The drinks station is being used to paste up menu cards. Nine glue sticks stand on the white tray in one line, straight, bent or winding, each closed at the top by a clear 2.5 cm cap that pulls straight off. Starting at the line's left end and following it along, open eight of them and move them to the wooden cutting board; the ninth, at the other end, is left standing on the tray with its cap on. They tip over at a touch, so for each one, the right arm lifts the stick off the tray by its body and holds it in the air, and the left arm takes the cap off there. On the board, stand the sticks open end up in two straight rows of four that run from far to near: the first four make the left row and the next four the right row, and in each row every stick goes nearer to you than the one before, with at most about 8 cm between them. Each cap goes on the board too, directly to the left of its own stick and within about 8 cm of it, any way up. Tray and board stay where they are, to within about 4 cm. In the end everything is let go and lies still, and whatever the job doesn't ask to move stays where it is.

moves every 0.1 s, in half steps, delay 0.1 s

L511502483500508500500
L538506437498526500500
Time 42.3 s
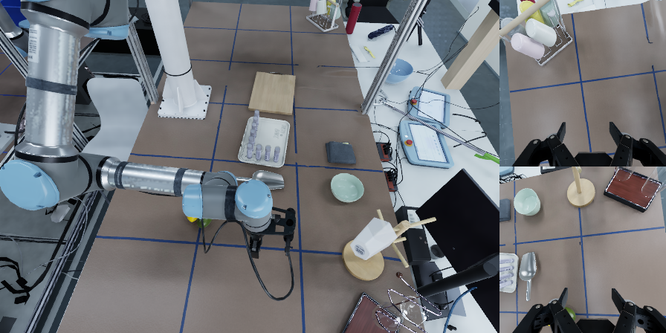C555 R509703324507599510484511402088 L553698728505600501479502402088

L577514360494556499500
L612524267488590498500
L596522290490580498500
L604530211485606496500
L574524275488580496500
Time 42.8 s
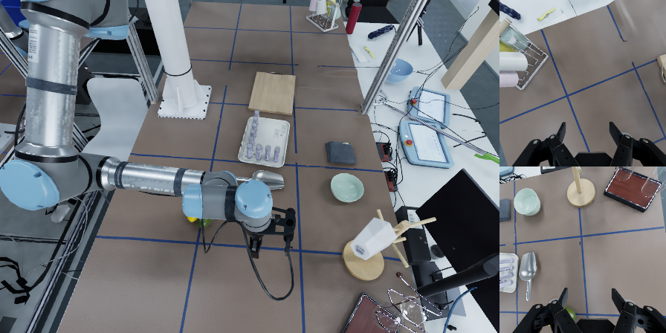C555 R509703324507599510484511402088 L564700707505600496452499412088

L573532190483606495500
L551524255486582496500
L539532164479610495500
L524524234482586497500
L512518297486564498500
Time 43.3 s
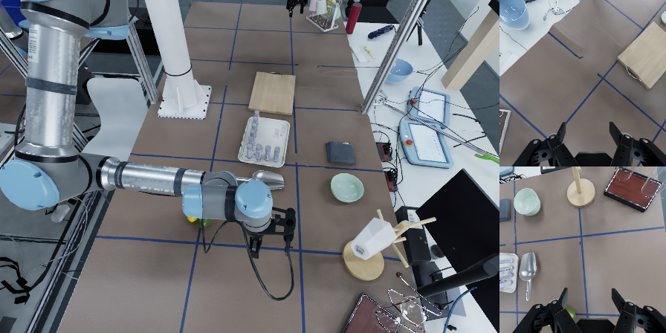C555 R509703324507599510484511402088 L574705667503599486416495446088

L494520228480584497500
L489514286484566498500
L466516189477594494500
L466512252481574495500
L439510191473592494500
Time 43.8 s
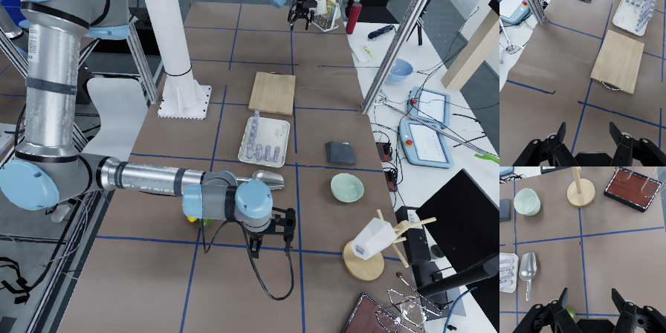C555 R509703324507599510484511402088 L574708629497597477402493484088

L446506265479570495500
L425502233475580494500
L438500302480558497500
L429496296478560497500
L437494332480550497500
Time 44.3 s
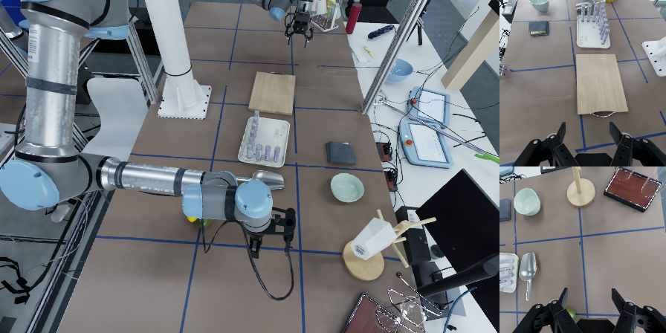C555 R509703324507599510484511402088 L566709591489594469403496524088

L453496377486536498500
L468496420490524498500
L481498454494512499500
L490498476498506500500
L494498487
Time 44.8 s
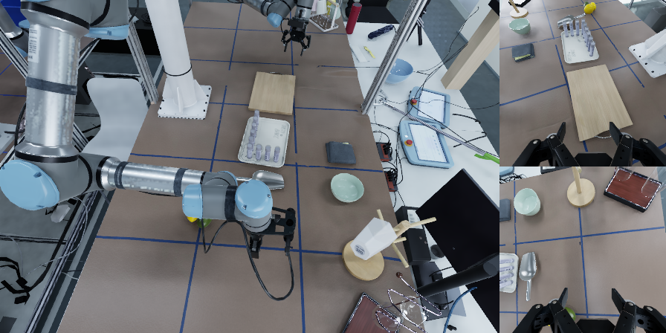C555 R509703324507599510484511402088 L559708574484592465409500540088

L497500493
L499500496
L499500496
hold
hold
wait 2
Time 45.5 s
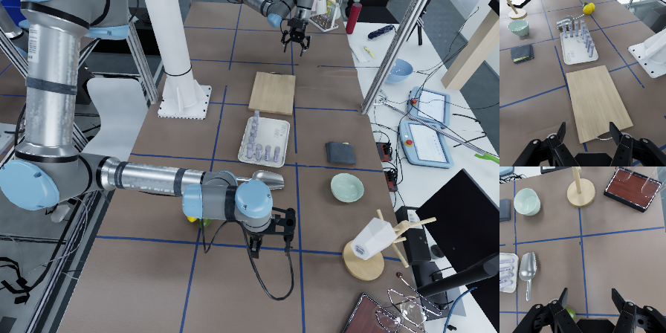C555 R509703324507599510484511402088 L559708573484592465409500541088

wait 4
R502500500
R507504505498504502500
R517506511495506505500
R527512518493512509500
R538516526490516513500
R551522536487522516500
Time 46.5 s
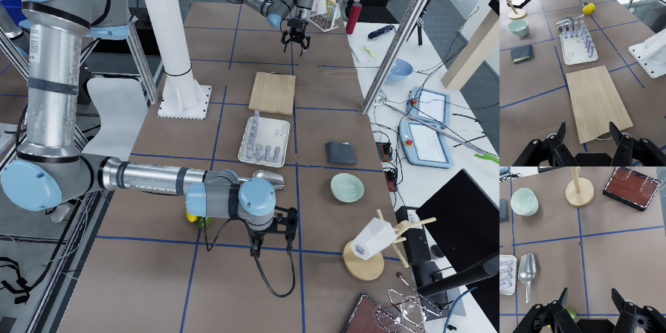C555 R510704325505600508482509402088 L559708573484592465409500541088

R559528548483526518500
R570532560478530521500
R576536573475534520500
R581540588470536522500
R583544604466540521500
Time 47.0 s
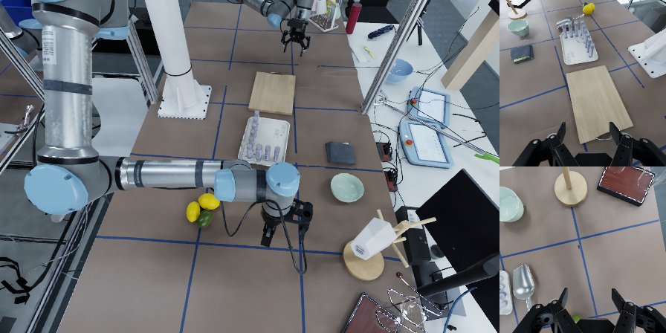C555 R519708333496600499468498405088 L559708573484592465409500541088

R584548621461542518500
R583550639457542516500
R579552654454542511500
R574552672450542506500
R567552689449540502500
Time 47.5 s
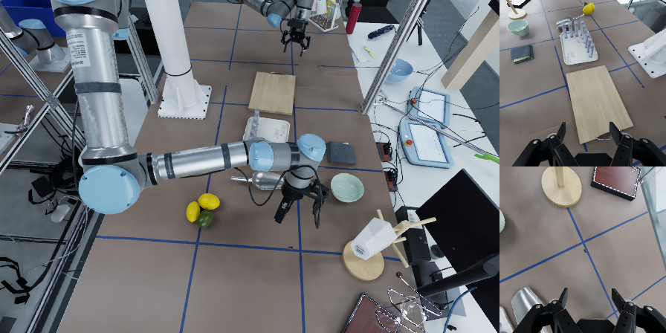C555 R532715351484597481450476417088 L559708573484592465409500541088

R557550703446540498500
R547548718445538491500
R535544730445534487500
R521540742446532481500
R507534750447528475500
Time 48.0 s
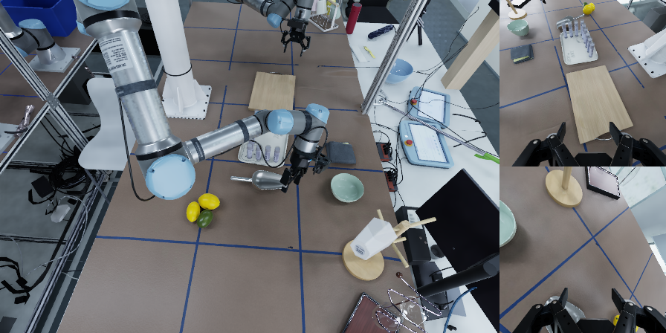C555 R540723381479589459434456439088 L559708573484592465409500541088

R494528756450524470500
R489518697461516476500
R479512699464514472500
R470506702467512468500
R459502720467512464500
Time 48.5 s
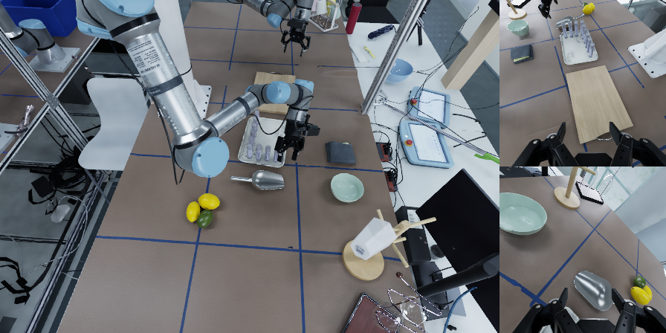C555 R540727414484579441422453458088 L559708573484592465409500541088

R449496733468510461500
R438490737472508457500
R431484732475504456500
R427478721479502456500
R425474709483502457500
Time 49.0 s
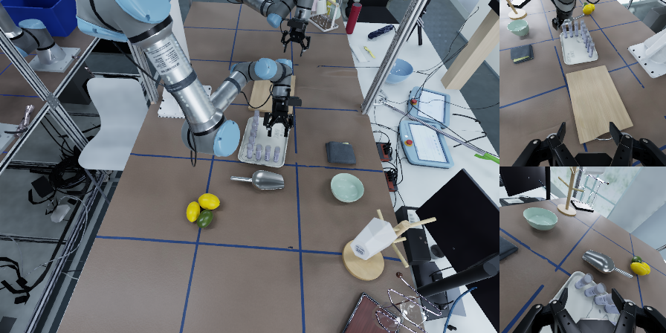C555 R532726448496570429412464469088 L559708573484592465409500541088

R425472693488500460500
R428470675492500462500
R431470655495498465500
R438470636497498469500
R446472613498498473500
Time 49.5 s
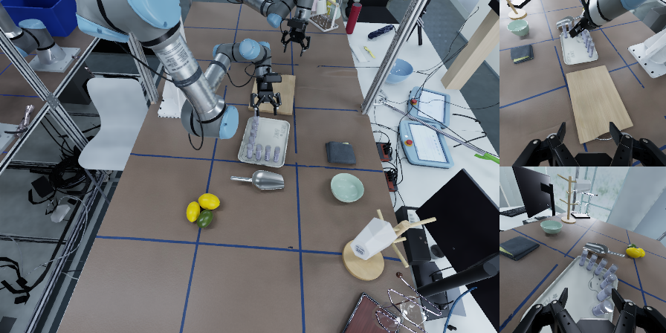C555 R522722476510565424406481471088 L559708573484592465409500541088

R455476590499498480500
R468482564498498486500
R479488541500498490500
R488494524
R494496513
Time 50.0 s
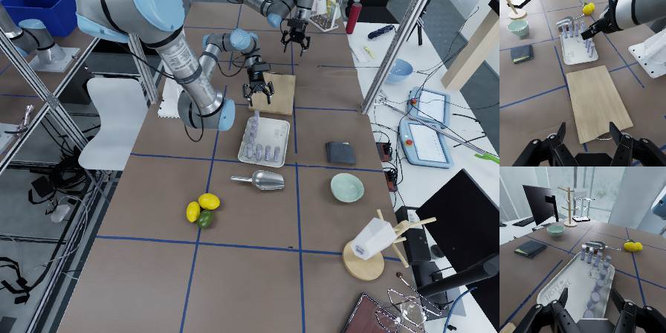C555 R516719488517563424405490470088 L559708573484592465409500541088

R497498508
R499498506
R499498504
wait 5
R493528519500500498500
R478590551502500490500
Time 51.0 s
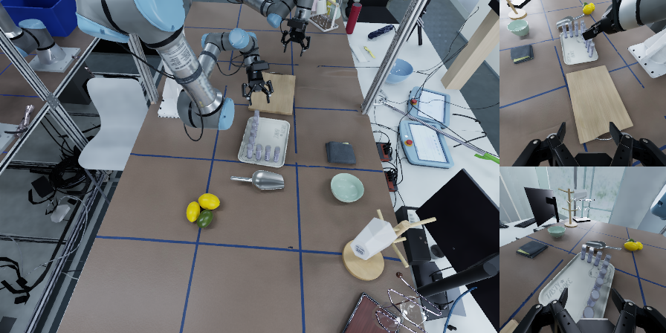C555 R515719489518562424405491470088 L559708573484592465409500541088

R459654579502498484500
R450670583503498482500
R457638566502498486500
R469592542502498490500
R482552524
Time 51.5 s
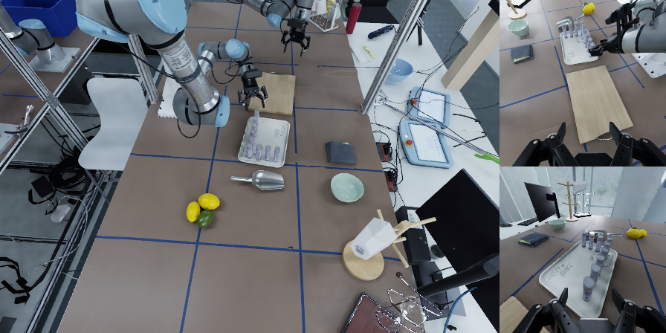C555 R510737499523562425405498469088 L559708573484592465409500541088

R490526511
R495514503
R498506502
hold
hold
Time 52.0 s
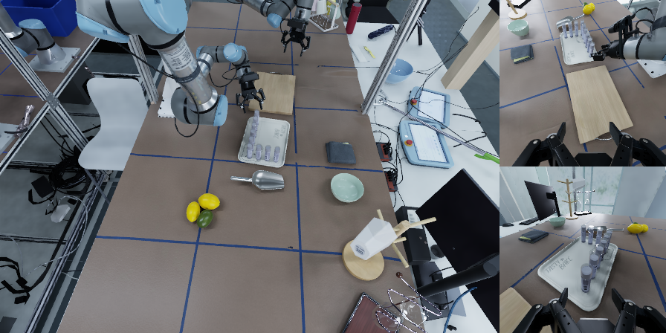C555 R508741501524562425405500469088 L559708573484592465409500541088

hold
R507512493500500500460
R514520488500500500460
R519526485500500500460
R520530475
R519532467498502500469
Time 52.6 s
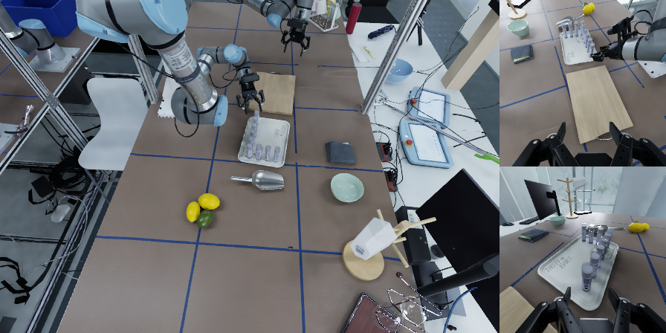C555 R509743501525562425405500469069 L559708573484592465409500541088

R518532462498502500485
R513526468
R511522471
R510518475
R507512481500500500460
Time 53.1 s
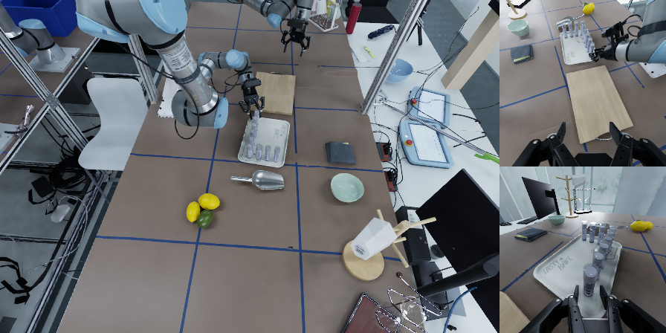C555 R511747497524561425405500469046 L559708573484592465409500541088

R506508485500500500460
R504506488500500500460
R503502492
R503502494500500500464
R503500494500500500477
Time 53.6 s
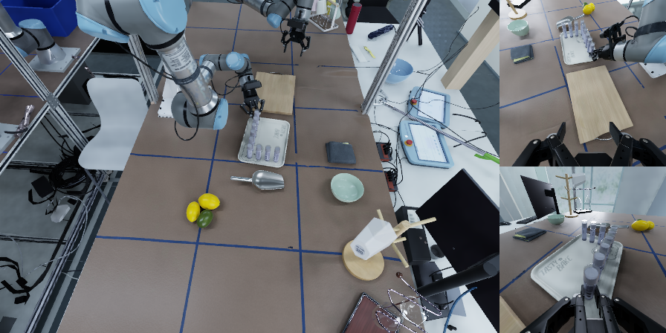C555 R512748496524562425405500469023 L559708573484592465409500541088

R503500494500500500477
R503500494500500500477
R503500496
R503500496
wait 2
R500492498
R500484500
R496462510
R493442519
R504418529500488500490
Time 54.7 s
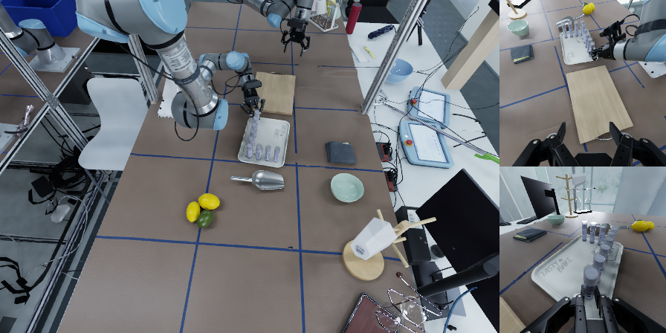C555 R512747495524562425405500469023 L559708573484592465409500541088

R512398540500476500490
R554390543500460500490
R589386542500448500490
R623388542500438500490
R646388537498434500490
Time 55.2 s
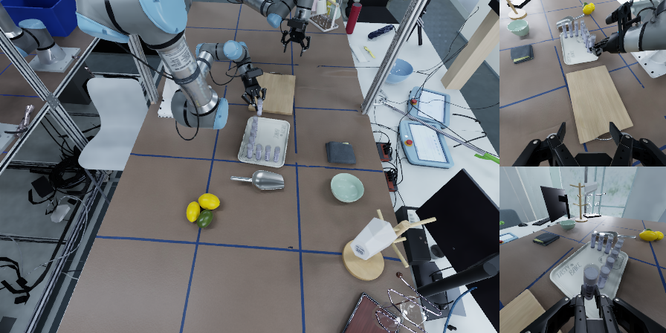C555 R517733501535562429410500456023 L559708573484592465409500541088

R617414527498448500490
R622414525498448500490
R627412526498446500490
R641406530500442500490
R653398532500436500490
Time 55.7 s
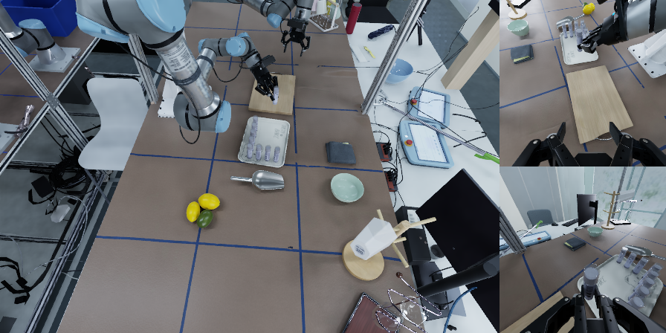C555 R536719505554562443427500431023 L559708573484592465409500541088

R620418525500450500490
R606428521500452498490
R592436519500456498490
R567454515500466498490
R545468509500476500490
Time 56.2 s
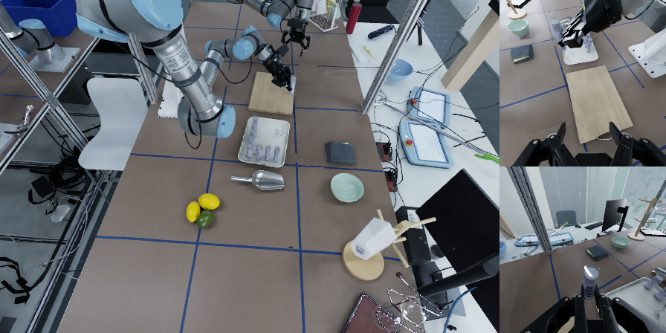C555 R554707509567562460449500414023 L559708573484592465409500541088

R525480506500486500490
R512490502500494500490
R506494501
hold
hold
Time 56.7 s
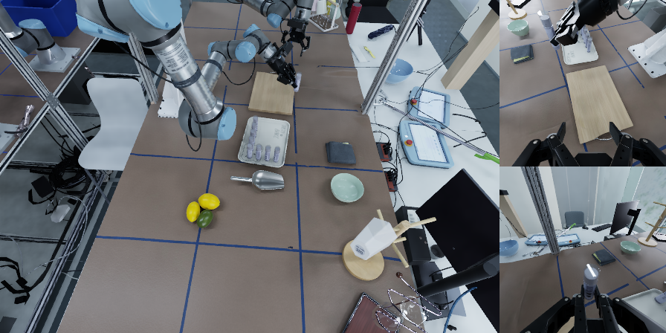C555 R559704510570562465455500410023 L559708573484592465409500541088

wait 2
R501502504
R502510512500496502490
R506522527501490506490
R511538544502482511490
R514552565504476513490
R518564582505468517490
R521574598505460519490
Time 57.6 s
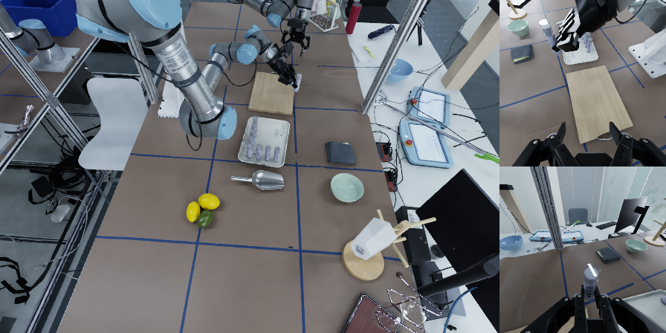C555 R560708515570565470461499408023 L559708573484592465409500541088

R521582611507452519490
R521586623507444519490
R520588631507436517490
R517586634508430513490
R513580638508426511490
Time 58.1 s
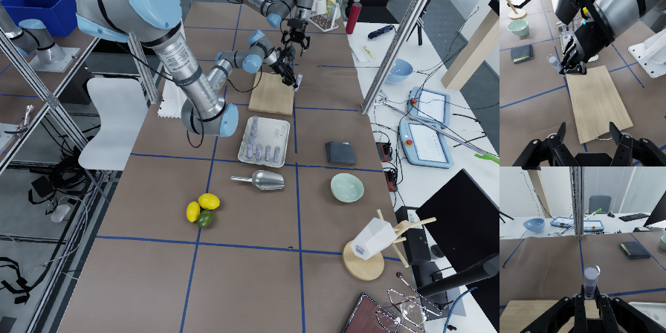C555 R563720531568572490486500401023 L559708573484592465409500541088

R509574637509422506490
R502566632508418501490
R497556625509416497490
R490546616507416491490
R486536605508418487490
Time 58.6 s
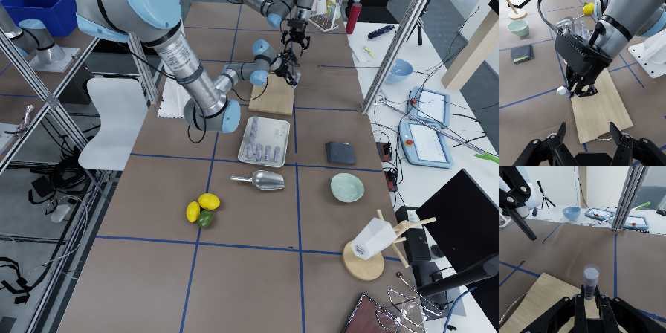C555 R564731551564574520526504403023 L559708573484592465409500541088

R479526594509422483490
R475518581509428481490
R473512569507434479490
R473506556507442479490
R475502545507450479490
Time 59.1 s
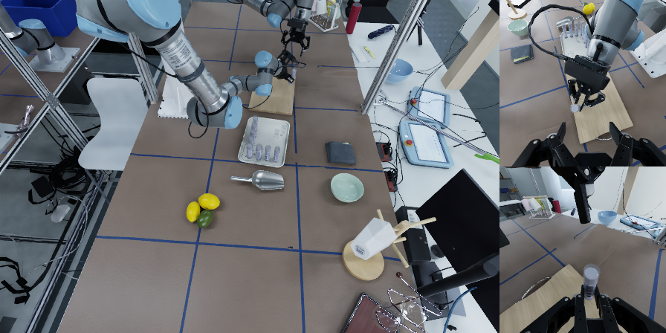C555 R561736565556568547562504421023 L559708573484592465409500541088

R479500533505460483490
R484500522504470486490
R490500515504482490490
R495500507501490494490
R497500506500494498490
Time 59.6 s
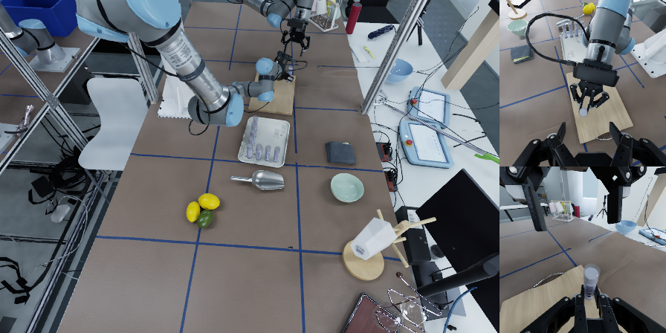C555 R558736569551562560576500435023 L559708573484592465409500541088

hold
hold
hold
hold
hold
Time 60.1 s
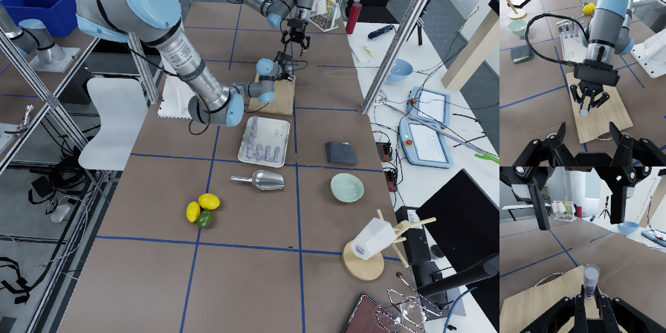C555 R558736570550562561577500436023 L559708573484592465409500541088

hold
L499510496500500500460
L498520489500500500460
L496532485500500500460
L493540479
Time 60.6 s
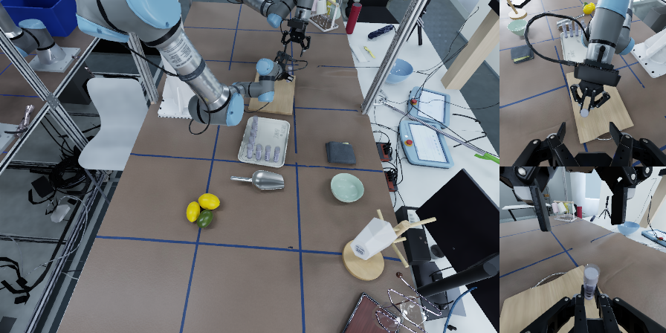C555 R558736570550562561577500437023 L559709573484592465409500541081

L493540481500500500469
L493542479500500500483
L493542479
L492544476
L492546476
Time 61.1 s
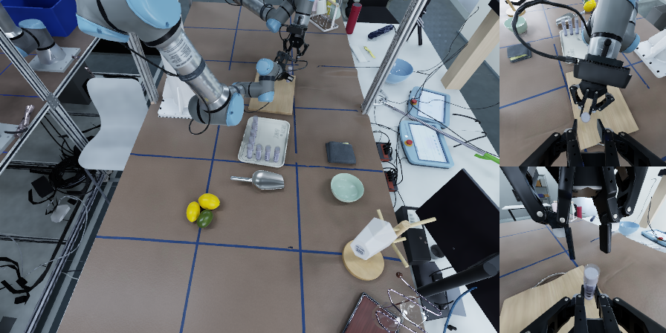C555 R558736570550562561577500437023 L558714570484592465409500541044

L493542479
L493536483
L494530485
L494522489500502500460
L495514493500502500460
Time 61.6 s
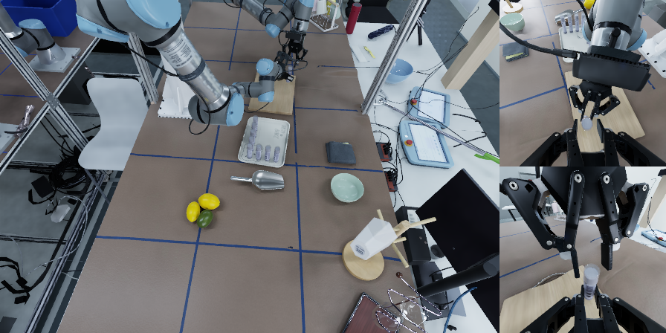C555 R558736570550562561577500437023 L558720568484592465409500541043

L497508495500502500460
L497506495
L496504497500500500469
L496504497500500500476
L496504497500500500476
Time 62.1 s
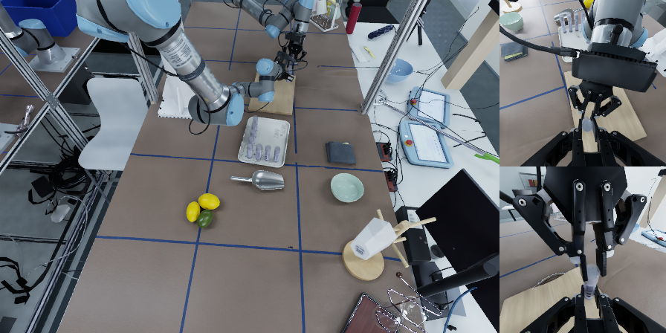C555 R558736570550562561577500437023 L558721567484592465409500541024

L496502497500500500476
L496502497
L496502497
L496502497
L496502497
L496494497
L496484497
L496472499
L498462500
L500458500
R502508498 L503476509
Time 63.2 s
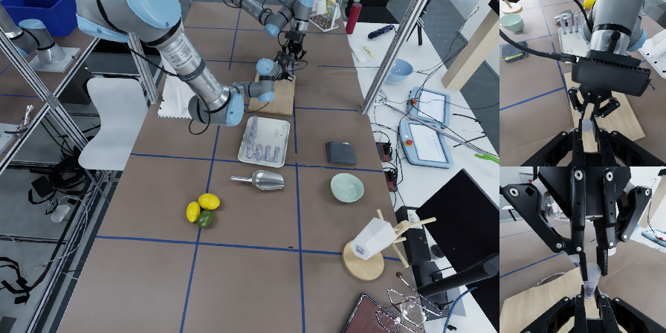C555 R558736570550562561577500437023 L557719566484592465409500541024

R506514499 L505494517
R508522499 L508512526
R510526500 L509524530
R512528500 L511530534
R512530498 L512536536
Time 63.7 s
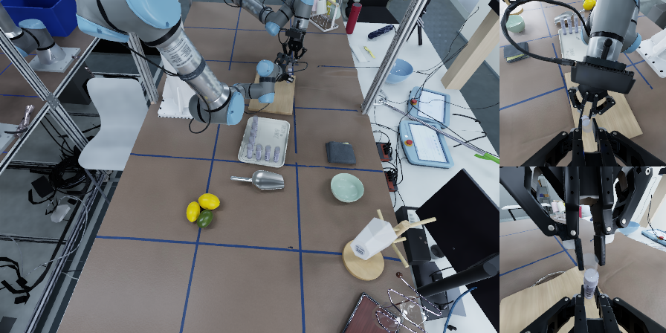C555 R559738570550562561577500437023 L558718568484592465409500542024

R514530498 L512536536
R514530498 L512538536
R512524498 L509532530
R510518500 L508534528
R508512499 L508536524
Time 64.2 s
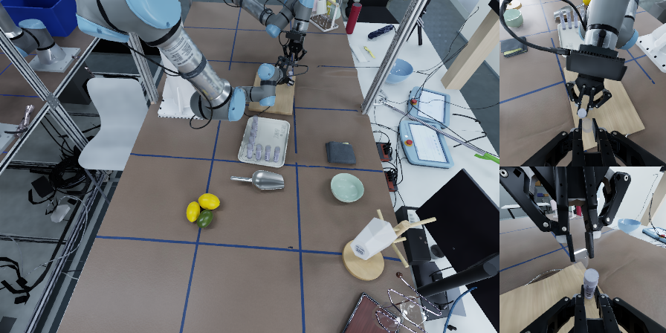C555 R560742570550562561577500437023 L559723573484592465409500542024

R506508499 L507540521
R504506499 L507544521
R504504499 L505548521
R504504499 L503550519
R504504499 L503550519
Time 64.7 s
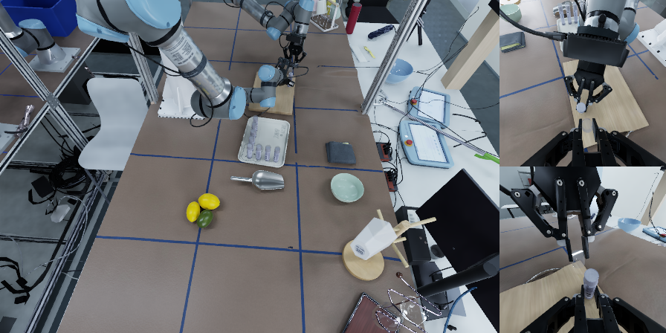C555 R561744569550562561577500437023 L560728576484592465409500541024

R504504501 L503550519
L503542517
R502502500500500498514 L502542514
R502502500500500498514 L500544510
R502502498500500500514 L501548508
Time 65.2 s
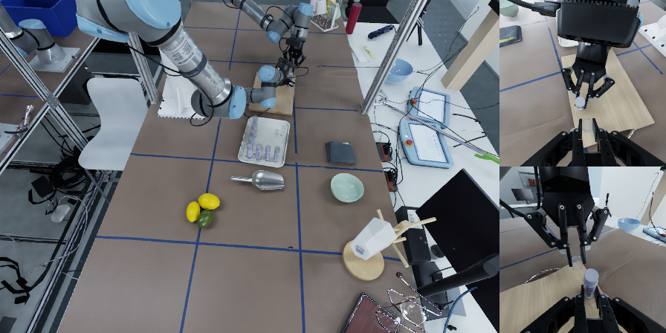C555 R561744569550562561577500437023 L561735579484592465409500541024

R500502500500500500514 L499550506
R500502500500500500514 L499550504
L499550504
L499550504
L500544502
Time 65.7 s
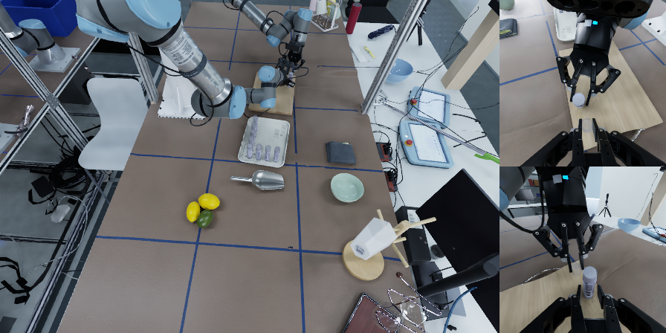C555 R561744569550562561577500437037 L561742580484592465409500541024

R497496495 L500536502
R493490491 L500526500
R486482484 L498518500500500502514
R482480475 L498512500500500502513
R472466461500514500500 L496480497500500502513
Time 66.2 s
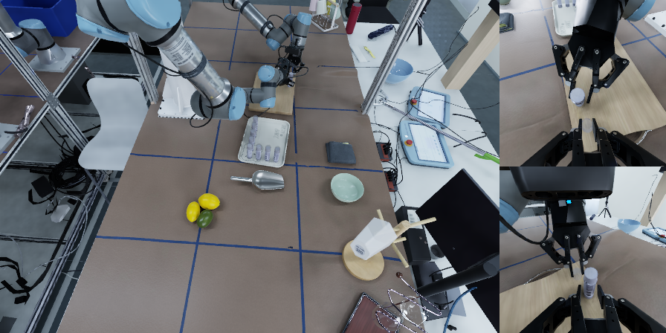C555 R560743569550561561577500437037 L561747580484592465409500541024

R463454450500524500500 L492448497500500500513
R454430434500540500509 L483410491500500500517
R447412423498552500509 L478380488498500500507
R443394414498562500509 L462366482500500500507
R441384410498566500509 L449358476500500500507
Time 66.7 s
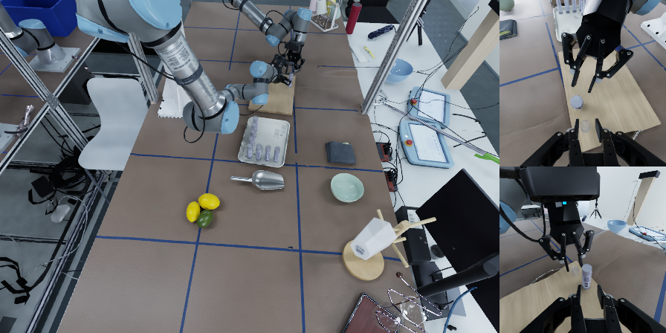C555 R555735562558561553568500426040 L560738579484592465409500541040

R440378406500568500500 L434360467
R438376403500570500500 L423364464
R445388412500564500500 L425384464
R451402424500560500500 L428402466
R466430444500544500500 L447434475
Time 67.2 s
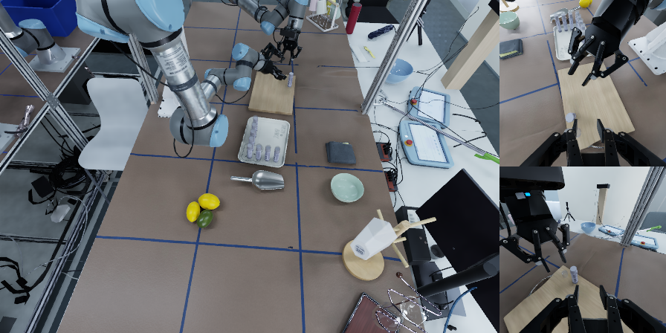C555 R546717549573562530538500408046 L550718574484592465409500541044

R478456462500528500500 L462460484
R487476478500516500500 L479480491
R494488487498508500500 L488492496
R497496493 L494496499
R497500495 L496500499
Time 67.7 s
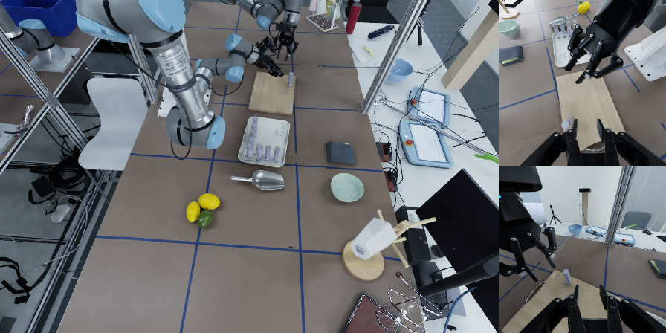C555 R543710544576562519524500403046 L545712571484592465409500541044

R499500496
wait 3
R498502498
R497510495502504502500
R495522493501510506500
R492538489502516512500
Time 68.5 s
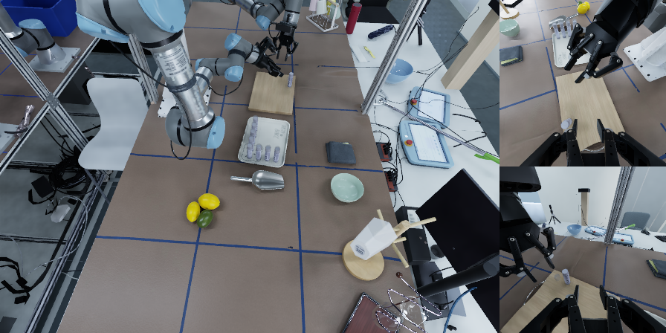C555 R543710543577562518523500403046 L545712571484592465409500541044

R489554482503524517500
R483566479503530523500
R478578470504538525500
R471586463502546527500
R467592452502552527500
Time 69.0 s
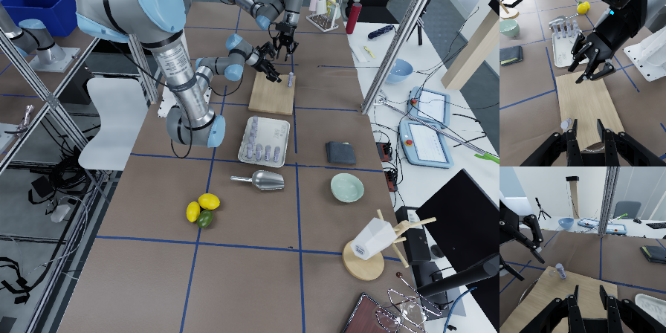C555 R541718540572568509510503401046 L545712571484592465409500541044

R460596443502560527500
R456596434500566526500
R449594425498572524500
R444588416495578519500
R438580407494582515500
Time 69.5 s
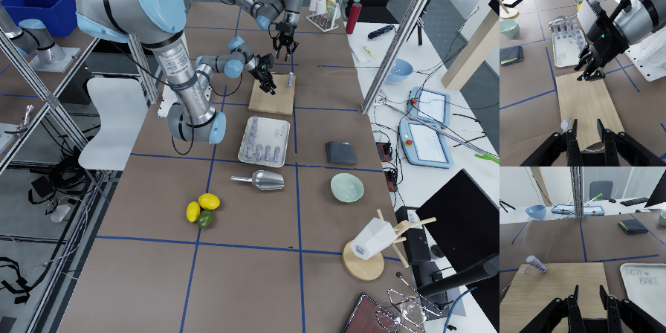C555 R535732532562578488478503402046 L545712571484592465409500541044

R435568401490584511500
R429556396487584506500
R427544395486584500500
R425532395483584495500
R427520397481582491500
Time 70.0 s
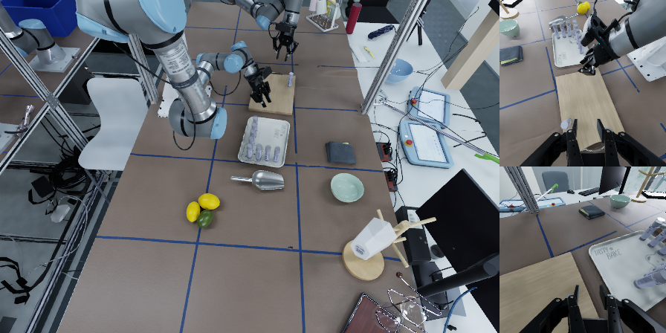C555 R525743517546580461439496421046 L545712571484592465409500541044

R426510401478578486500
R430500406478572482500
R434492415477566480500
R439486424477558480500
R446482433479550480500
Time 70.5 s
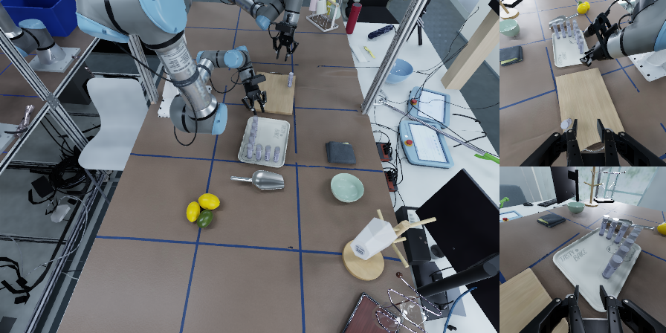C555 R515744502531571437413495451046 L545712571484592465409500541044

R454480444480542483500
R462482456484534485500
R472486469489524490500
R483490481493516493500
R489494490497508495500
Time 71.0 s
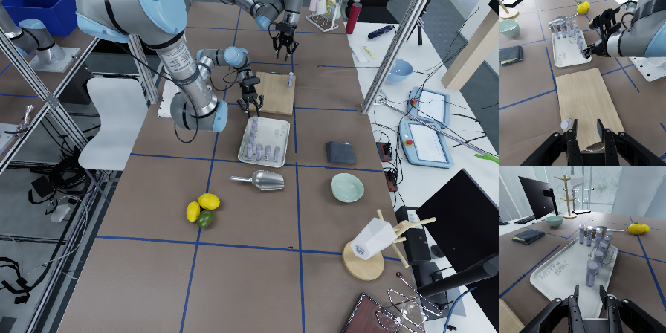C555 R508741494522563425404499471046 L545712571484592465409500541044

R495498495
hold
hold
hold
hold
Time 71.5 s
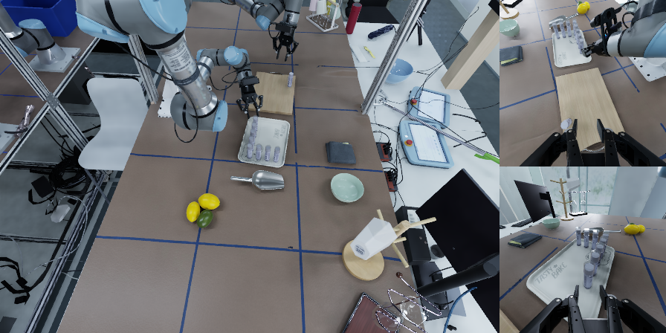C555 R507741493521562424404500473046 L545712571484592465409500541044

R502506490
R505514481
R506522473
R509526467
R514528464
R514530462
R514530460
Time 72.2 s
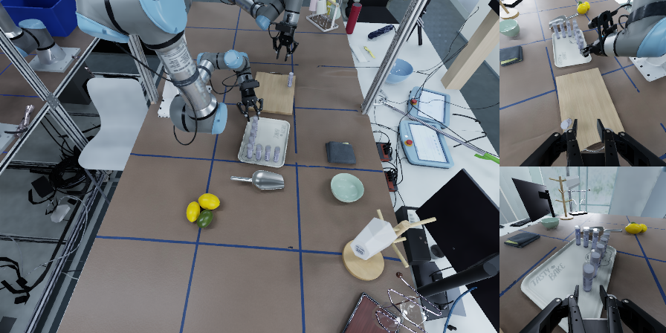C555 R508744490521562424404500473046 L545712571484592465409500541044

R513524468
R511520471
R510518475
R507512481498502500460
R506508487498502500460
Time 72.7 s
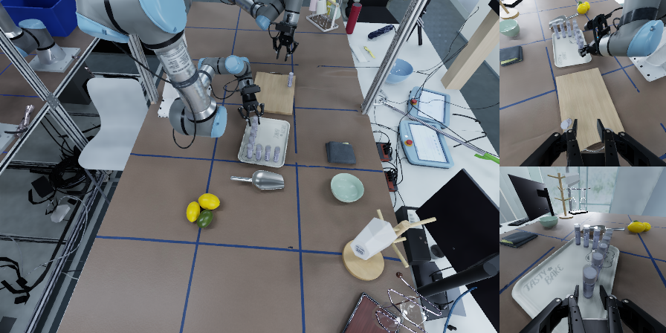C555 R509747485521562424404500473046 L545712571484592465409500541044

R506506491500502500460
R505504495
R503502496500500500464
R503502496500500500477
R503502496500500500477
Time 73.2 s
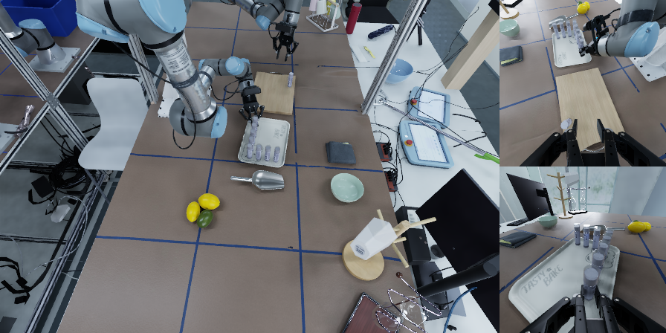C555 R510748485521562424404500473023 L545712571484592465409500541044

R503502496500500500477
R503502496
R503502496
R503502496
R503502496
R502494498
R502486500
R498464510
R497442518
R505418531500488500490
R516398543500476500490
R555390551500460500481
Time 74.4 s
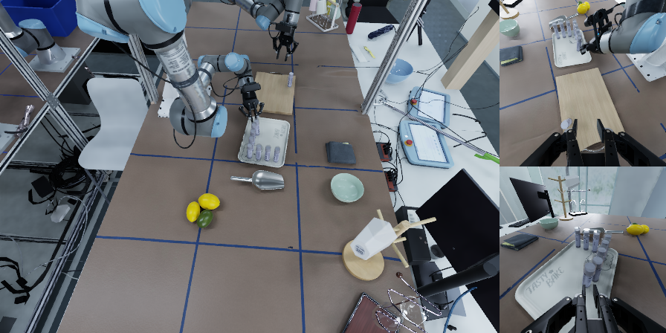C555 R510742486522561424404500472016 L545712571484592465409500541044

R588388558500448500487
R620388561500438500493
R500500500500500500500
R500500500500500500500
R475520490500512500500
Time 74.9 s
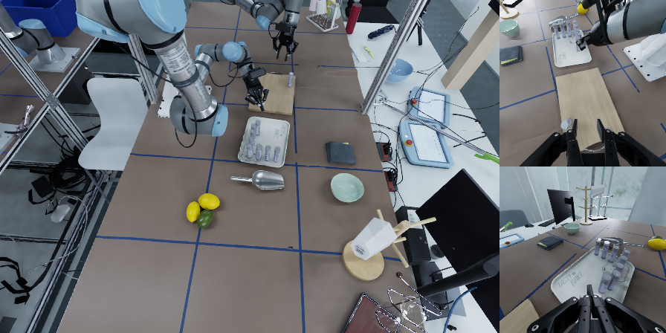C555 R519729493537562431412500453000 L545712571484592465409500541044

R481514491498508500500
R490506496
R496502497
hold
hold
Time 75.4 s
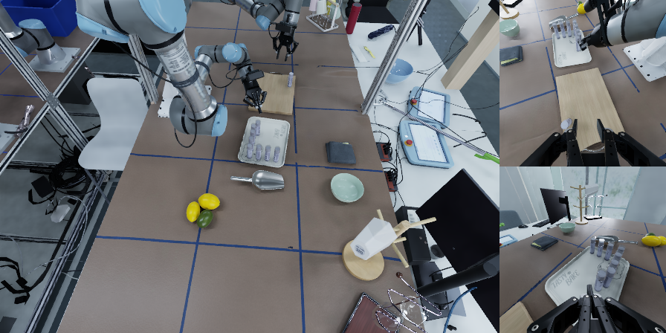C555 R516731492534561429410500457000 L545712571484592465409500541044

hold
hold
R496510497500516500540
R495516491500530500540
R497516491500532500540
R498518488500538500540
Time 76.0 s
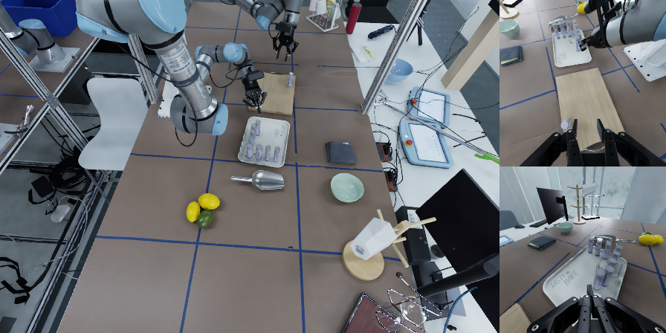C555 R515732491530561427408500462005 L545712571484592465409500541044

R498518488500542500535
R498518488500540500519
R498518488500542500505
R498518488500540500505
R498518488500538500500
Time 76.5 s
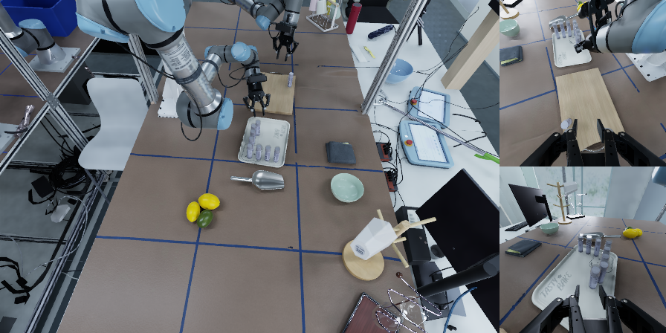C555 R515735490515561422402500481045 L545712571484592465409500541044

R500516490500534500500
R500514490500532500500
R499514492500528500500
R501512492500526500500
R501512492500524500500
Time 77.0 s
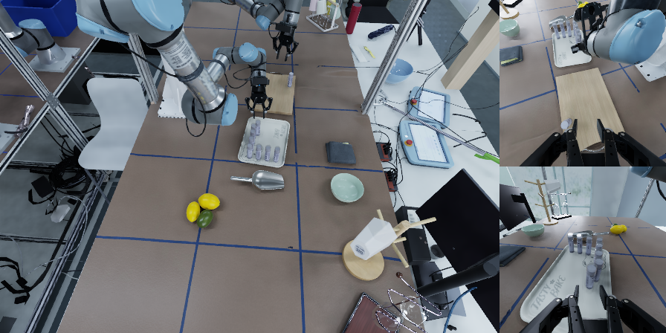C555 R514738488500561421400499499046 L545712571484592465409500541044

R501510494500522500500
R501508494500520500500
R501506496500516498500
R503506496500516498500
R503506496500514498500
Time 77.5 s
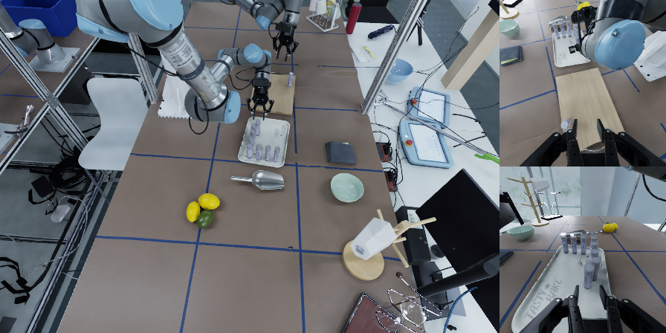C555 R514739487492561421400499510046 L545712571484592465409500541044

R503506496500514500500
R503506496502514500500
R503506496502514500500
R503506496502514500500
R503506494500516500500
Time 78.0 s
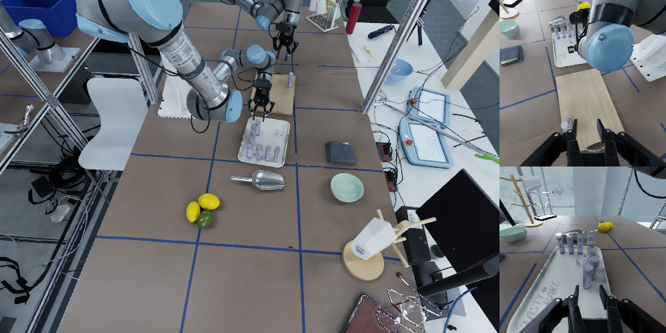C555 R513740487486561422401499517046 L545712571484592465409500541044

R503506494500516500500
R501506494500516498500
R503506496500512498500
R502504498500508498500
R502502498
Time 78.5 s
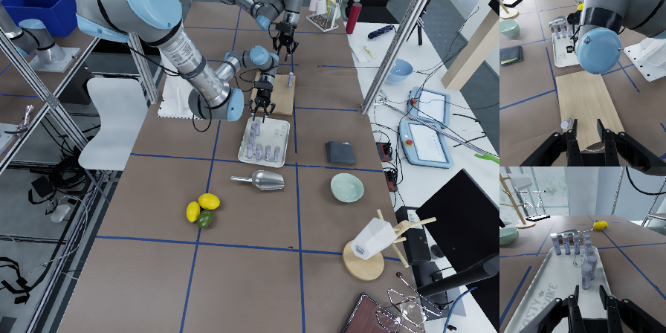C555 R513741486480561423403499524046 L545712571484592465409500541044

hold
hold
hold
R504500499
R504500499
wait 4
R497508491500502500500
R495514481
R494522473500504500500
R491528464500506500500
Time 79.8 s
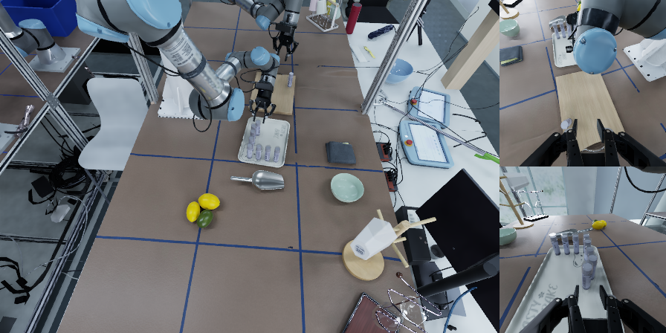C555 R513742485479561424404500526046 L545712571484592465409500541044

R492530462500506500500
R490530460500506500500
R490530460500506500500
R491524468
R492520472
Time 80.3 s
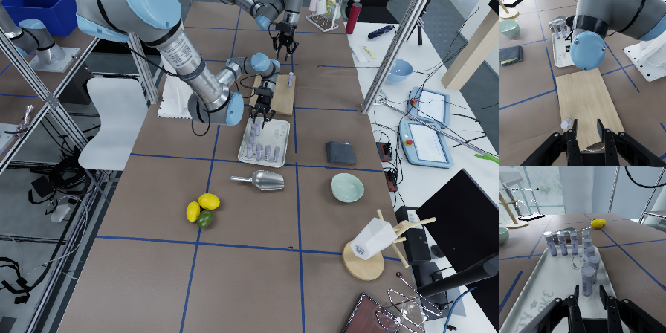C555 R512747480477561424404500529046 L545712571484592465409500541044

R493518479
R494512485500502500460
R498508489500502500460
R497504493500500500460
R499502496
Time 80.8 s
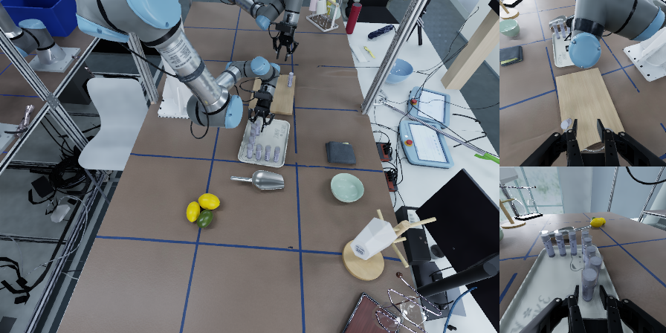C555 R511749477476561425405500530040 L545712571484592465409500541044

R499502496500500500465
R498502498500500500476
R498502498500500500476
R498502498500500500477
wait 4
R500492500
R500484502
R502462511
R505442517
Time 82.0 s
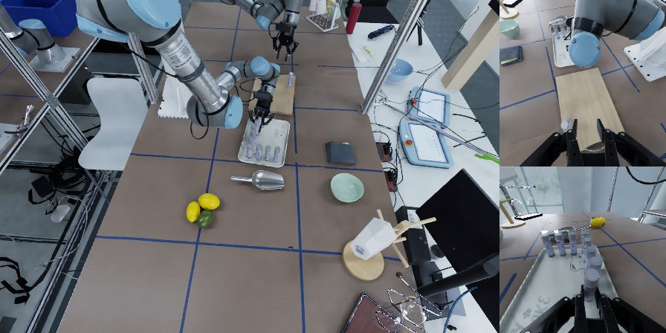C555 R511748477476561425405500530023 L545712571484592465409500541044

R510426528500488502490
R514414539500476502490
R520402552500460500490
R522394566500446500490
R526388579500438500490
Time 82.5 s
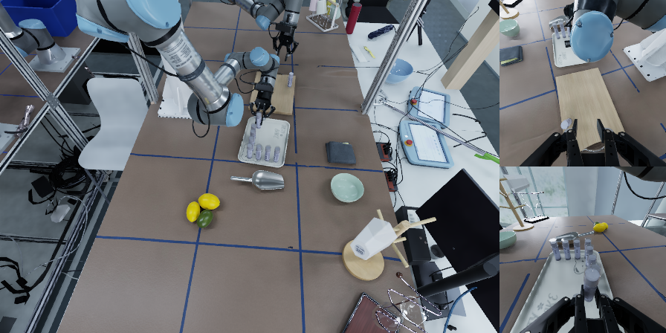C555 R513738481482561423403500523023 L545712571484592465409500541044

R529384588500434500490
R530382592500432500490
R532382594500430500490
R531382596500430500490
R531382596500428500490
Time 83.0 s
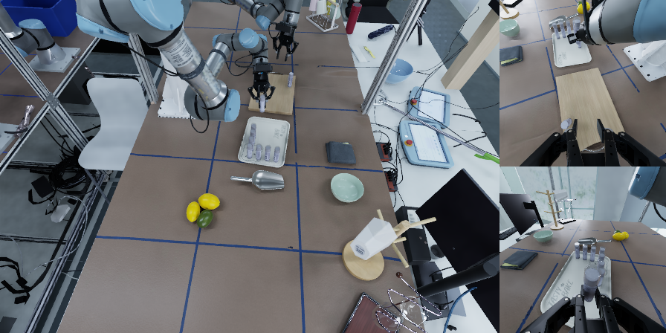C555 R518721493508561421401500489023 L545712571484592465409500541044

R529396588500434500490
R524408577500438500490
R516434555500456500490
R508456538500470500490
R503476523500484502490
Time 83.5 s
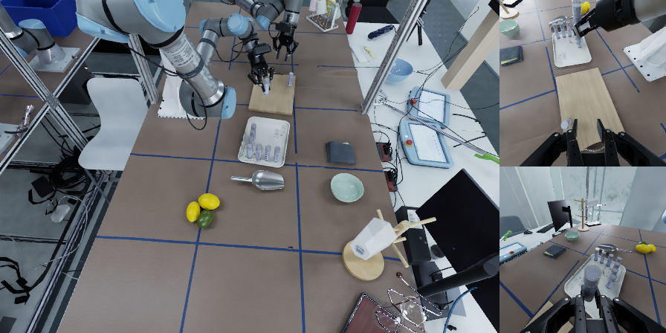C555 R523707505533561428409500458023 L545712571484592465409500541044

R500486512500492502490
R499494508
R497496506
R497498504
R497498504
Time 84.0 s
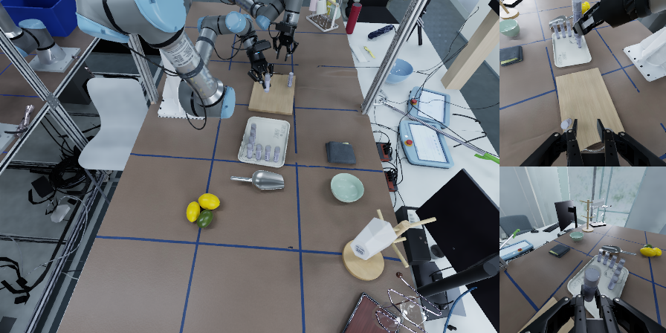C555 R523704507536561430411499454023 L545712571484592465409500541044

R497498504
R497498504
R497498504
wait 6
R502502500
R503508505502496502490
R508518513503492505490
R512532524507488509490
R519546535508482513490
R523560546511478518490
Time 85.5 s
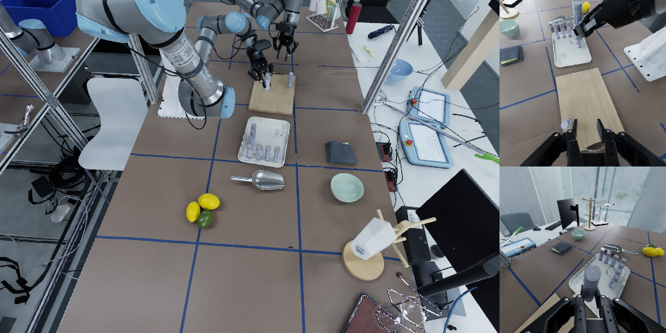C555 R524705509537563432413498451023 L545712571484592465409500541044

R527570557513472520490
R532578568517466523490
R539584577518460525490
R541588585520454525490
R544590592520448525490
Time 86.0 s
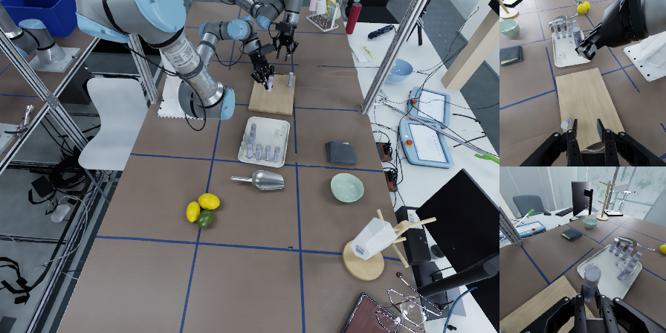C555 R527716519539572443422494438023 L545712571484592465409500541044

R547592599520442525490
R549590603521436523490
R550586607521430522490
R550582609522424518490
R548574609522420514490
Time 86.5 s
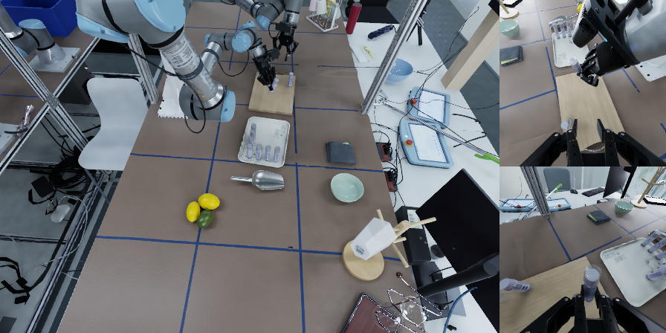C555 R534729535543583465446493416023 L545712571484592465409500541044

R546566608523418510490
R544558604522416503490
R541548600520414499490
R538538593519412493490
R535528586518412487490
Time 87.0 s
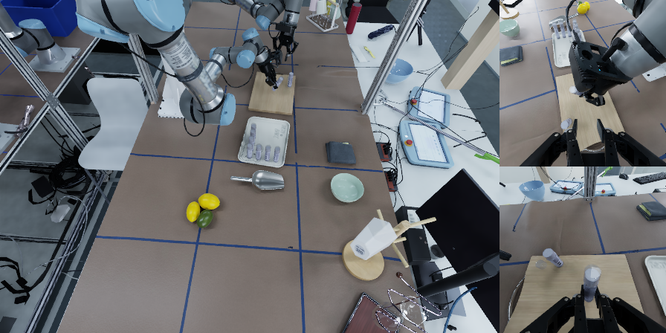C555 R540738552548588495486502401023 L545712571484592465409500541044

R530520580517414482490
R525510571516416478490
R521504562514420474490
R516496551513424470490
R512492542513428468490
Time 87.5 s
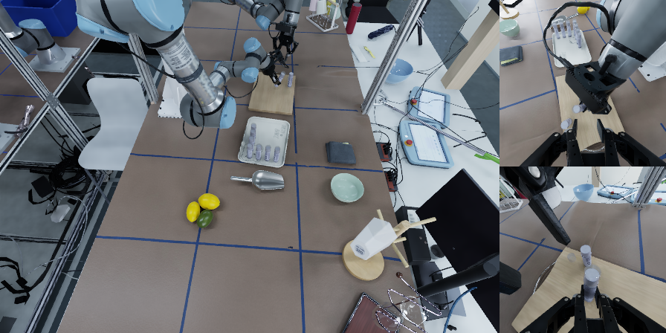C555 R544741565551582526531511405023 L545712571484592465409500541044

R509486534512432465490
R506484525510438465490
R503482517510444465490
R500482510509452467490
R499484504507458471490
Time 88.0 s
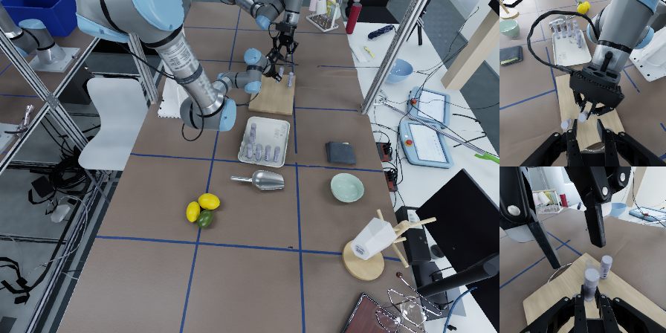C555 R545738571551571549563508423023 L545712571484592465409500541044

R500486500506466475490
R500488498505474479490
R501492496502482484490
R501496494502488490490
R503500494501494494490
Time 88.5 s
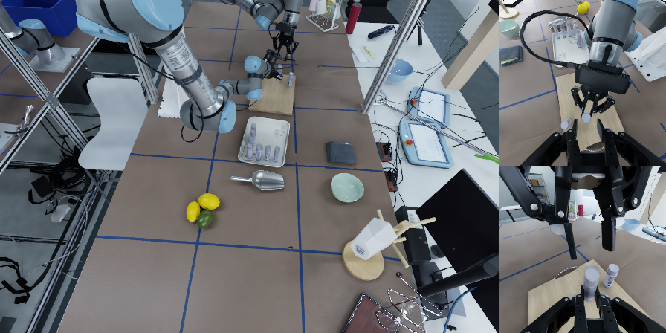C555 R544735572550563560576501435023 L545712571484592465409500541044

R503502492
R503504492
R503504492
R505504493
R505504493
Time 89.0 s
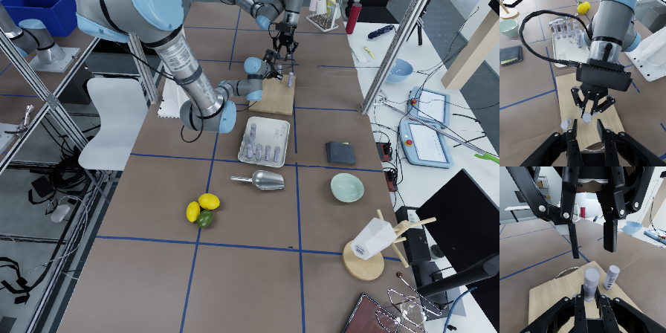C555 R544735572550561561577500436023 L545712571484592465409500541044

R505504493
R505504495
R503504494
R503504496
R503502496
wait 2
L499510496
L495522491
L494532487
L491540482
L489544480
L491542480
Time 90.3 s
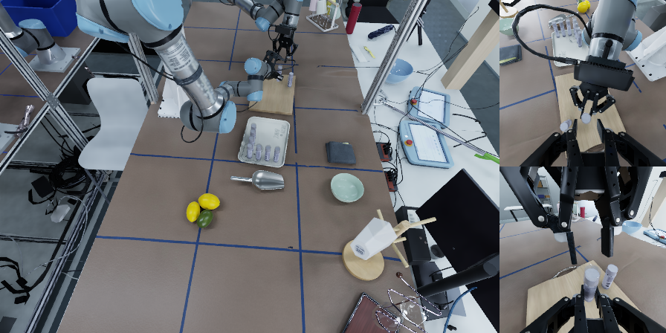C555 R545735571550562561577500436023 L545715570484592465409500541044

L491536482
L492530487
L494522489500500500460
L495514493500500500460
L497510495500500500460
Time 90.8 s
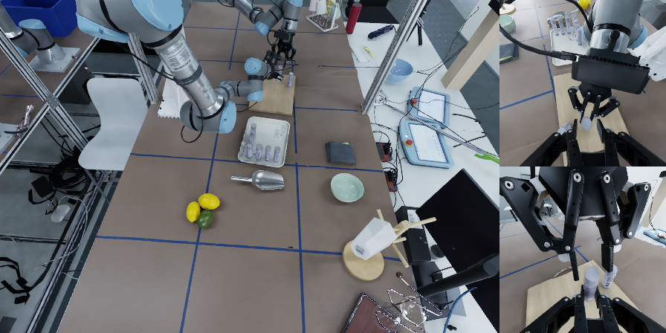C555 R545736571550562561577500436023 L544719568484592465409500541044

L497506495
L496504497500500500468
L496504497500500500476
L496502497500500500476
L496502497500500502476
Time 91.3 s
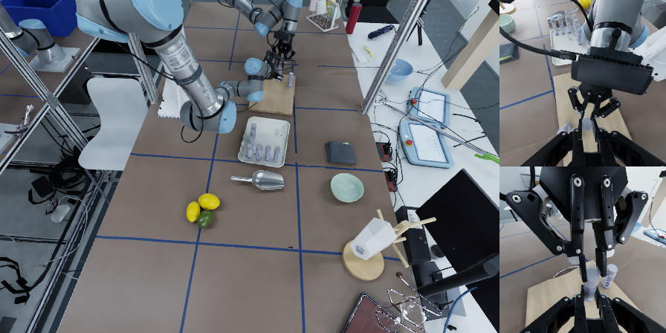C555 R545736571550562561577500436023 L544720568484592465409500541024

L496502497
L496502497
L498502498
hold
L498494500
L498484500
L498472500
L498460500
L498458498
R502506500 L501474506
R504514501 L504494515
R508522501 L507512521
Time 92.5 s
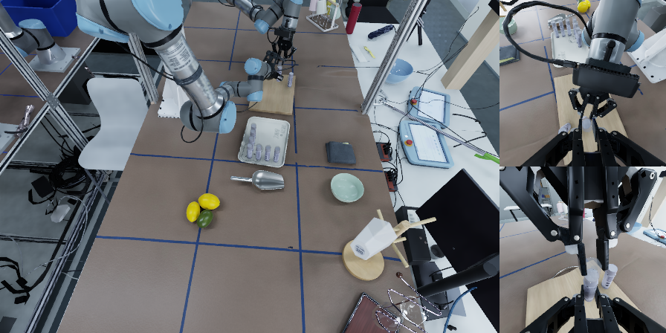C555 R545736571550562561577500436024 L543716568483592465409499541024

R510526502 L510524528
R512528502 L511532532
R512530500 L511536534
R512530500 L511536534
R512530498 L511536534
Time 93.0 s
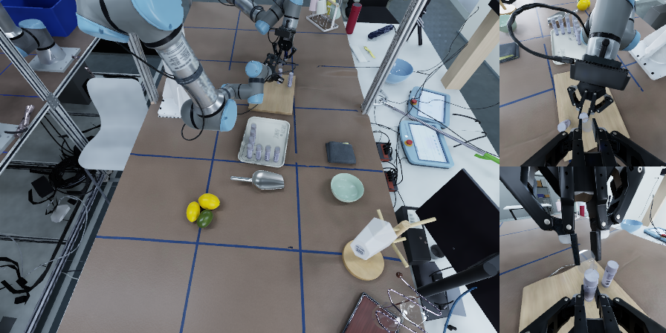C555 R546740571550562561577500436024 L545719572484592465409499541024

R510524500 L509530530
R508518499 L508534526
R506512501 L508536524
R504508501 L507540521
R504506501 L507544521
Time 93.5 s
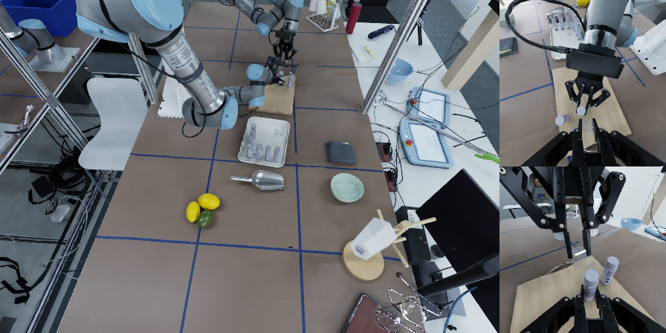C555 R547743571550562561577500436024 L546724576484592465409500541024

R502504500 L505548521
R502504500 L503550519
L503550519
R502504500 L503550519
L501542516
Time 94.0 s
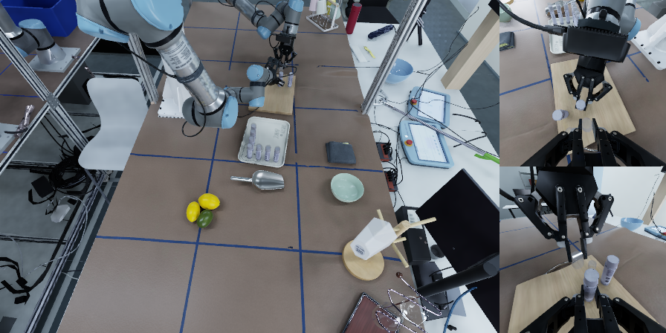C555 R547744571550562561577500436024 L547730579484592465409500541024

R502502502500500500514 L500544512
R500500502500500500513 L498544510
R500500502500500500513 L499548508
R500500502500500500513 L499550506
R500500502500500500513 L499552504
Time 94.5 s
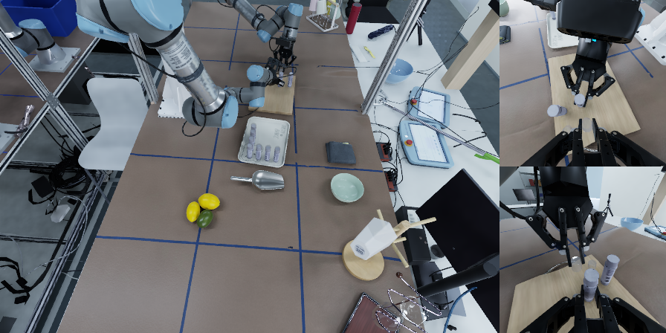C555 R548745571550562561577500436031 L548736581484592465409500541024

L500552502
L500552502
L498548502
R497494495 L498540502
R491490491 L498530500
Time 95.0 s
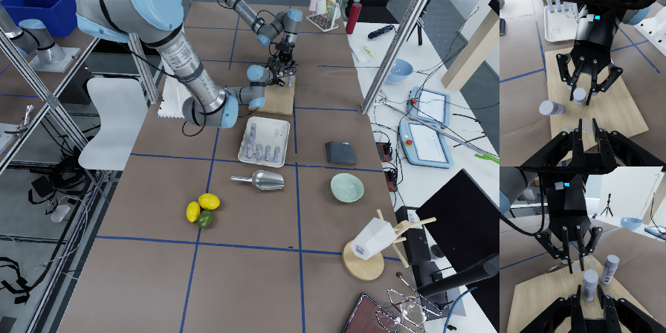C555 R548745571550562561577500436037 L548744581484592465409499541024

R486482484 L498520500500502500514
R482480475 L496512497500502500513
R475470464500512500500 L496486497500502500513
R469462453500524500500 L494460497500502500513
R470452435500540500509 L487430492500500500517
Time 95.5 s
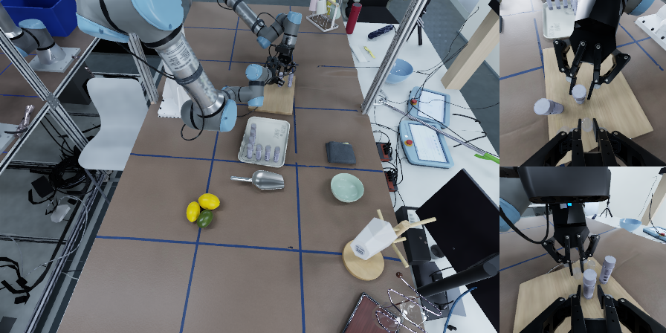C555 R546741569551561560576500435037 L548746582484592465409500541032

R471442416500552500509 L483406491500500500507
R479436404500560500509 L474392488500500500507
R485432392500566500509 L464384482500500500507
R487430387500568500500 L455384479
R490428385500568500500 L446386473
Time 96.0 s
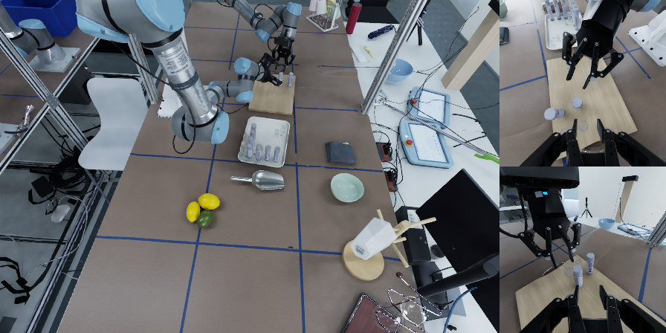C555 R543733557565561545557500418046 L545733580483592465409500542044

R490428383500570500500 L438392470
R492428383500570500500 L431396465
R492436394500564500500 L434412467
R493444406500560500500 L436426468
R494460432500544500500 L451450476
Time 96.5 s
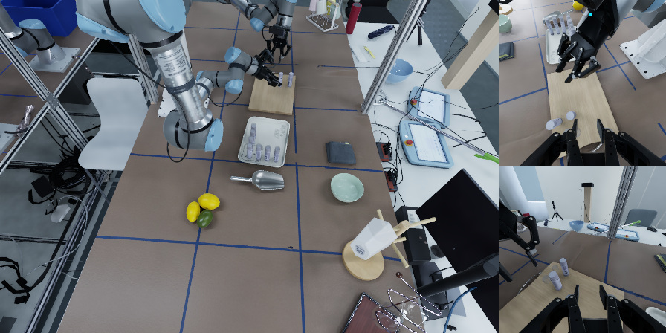C555 R542723540576562519524500403046 L537717575484592465409500542044

R495474457500528500500 L468470485
R496486475500516500500 L481484491
R496494487500508500500 L488494496
R497498491 L492498499
R499500496 L494500499
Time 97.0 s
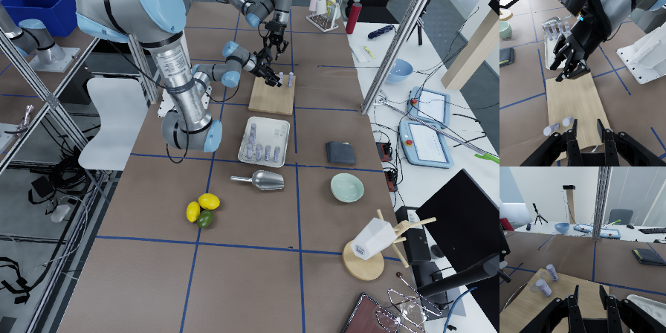C555 R541718534578562507509500400046 L532712573484592465409500542044

R499500496 L496500499
L496500499
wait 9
R498504500
R496512497499504504500
R493522491501510506500
R488536484502518512500
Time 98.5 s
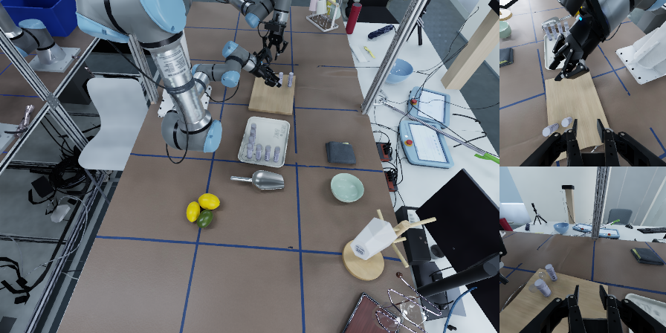C555 R541719533578562506508500400046 L531712573483592465409499542044

R484550475503526517500
R477562466505534521500
R471572455504542523500
R462580443504550523500
R456582432503558523500
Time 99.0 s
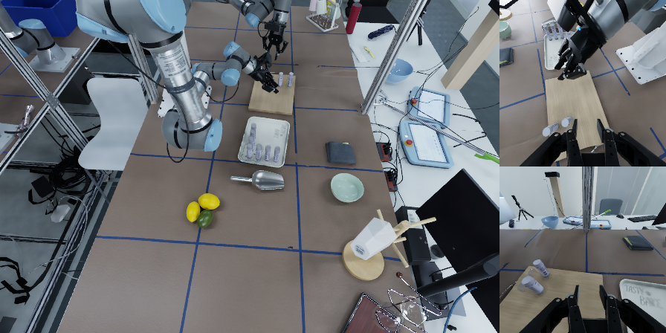C555 R538726529573569497494502400046 L531712573483592465409499542044

R448582421503566523500
R441578410501572520500
R435572399498578516500
R430562390494582511500
R425552385491586507500
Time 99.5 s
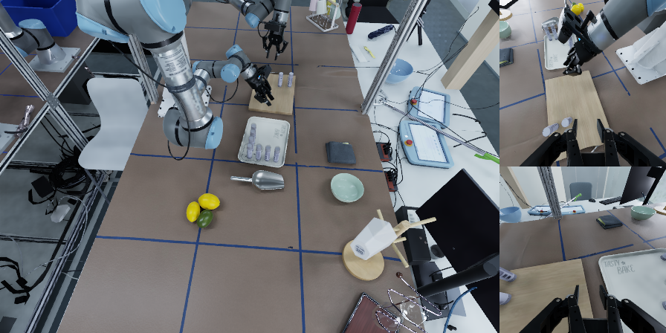C555 R530739516559576475460500408046 L531712573483592465409500542044

R422540380489586502500
R420526380486586498500
R419514382483584491500
R420502388482580487500
R423492397480574485500
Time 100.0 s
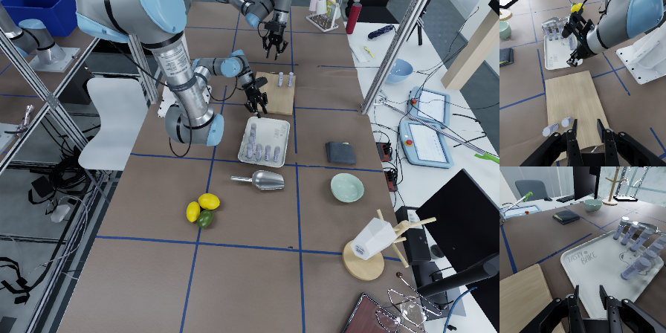C555 R519745498541575448425495434046 L531712573483592465409500542044

R428484406480566483500
R434480417480558483500
R444478430482550483500
R454480446484540485500
R467484462488528488500
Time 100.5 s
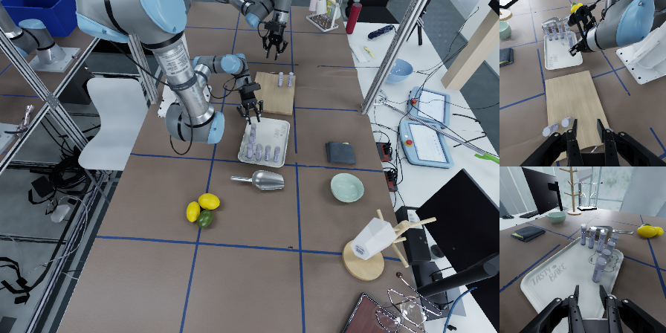C555 R508743484526566429407497464046 L531712573483592465409500542044

R479488477491518493500
R488492488495510495500
R495496495498506498500
hold
hold
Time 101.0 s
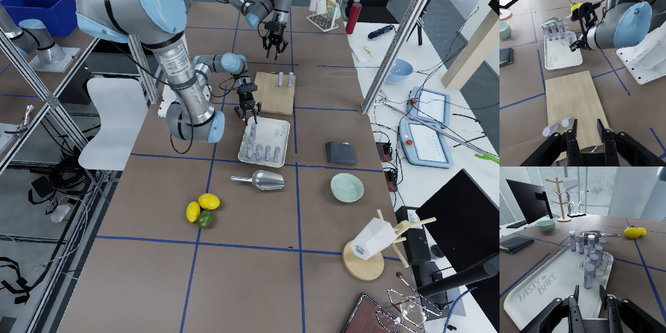C555 R505741480521561424404500473046 L531712573483592465409500542044

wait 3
R505506493
R507514483
R508522473
R508528465
R509530459
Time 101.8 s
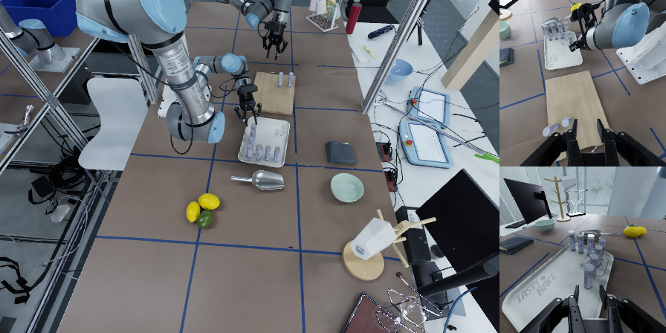C555 R505742479521562424404500474046 L531712573483592465409500542044

R509532459
R509532457
R508526465
R507522469
R506518475
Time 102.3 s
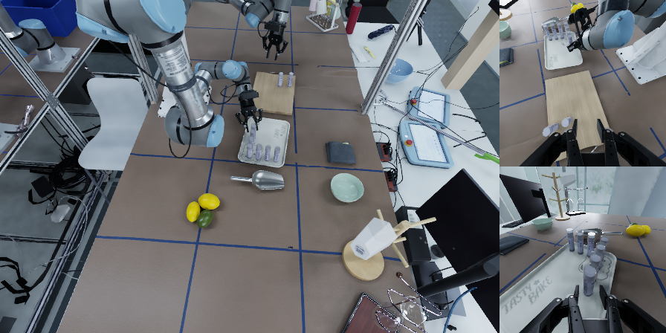C555 R507746474521562424404500474046 L531712573483592465409500542044

R503514480498500500460
R502510486498500500460
R502506490498500500460
R501504494
R501502494500498500465
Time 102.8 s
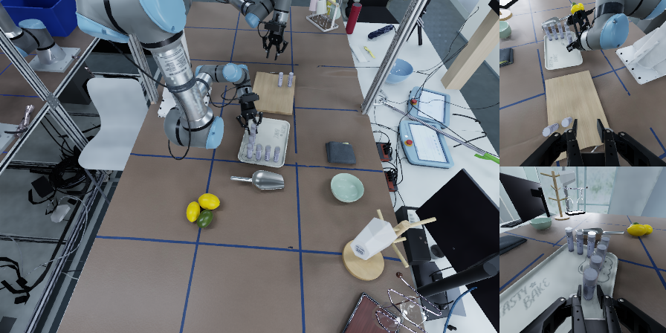C555 R507748472521562424404500474029 L531712573483592465409500542044

R501502496500498500477
R501502496500498500477
R498502498500500502477
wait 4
R498494500
R498486502
R494464511
R493442521
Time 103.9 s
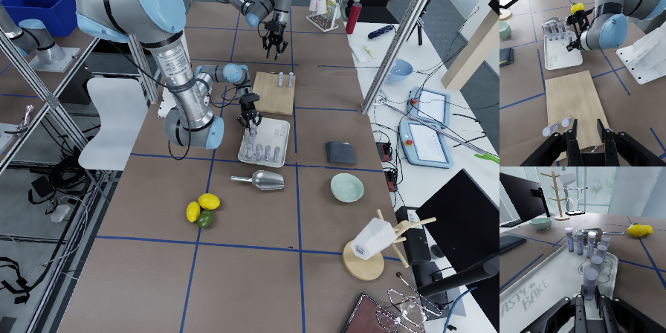C555 R507748471520561424403500474023 L531712573483592465409500542044

R501418535500486500490
R509402544500474500490
R544396557500458500490
R572394568502446500490
R599396576502438500490
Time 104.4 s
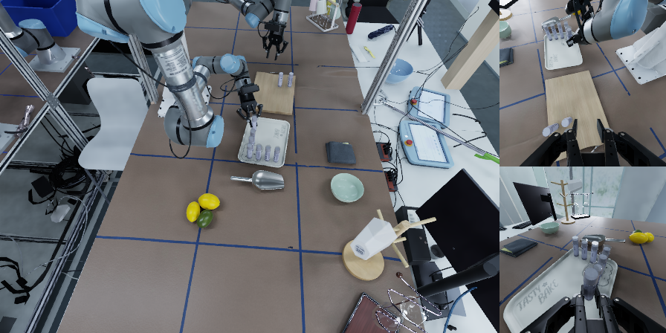C555 R509736476527561426406500465023 L531712573483592465409500542044

R617396581500434500490
R629394583500432500490
R601418565500448498490
R603418565500448498490
R592426557500450498490
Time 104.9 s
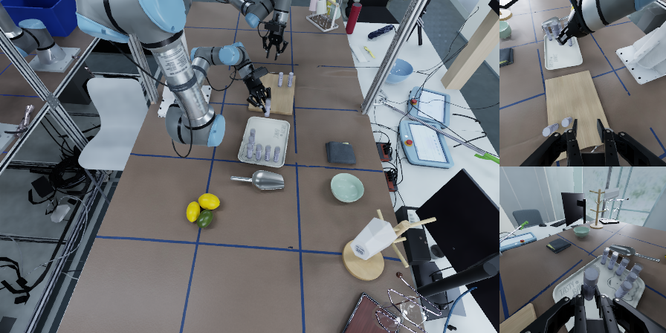C555 R525722487549562438422499438023 L531712573483592465409500542044

R588430556500450500490
R564448541500460500490
R543466525500474500490
R524480514500484500490
R511488506500492500490
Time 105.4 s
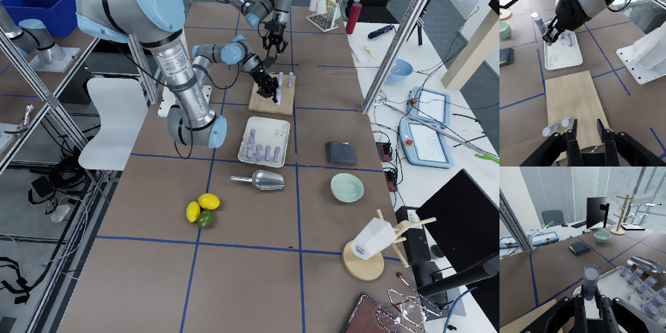C555 R536713495561562451437500422023 L531712573483592465409500542044

R506494503
R502496500
hold
hold
hold
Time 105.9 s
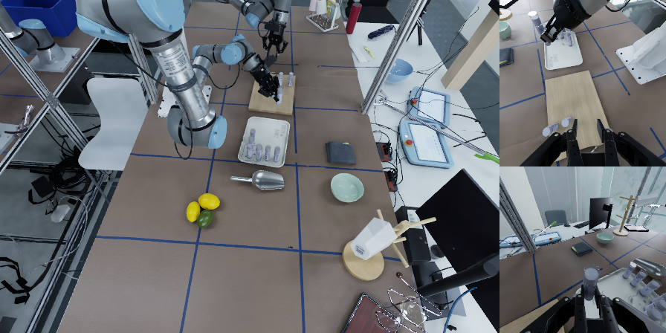C555 R537713495562562452439500421023 L531712573483592465409500542044

R502500502
R502506511502496502490
R504516525501492506490
R506530541502484511490
R507544560504478515490
R508554580507470517490
R509562597509464522490
R509570613508456524490
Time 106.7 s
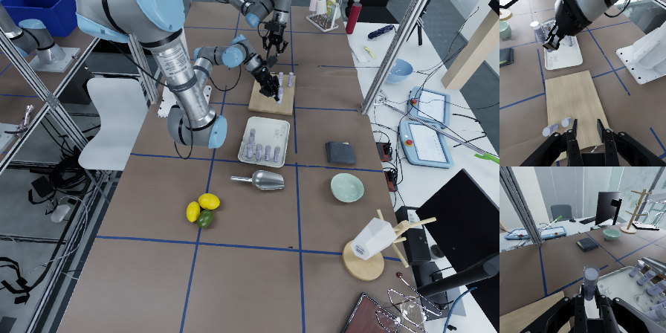C555 R539717501563566459446498416023 L531712573483592465409500542044

R508574627508448524490
R507574639510440524490
R503574648511434522490
R500570656511428518490
R497564659512424514490
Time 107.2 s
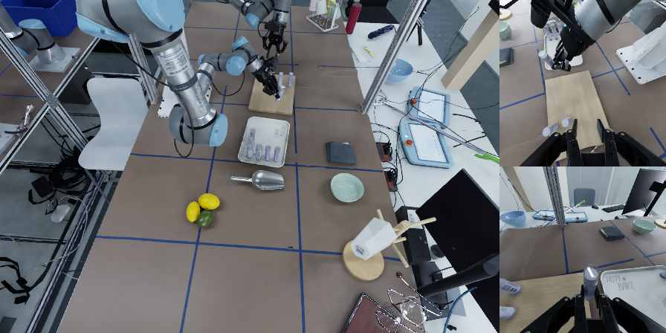C555 R540728520563575479471497404023 L531712573483592465409500542044

R493558661513420510490
R489548658511416506490
R486540656512414500490
R481530649511414496490
R476520640512414490490
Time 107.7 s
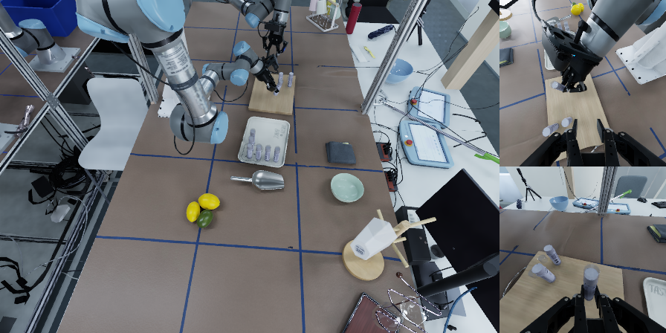C555 R540736543561579510512503401023 L531712573483592465409500542044

R472512629511418483490
R469504619511420480490
R467496606512426478490
R467492594512432476490
R467488580510438475490
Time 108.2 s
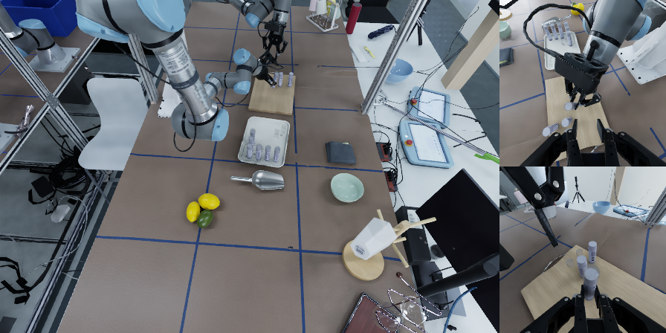C555 R537738561556573539552505415023 L531712573483592465409500542044

R467486568510446475490
R471486554508454477490
R475488543507464481490
R479490531506474487490
R484494522503484492490
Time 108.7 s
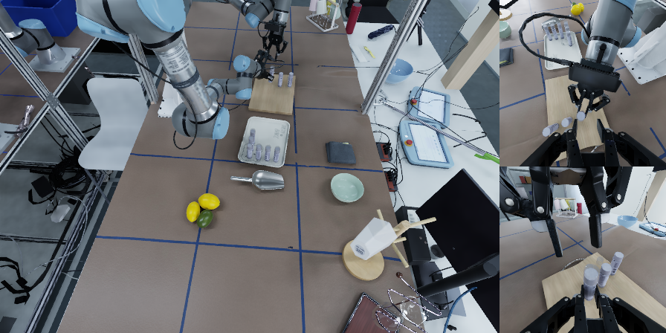C555 R533736571552564557573501432023 L531712573483592465409500542044

R490498515503490496490
R493500509
R495500507
R495500505
R495500505
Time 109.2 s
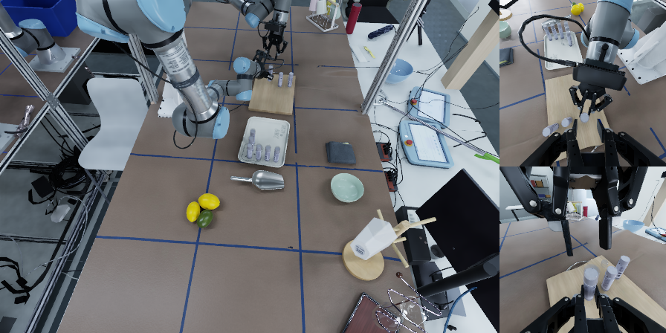C555 R532736572550562561577500436023 L531712573483592465409500542044

R497500504
R497500504
R497500504
R497500504
R497500504
R497500504
R497500504
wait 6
L499512496
L497524493
L496536489
L494544487
L492548487
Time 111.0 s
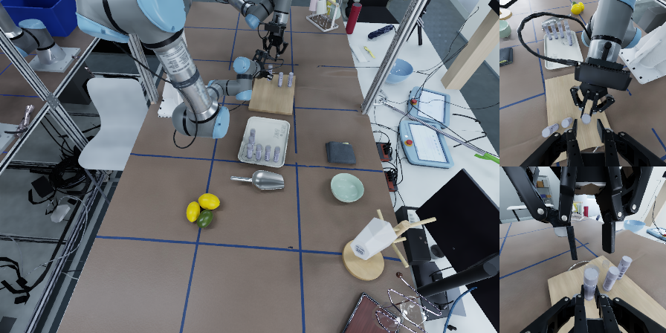C555 R531736573550562561577500437023 L532714572484592465409500542044

L492546487
L492540489
L494534489
L493524491500500500460
L495516493500500500460
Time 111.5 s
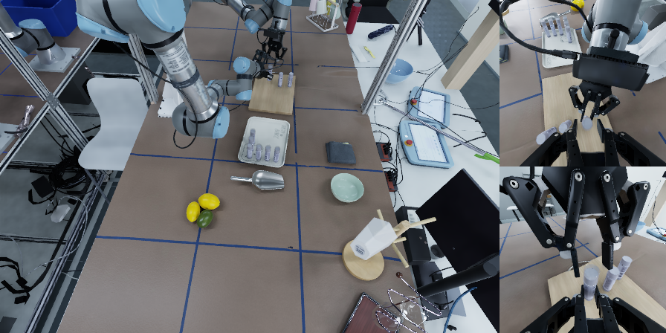C555 R531736573550562561577500437023 L531719570484592465409500542044

L497510495500500500460
L496508497
L496506499500500500468
L496504499500500500476
L496504499500500500476
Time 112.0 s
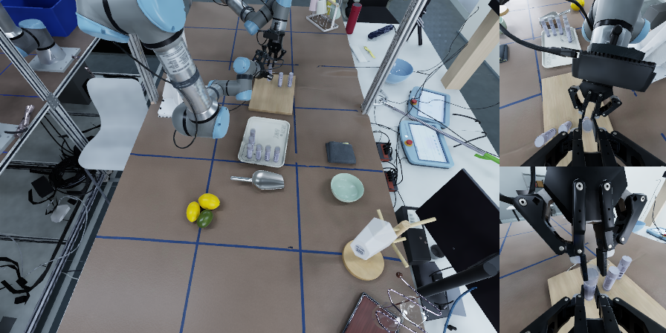C555 R531736573550562561577500437023 L531721570484592465409500541024

L496504499500500500476
L496502501
L496502501
L496502501
L496502501
L496494501
L496484501
L496472501
L498462502
L498458500
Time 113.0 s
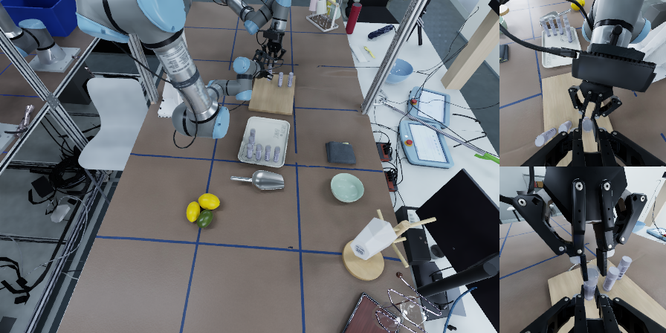C555 R531735573550561561577500437023 L531720570484592465409500541024

R503512496 L501472506
R507520497 L504494515
R509526497 L506510523
R511528498 L508524530
R511530498 L509530532
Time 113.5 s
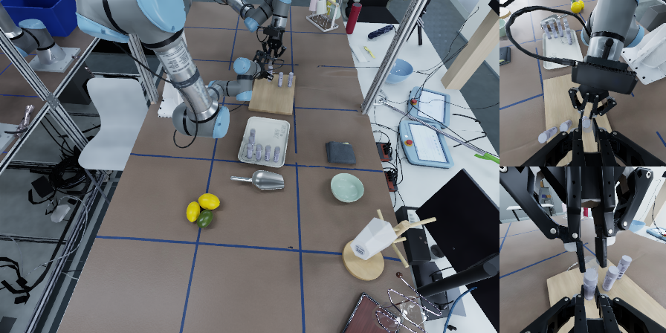C555 R532737573550562561577500436023 L531717571484592464409500542024

R511532498 L511534534
R512532498 L511536536
R512532500 L511536536
R510526500 L509532530
R506520499 L508534528
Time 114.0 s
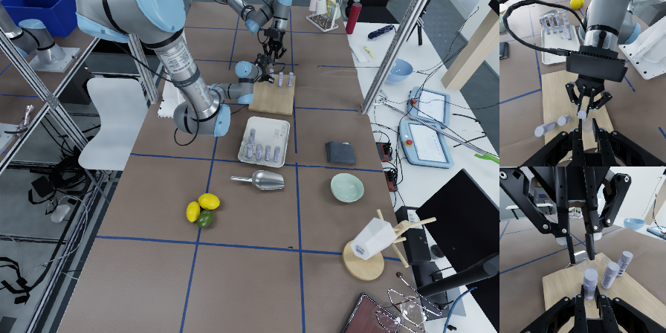C555 R533741572550562561577500436023 L532722575484592464409500542024

R504514501 L508536524
R502510500 L507540521
R500508500 L507544521
R500508500 L505546521
R500508500 L503548521
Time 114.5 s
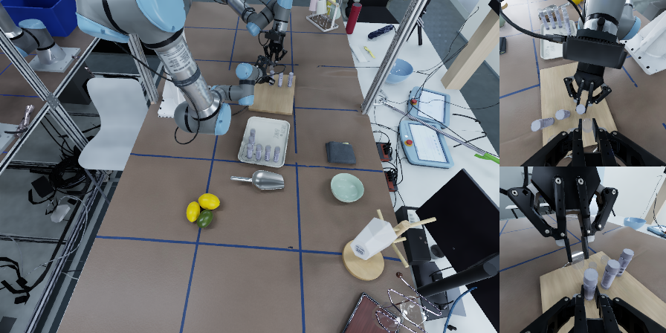C555 R534743572550562561577500436023 L534727579484592464409501542024

R500508500 L503548521
R500508500 L503550519
R498506500 L501542516
R498504502500500500514 L500542512
R498504502500500500514 L500542510
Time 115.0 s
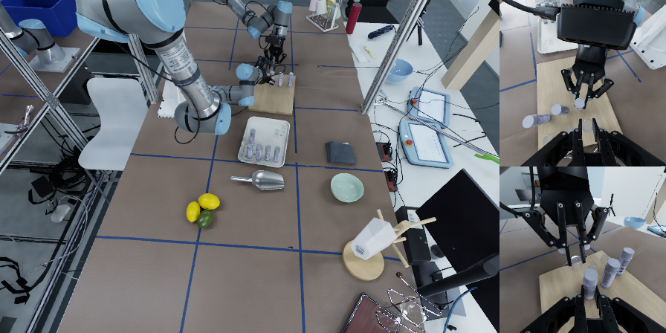C555 R534744572550562561577500436023 L534734581484592464409501542024

R498502502500500500514 L499546508
R498502502500500500514 L499548508
R498502502500500500514 L499550506
R498502502 L499550504
R498502502 L499552504
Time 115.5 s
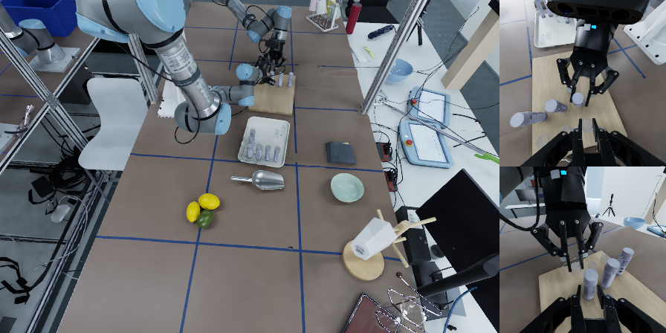C555 R535744572550562561577500436037 L535740583484592464409500541024

R496504501 L499544504
R492498497 L498534502
R489492490 L498526502
R484486483 L498516500500500502514
R479482477 L498510500500500502513
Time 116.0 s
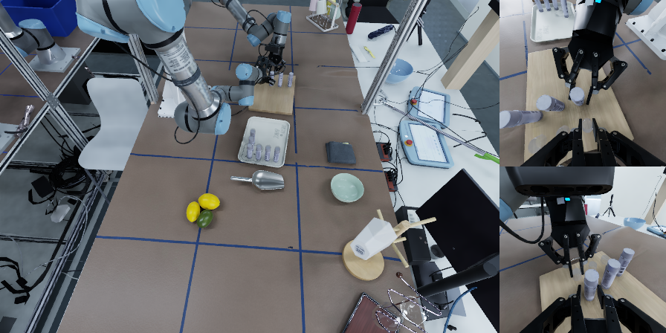C555 R534743572550561561577500436037 L535746583484592464409500541024

R472468459498512500500 L496478499500500502513
R464456446498524500500 L494450499500500500513
R460442421500540500509 L485412494502500500517
R457430400500552500509 L477382490500500500506
R456422382500560500509 L460366482500500500507
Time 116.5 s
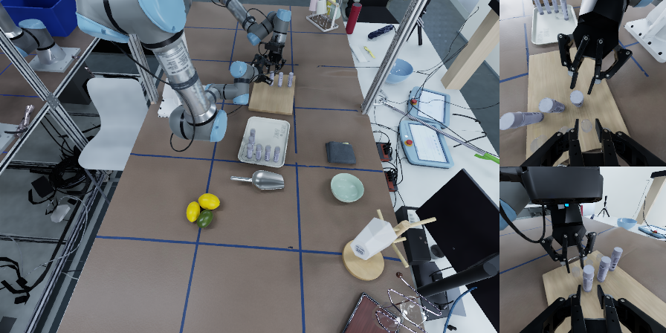C555 R530738566555561556571500430037 L534742582484592464409500541038

R457416372500566500509 L447358475500500500507
R456412366500568500500 L432360467
R457410364500570500500 L421364461
R461418376500564500500 L423384464
R467428389500560500500 L427404464
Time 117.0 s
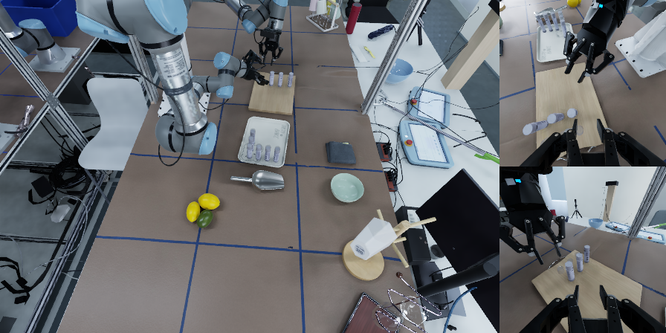C555 R524726548571562535544500410046 L526722578484592464409500541044

R476450421500542500500 L445436475
R484468447500528500500 L462460484
R491482470500516500500 L477478492
R495492483500508500500 L486490496
R497496491 L492494499
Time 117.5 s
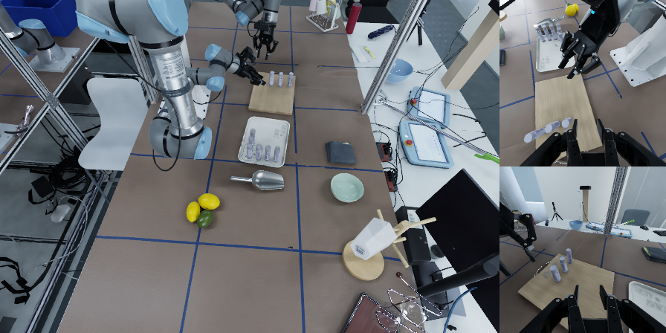C555 R521718537576562519524500403046 L519712574484592464409500541044

R499500494 L496498499
R499500496
hold
hold
hold
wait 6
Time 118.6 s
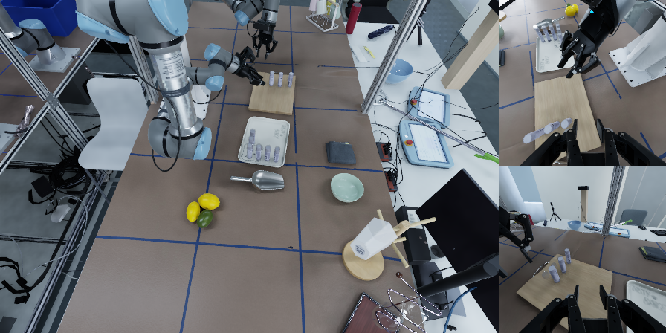C555 R520718536577562518523500403046 L518712574484592465409500541044

hold
R500504500
R497510493499504504500
R495522483499510506500
R491536470500518510500
R487550455500528514500
R483560439501536518500
R478570424501544520500
R474576407501552520500
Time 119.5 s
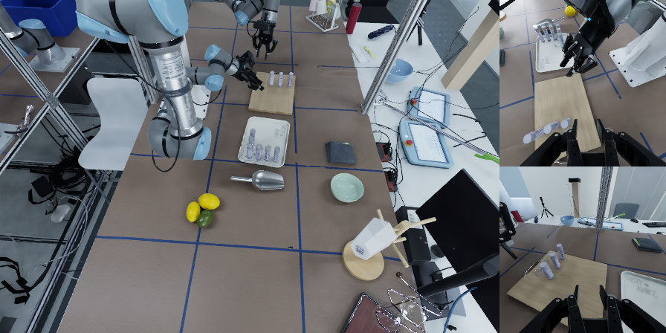C555 R519724531574566510512501401046 L518712574484592465409500541044

R470578392499558518500
R467578377498564516500
R461572364496570514500
R458566354494574509500
R455556347493576503500
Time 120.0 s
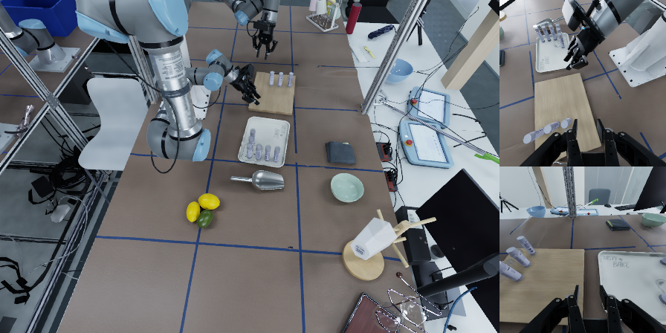C555 R514736515567573488482501402046 L518712574484592464409500541044

R454544343492576499500
R452532341491574493500
R454520345490572488500
R455510351488568484500
R457502362489562482500
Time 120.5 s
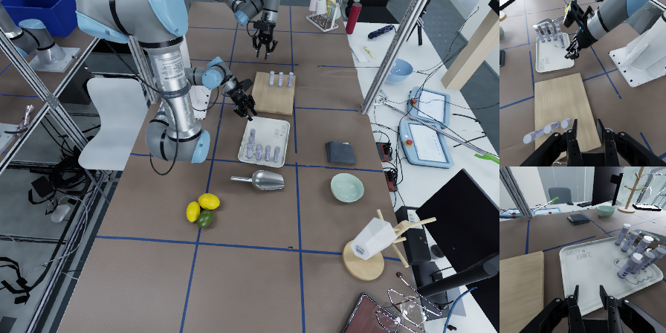C555 R507742492558572460446497416046 L518712574484592464409500541044

R461494376489554482500
R466490393489546482500
R473488415490536484500
R479490438492526489500
R486494461495516491500
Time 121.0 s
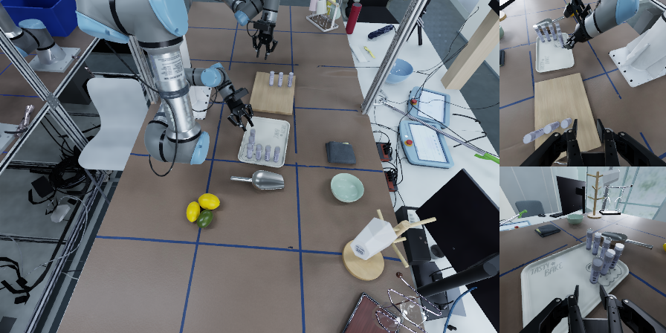C555 R502742474550564442425499434046 L518712574484592465409500541044

R491496478497510495500
R496498489
R499498496
hold
hold
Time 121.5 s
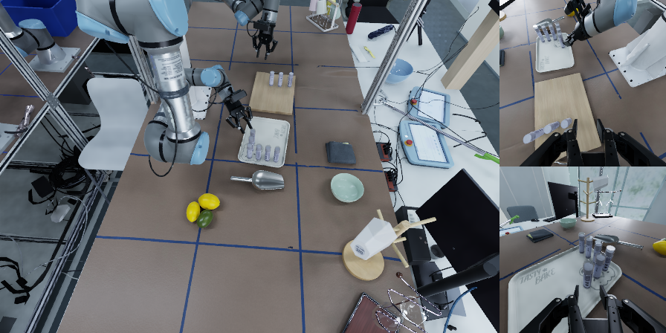C555 R500741470548561438421499438046 L518712574484592465409500541044

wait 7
R506508491
R513516484
R518522476
R521528471
R523530469
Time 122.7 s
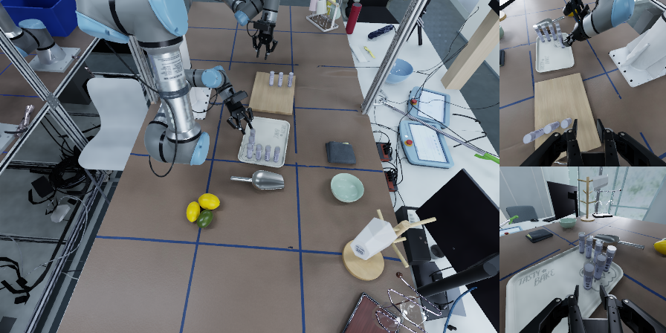C555 R502742469548562438421500439046 L518712574484592465409500541044

R523530469
R523530467
R520526473
R516522476
R513518480
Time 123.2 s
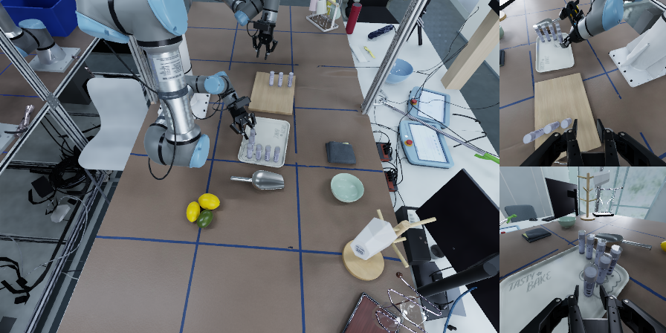C555 R505746465548561438421500439046 L518712574484592465409500541044

R508514485500500500460
R506508491500500500460
R503506494500500500460
R501502496
R501502496500500500465
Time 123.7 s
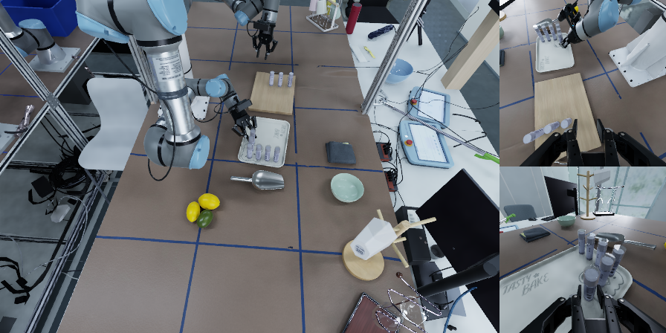C555 R507748463548561438421500439029 L518712574484592465409500541044

R500502498500500500477
R500502498500500500477
R498502498500500500477
R498502498
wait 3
R498492500
R496484501
R491462509
R485442516
R484428526500488500490
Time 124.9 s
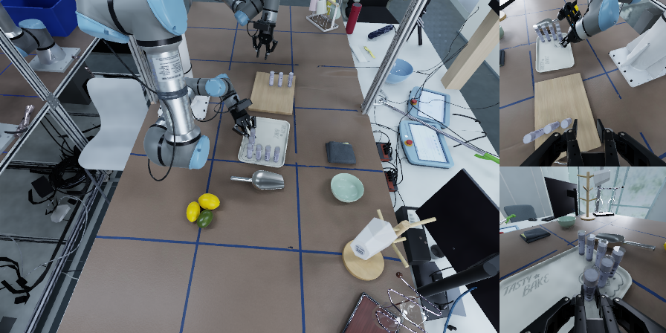C555 R507747463548561438421500439023 L518712574484592465409500541044

R485420534500476500490
R500414553500460500490
R512412567500446500490
R528414581500438500490
R540416593500434500490
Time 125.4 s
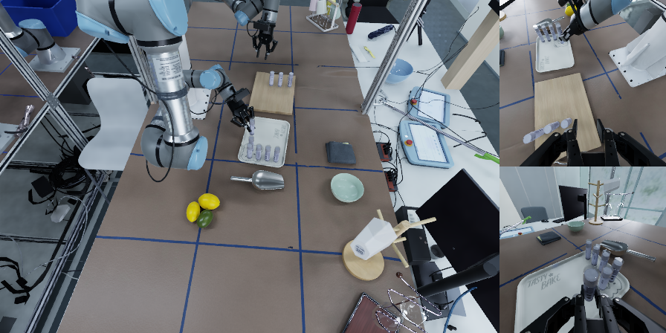C555 R506735469557561445430500428023 L518712574484592465409500541044

R547420601500432500490
R551422603500430500490
R546430594500434500490
R540438583500440500490
R529454557500456500490
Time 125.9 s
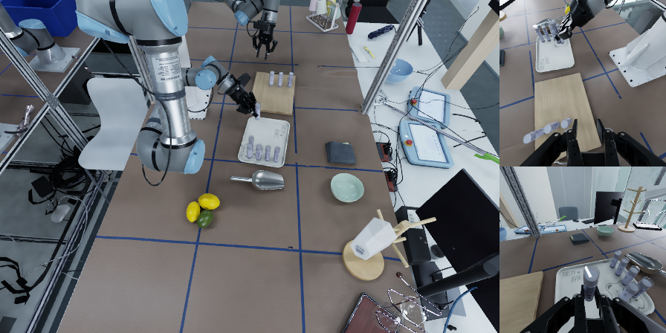C555 R513724483572562468459500409023 L518712574484592465409500541044

R519470535498472500490
R511482520500484498490
R505490509500492500490
R501494504
R500496502
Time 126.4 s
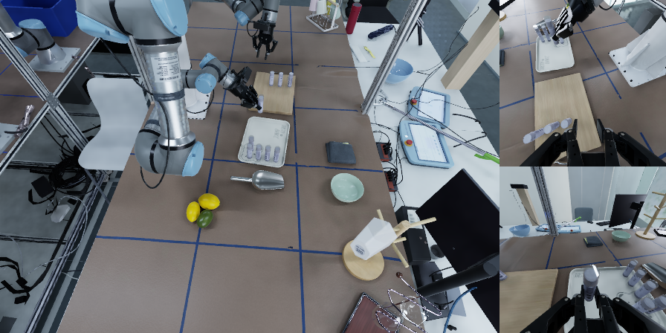C555 R516719489576562479474500404023 L518712574484592465409500541044

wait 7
R501504504
R501512516500496502490
R502526537499490506490
R504544563500482512490
R506558590501474518490
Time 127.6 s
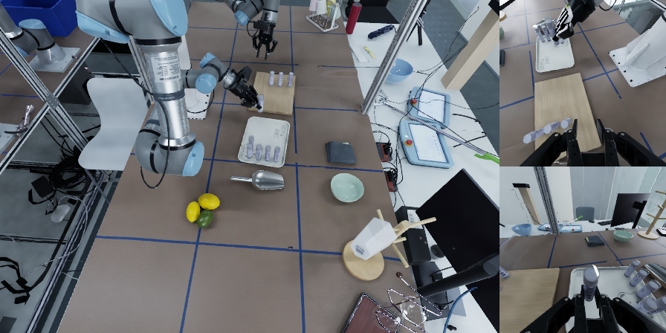C555 R516720491576563481476500403023 L518712574484592465409500541044

R508570617501464522490
R510578641502456525490
R511582664503446523490
R512578682505438521490
R512572696505428517490
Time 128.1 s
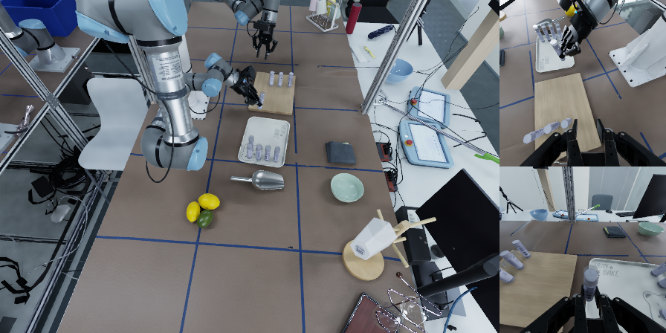C555 R517730509570571495495499400023 L518712574484592465409500541044

R510560706508422513490
R509548710509416507490
R508532710510414502490
R504518703511412494490
R502502691512414488490
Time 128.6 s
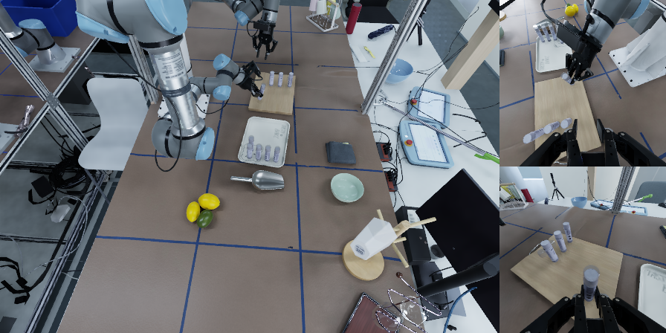C555 R518740539561575525534503406023 L518712574484592465409500541044

R501490676513416482490
R497480658512422478490
R497474637512430476490
R494472614512440476490
R496474590509452479490
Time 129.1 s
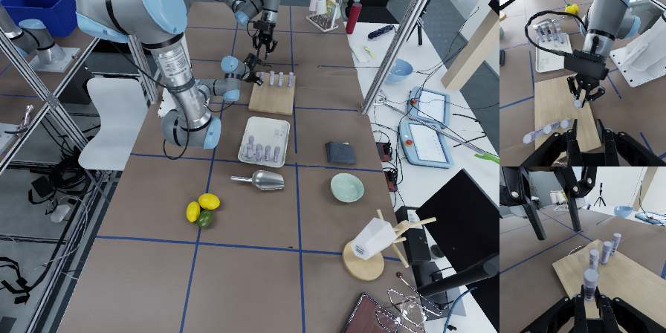C555 R518739565550568553570504429023 L518712574484592465409500541044

R496480564507464483490
R498486540506478489490
R501492522503486492490
R500496512503494496490
R501498506
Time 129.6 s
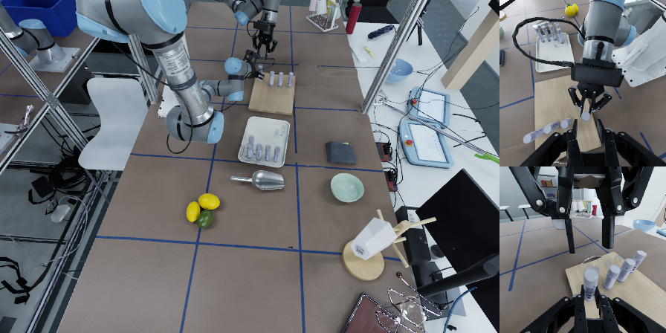C555 R517736574545562564582500443023 L518712574484592465409500541044

R501498504
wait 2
L497510495
L495522491
L494532487
L490542484
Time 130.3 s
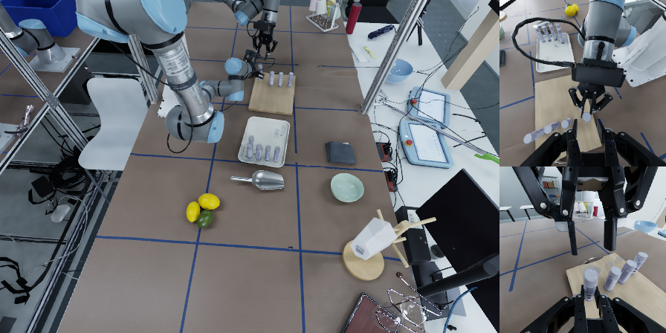C555 R517736574545561565582500443023 L518712574484592464409500541044

L489546482
L489548482
L490538484
L492532487
L492526489
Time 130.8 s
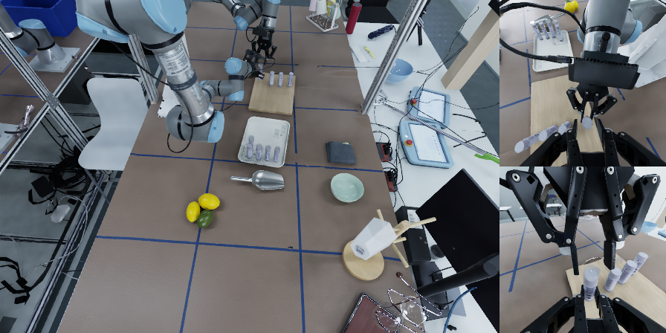C555 R518736574545561565582500443023 L517718572484592464409500541044

L493520493500500500460
L495514495500500500460
L496510497500500500460
L496506497
L496506499500500502469
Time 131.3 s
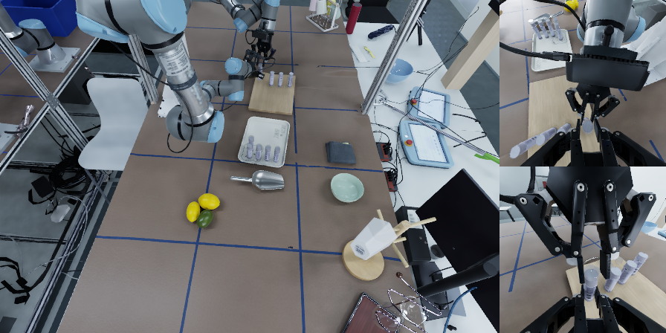C555 R518736574545561565582500443023 L517721571484592464409501541028

L496504499502500502476
L496504499502500502476
L496504499502500502476
L496504501
L496502501
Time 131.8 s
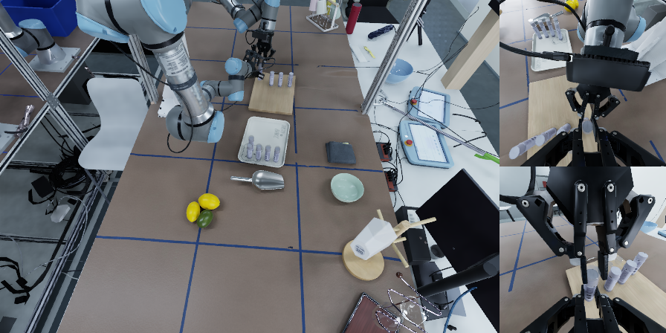C555 R518736574545562565582500443023 L517721570484592464409500541024

L496502501
L498502502
L498494502
L498484502
L498472502
L498462500
L498458500
R502512498 L501474506
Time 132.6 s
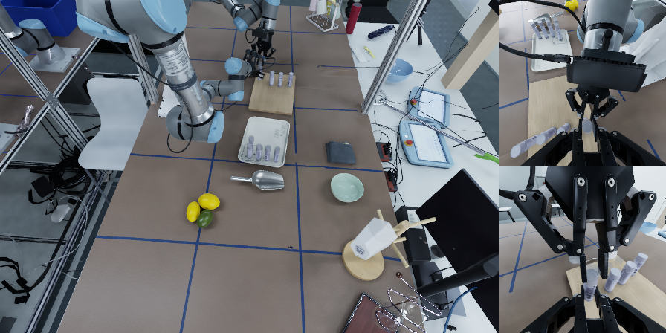C555 R518735575545561565582500443023 L516719571484592465409499541024

R507520497 L504492515
R509526497 L506510523
R511528498 L509522530
R512530498 L511530532
R512530498 L511534534
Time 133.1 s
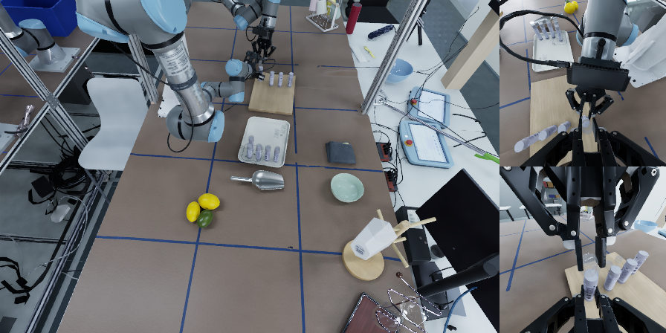C555 R518738574545561565582500443023 L517718573484592465409500541024

R512532500 L511536534
R512532500 L511536536
R510526500 L509530530
R508520499 L510532528
R506514499 L508536524
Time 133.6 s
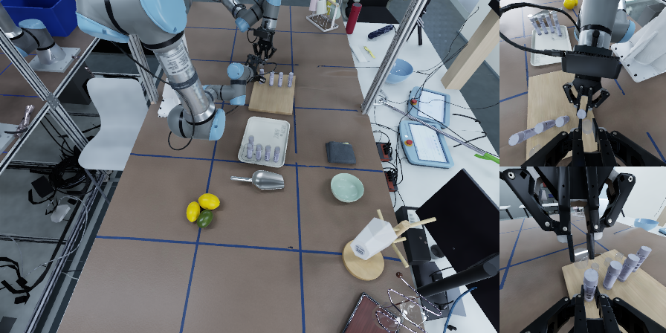C555 R520742574545561565582500443023 L519723577484592465409500541024

R504510501 L507540521
R502508500 L507542521
R500506500 L507546521
R500506500 L505548521
R500506500 L503548521
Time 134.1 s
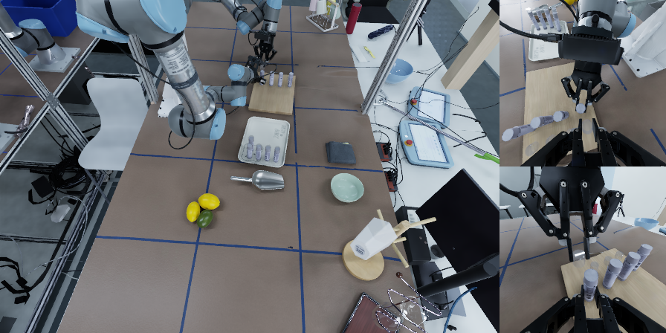C555 R521744574545561565582500443023 L520728580484592465409500541024

R500506500 L503548521
R500504500 L501540516
R500504502500500500514 L502540512
R500502502500500500514 L500542510
R500502502500500500514 L501546508
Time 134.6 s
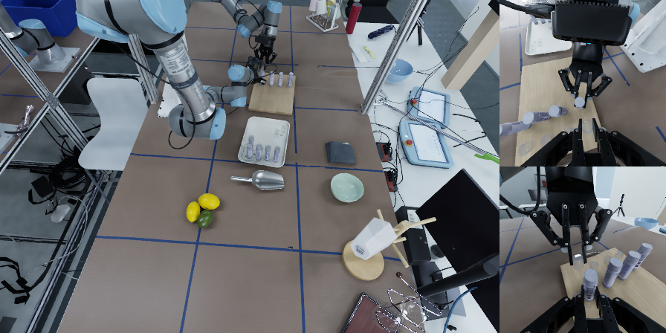C555 R521744574545561565582500443023 L521735583484592465409500541024

R500502502500500500514 L499548506
R498502500500500500513 L499550506
R498502500 L499550504
L499550504
L499548504
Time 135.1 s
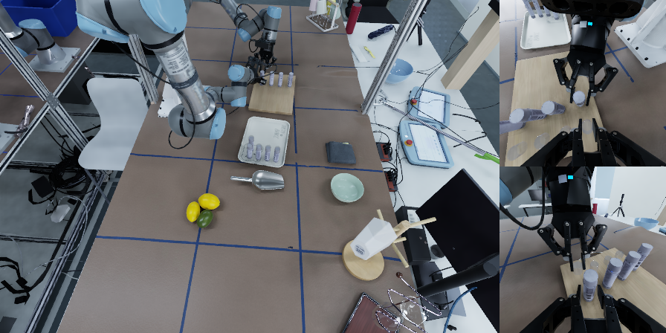C555 R521744574545561565582500443037 L521742584484592465409500541024

R495496495 L500538502
R491492491 L498530502
R486484484 L498520500500500500514
R481482477 L498512500500500500513
R474466457498512500500 L501478496500500500513
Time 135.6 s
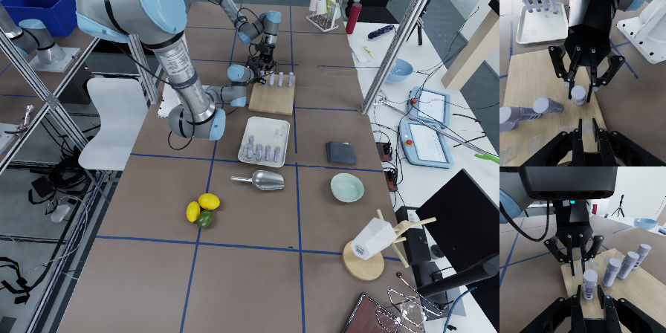C555 R520743573545561565582500443037 L521747585484592465409500541024

R467454440498524500500 L501444494500500500513
R467436412500540502509 L509406479500500500517
R467424388500552502509 L519374469500500500506
R470414370500560500509 L530360448500500500507
R472408358500564500509 L539354429500500500507
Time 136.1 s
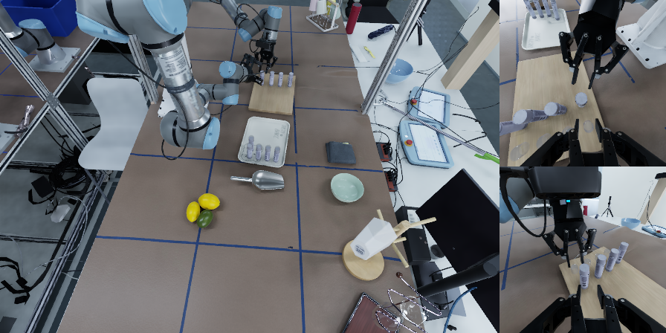C555 R516736563554562558573500432039 L522738583484592465409500541040

R473404352500568500500 L550360413
R473402350500568500500 L556366402
R475412364500564500500 L553386405
R479422379500560500500 L550404413
R485446415500544500500 L536434437
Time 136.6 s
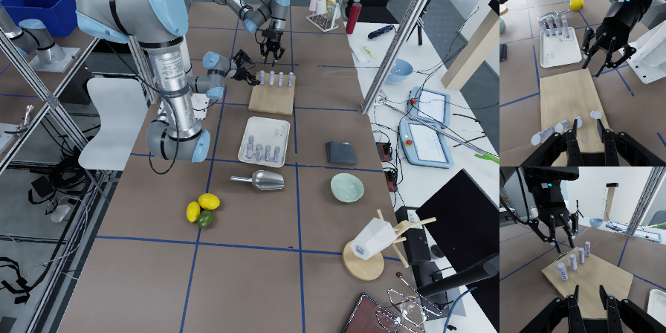C555 R512722542570562536546500411046 L529719570484592465409500541044

R490464446500528500500 L525458459
R495480469500516500500 L514478478
R496492485500508500500 L508488489
R497496491 L505494497
R497500495
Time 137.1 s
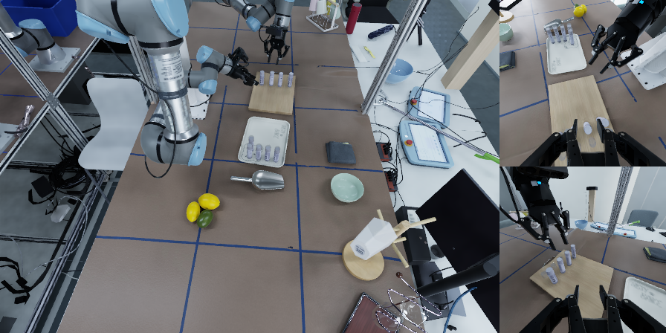C555 R511716534575562525532500405046 L533712563484592465409500541044

hold
hold
hold
hold
hold
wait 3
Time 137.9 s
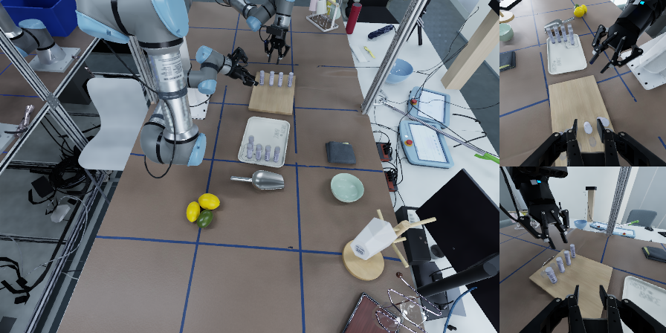C555 R511716533575562525531500405046 L533712564484592465409500541044

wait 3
R500502498
R499510492500504502500
R499522480499510506500
R497536465498518510500
R494552446500528514500
R491564428499536518500
R490572409499544520500
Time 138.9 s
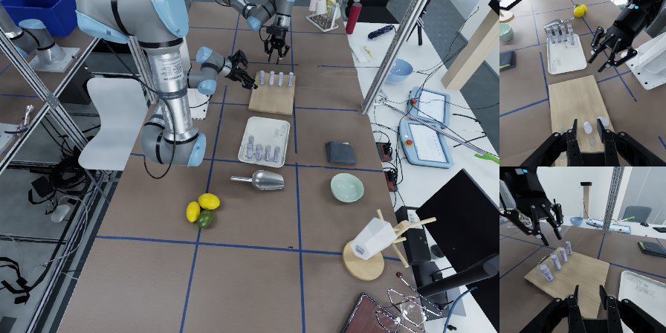C555 R510720530574565520525501403046 L533712564484592465409500541044

R487578391499552520500
R485580374497560518500
R482580359498566516500
R480576345496570512500
R477570334495574507500
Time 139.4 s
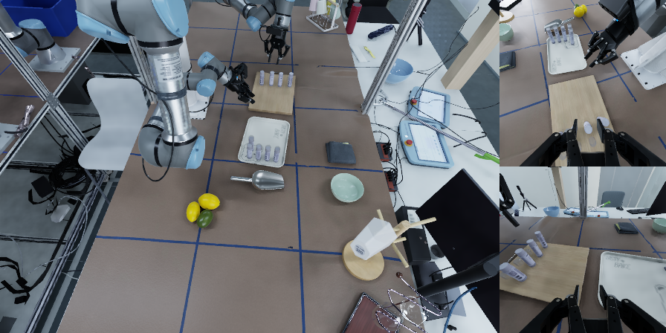C555 R508732514569572499498501400046 L533712564484592465409500541044

R475560326493576503500
R473548322492576497500
R472536319491576493500
R471524323490572488500
R472514332488568484500
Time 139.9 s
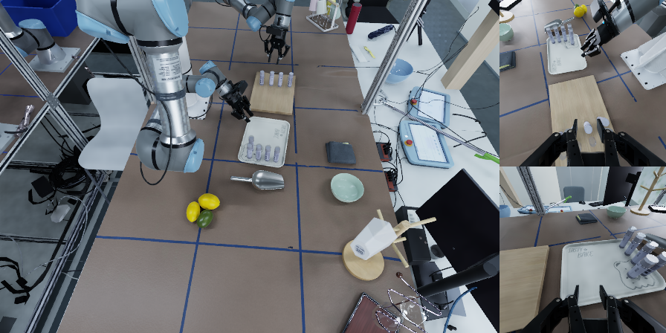C555 R504741488562573471460498408046 L533712564484592465409500541044

R472504344489562482500
R475496360489554480500
R479492379491546480500
R483490402493536483500
R487490429494526487500
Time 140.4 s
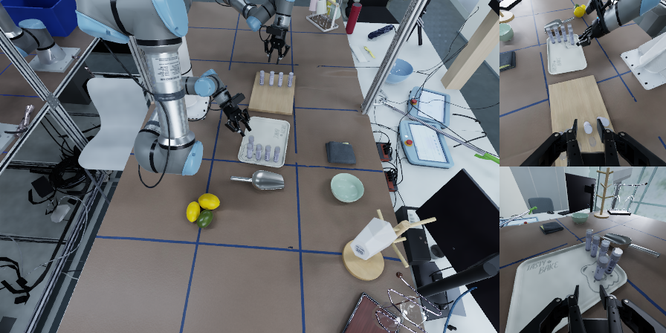C555 R500742466556565449434498425046 L533712564484592465409500541044

R493492454495518491500
R496494473497510495500
R500496486498506498500
R501498492
R503498496
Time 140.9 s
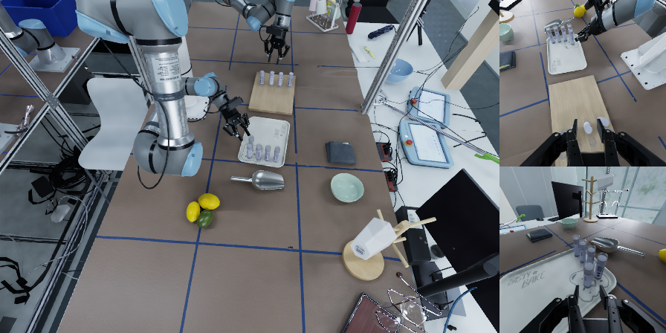C555 R498741459554562442427499432046 L533712564484592465409500541044

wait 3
R507506493
R514514486
R519522481
R524528473
R525532471
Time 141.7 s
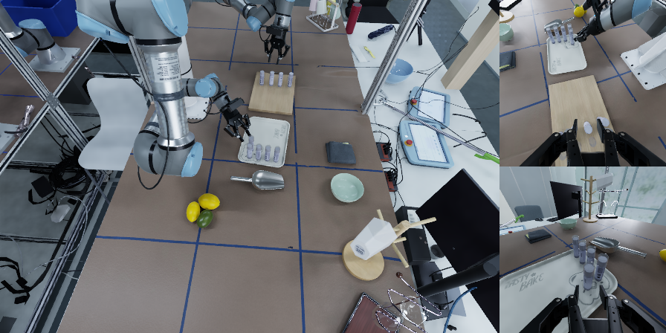C555 R500742458553562442427500432046 L533712564484592465409500541044

R527532470
R527532470
R522528475
R520524479
R515520482
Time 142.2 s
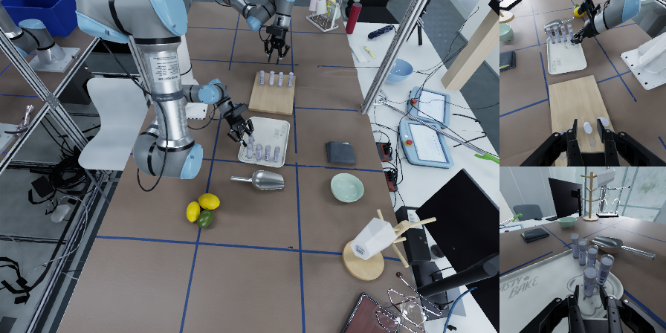C555 R504746454553562442427500432046 L533712564484592465409500541044

R510514487500500500460
R507510491500500500460
R503506494500500500460
R503504496
R501504496500498500465
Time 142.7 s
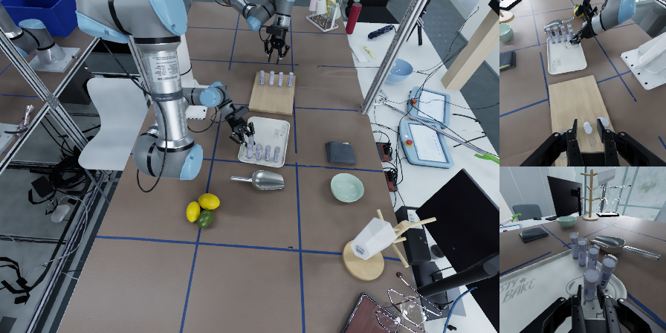C555 R505748452553562442427500432029 L533712564484592465409500541044

R500504498500498500477
R500504498500498500477
R498504498500500500477
R498504498
R498502498
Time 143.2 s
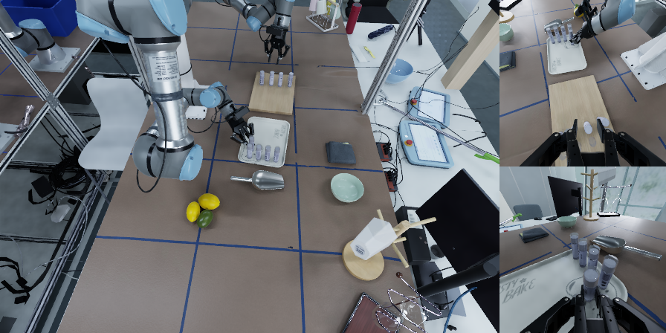C555 R505748452554562443427500432023 L533712564484592465409500541044

R498502498
R498502498
R496494499
R496486501
R489466508
R483446516
R484430524500488500490
R487420530500474500490
R510414542500458500490
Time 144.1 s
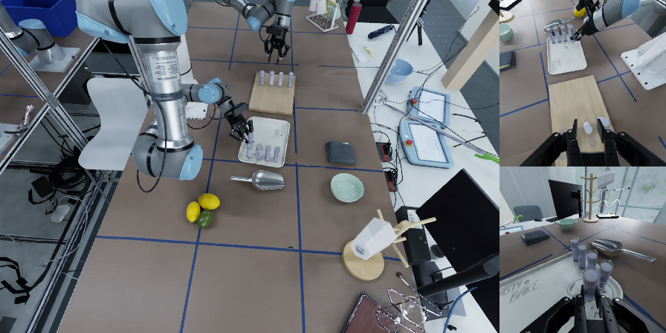C555 R504742453554562443427500431023 L533712564484592465409500541044

R530410551498446502490
R555414561498438500490
R573416566498434500490
R582420570500432500490
R590420569500430500490
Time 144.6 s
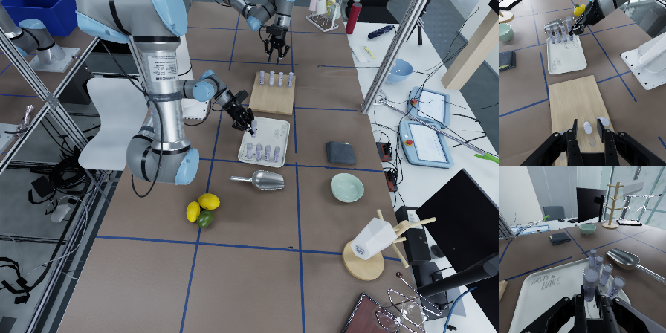C555 R509730461567562459448500414023 L533712564484592465409500541044

R583428562500436500490
R574436554500440498490
R553454537498456498490
R533470523498470498490
R517486511498484498490
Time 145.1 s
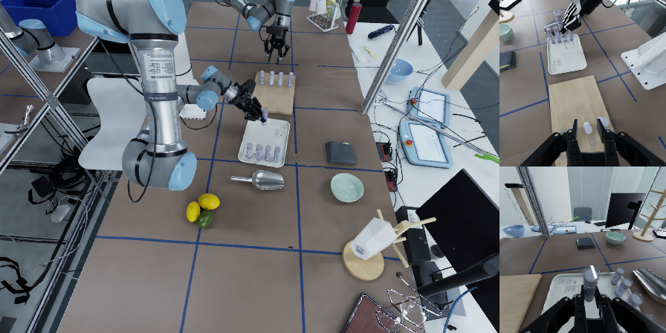C555 R521720470576562483478500403023 L533712564484592465409500541044

R507494505500492500490
hold
hold
hold
hold
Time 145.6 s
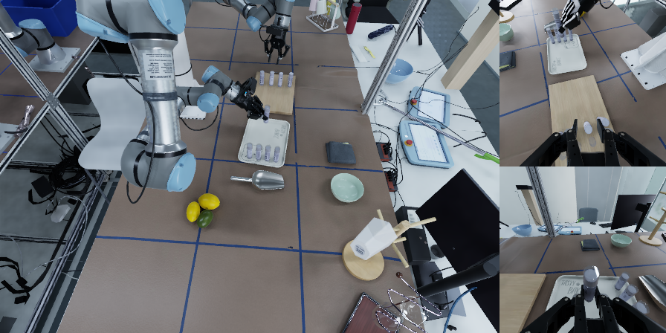C555 R522718471577562486483500402023 L533712564484592465409500541044

hold
R502506502
R508518515499494504490
R517536533499488508490
R527556559502480512490
R539574585501470516490
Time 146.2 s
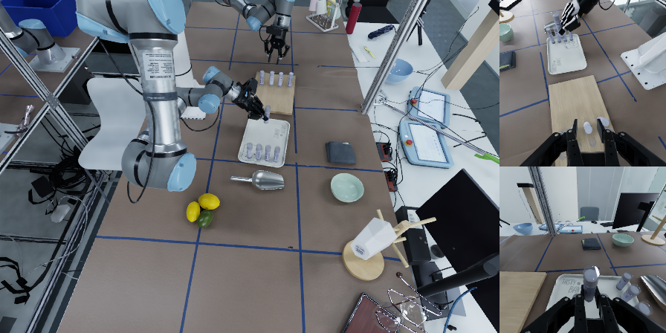C555 R523720473577563488485500401023 L533712564484592465409500541044

R549586611503460519490
R562590633505450521490
R571588653507440519490
R579578666508430515490
R584562673509422509490
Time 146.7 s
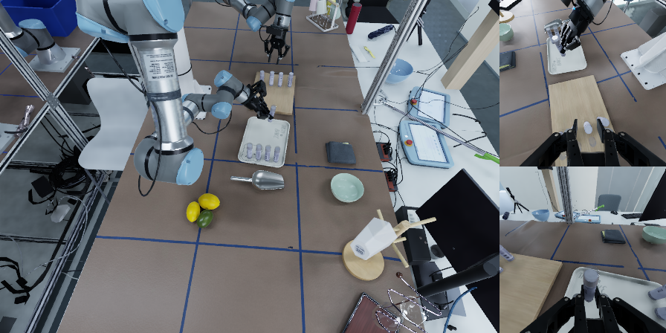C555 R531733489571571505506501400023 L533712564484592465409500541044

R586544675508416501490
R585522669509414495490
R580504660508414487490
R572488645509416481490
R563476625508422477490
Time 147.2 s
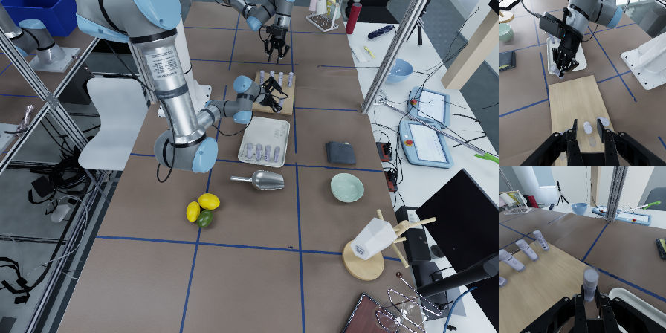C555 R543740514561571536547505412023 L533712564484592465409500541044

R552470605506430477490
R540468581505442479490
R529474559505458483490
R518482537504474488490
R511488522501484492490
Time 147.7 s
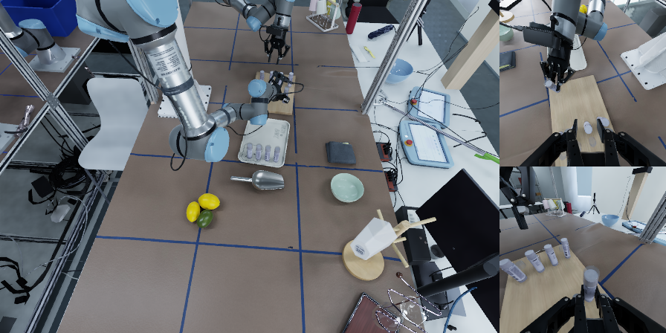C555 R551737529551563558574501433023 L533712564484592465409500541044

R506492513501492496490
R503496507
R501496504
R501498504
R501498504
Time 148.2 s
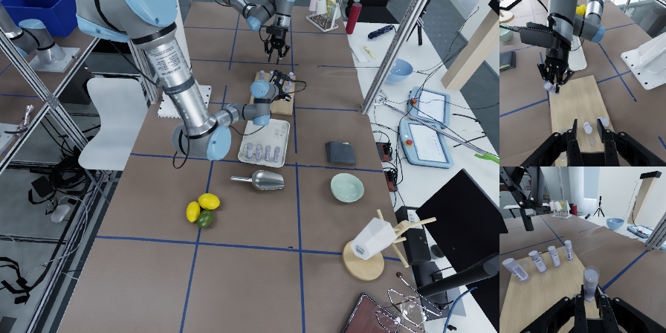C555 R551736531550562561577500437023 L533712564484592465409500541044

R501498504
R501498504
R502498502
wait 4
L508502485
L532508448
L565510399
L593508349
L606502316
L605494310
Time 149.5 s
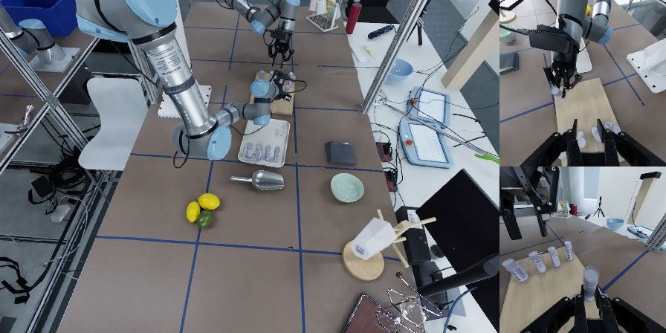C555 R552736531550562561577500437023 L540713554484592465409500541044

L584488339
L556488385
L533490430
L516494462
L507496481
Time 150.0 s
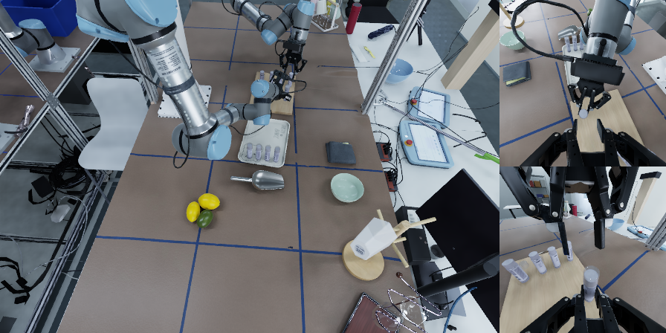C555 R552736531550562561577500437023 L551712533484592465409500541044

L502498490
hold
L497500504
L497500506
L497500506
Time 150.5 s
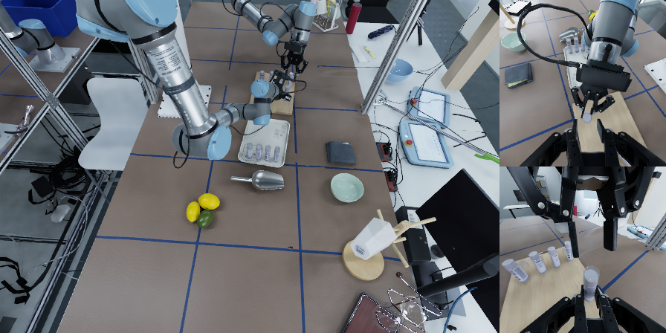C555 R552736531550562561577500437023 L552712530484592465409500541044

L497500506
L497502506
L499502504
hold
hold
hold
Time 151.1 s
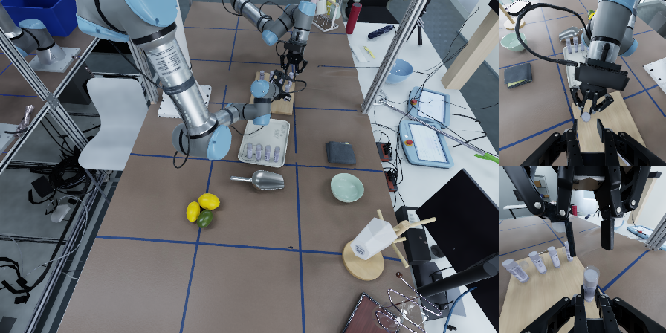C555 R552736531550562561577500437023 L552712531484592465409500541044

hold
L499512496
L497522491
L496534487
L494540485
L493542481
L493544481
L495536483
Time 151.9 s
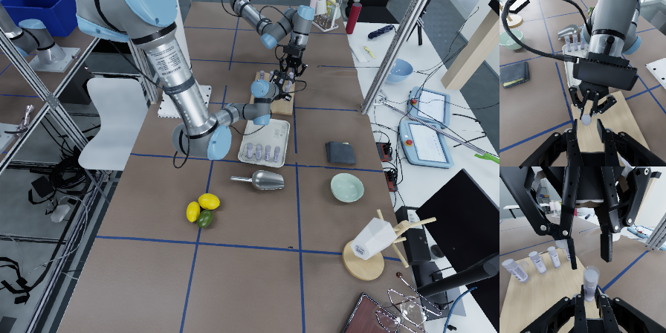C555 R552736531550562561577500437023 L551717530484592465409500541044

L494530487
L496524489
L497516491500500500460
L499510494500500500460
L499506494500500500460
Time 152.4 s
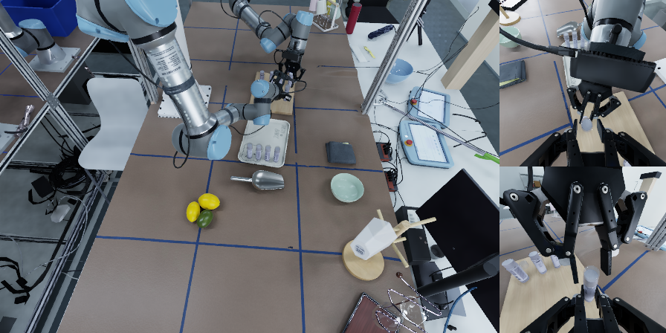C555 R552736531550562561577500437023 L550721528484592465409500541044

L501504496
L501502496500500500468
L500500498500500500475
L500500498500500500475
L500500498500500500475
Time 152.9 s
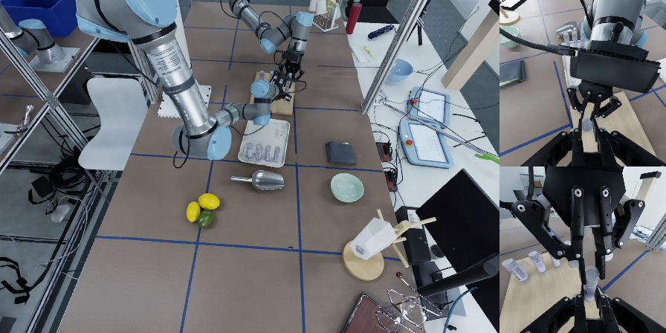C555 R552736531550562561577500437023 L550722528484592465409500541025

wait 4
L500492498
L500482498
L500470498
L500458498
L500454498
R502506500 L503470507
R506514501 L508490515
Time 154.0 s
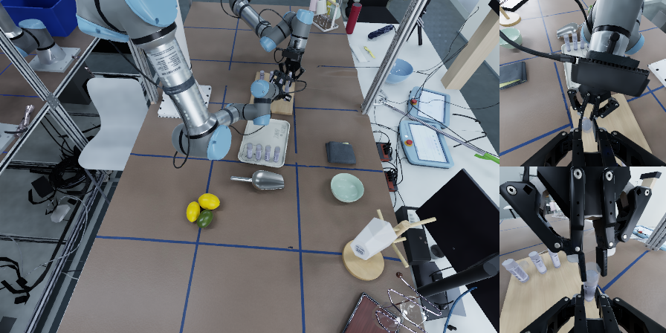C555 R552736531550562561577500437023 L550718527483592465409499541025

R508522499 L510508524
R511528498 L513522532
R512532498 L515528535
R512532498 L514534537
R512532498 L516534537
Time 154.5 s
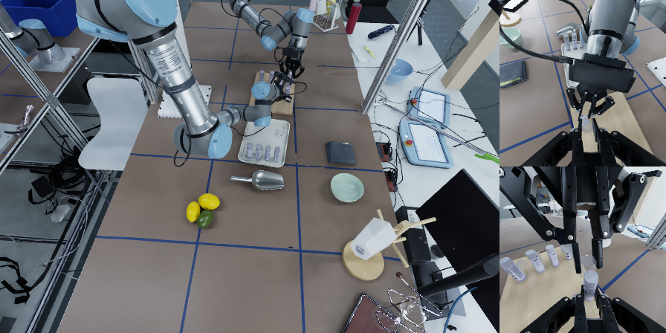C555 R553738531550562561577500437023 L551719530483592465409499542025

R512532498 L516536537
R511528498 L513528530
R507522497 L512532528
R505516497 L512534526
R502512498 L510538524
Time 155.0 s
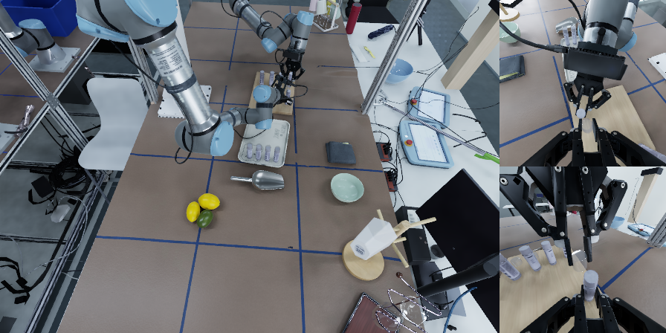C555 R554742531550562561577500437023 L552724534483592465409499542025

R502510498 L510542524
R500508498 L509544522
R500508498 L509548522
R500508498 L507548521
R500508498 L507548521
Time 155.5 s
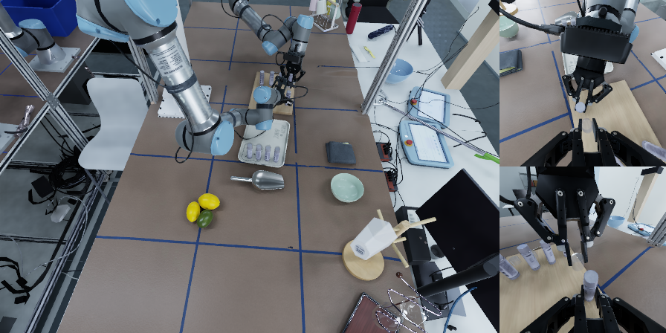C555 R555743531550562561577500437023 L554730537484592465409500541025

R500506500 L505540517
R500506500500500500514 L504542515
R500504500500500500514 L502544511
R500504500500500500514 L502546511
R500502498500500500514 L501548508
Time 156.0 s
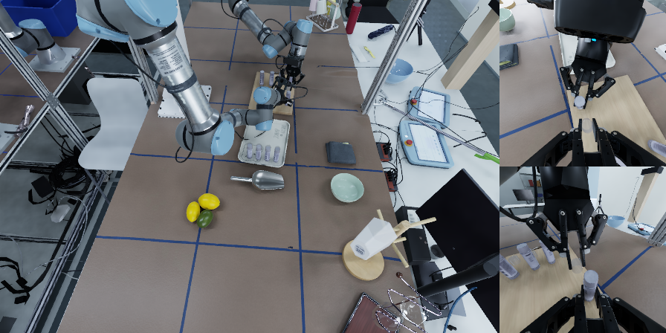C555 R555744531550562561577500437023 L554736540484592465409500541025

R498502498500500500513 L501548506
L501548504
L501550504
L502544502
R495498493 L502536502
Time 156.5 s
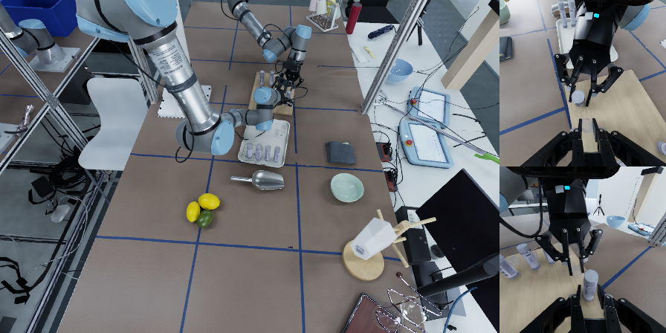C555 R555744531550561561577500437037 L555744541483592465409499541025

R492494489 L502526500
R487486482 L502518500500500500514
R483482477 L500510500500500500513
R469468465500514500500 L498478498500500500513
R456456457500526500500 L496446497500500500513
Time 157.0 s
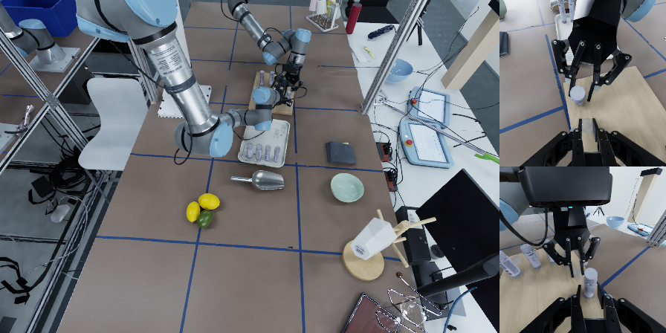C555 R553742529550561561577500437037 L555748541483592465409499541026

R430440455500542502509 L485408492500500500517
R408428457500552502509 L479380491498500500506
R390418463500560502509 L466364483498500498507
R378412465500566500509 L453356476500500498507
R371410468498566500500 L438358470
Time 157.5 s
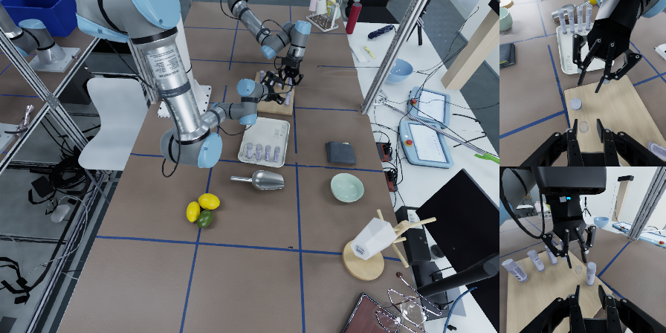C555 R543734524561562549562500422044 L552735539483592465409499542043

R368408467498564500500 L427362464
R381416471498548500500 L429382464
R395426475500532498500 L430400467
R426448482500518498500 L445432475
R453468489500510498500 L464458484
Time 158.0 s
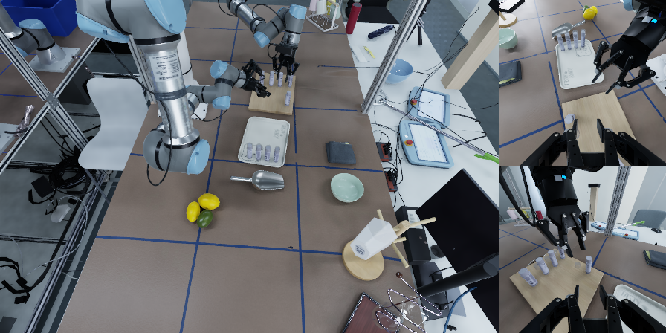C555 R524721520573562530538500407046 L542716534484592465409500542044

R475482494 L479478493
R488492496 L490490496
R494496497 L494496499
hold
hold
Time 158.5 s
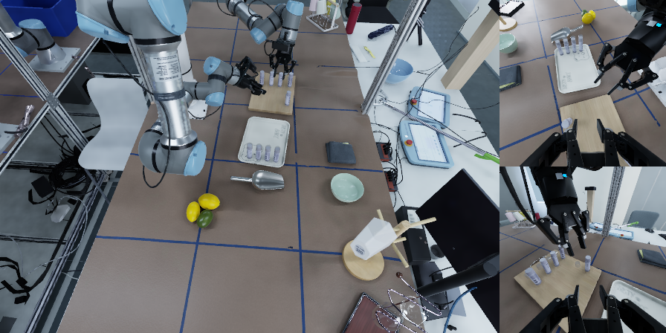C555 R520718519574561527535500406046 L539712532484592465409500542044

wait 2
R494510487
R477534456
R450564405
R421592346
R392610285
R409588318
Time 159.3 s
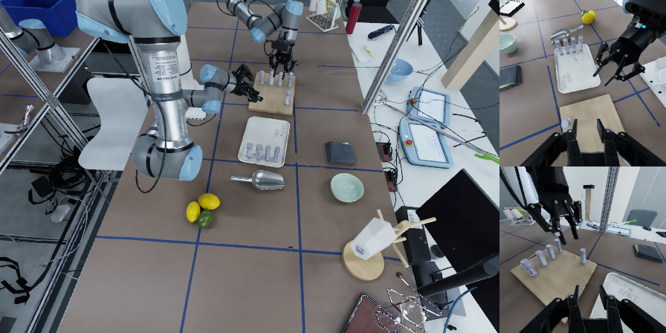C555 R514724509574561527535500406046 L538712532484592465409500542044

R397582279
R392564250
R415546294
R411528267
R416508260
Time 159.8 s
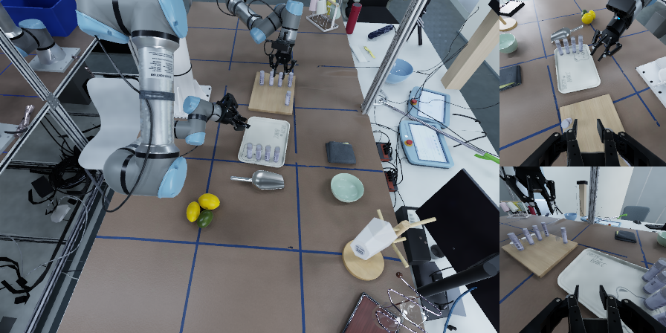C555 R499737476574561527535500406046 L538712532484592465409500541044

R437500310
R443486307
R454476329
R465474359
R475478399
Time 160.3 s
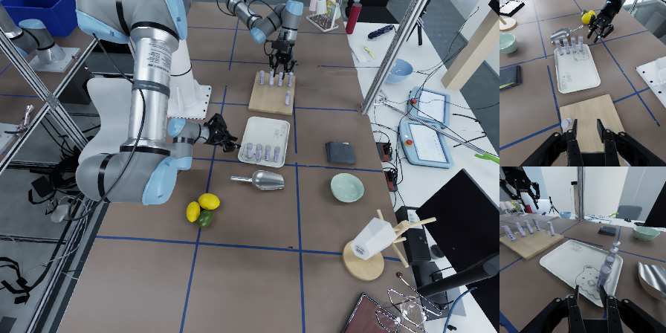C555 R489737446574561527535500406046 L538712532484592465409500541044

R485486439
R493492468
R496496485
R499498492
R501498496
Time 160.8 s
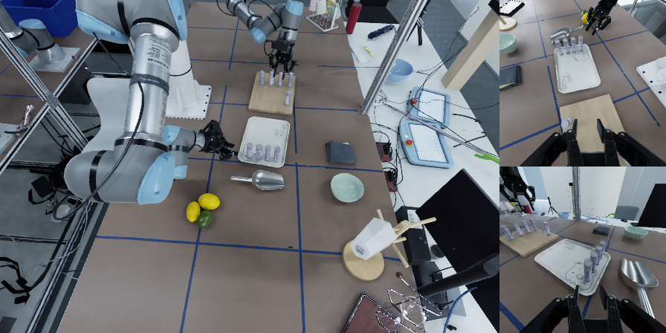C555 R487735436574561527535500406046 L538712532484592465409500541044

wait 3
R510508502
R517514505
R527522508
R532528513
R534528513
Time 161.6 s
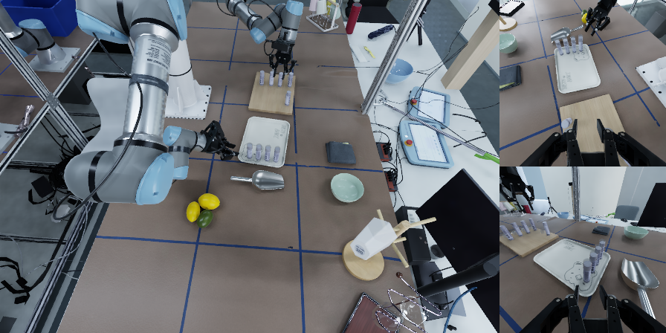C555 R488736436574561527535500406046 L538712532484592465409500541044

R534530513
R536530514
R536530514
R538530514
R536530514
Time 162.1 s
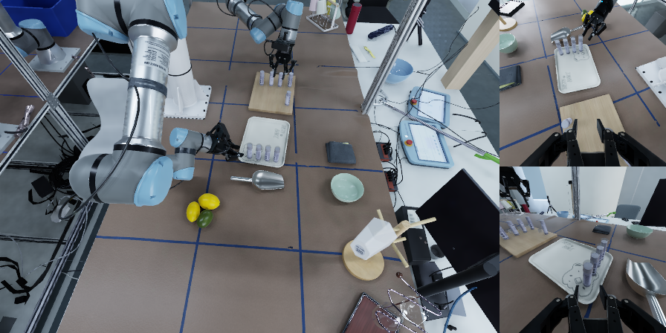C555 R493740438574561527535500406046 L538712532484592465409500542044

R536530514
R536530514
R536530516
R538532516
R538532516
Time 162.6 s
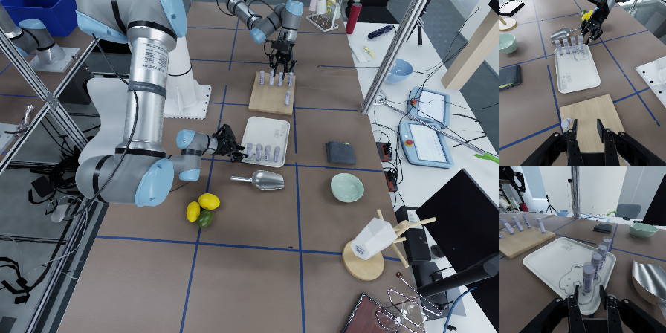C555 R499745440574561527535500406046 L538712532484592465409500542044

R530524513
R525520510
R521516507
R515512506500498500460
R510508504500498500460
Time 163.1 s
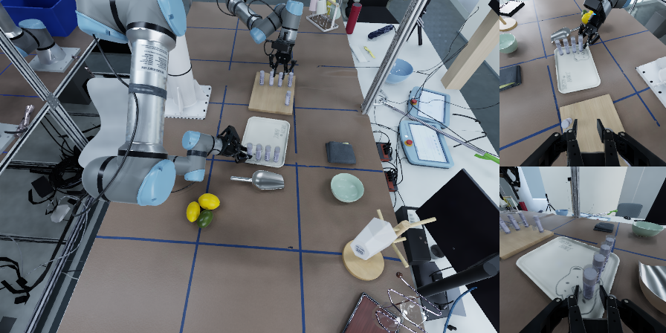C555 R503748442574561527535500406046 L538712532484592465409500542044

R506504503500500500460
R504502503
R502502500500500500465
R502502500500500500477
R502502500500500500477
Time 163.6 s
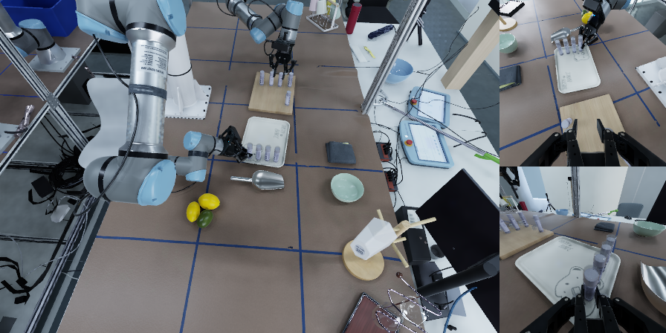C555 R504749442574561528535500406023 L538712532484592465409500542044

R502502500500500500477
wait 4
R498494500
R496486499
R486464496
R479442493
R474418498500488500490
R472400508500476500490
R493394545500460500490
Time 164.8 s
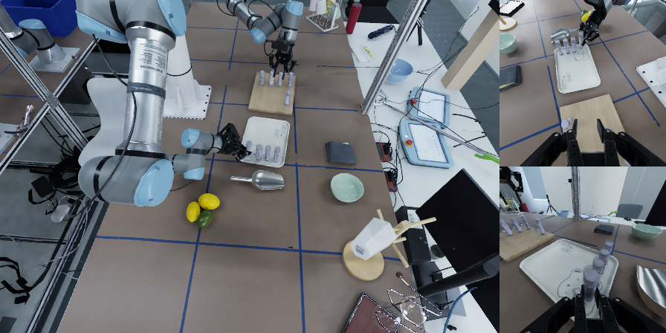C555 R502743442574561529536500407023 L538712532484592465409500542044

R514390579500448500490
R526402593500444500490
R531414596500444500490
R525438575500456498490
R516458551500470498490
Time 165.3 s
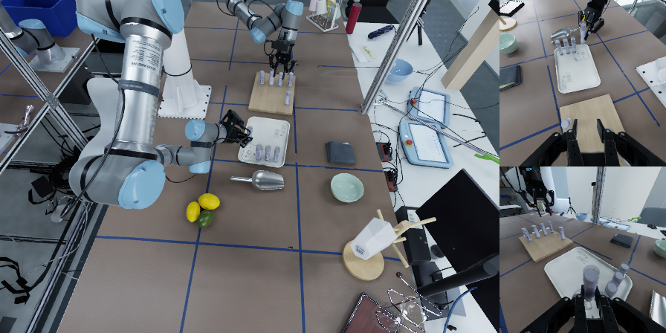C555 R503729452564562545558500418023 L538712532484592465409500542044

R509474530500484498490
R506486515500492498490
R503492509
R501494504
R501496504
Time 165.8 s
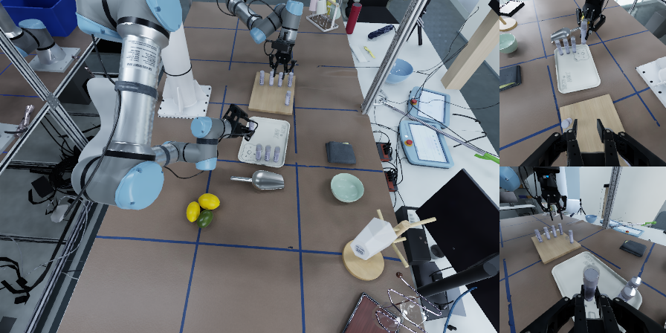C555 R505725456560562551565500424023 L538712532484592465409500542044

R502496502
R502496502
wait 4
R504504513
R516522539500498500490
R536544581500494500490
R558568631500490502490
R585582683500486502490
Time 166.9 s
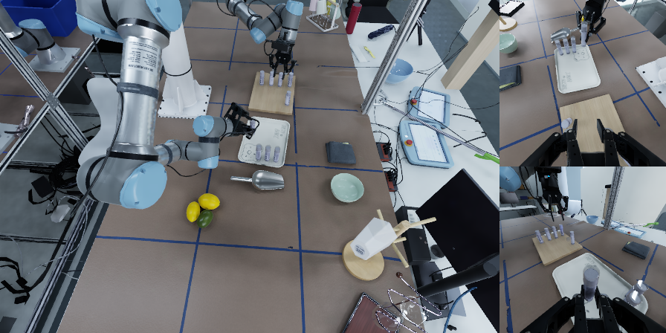C555 R507726461559561552566500425023 L538712532484592465409500542044

R605582731500484502490
R587564692498488502490
R597550718498486500490
R604532737498486500490
R584520689498488500490
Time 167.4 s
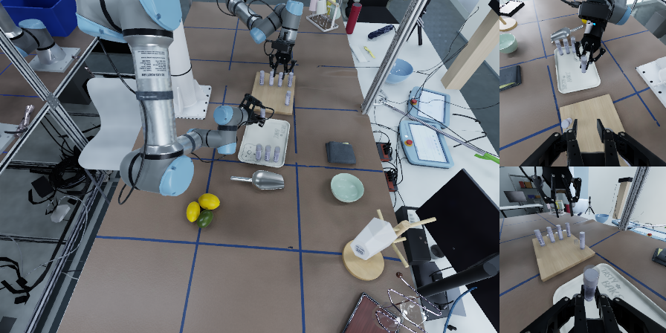C555 R520737490555562556571500430023 L538712532484592465409500542044

R591506707500488500490
R588490702500488500490
R583482695500490500490
R568480660500492500490
R547484611498494500490
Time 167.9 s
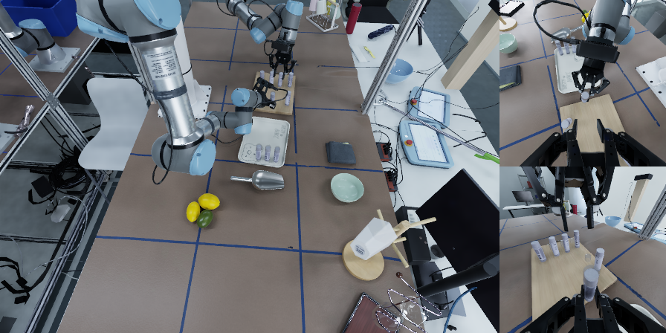C555 R533737522551561560576500435023 L538712532484592465409500542044

R528490565
R515496533
R508502513
R503504505
R502504500
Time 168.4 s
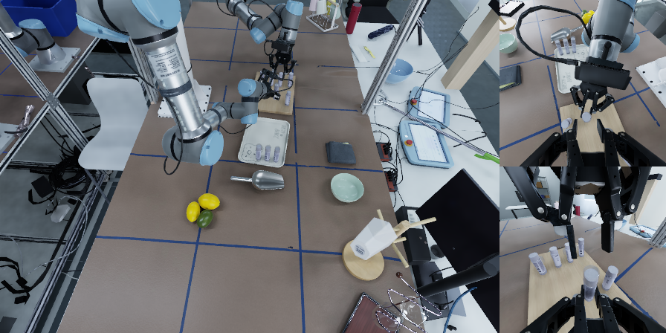C555 R538735533550561561577500436023 L538712532484592465409500542044

R500504498
R500504498
R500504498
R500504498
R500504498
R500504498
R500504498
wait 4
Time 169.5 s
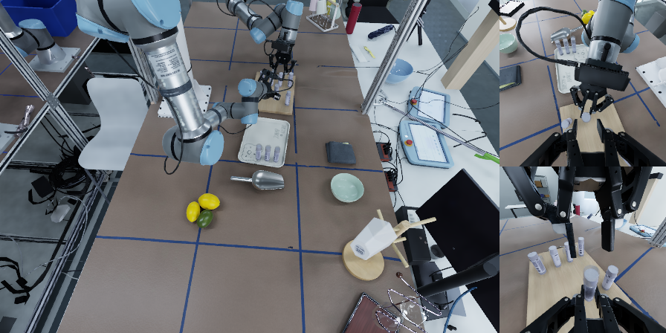C555 R538736532550562560577500436023 L538712532484592465409500542044

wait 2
L499510496
L497522491
L496532487
L492542485
L491544482
L491544482
L493538483
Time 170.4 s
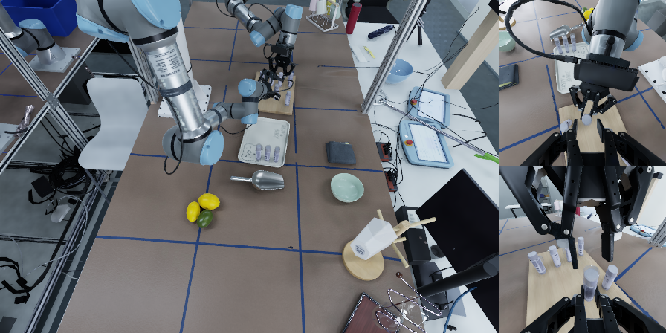C555 R538736532550562560577500436023 L538716531484592465409500541044

L492532485
L494522489498500502460
L495514493498500502460
L497508495500500502460
L497506495
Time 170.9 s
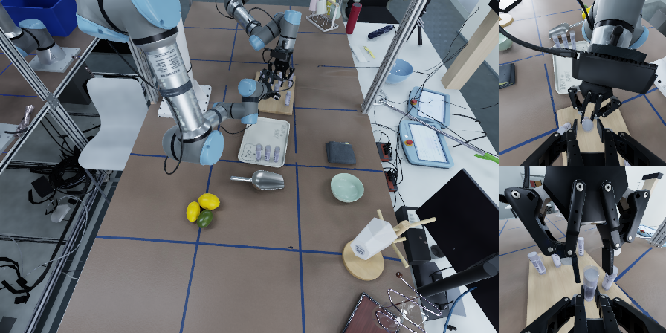C555 R538736532550562561577500436023 L537720529484592465409500541038

L496504497500500500468
L496504497500500500476
L496502497500500500476
L498502498500500500476
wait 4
L498494498
L498484498
L498472498
L498460500
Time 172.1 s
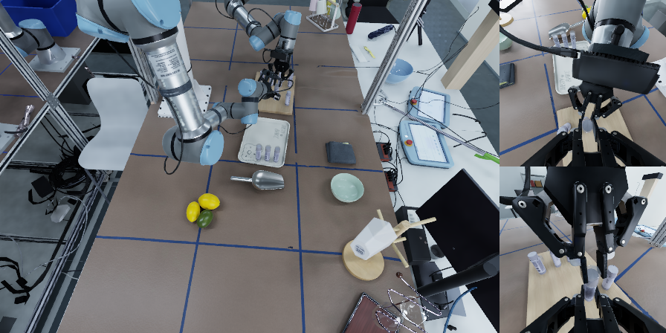C555 R538736532550562561577500436023 L537721529484592465409500541024

L498454498
R504510501 L503470507
R506516499 L506490515
R508524499 L508508524
R511530498 L511522530
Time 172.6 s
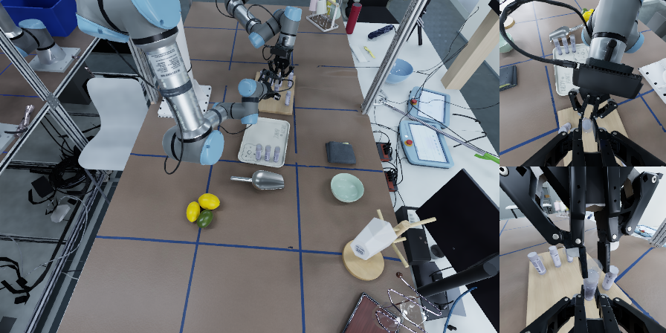C555 R538736533550562561577500436023 L537717529484592465409500541024

R512534498 L513528534
R512534498 L514532537
R513534496 L516534537
R515534496 L516534537
R513528496 L513530532
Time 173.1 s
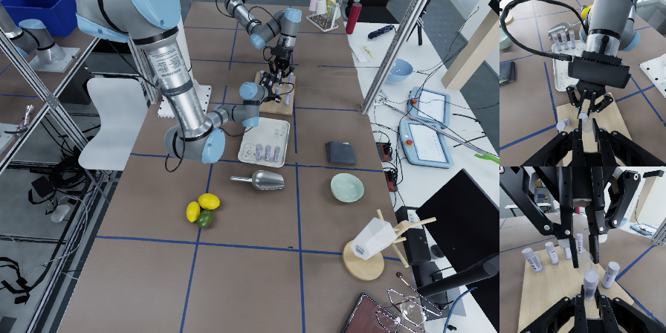C555 R540741533550562561577500436023 L538721533484592465409500541024

R509522497 L512532528
R507516497 L512534526
R504512499 L510538524
R502510498 L510542524
R502508498 L510544524
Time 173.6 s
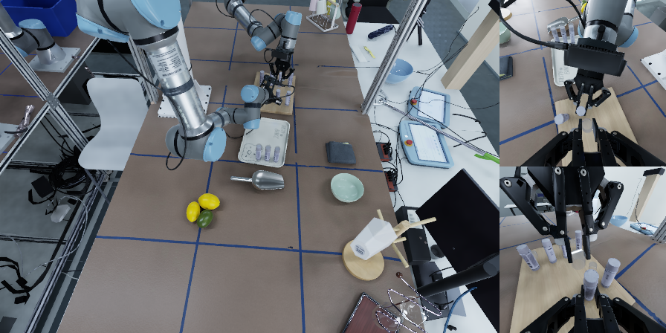C555 R541744532550562561577500436023 L539726537484592465409500542024

R500508498 L508546524
R500508498 L507548521
R500508498 L507548521
R500506500 L505542519
R500506500500500500514 L504542515
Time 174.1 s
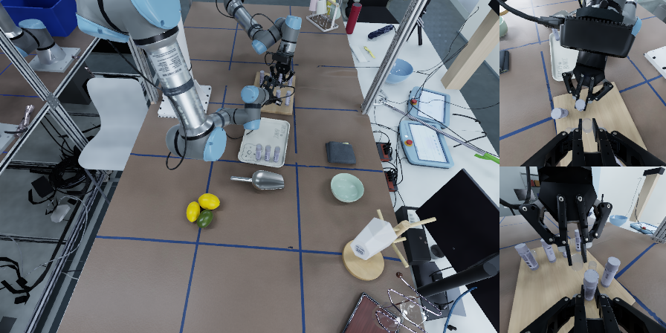C555 R541744532550562561577500436023 L541732540484592465409500541024

R500504500500500500514 L502544512
R500504500500500500514 L502546511
R498504500500500502514 L503548509
R498504500500500502513 L503550509
L501550506
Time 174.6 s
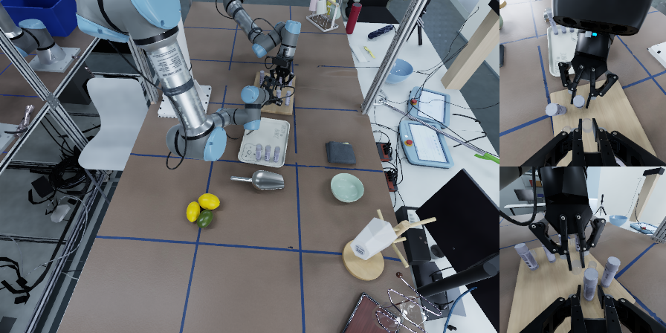C555 R541744532550561561577500436037 L541739542484592465409500541024

L501550504
L501550504
R497498493 L501540504
R494492489 L502532502
R487484482 L500520502500500500514
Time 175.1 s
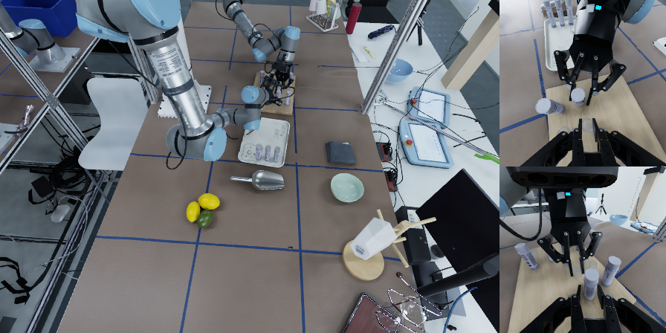C555 R541745532550562561577500436037 L541746543484592465409500541024

R482480475 L500512500500500500513
R472466461500512500500 L498478500500500500513
R461454449500524500500 L496446497500500500513
R442440432500540500509 L485410494500500500517
R428428420500552500509 L477380490500500500506
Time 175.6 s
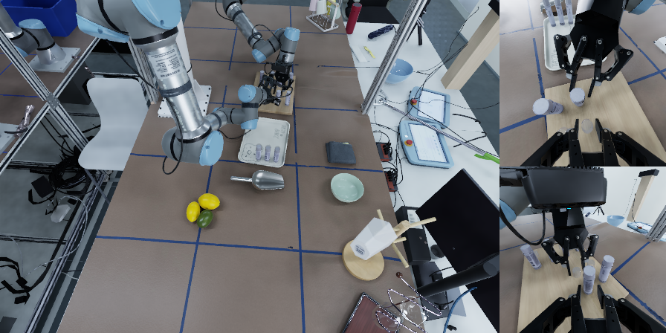C555 R538740528552562559574500433037 L541745542484592465409500541038

R415420408500560500509 L466364485500500500507
R408414403500566500509 L453356478500500500507
R405410398500568498500 L438358470
R403408398498568498500 L427362464
R413418407498560498500 L427382464
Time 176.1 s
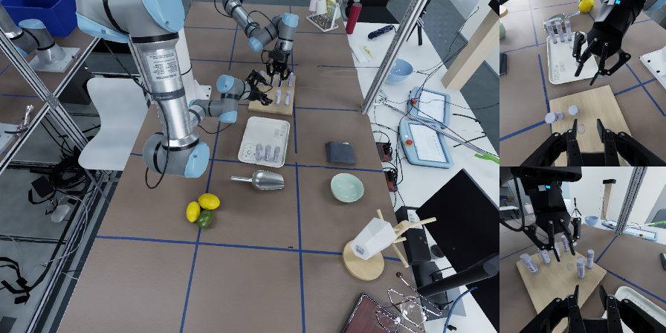C555 R526729515568562540550501414046 L535726539483592465409500542044

R424426417498550498500 L428402466
R447448441500534498500 L445432475
R465466462500522500500 L464458484
R479482478500512500500 L479476493
R489492490 L490486496
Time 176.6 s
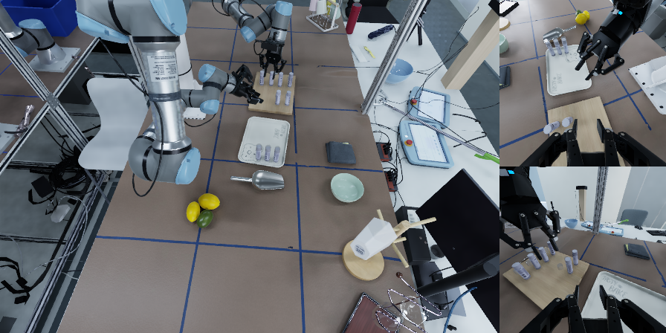C555 R516719504576562522528500404046 L526713534484592465409500541044

R495496495 L494492497
R496498497 L498496500
hold
hold
hold
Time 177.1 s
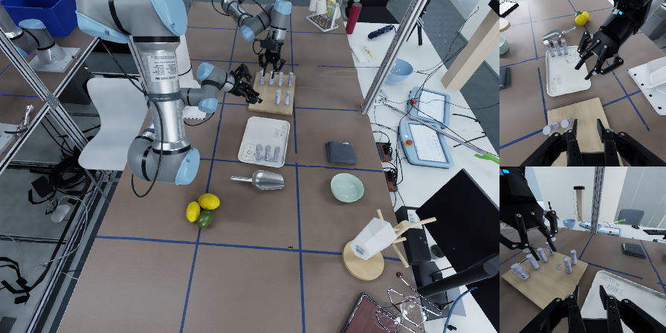C555 R515719504576562521527500404046 L525712534484592465409500541044

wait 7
R498510488
R489532452
R476560397
R460588332
R445604271
R454584304
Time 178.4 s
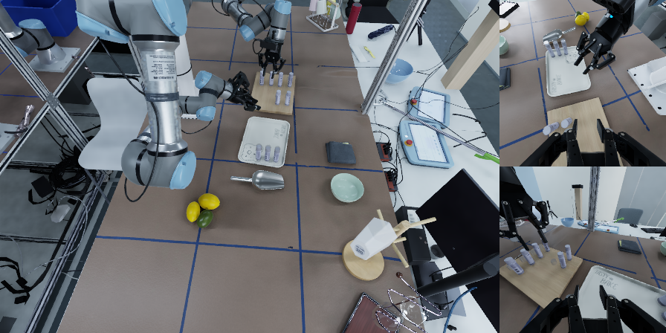C555 R512725493576562521527500404046 L525712534484592465409500541044

R449576273
R445560255
R456542301
R454530288
R458516305
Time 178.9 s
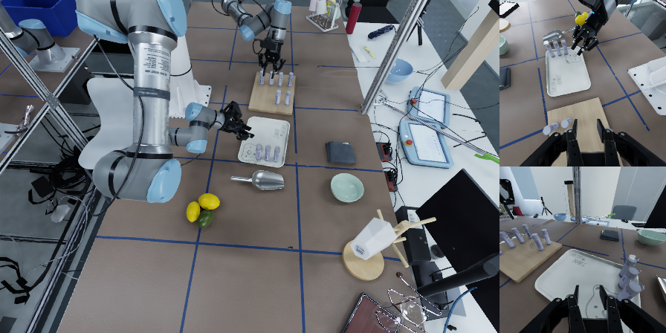C555 R505736460576562521527500404046 L525712534484592465409500541044

R465508335
R474502381
R486500425
R492500458
R497500479
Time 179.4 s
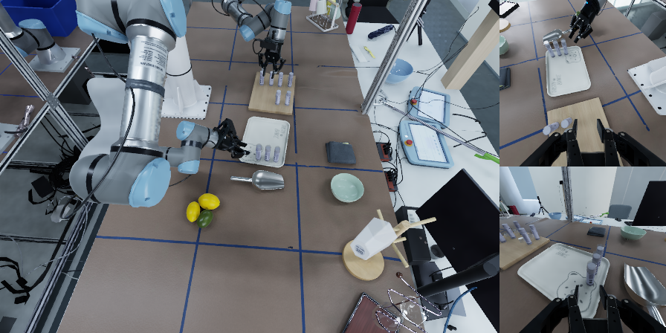C555 R500737438576562521527500404046 L525712534484592465409500541044

R498502489
R499502494
R499502496
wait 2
R508508501
R517516505
R527522508
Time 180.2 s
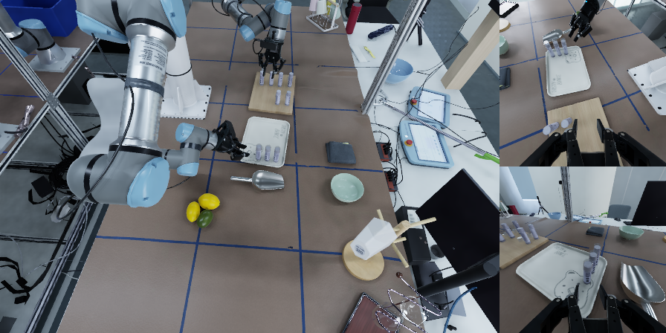C555 R500737436576562521527500404046 L525712534484592465409500541044

R535526512
R538528514
R540528514
R538528514
R538528514
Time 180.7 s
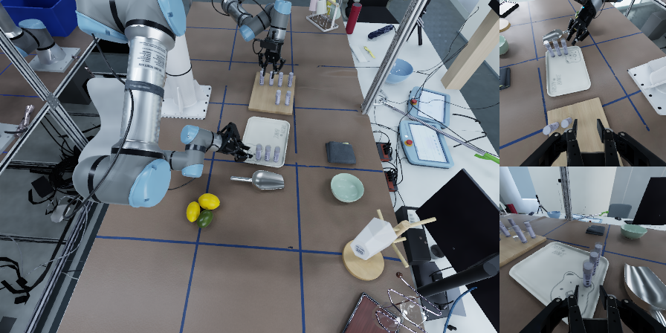C555 R504741437576562521526500404046 L525712534484592465409500541044

R538528514
R540528514
R540528514
R543528513
R533522511
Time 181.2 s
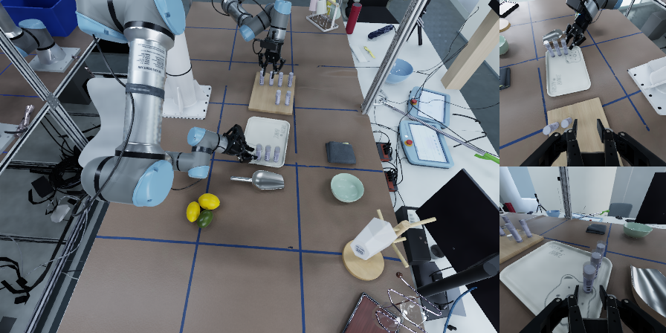C555 R510746439576562521526500404046 L525712534484592465409500541044

R527518508
R523514508
R515508506500500500460
R511504506500500500460
R507502505500500500460
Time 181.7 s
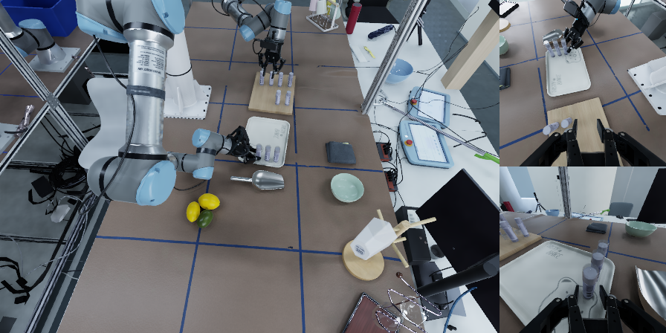C555 R513749440576562521526500404046 L525712534484592465409500541044

R505500505
R504500503500500500465
R504498503500500500477
R504498503500500500477
R504498503500500500477
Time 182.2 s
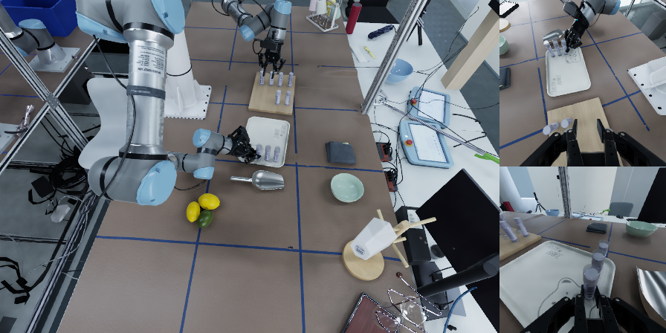C555 R514749440576562521526500404023 L525712534484592465409500541044

R504498503
R504498503
R504498503
hold
R500490502
R496484501
R486462498
R477444492
R469418501500488500490
R466398513500476500490
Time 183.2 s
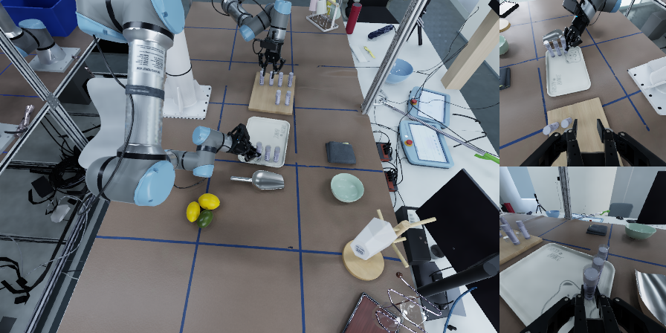C555 R513745441576562521527500404023 L525712534484592465409500541044

R477396545500464500490
R489400573500456500490
R496426564500464498490
R498452548500474498490
R500472528500486498490
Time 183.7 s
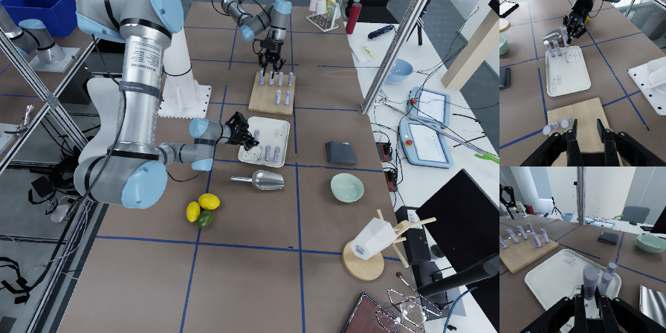C555 R511731447571562533542500409023 L525712534484592465409500541044

R499486516500492500490
R499492508
R499496504
hold
hold
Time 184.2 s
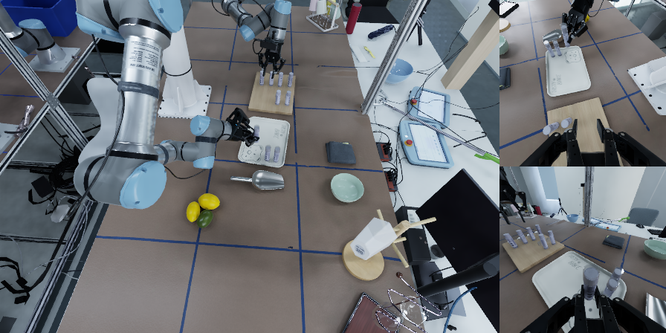C555 R511728450570562536546500411023 L525712534484592465409500541044

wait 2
R500506510
R508520542500494500490
R516538592500488502490
R527556652500478502490
R537566712500470502490
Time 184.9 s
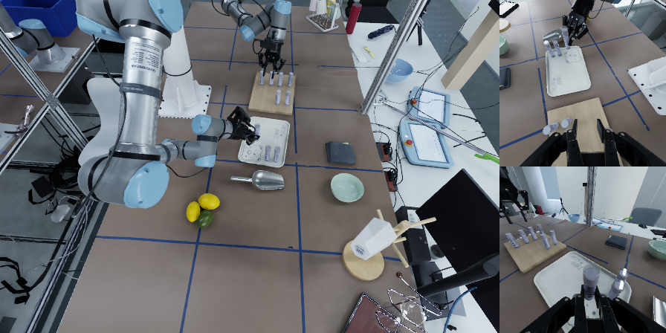C555 R511730455569562538548500412023 L525712534484592465409500541044

R549564765500464502490
R540548719500470502490
R545534744500468500490
R546516760500464500490
R536508708500472500490
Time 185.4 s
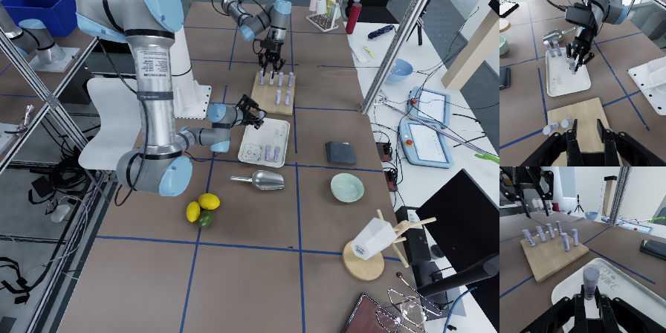C555 R517738488561563549562501421023 L525712534484592465409500541044

R538496725500470498490
R536482722500470498490
R534476712500472498490
R527474674500476498490
R518480620500484498490
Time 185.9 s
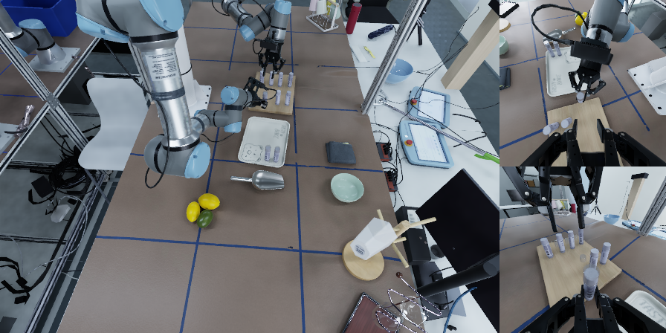C555 R523737522553562558574500432023 L525712534484592465409500541044

R511488571500490498490
R506494537
R503500517
R501502506
hold
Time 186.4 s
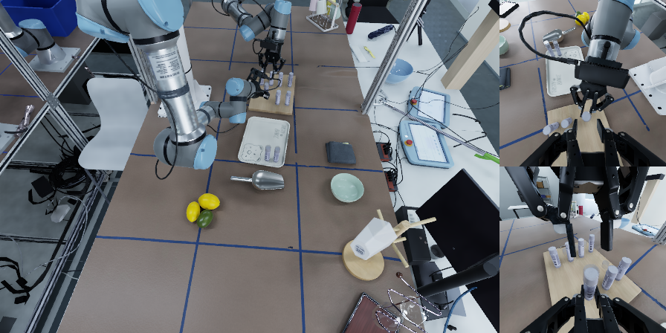C555 R525735534550561561577500437023 L525712534484592465409500541044

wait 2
L497510495
L495522491
L494532487
L491542482
L489546480
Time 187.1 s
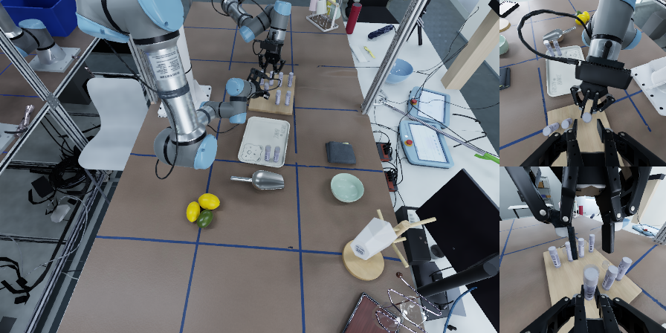C555 R525736534550561561577500437023 L525713533484592465409500541044

L489542482
L490536486
L490530488
L491522493500500500460
L493516495500500500460
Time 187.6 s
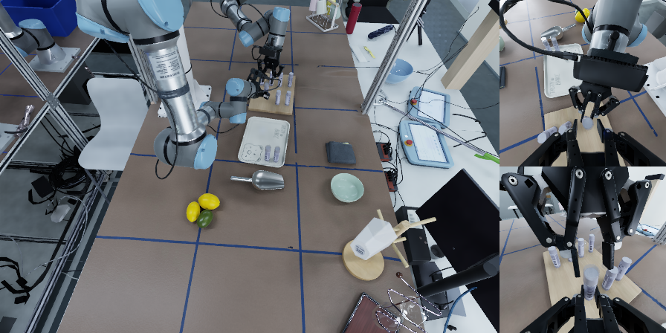C555 R525736534550561561577500437023 L524719531484592465409500541044

L494510497500500500460
L496508497
L496506499500500500469
L496506499500500500475
L496504499500500500475
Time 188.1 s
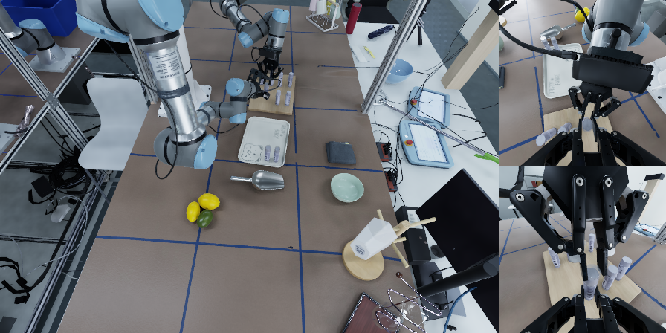C555 R525736534550562561577500437023 L524720531484592464409500541025

L496504499500500502475
L496504499
L496504499
L496504499
R500496502 L496504499
R502496502 L498494502
R502496502 L498484502
R502496502 L498472502
R502496500 L498460500
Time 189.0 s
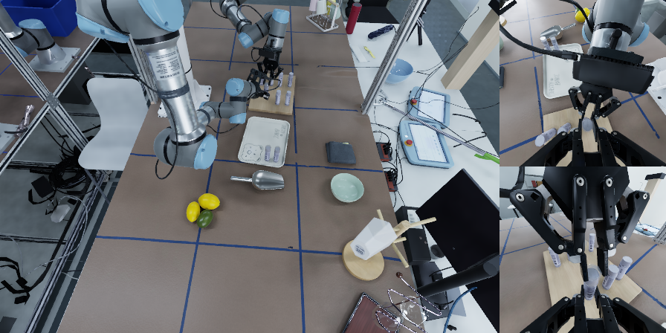C555 R525736534550562561577500437023 L524720531484592464409500541025

L498456500
R504508499 L503474507
R507516497 L506494515
R511524498 L508512524
R512528498 L509524530
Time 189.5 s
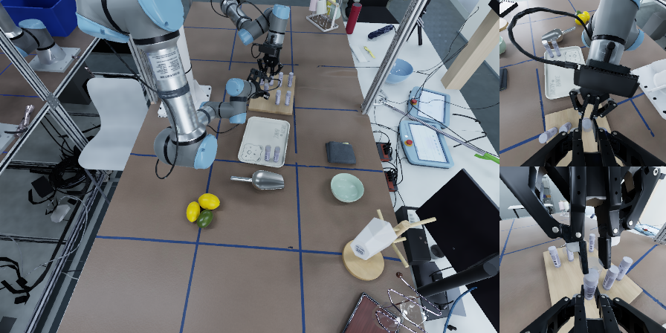C555 R525736534550561561577500437023 L524716531484592464409500541025

R514532498 L511530532
R515532496 L513536534
R517532497 L512538536
R517534497 L512538536
R515528496 L509532530
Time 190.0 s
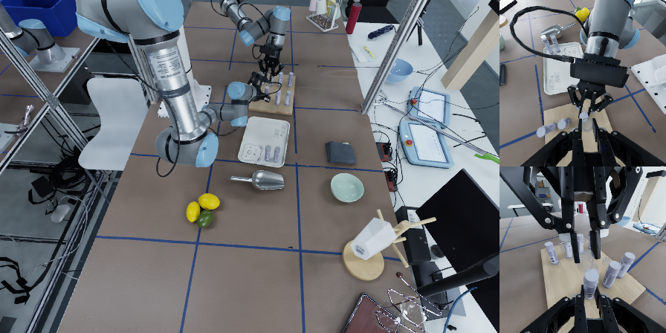C555 R526741534550562561577500437023 L525720535484592464409500541025

R511520496 L508534528
R509514497 L508536524
R507508497 L508540524
R505506497 L509544522
R505504497 L507548521
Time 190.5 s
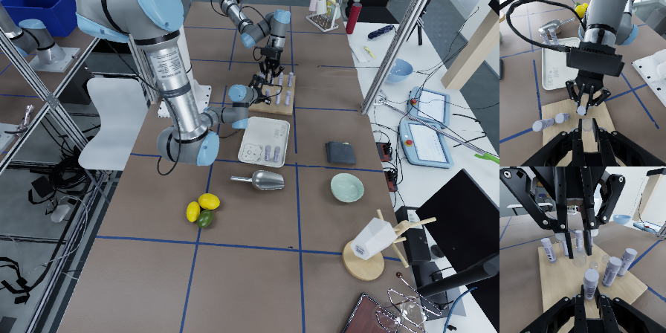C555 R527744534550562561577500437023 L526725539484592464409500541025

R504504499 L507548521
R504504499 L505550521
R504504499 L503550521
R504504499 L501542516
R502502498500502500514 L500544514
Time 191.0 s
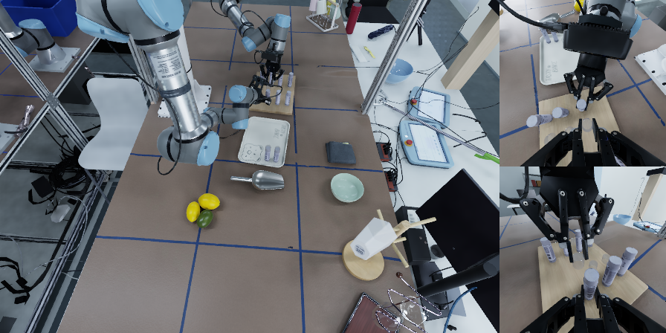C555 R527745534550561561577500437023 L528731542484592464409500541025

R502502498500502500514 L500544512
R502502498500502500514 L498548510
R502502498500500500514 L499550508
R500502498500500500513 L499552508
L499554508
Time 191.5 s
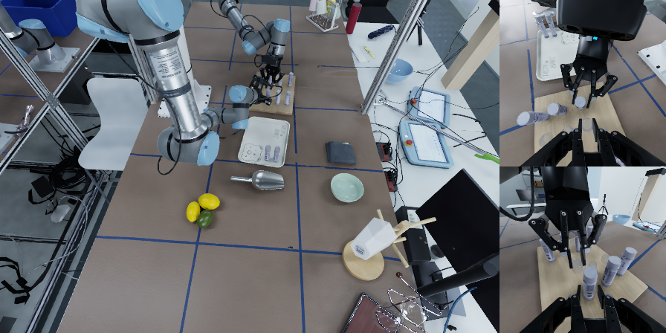C555 R528745534550561561577500436037 L528738543484592464409500541025

L499554506
L499552506
L499542504
R497496493 L498532502
R494490489 L498524502
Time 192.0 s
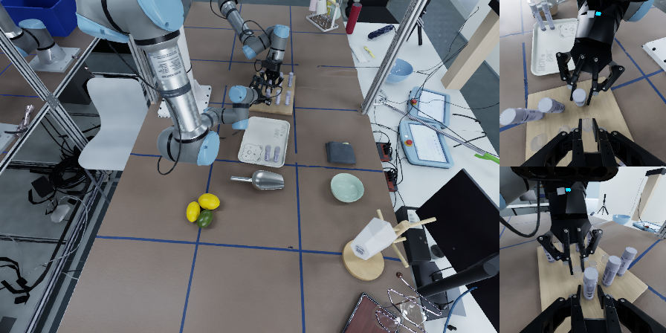C555 R528745534550561561577500436037 L528745544484592464409500541025

R487484482 L498516500500500500514
R483478477 L498510500500500500513
R471466463500512502500 L496480497500500500513
R463454450500524500500 L492452499502500500513
R453438428500540502509 L483414493502500500517
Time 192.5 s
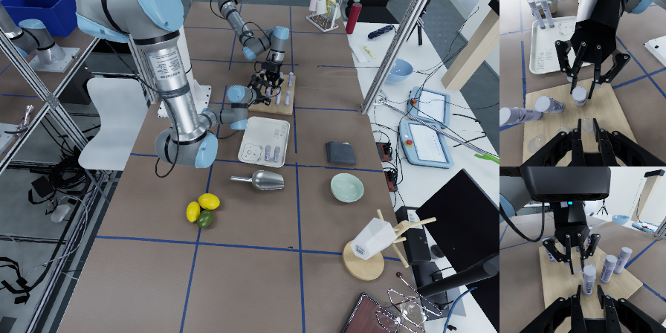C555 R526743531551561560576500436037 L528746544484592464409500541032

R446426408500552500509 L475384490502502500506
R440418393500562500509 L462366482500500500507
R437412385500566500509 L449360476500500500507
R434408380500568500500 L434362469
R434406378500570500500 L423366464
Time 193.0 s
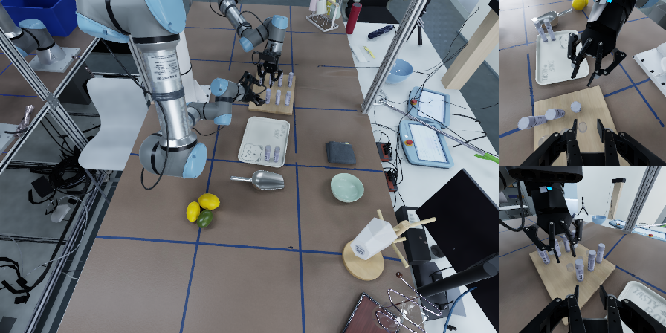C555 R518732518565562545557500418046 L524730542484592465409500541044

R440416389500564500500 L423386464
R447426401500560498500 L425404464
R463446429500544498500 L444434473
R477464456500528498500 L462458482
R488478476500516498500 L477476490
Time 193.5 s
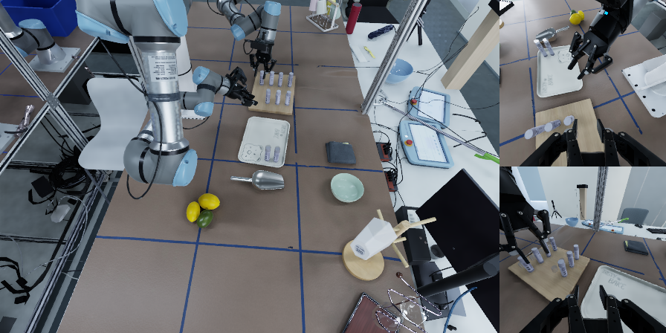C555 R509721503575562522528500404046 L514714537484592465409500541044

R494488487500508500500 L487488494
R497494493 L494494497
R499496496
hold
hold
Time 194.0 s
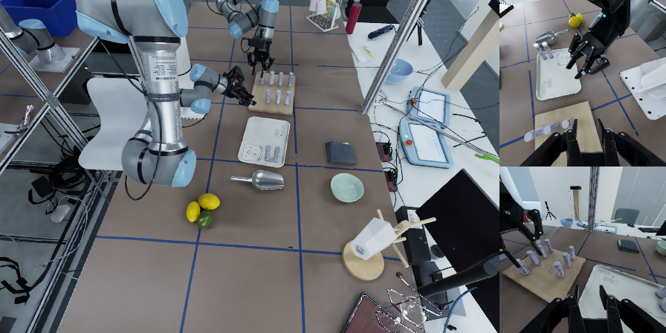C555 R508719500577562518523500403046 L512711536484592465409500541044

hold
L502504500
L502504500
L502504500
hold
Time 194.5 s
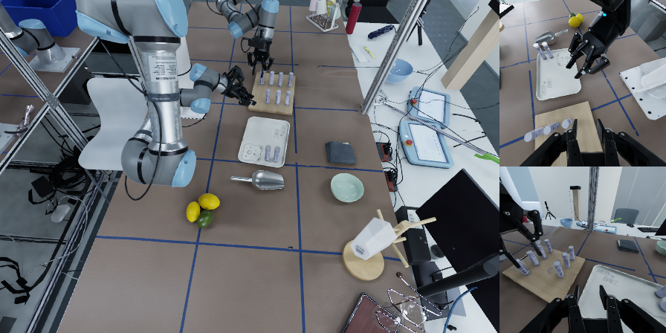C555 R508719500576562518523500403046 L512711535484592464409500541044

hold
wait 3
R502508490
R509528457
R517556405498502500500
R525580344
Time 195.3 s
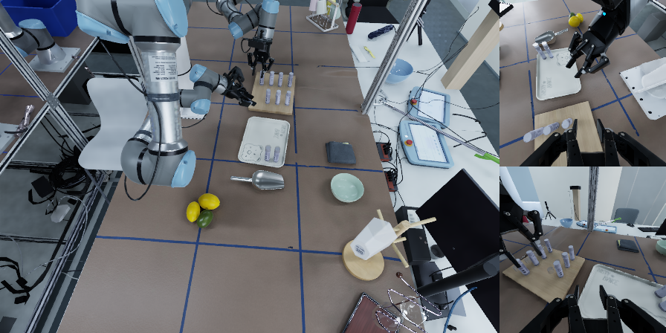C555 R508720499576562518523500403046 L512712536484592465409500541044

R530596286498506500500
R525578316
R522576285
R517568264500506500500
R512560245
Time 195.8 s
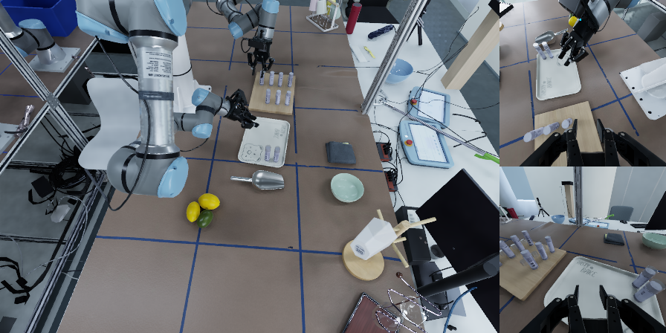C555 R512732473577562516521500402046 L512712536484592465409500541044

R508542295
R503530312500504498500
R501518354
R500510399
R500506435
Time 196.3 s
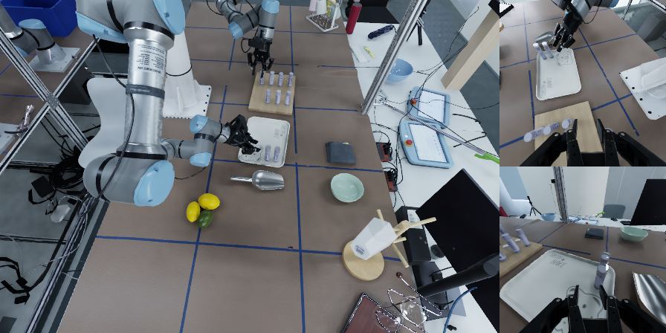C555 R513739443577562515519500402046 L512712536484592465409500541044

R502502464
R501502480
R502500490
R501500494
R501500496
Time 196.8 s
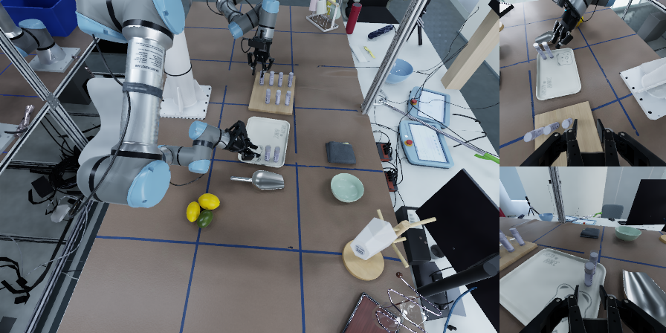C555 R512739437578561515519500402046 L512712536484592465409500541044

R501500496
R503500496
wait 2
R510506500
R520514501
R528522504
R533526509
R533524509
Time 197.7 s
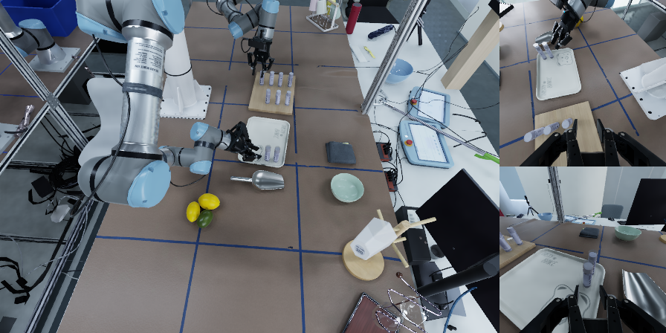C555 R514741436578561514518500402046 L512712535484592464409500541044

R533526509
R535526510
R537528510
R539528510
R539528510
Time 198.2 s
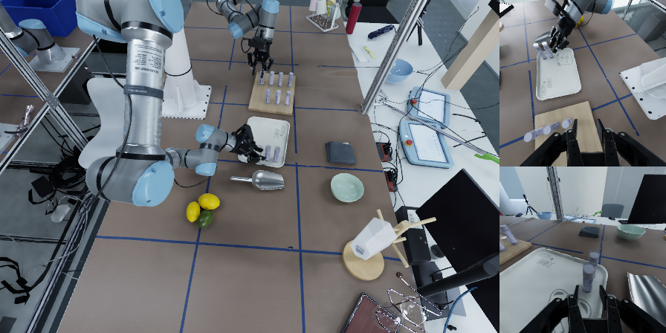C555 R519745437578561514518500402046 L512712536484592464409500541044

R535524510
R529520509
R521514507500500500460
R513508506500500500460
R508504503500500500460
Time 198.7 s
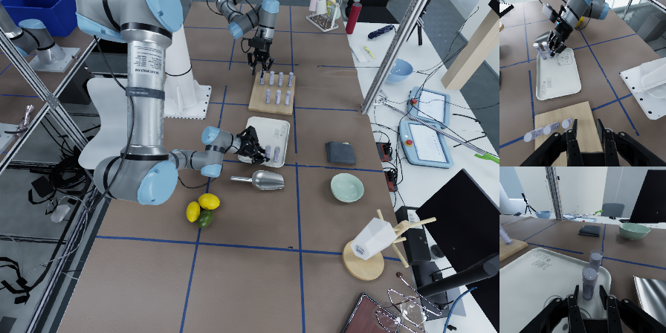C555 R524749438578561514518500402046 L512712536484592464409500541044

R504502503
R502500502500500500465
R502500502500500500477
R502500502500500500477
R502500502500500500477
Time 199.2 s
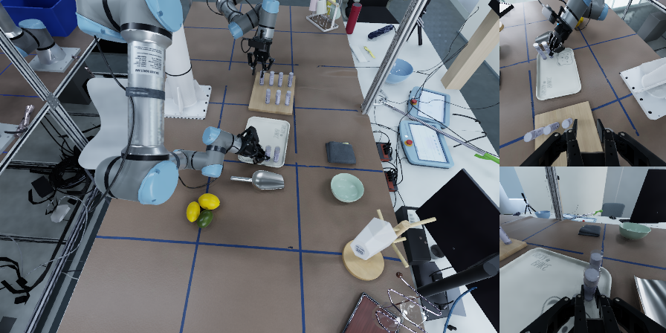C555 R525749438578561514518500402023 L512712536484592464409500541044

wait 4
R498492502
R496484501
R486462498
R478442497
R469416505500488500490
R461398518500476500490
R464396549500464500490
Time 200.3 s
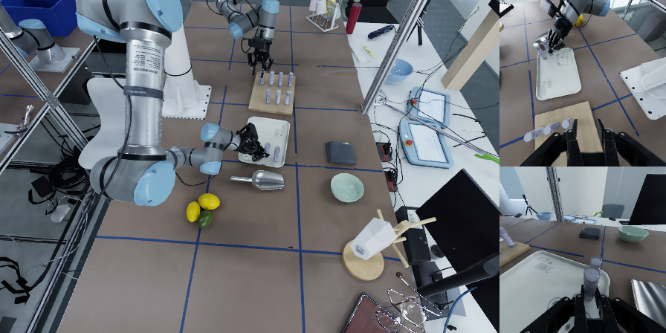C555 R523743439577561515520499402023 L512712536484592464409500541044

R468400576502458500490
R479424568502466500490
R486448550502476500490
R493470529500486500490
R496484514500492500490
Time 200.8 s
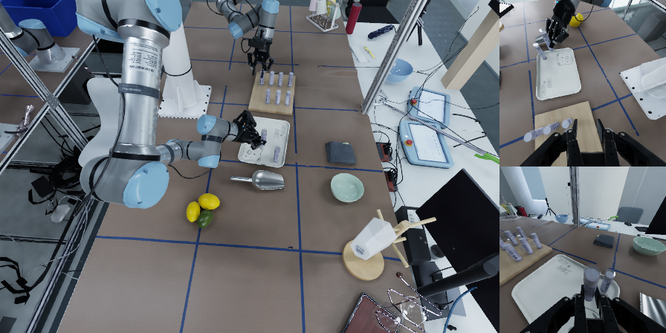C555 R519730447573562528536500407023 L512712536484592465409500541044

R497490506
R498494502
R498496500
hold
hold
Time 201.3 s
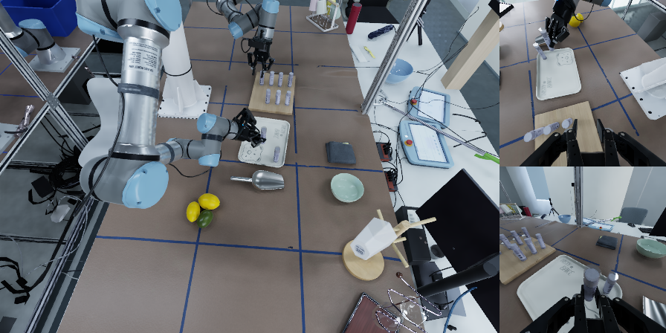C555 R518729448573562530538500408023 L512712536484592465409500541044

R499504518500498500490
R502518567500490502490
R500538642500476502490
R496556728499462504490
R495550702499466504490
R488548759499458504490
R489534699500468502490
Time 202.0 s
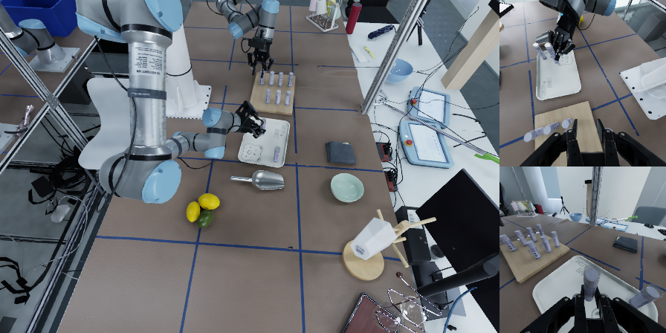C555 R518734469568562539549500413023 L512712536484592465409500541044

R480528754500460500490
R472516793500454500490
R474510745500462500490
R467496762500460498490
R463486745500462498490
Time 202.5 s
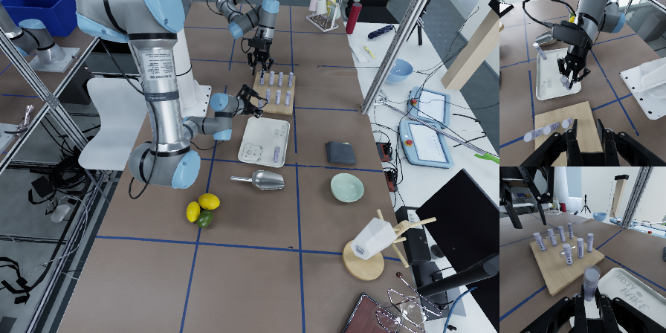C555 R516738506558563552566501425023 L512712536484592465409500541044

R467484707501468496490
R474486650500476498490
R483490595500486498490
R490496551500492500490
R494500527
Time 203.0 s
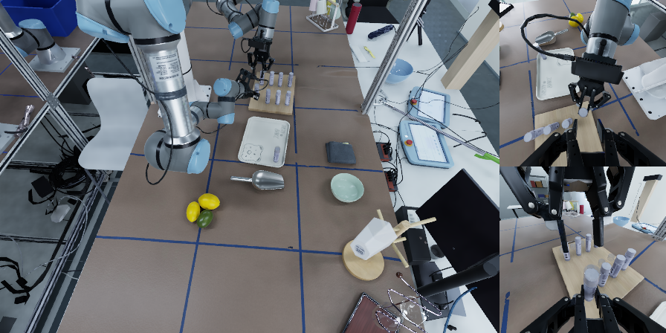C555 R512735533551562560576500436023 L512712536484592465409500541044

R496502514
R497502508
R497502506
R497502504
R497502504
R498502502
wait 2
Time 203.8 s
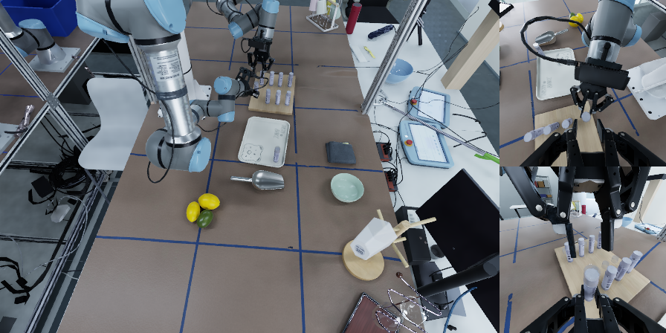C555 R511735536550562561577500437023 L512712536484592465409500541044

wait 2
L497510495
L495522491
L494532487
L491540482
L491544480
L491540480
L493536483
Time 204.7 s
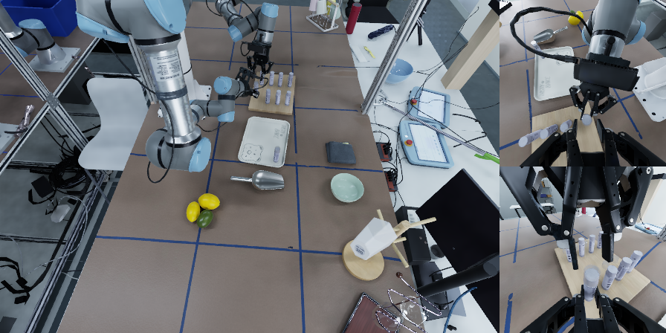C555 R511735536550562561577500437023 L511716534484592465409500541044

L492530487
L496520489500500500460
L495512493500500500460
L497506495500500500460
L499504496
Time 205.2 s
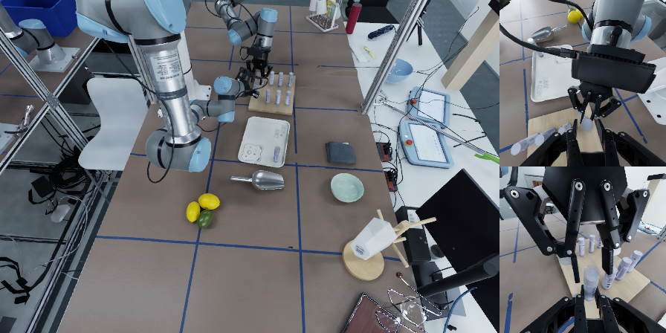C555 R511735535550562561577500437023 L510720532484592465409500541038

L498502498500500500468
L498502498500500500475
L498502498500500500475
L498502498500500500475
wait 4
L498492500
L498482500
L498470500
L498458500
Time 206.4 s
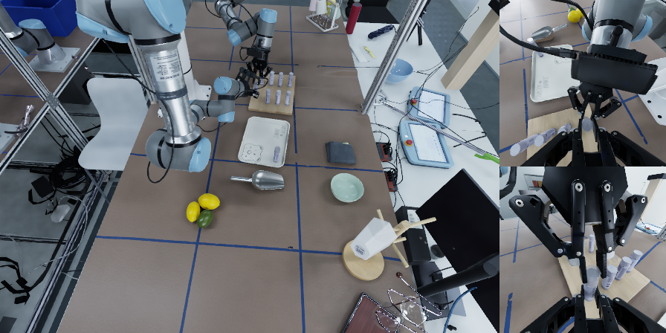C555 R511736535550562561577500437023 L510720532484592465409500541025

L500454498
R502508500 L503470507
R506516501 L508490515
R508524499 L511508522
R510532500 L511522530
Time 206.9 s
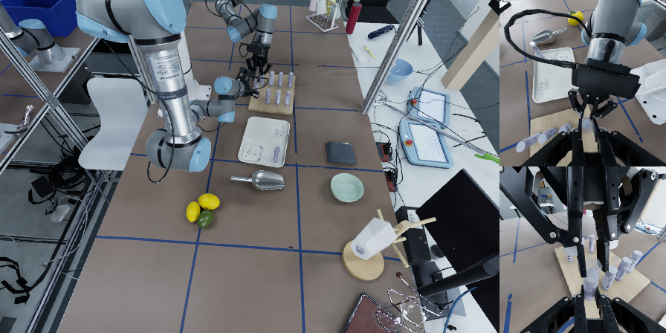C555 R512736536550562561577500437023 L510716532484592465409500541025

R510534500 L513528532
R510536500 L515534535
R511536498 L515534535
R511536498 L514536537
R509530497 L511530530
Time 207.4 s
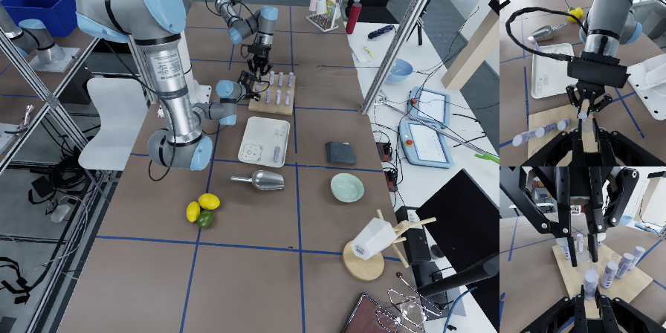C555 R513741535550562561577500436023 L511720537484592465409500541025

R506524499 L512532528
R502518498 L510534524
R500512500 L511538522
R500510500 L511542522
R500508500 L509544522
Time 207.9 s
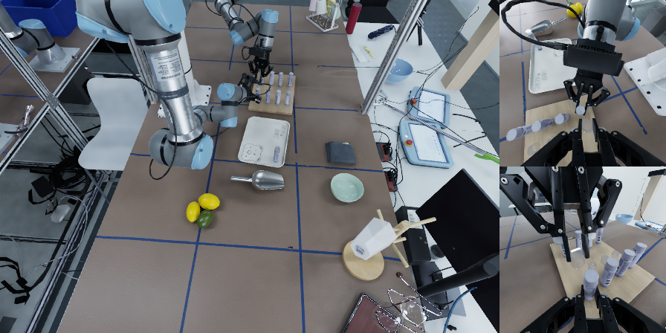C555 R514744535550562561577500436023 L513725540484592465409500541025

R498508500 L509546522
R498508500 L507546521
R498508500 L505546521
R498508500 L503538517
R498506500500500500514 L504540515
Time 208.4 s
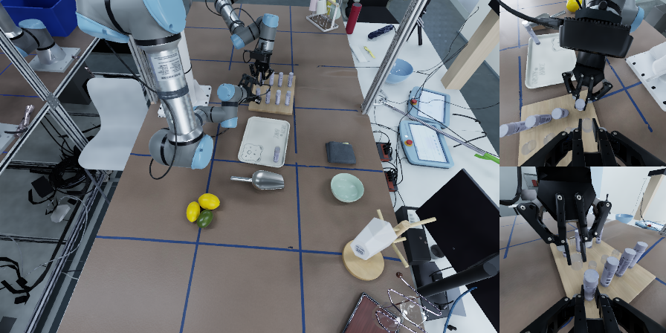C555 R515744535550562561577500436023 L514732543484592464409500541025

R498504500500500500514 L502542511
R498504500500500500514 L503546509
R498504502500500500514 L501548508
R498504502500500500513 L501550506
R496504501 L501550506
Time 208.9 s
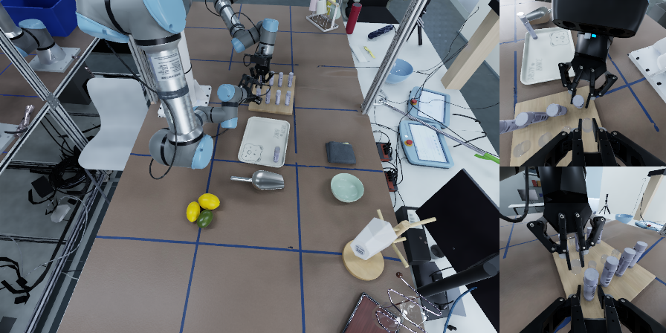C555 R515745535550561561577500436037 L514738545484592464409500541025

R496504501 L501550506
R496504499 L501550506
R496504501 L501540504
R491498494 L502530502
R487494490 L502522502
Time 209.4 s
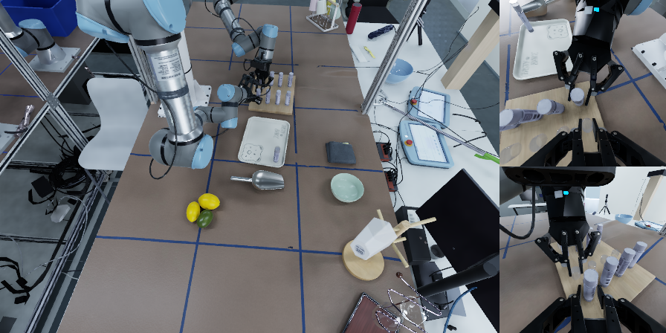C555 R515745535551561561577500436037 L515745546484592465409500541025

R482488483 L500514500500502500514
R477482478 L500508500500502500512
R467472466 L500480500500502500512
R460460457 L500452502500500500512
R454442442500500502509 L502418511500500500517
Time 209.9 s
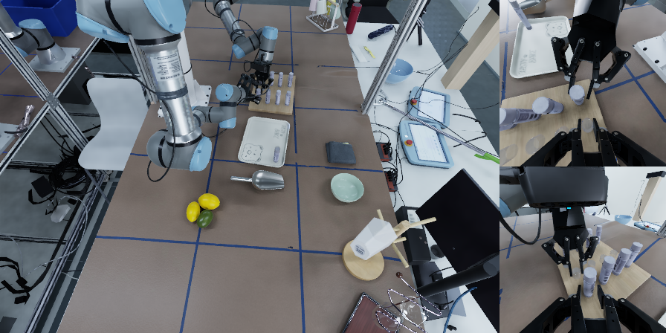C555 R513742533551561561577500436037 L515747546484592465409500542032

R450426429500500502509 L505390519500500500507
R458412422500500502509 L509376532500500500507
R464400417500500500509 L512368540500500500507
R471394414 L514366553
R475390413 L515368561
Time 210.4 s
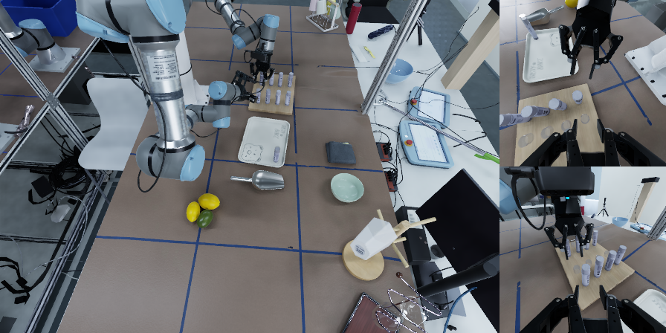C555 R507730523550561561577500436046 L515732549484592465409500542044

R479388412 L517372572
R481386412 L518378580
R481386414 L519382588
R481386414 L520386594
R481386414 L521392600
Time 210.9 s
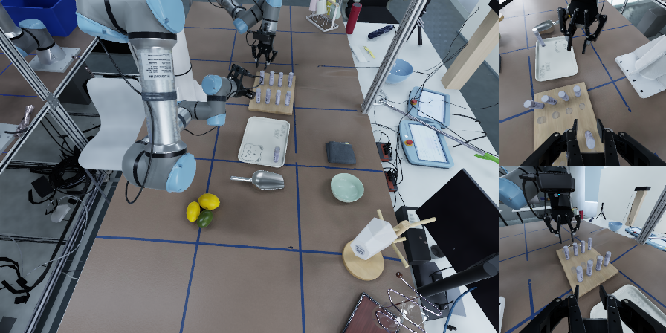C555 R504713510551561561577500436046 L518714559484592465409500542044

R481386412 L522396603
R481386412 L523400609
R481388412 L523404611
R484400423 L521418600
R486412433 L518430590
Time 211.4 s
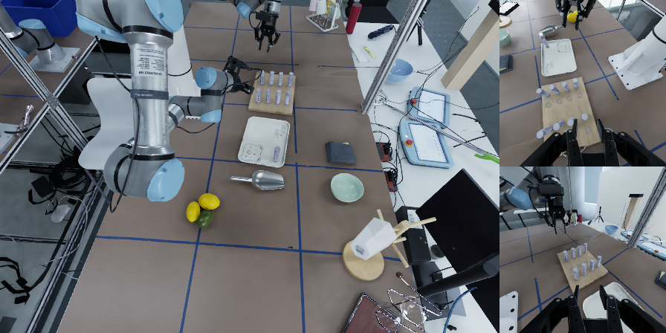C555 R501696497551561561577500436046 L521699574484592465409500542044

R489438452 L512450565
R493462468 L508468542
R495480481 L504480523
R498492489 L502488512
R497498495 L501492506
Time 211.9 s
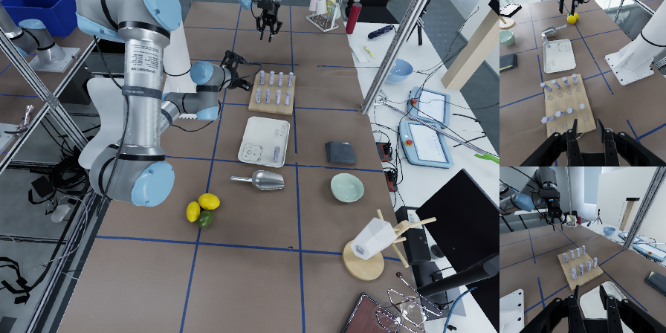C555 R500687490551561561577500436046 L523692583484592465409500541044

L501494504
L502496502
L502496502
hold
hold
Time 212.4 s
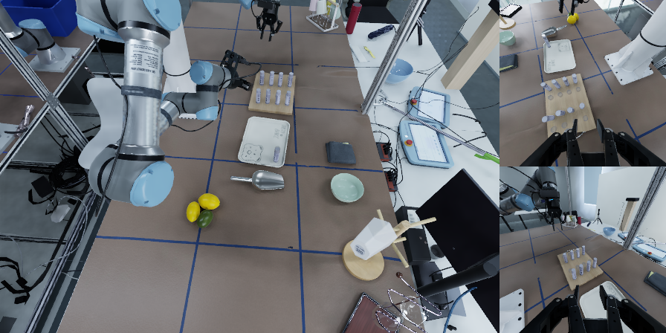C555 R500686490551561561577500436046 L523691584484592465409500541044

hold
hold
hold
hold
hold
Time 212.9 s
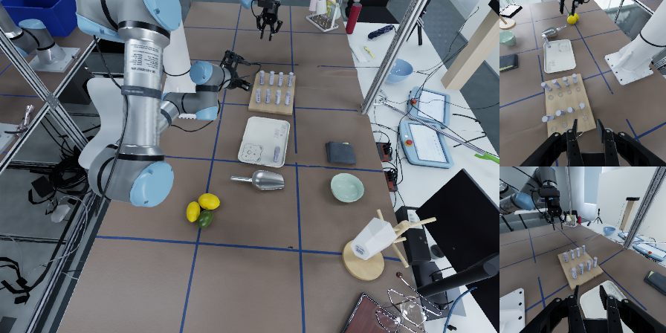C555 R500687490550561561577500436046 L523691584484592465409500541044

hold
hold
hold
hold
hold
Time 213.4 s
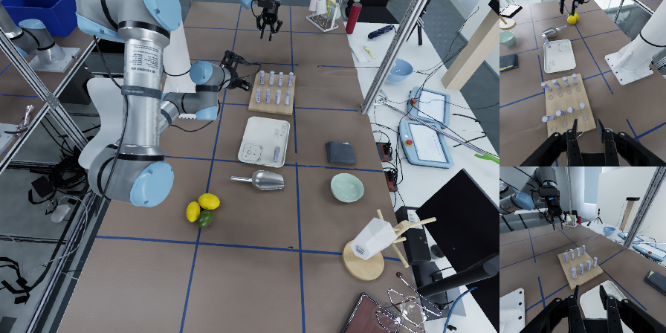C555 R500687490550561561577500436046 L523691584484592465409500541044

done
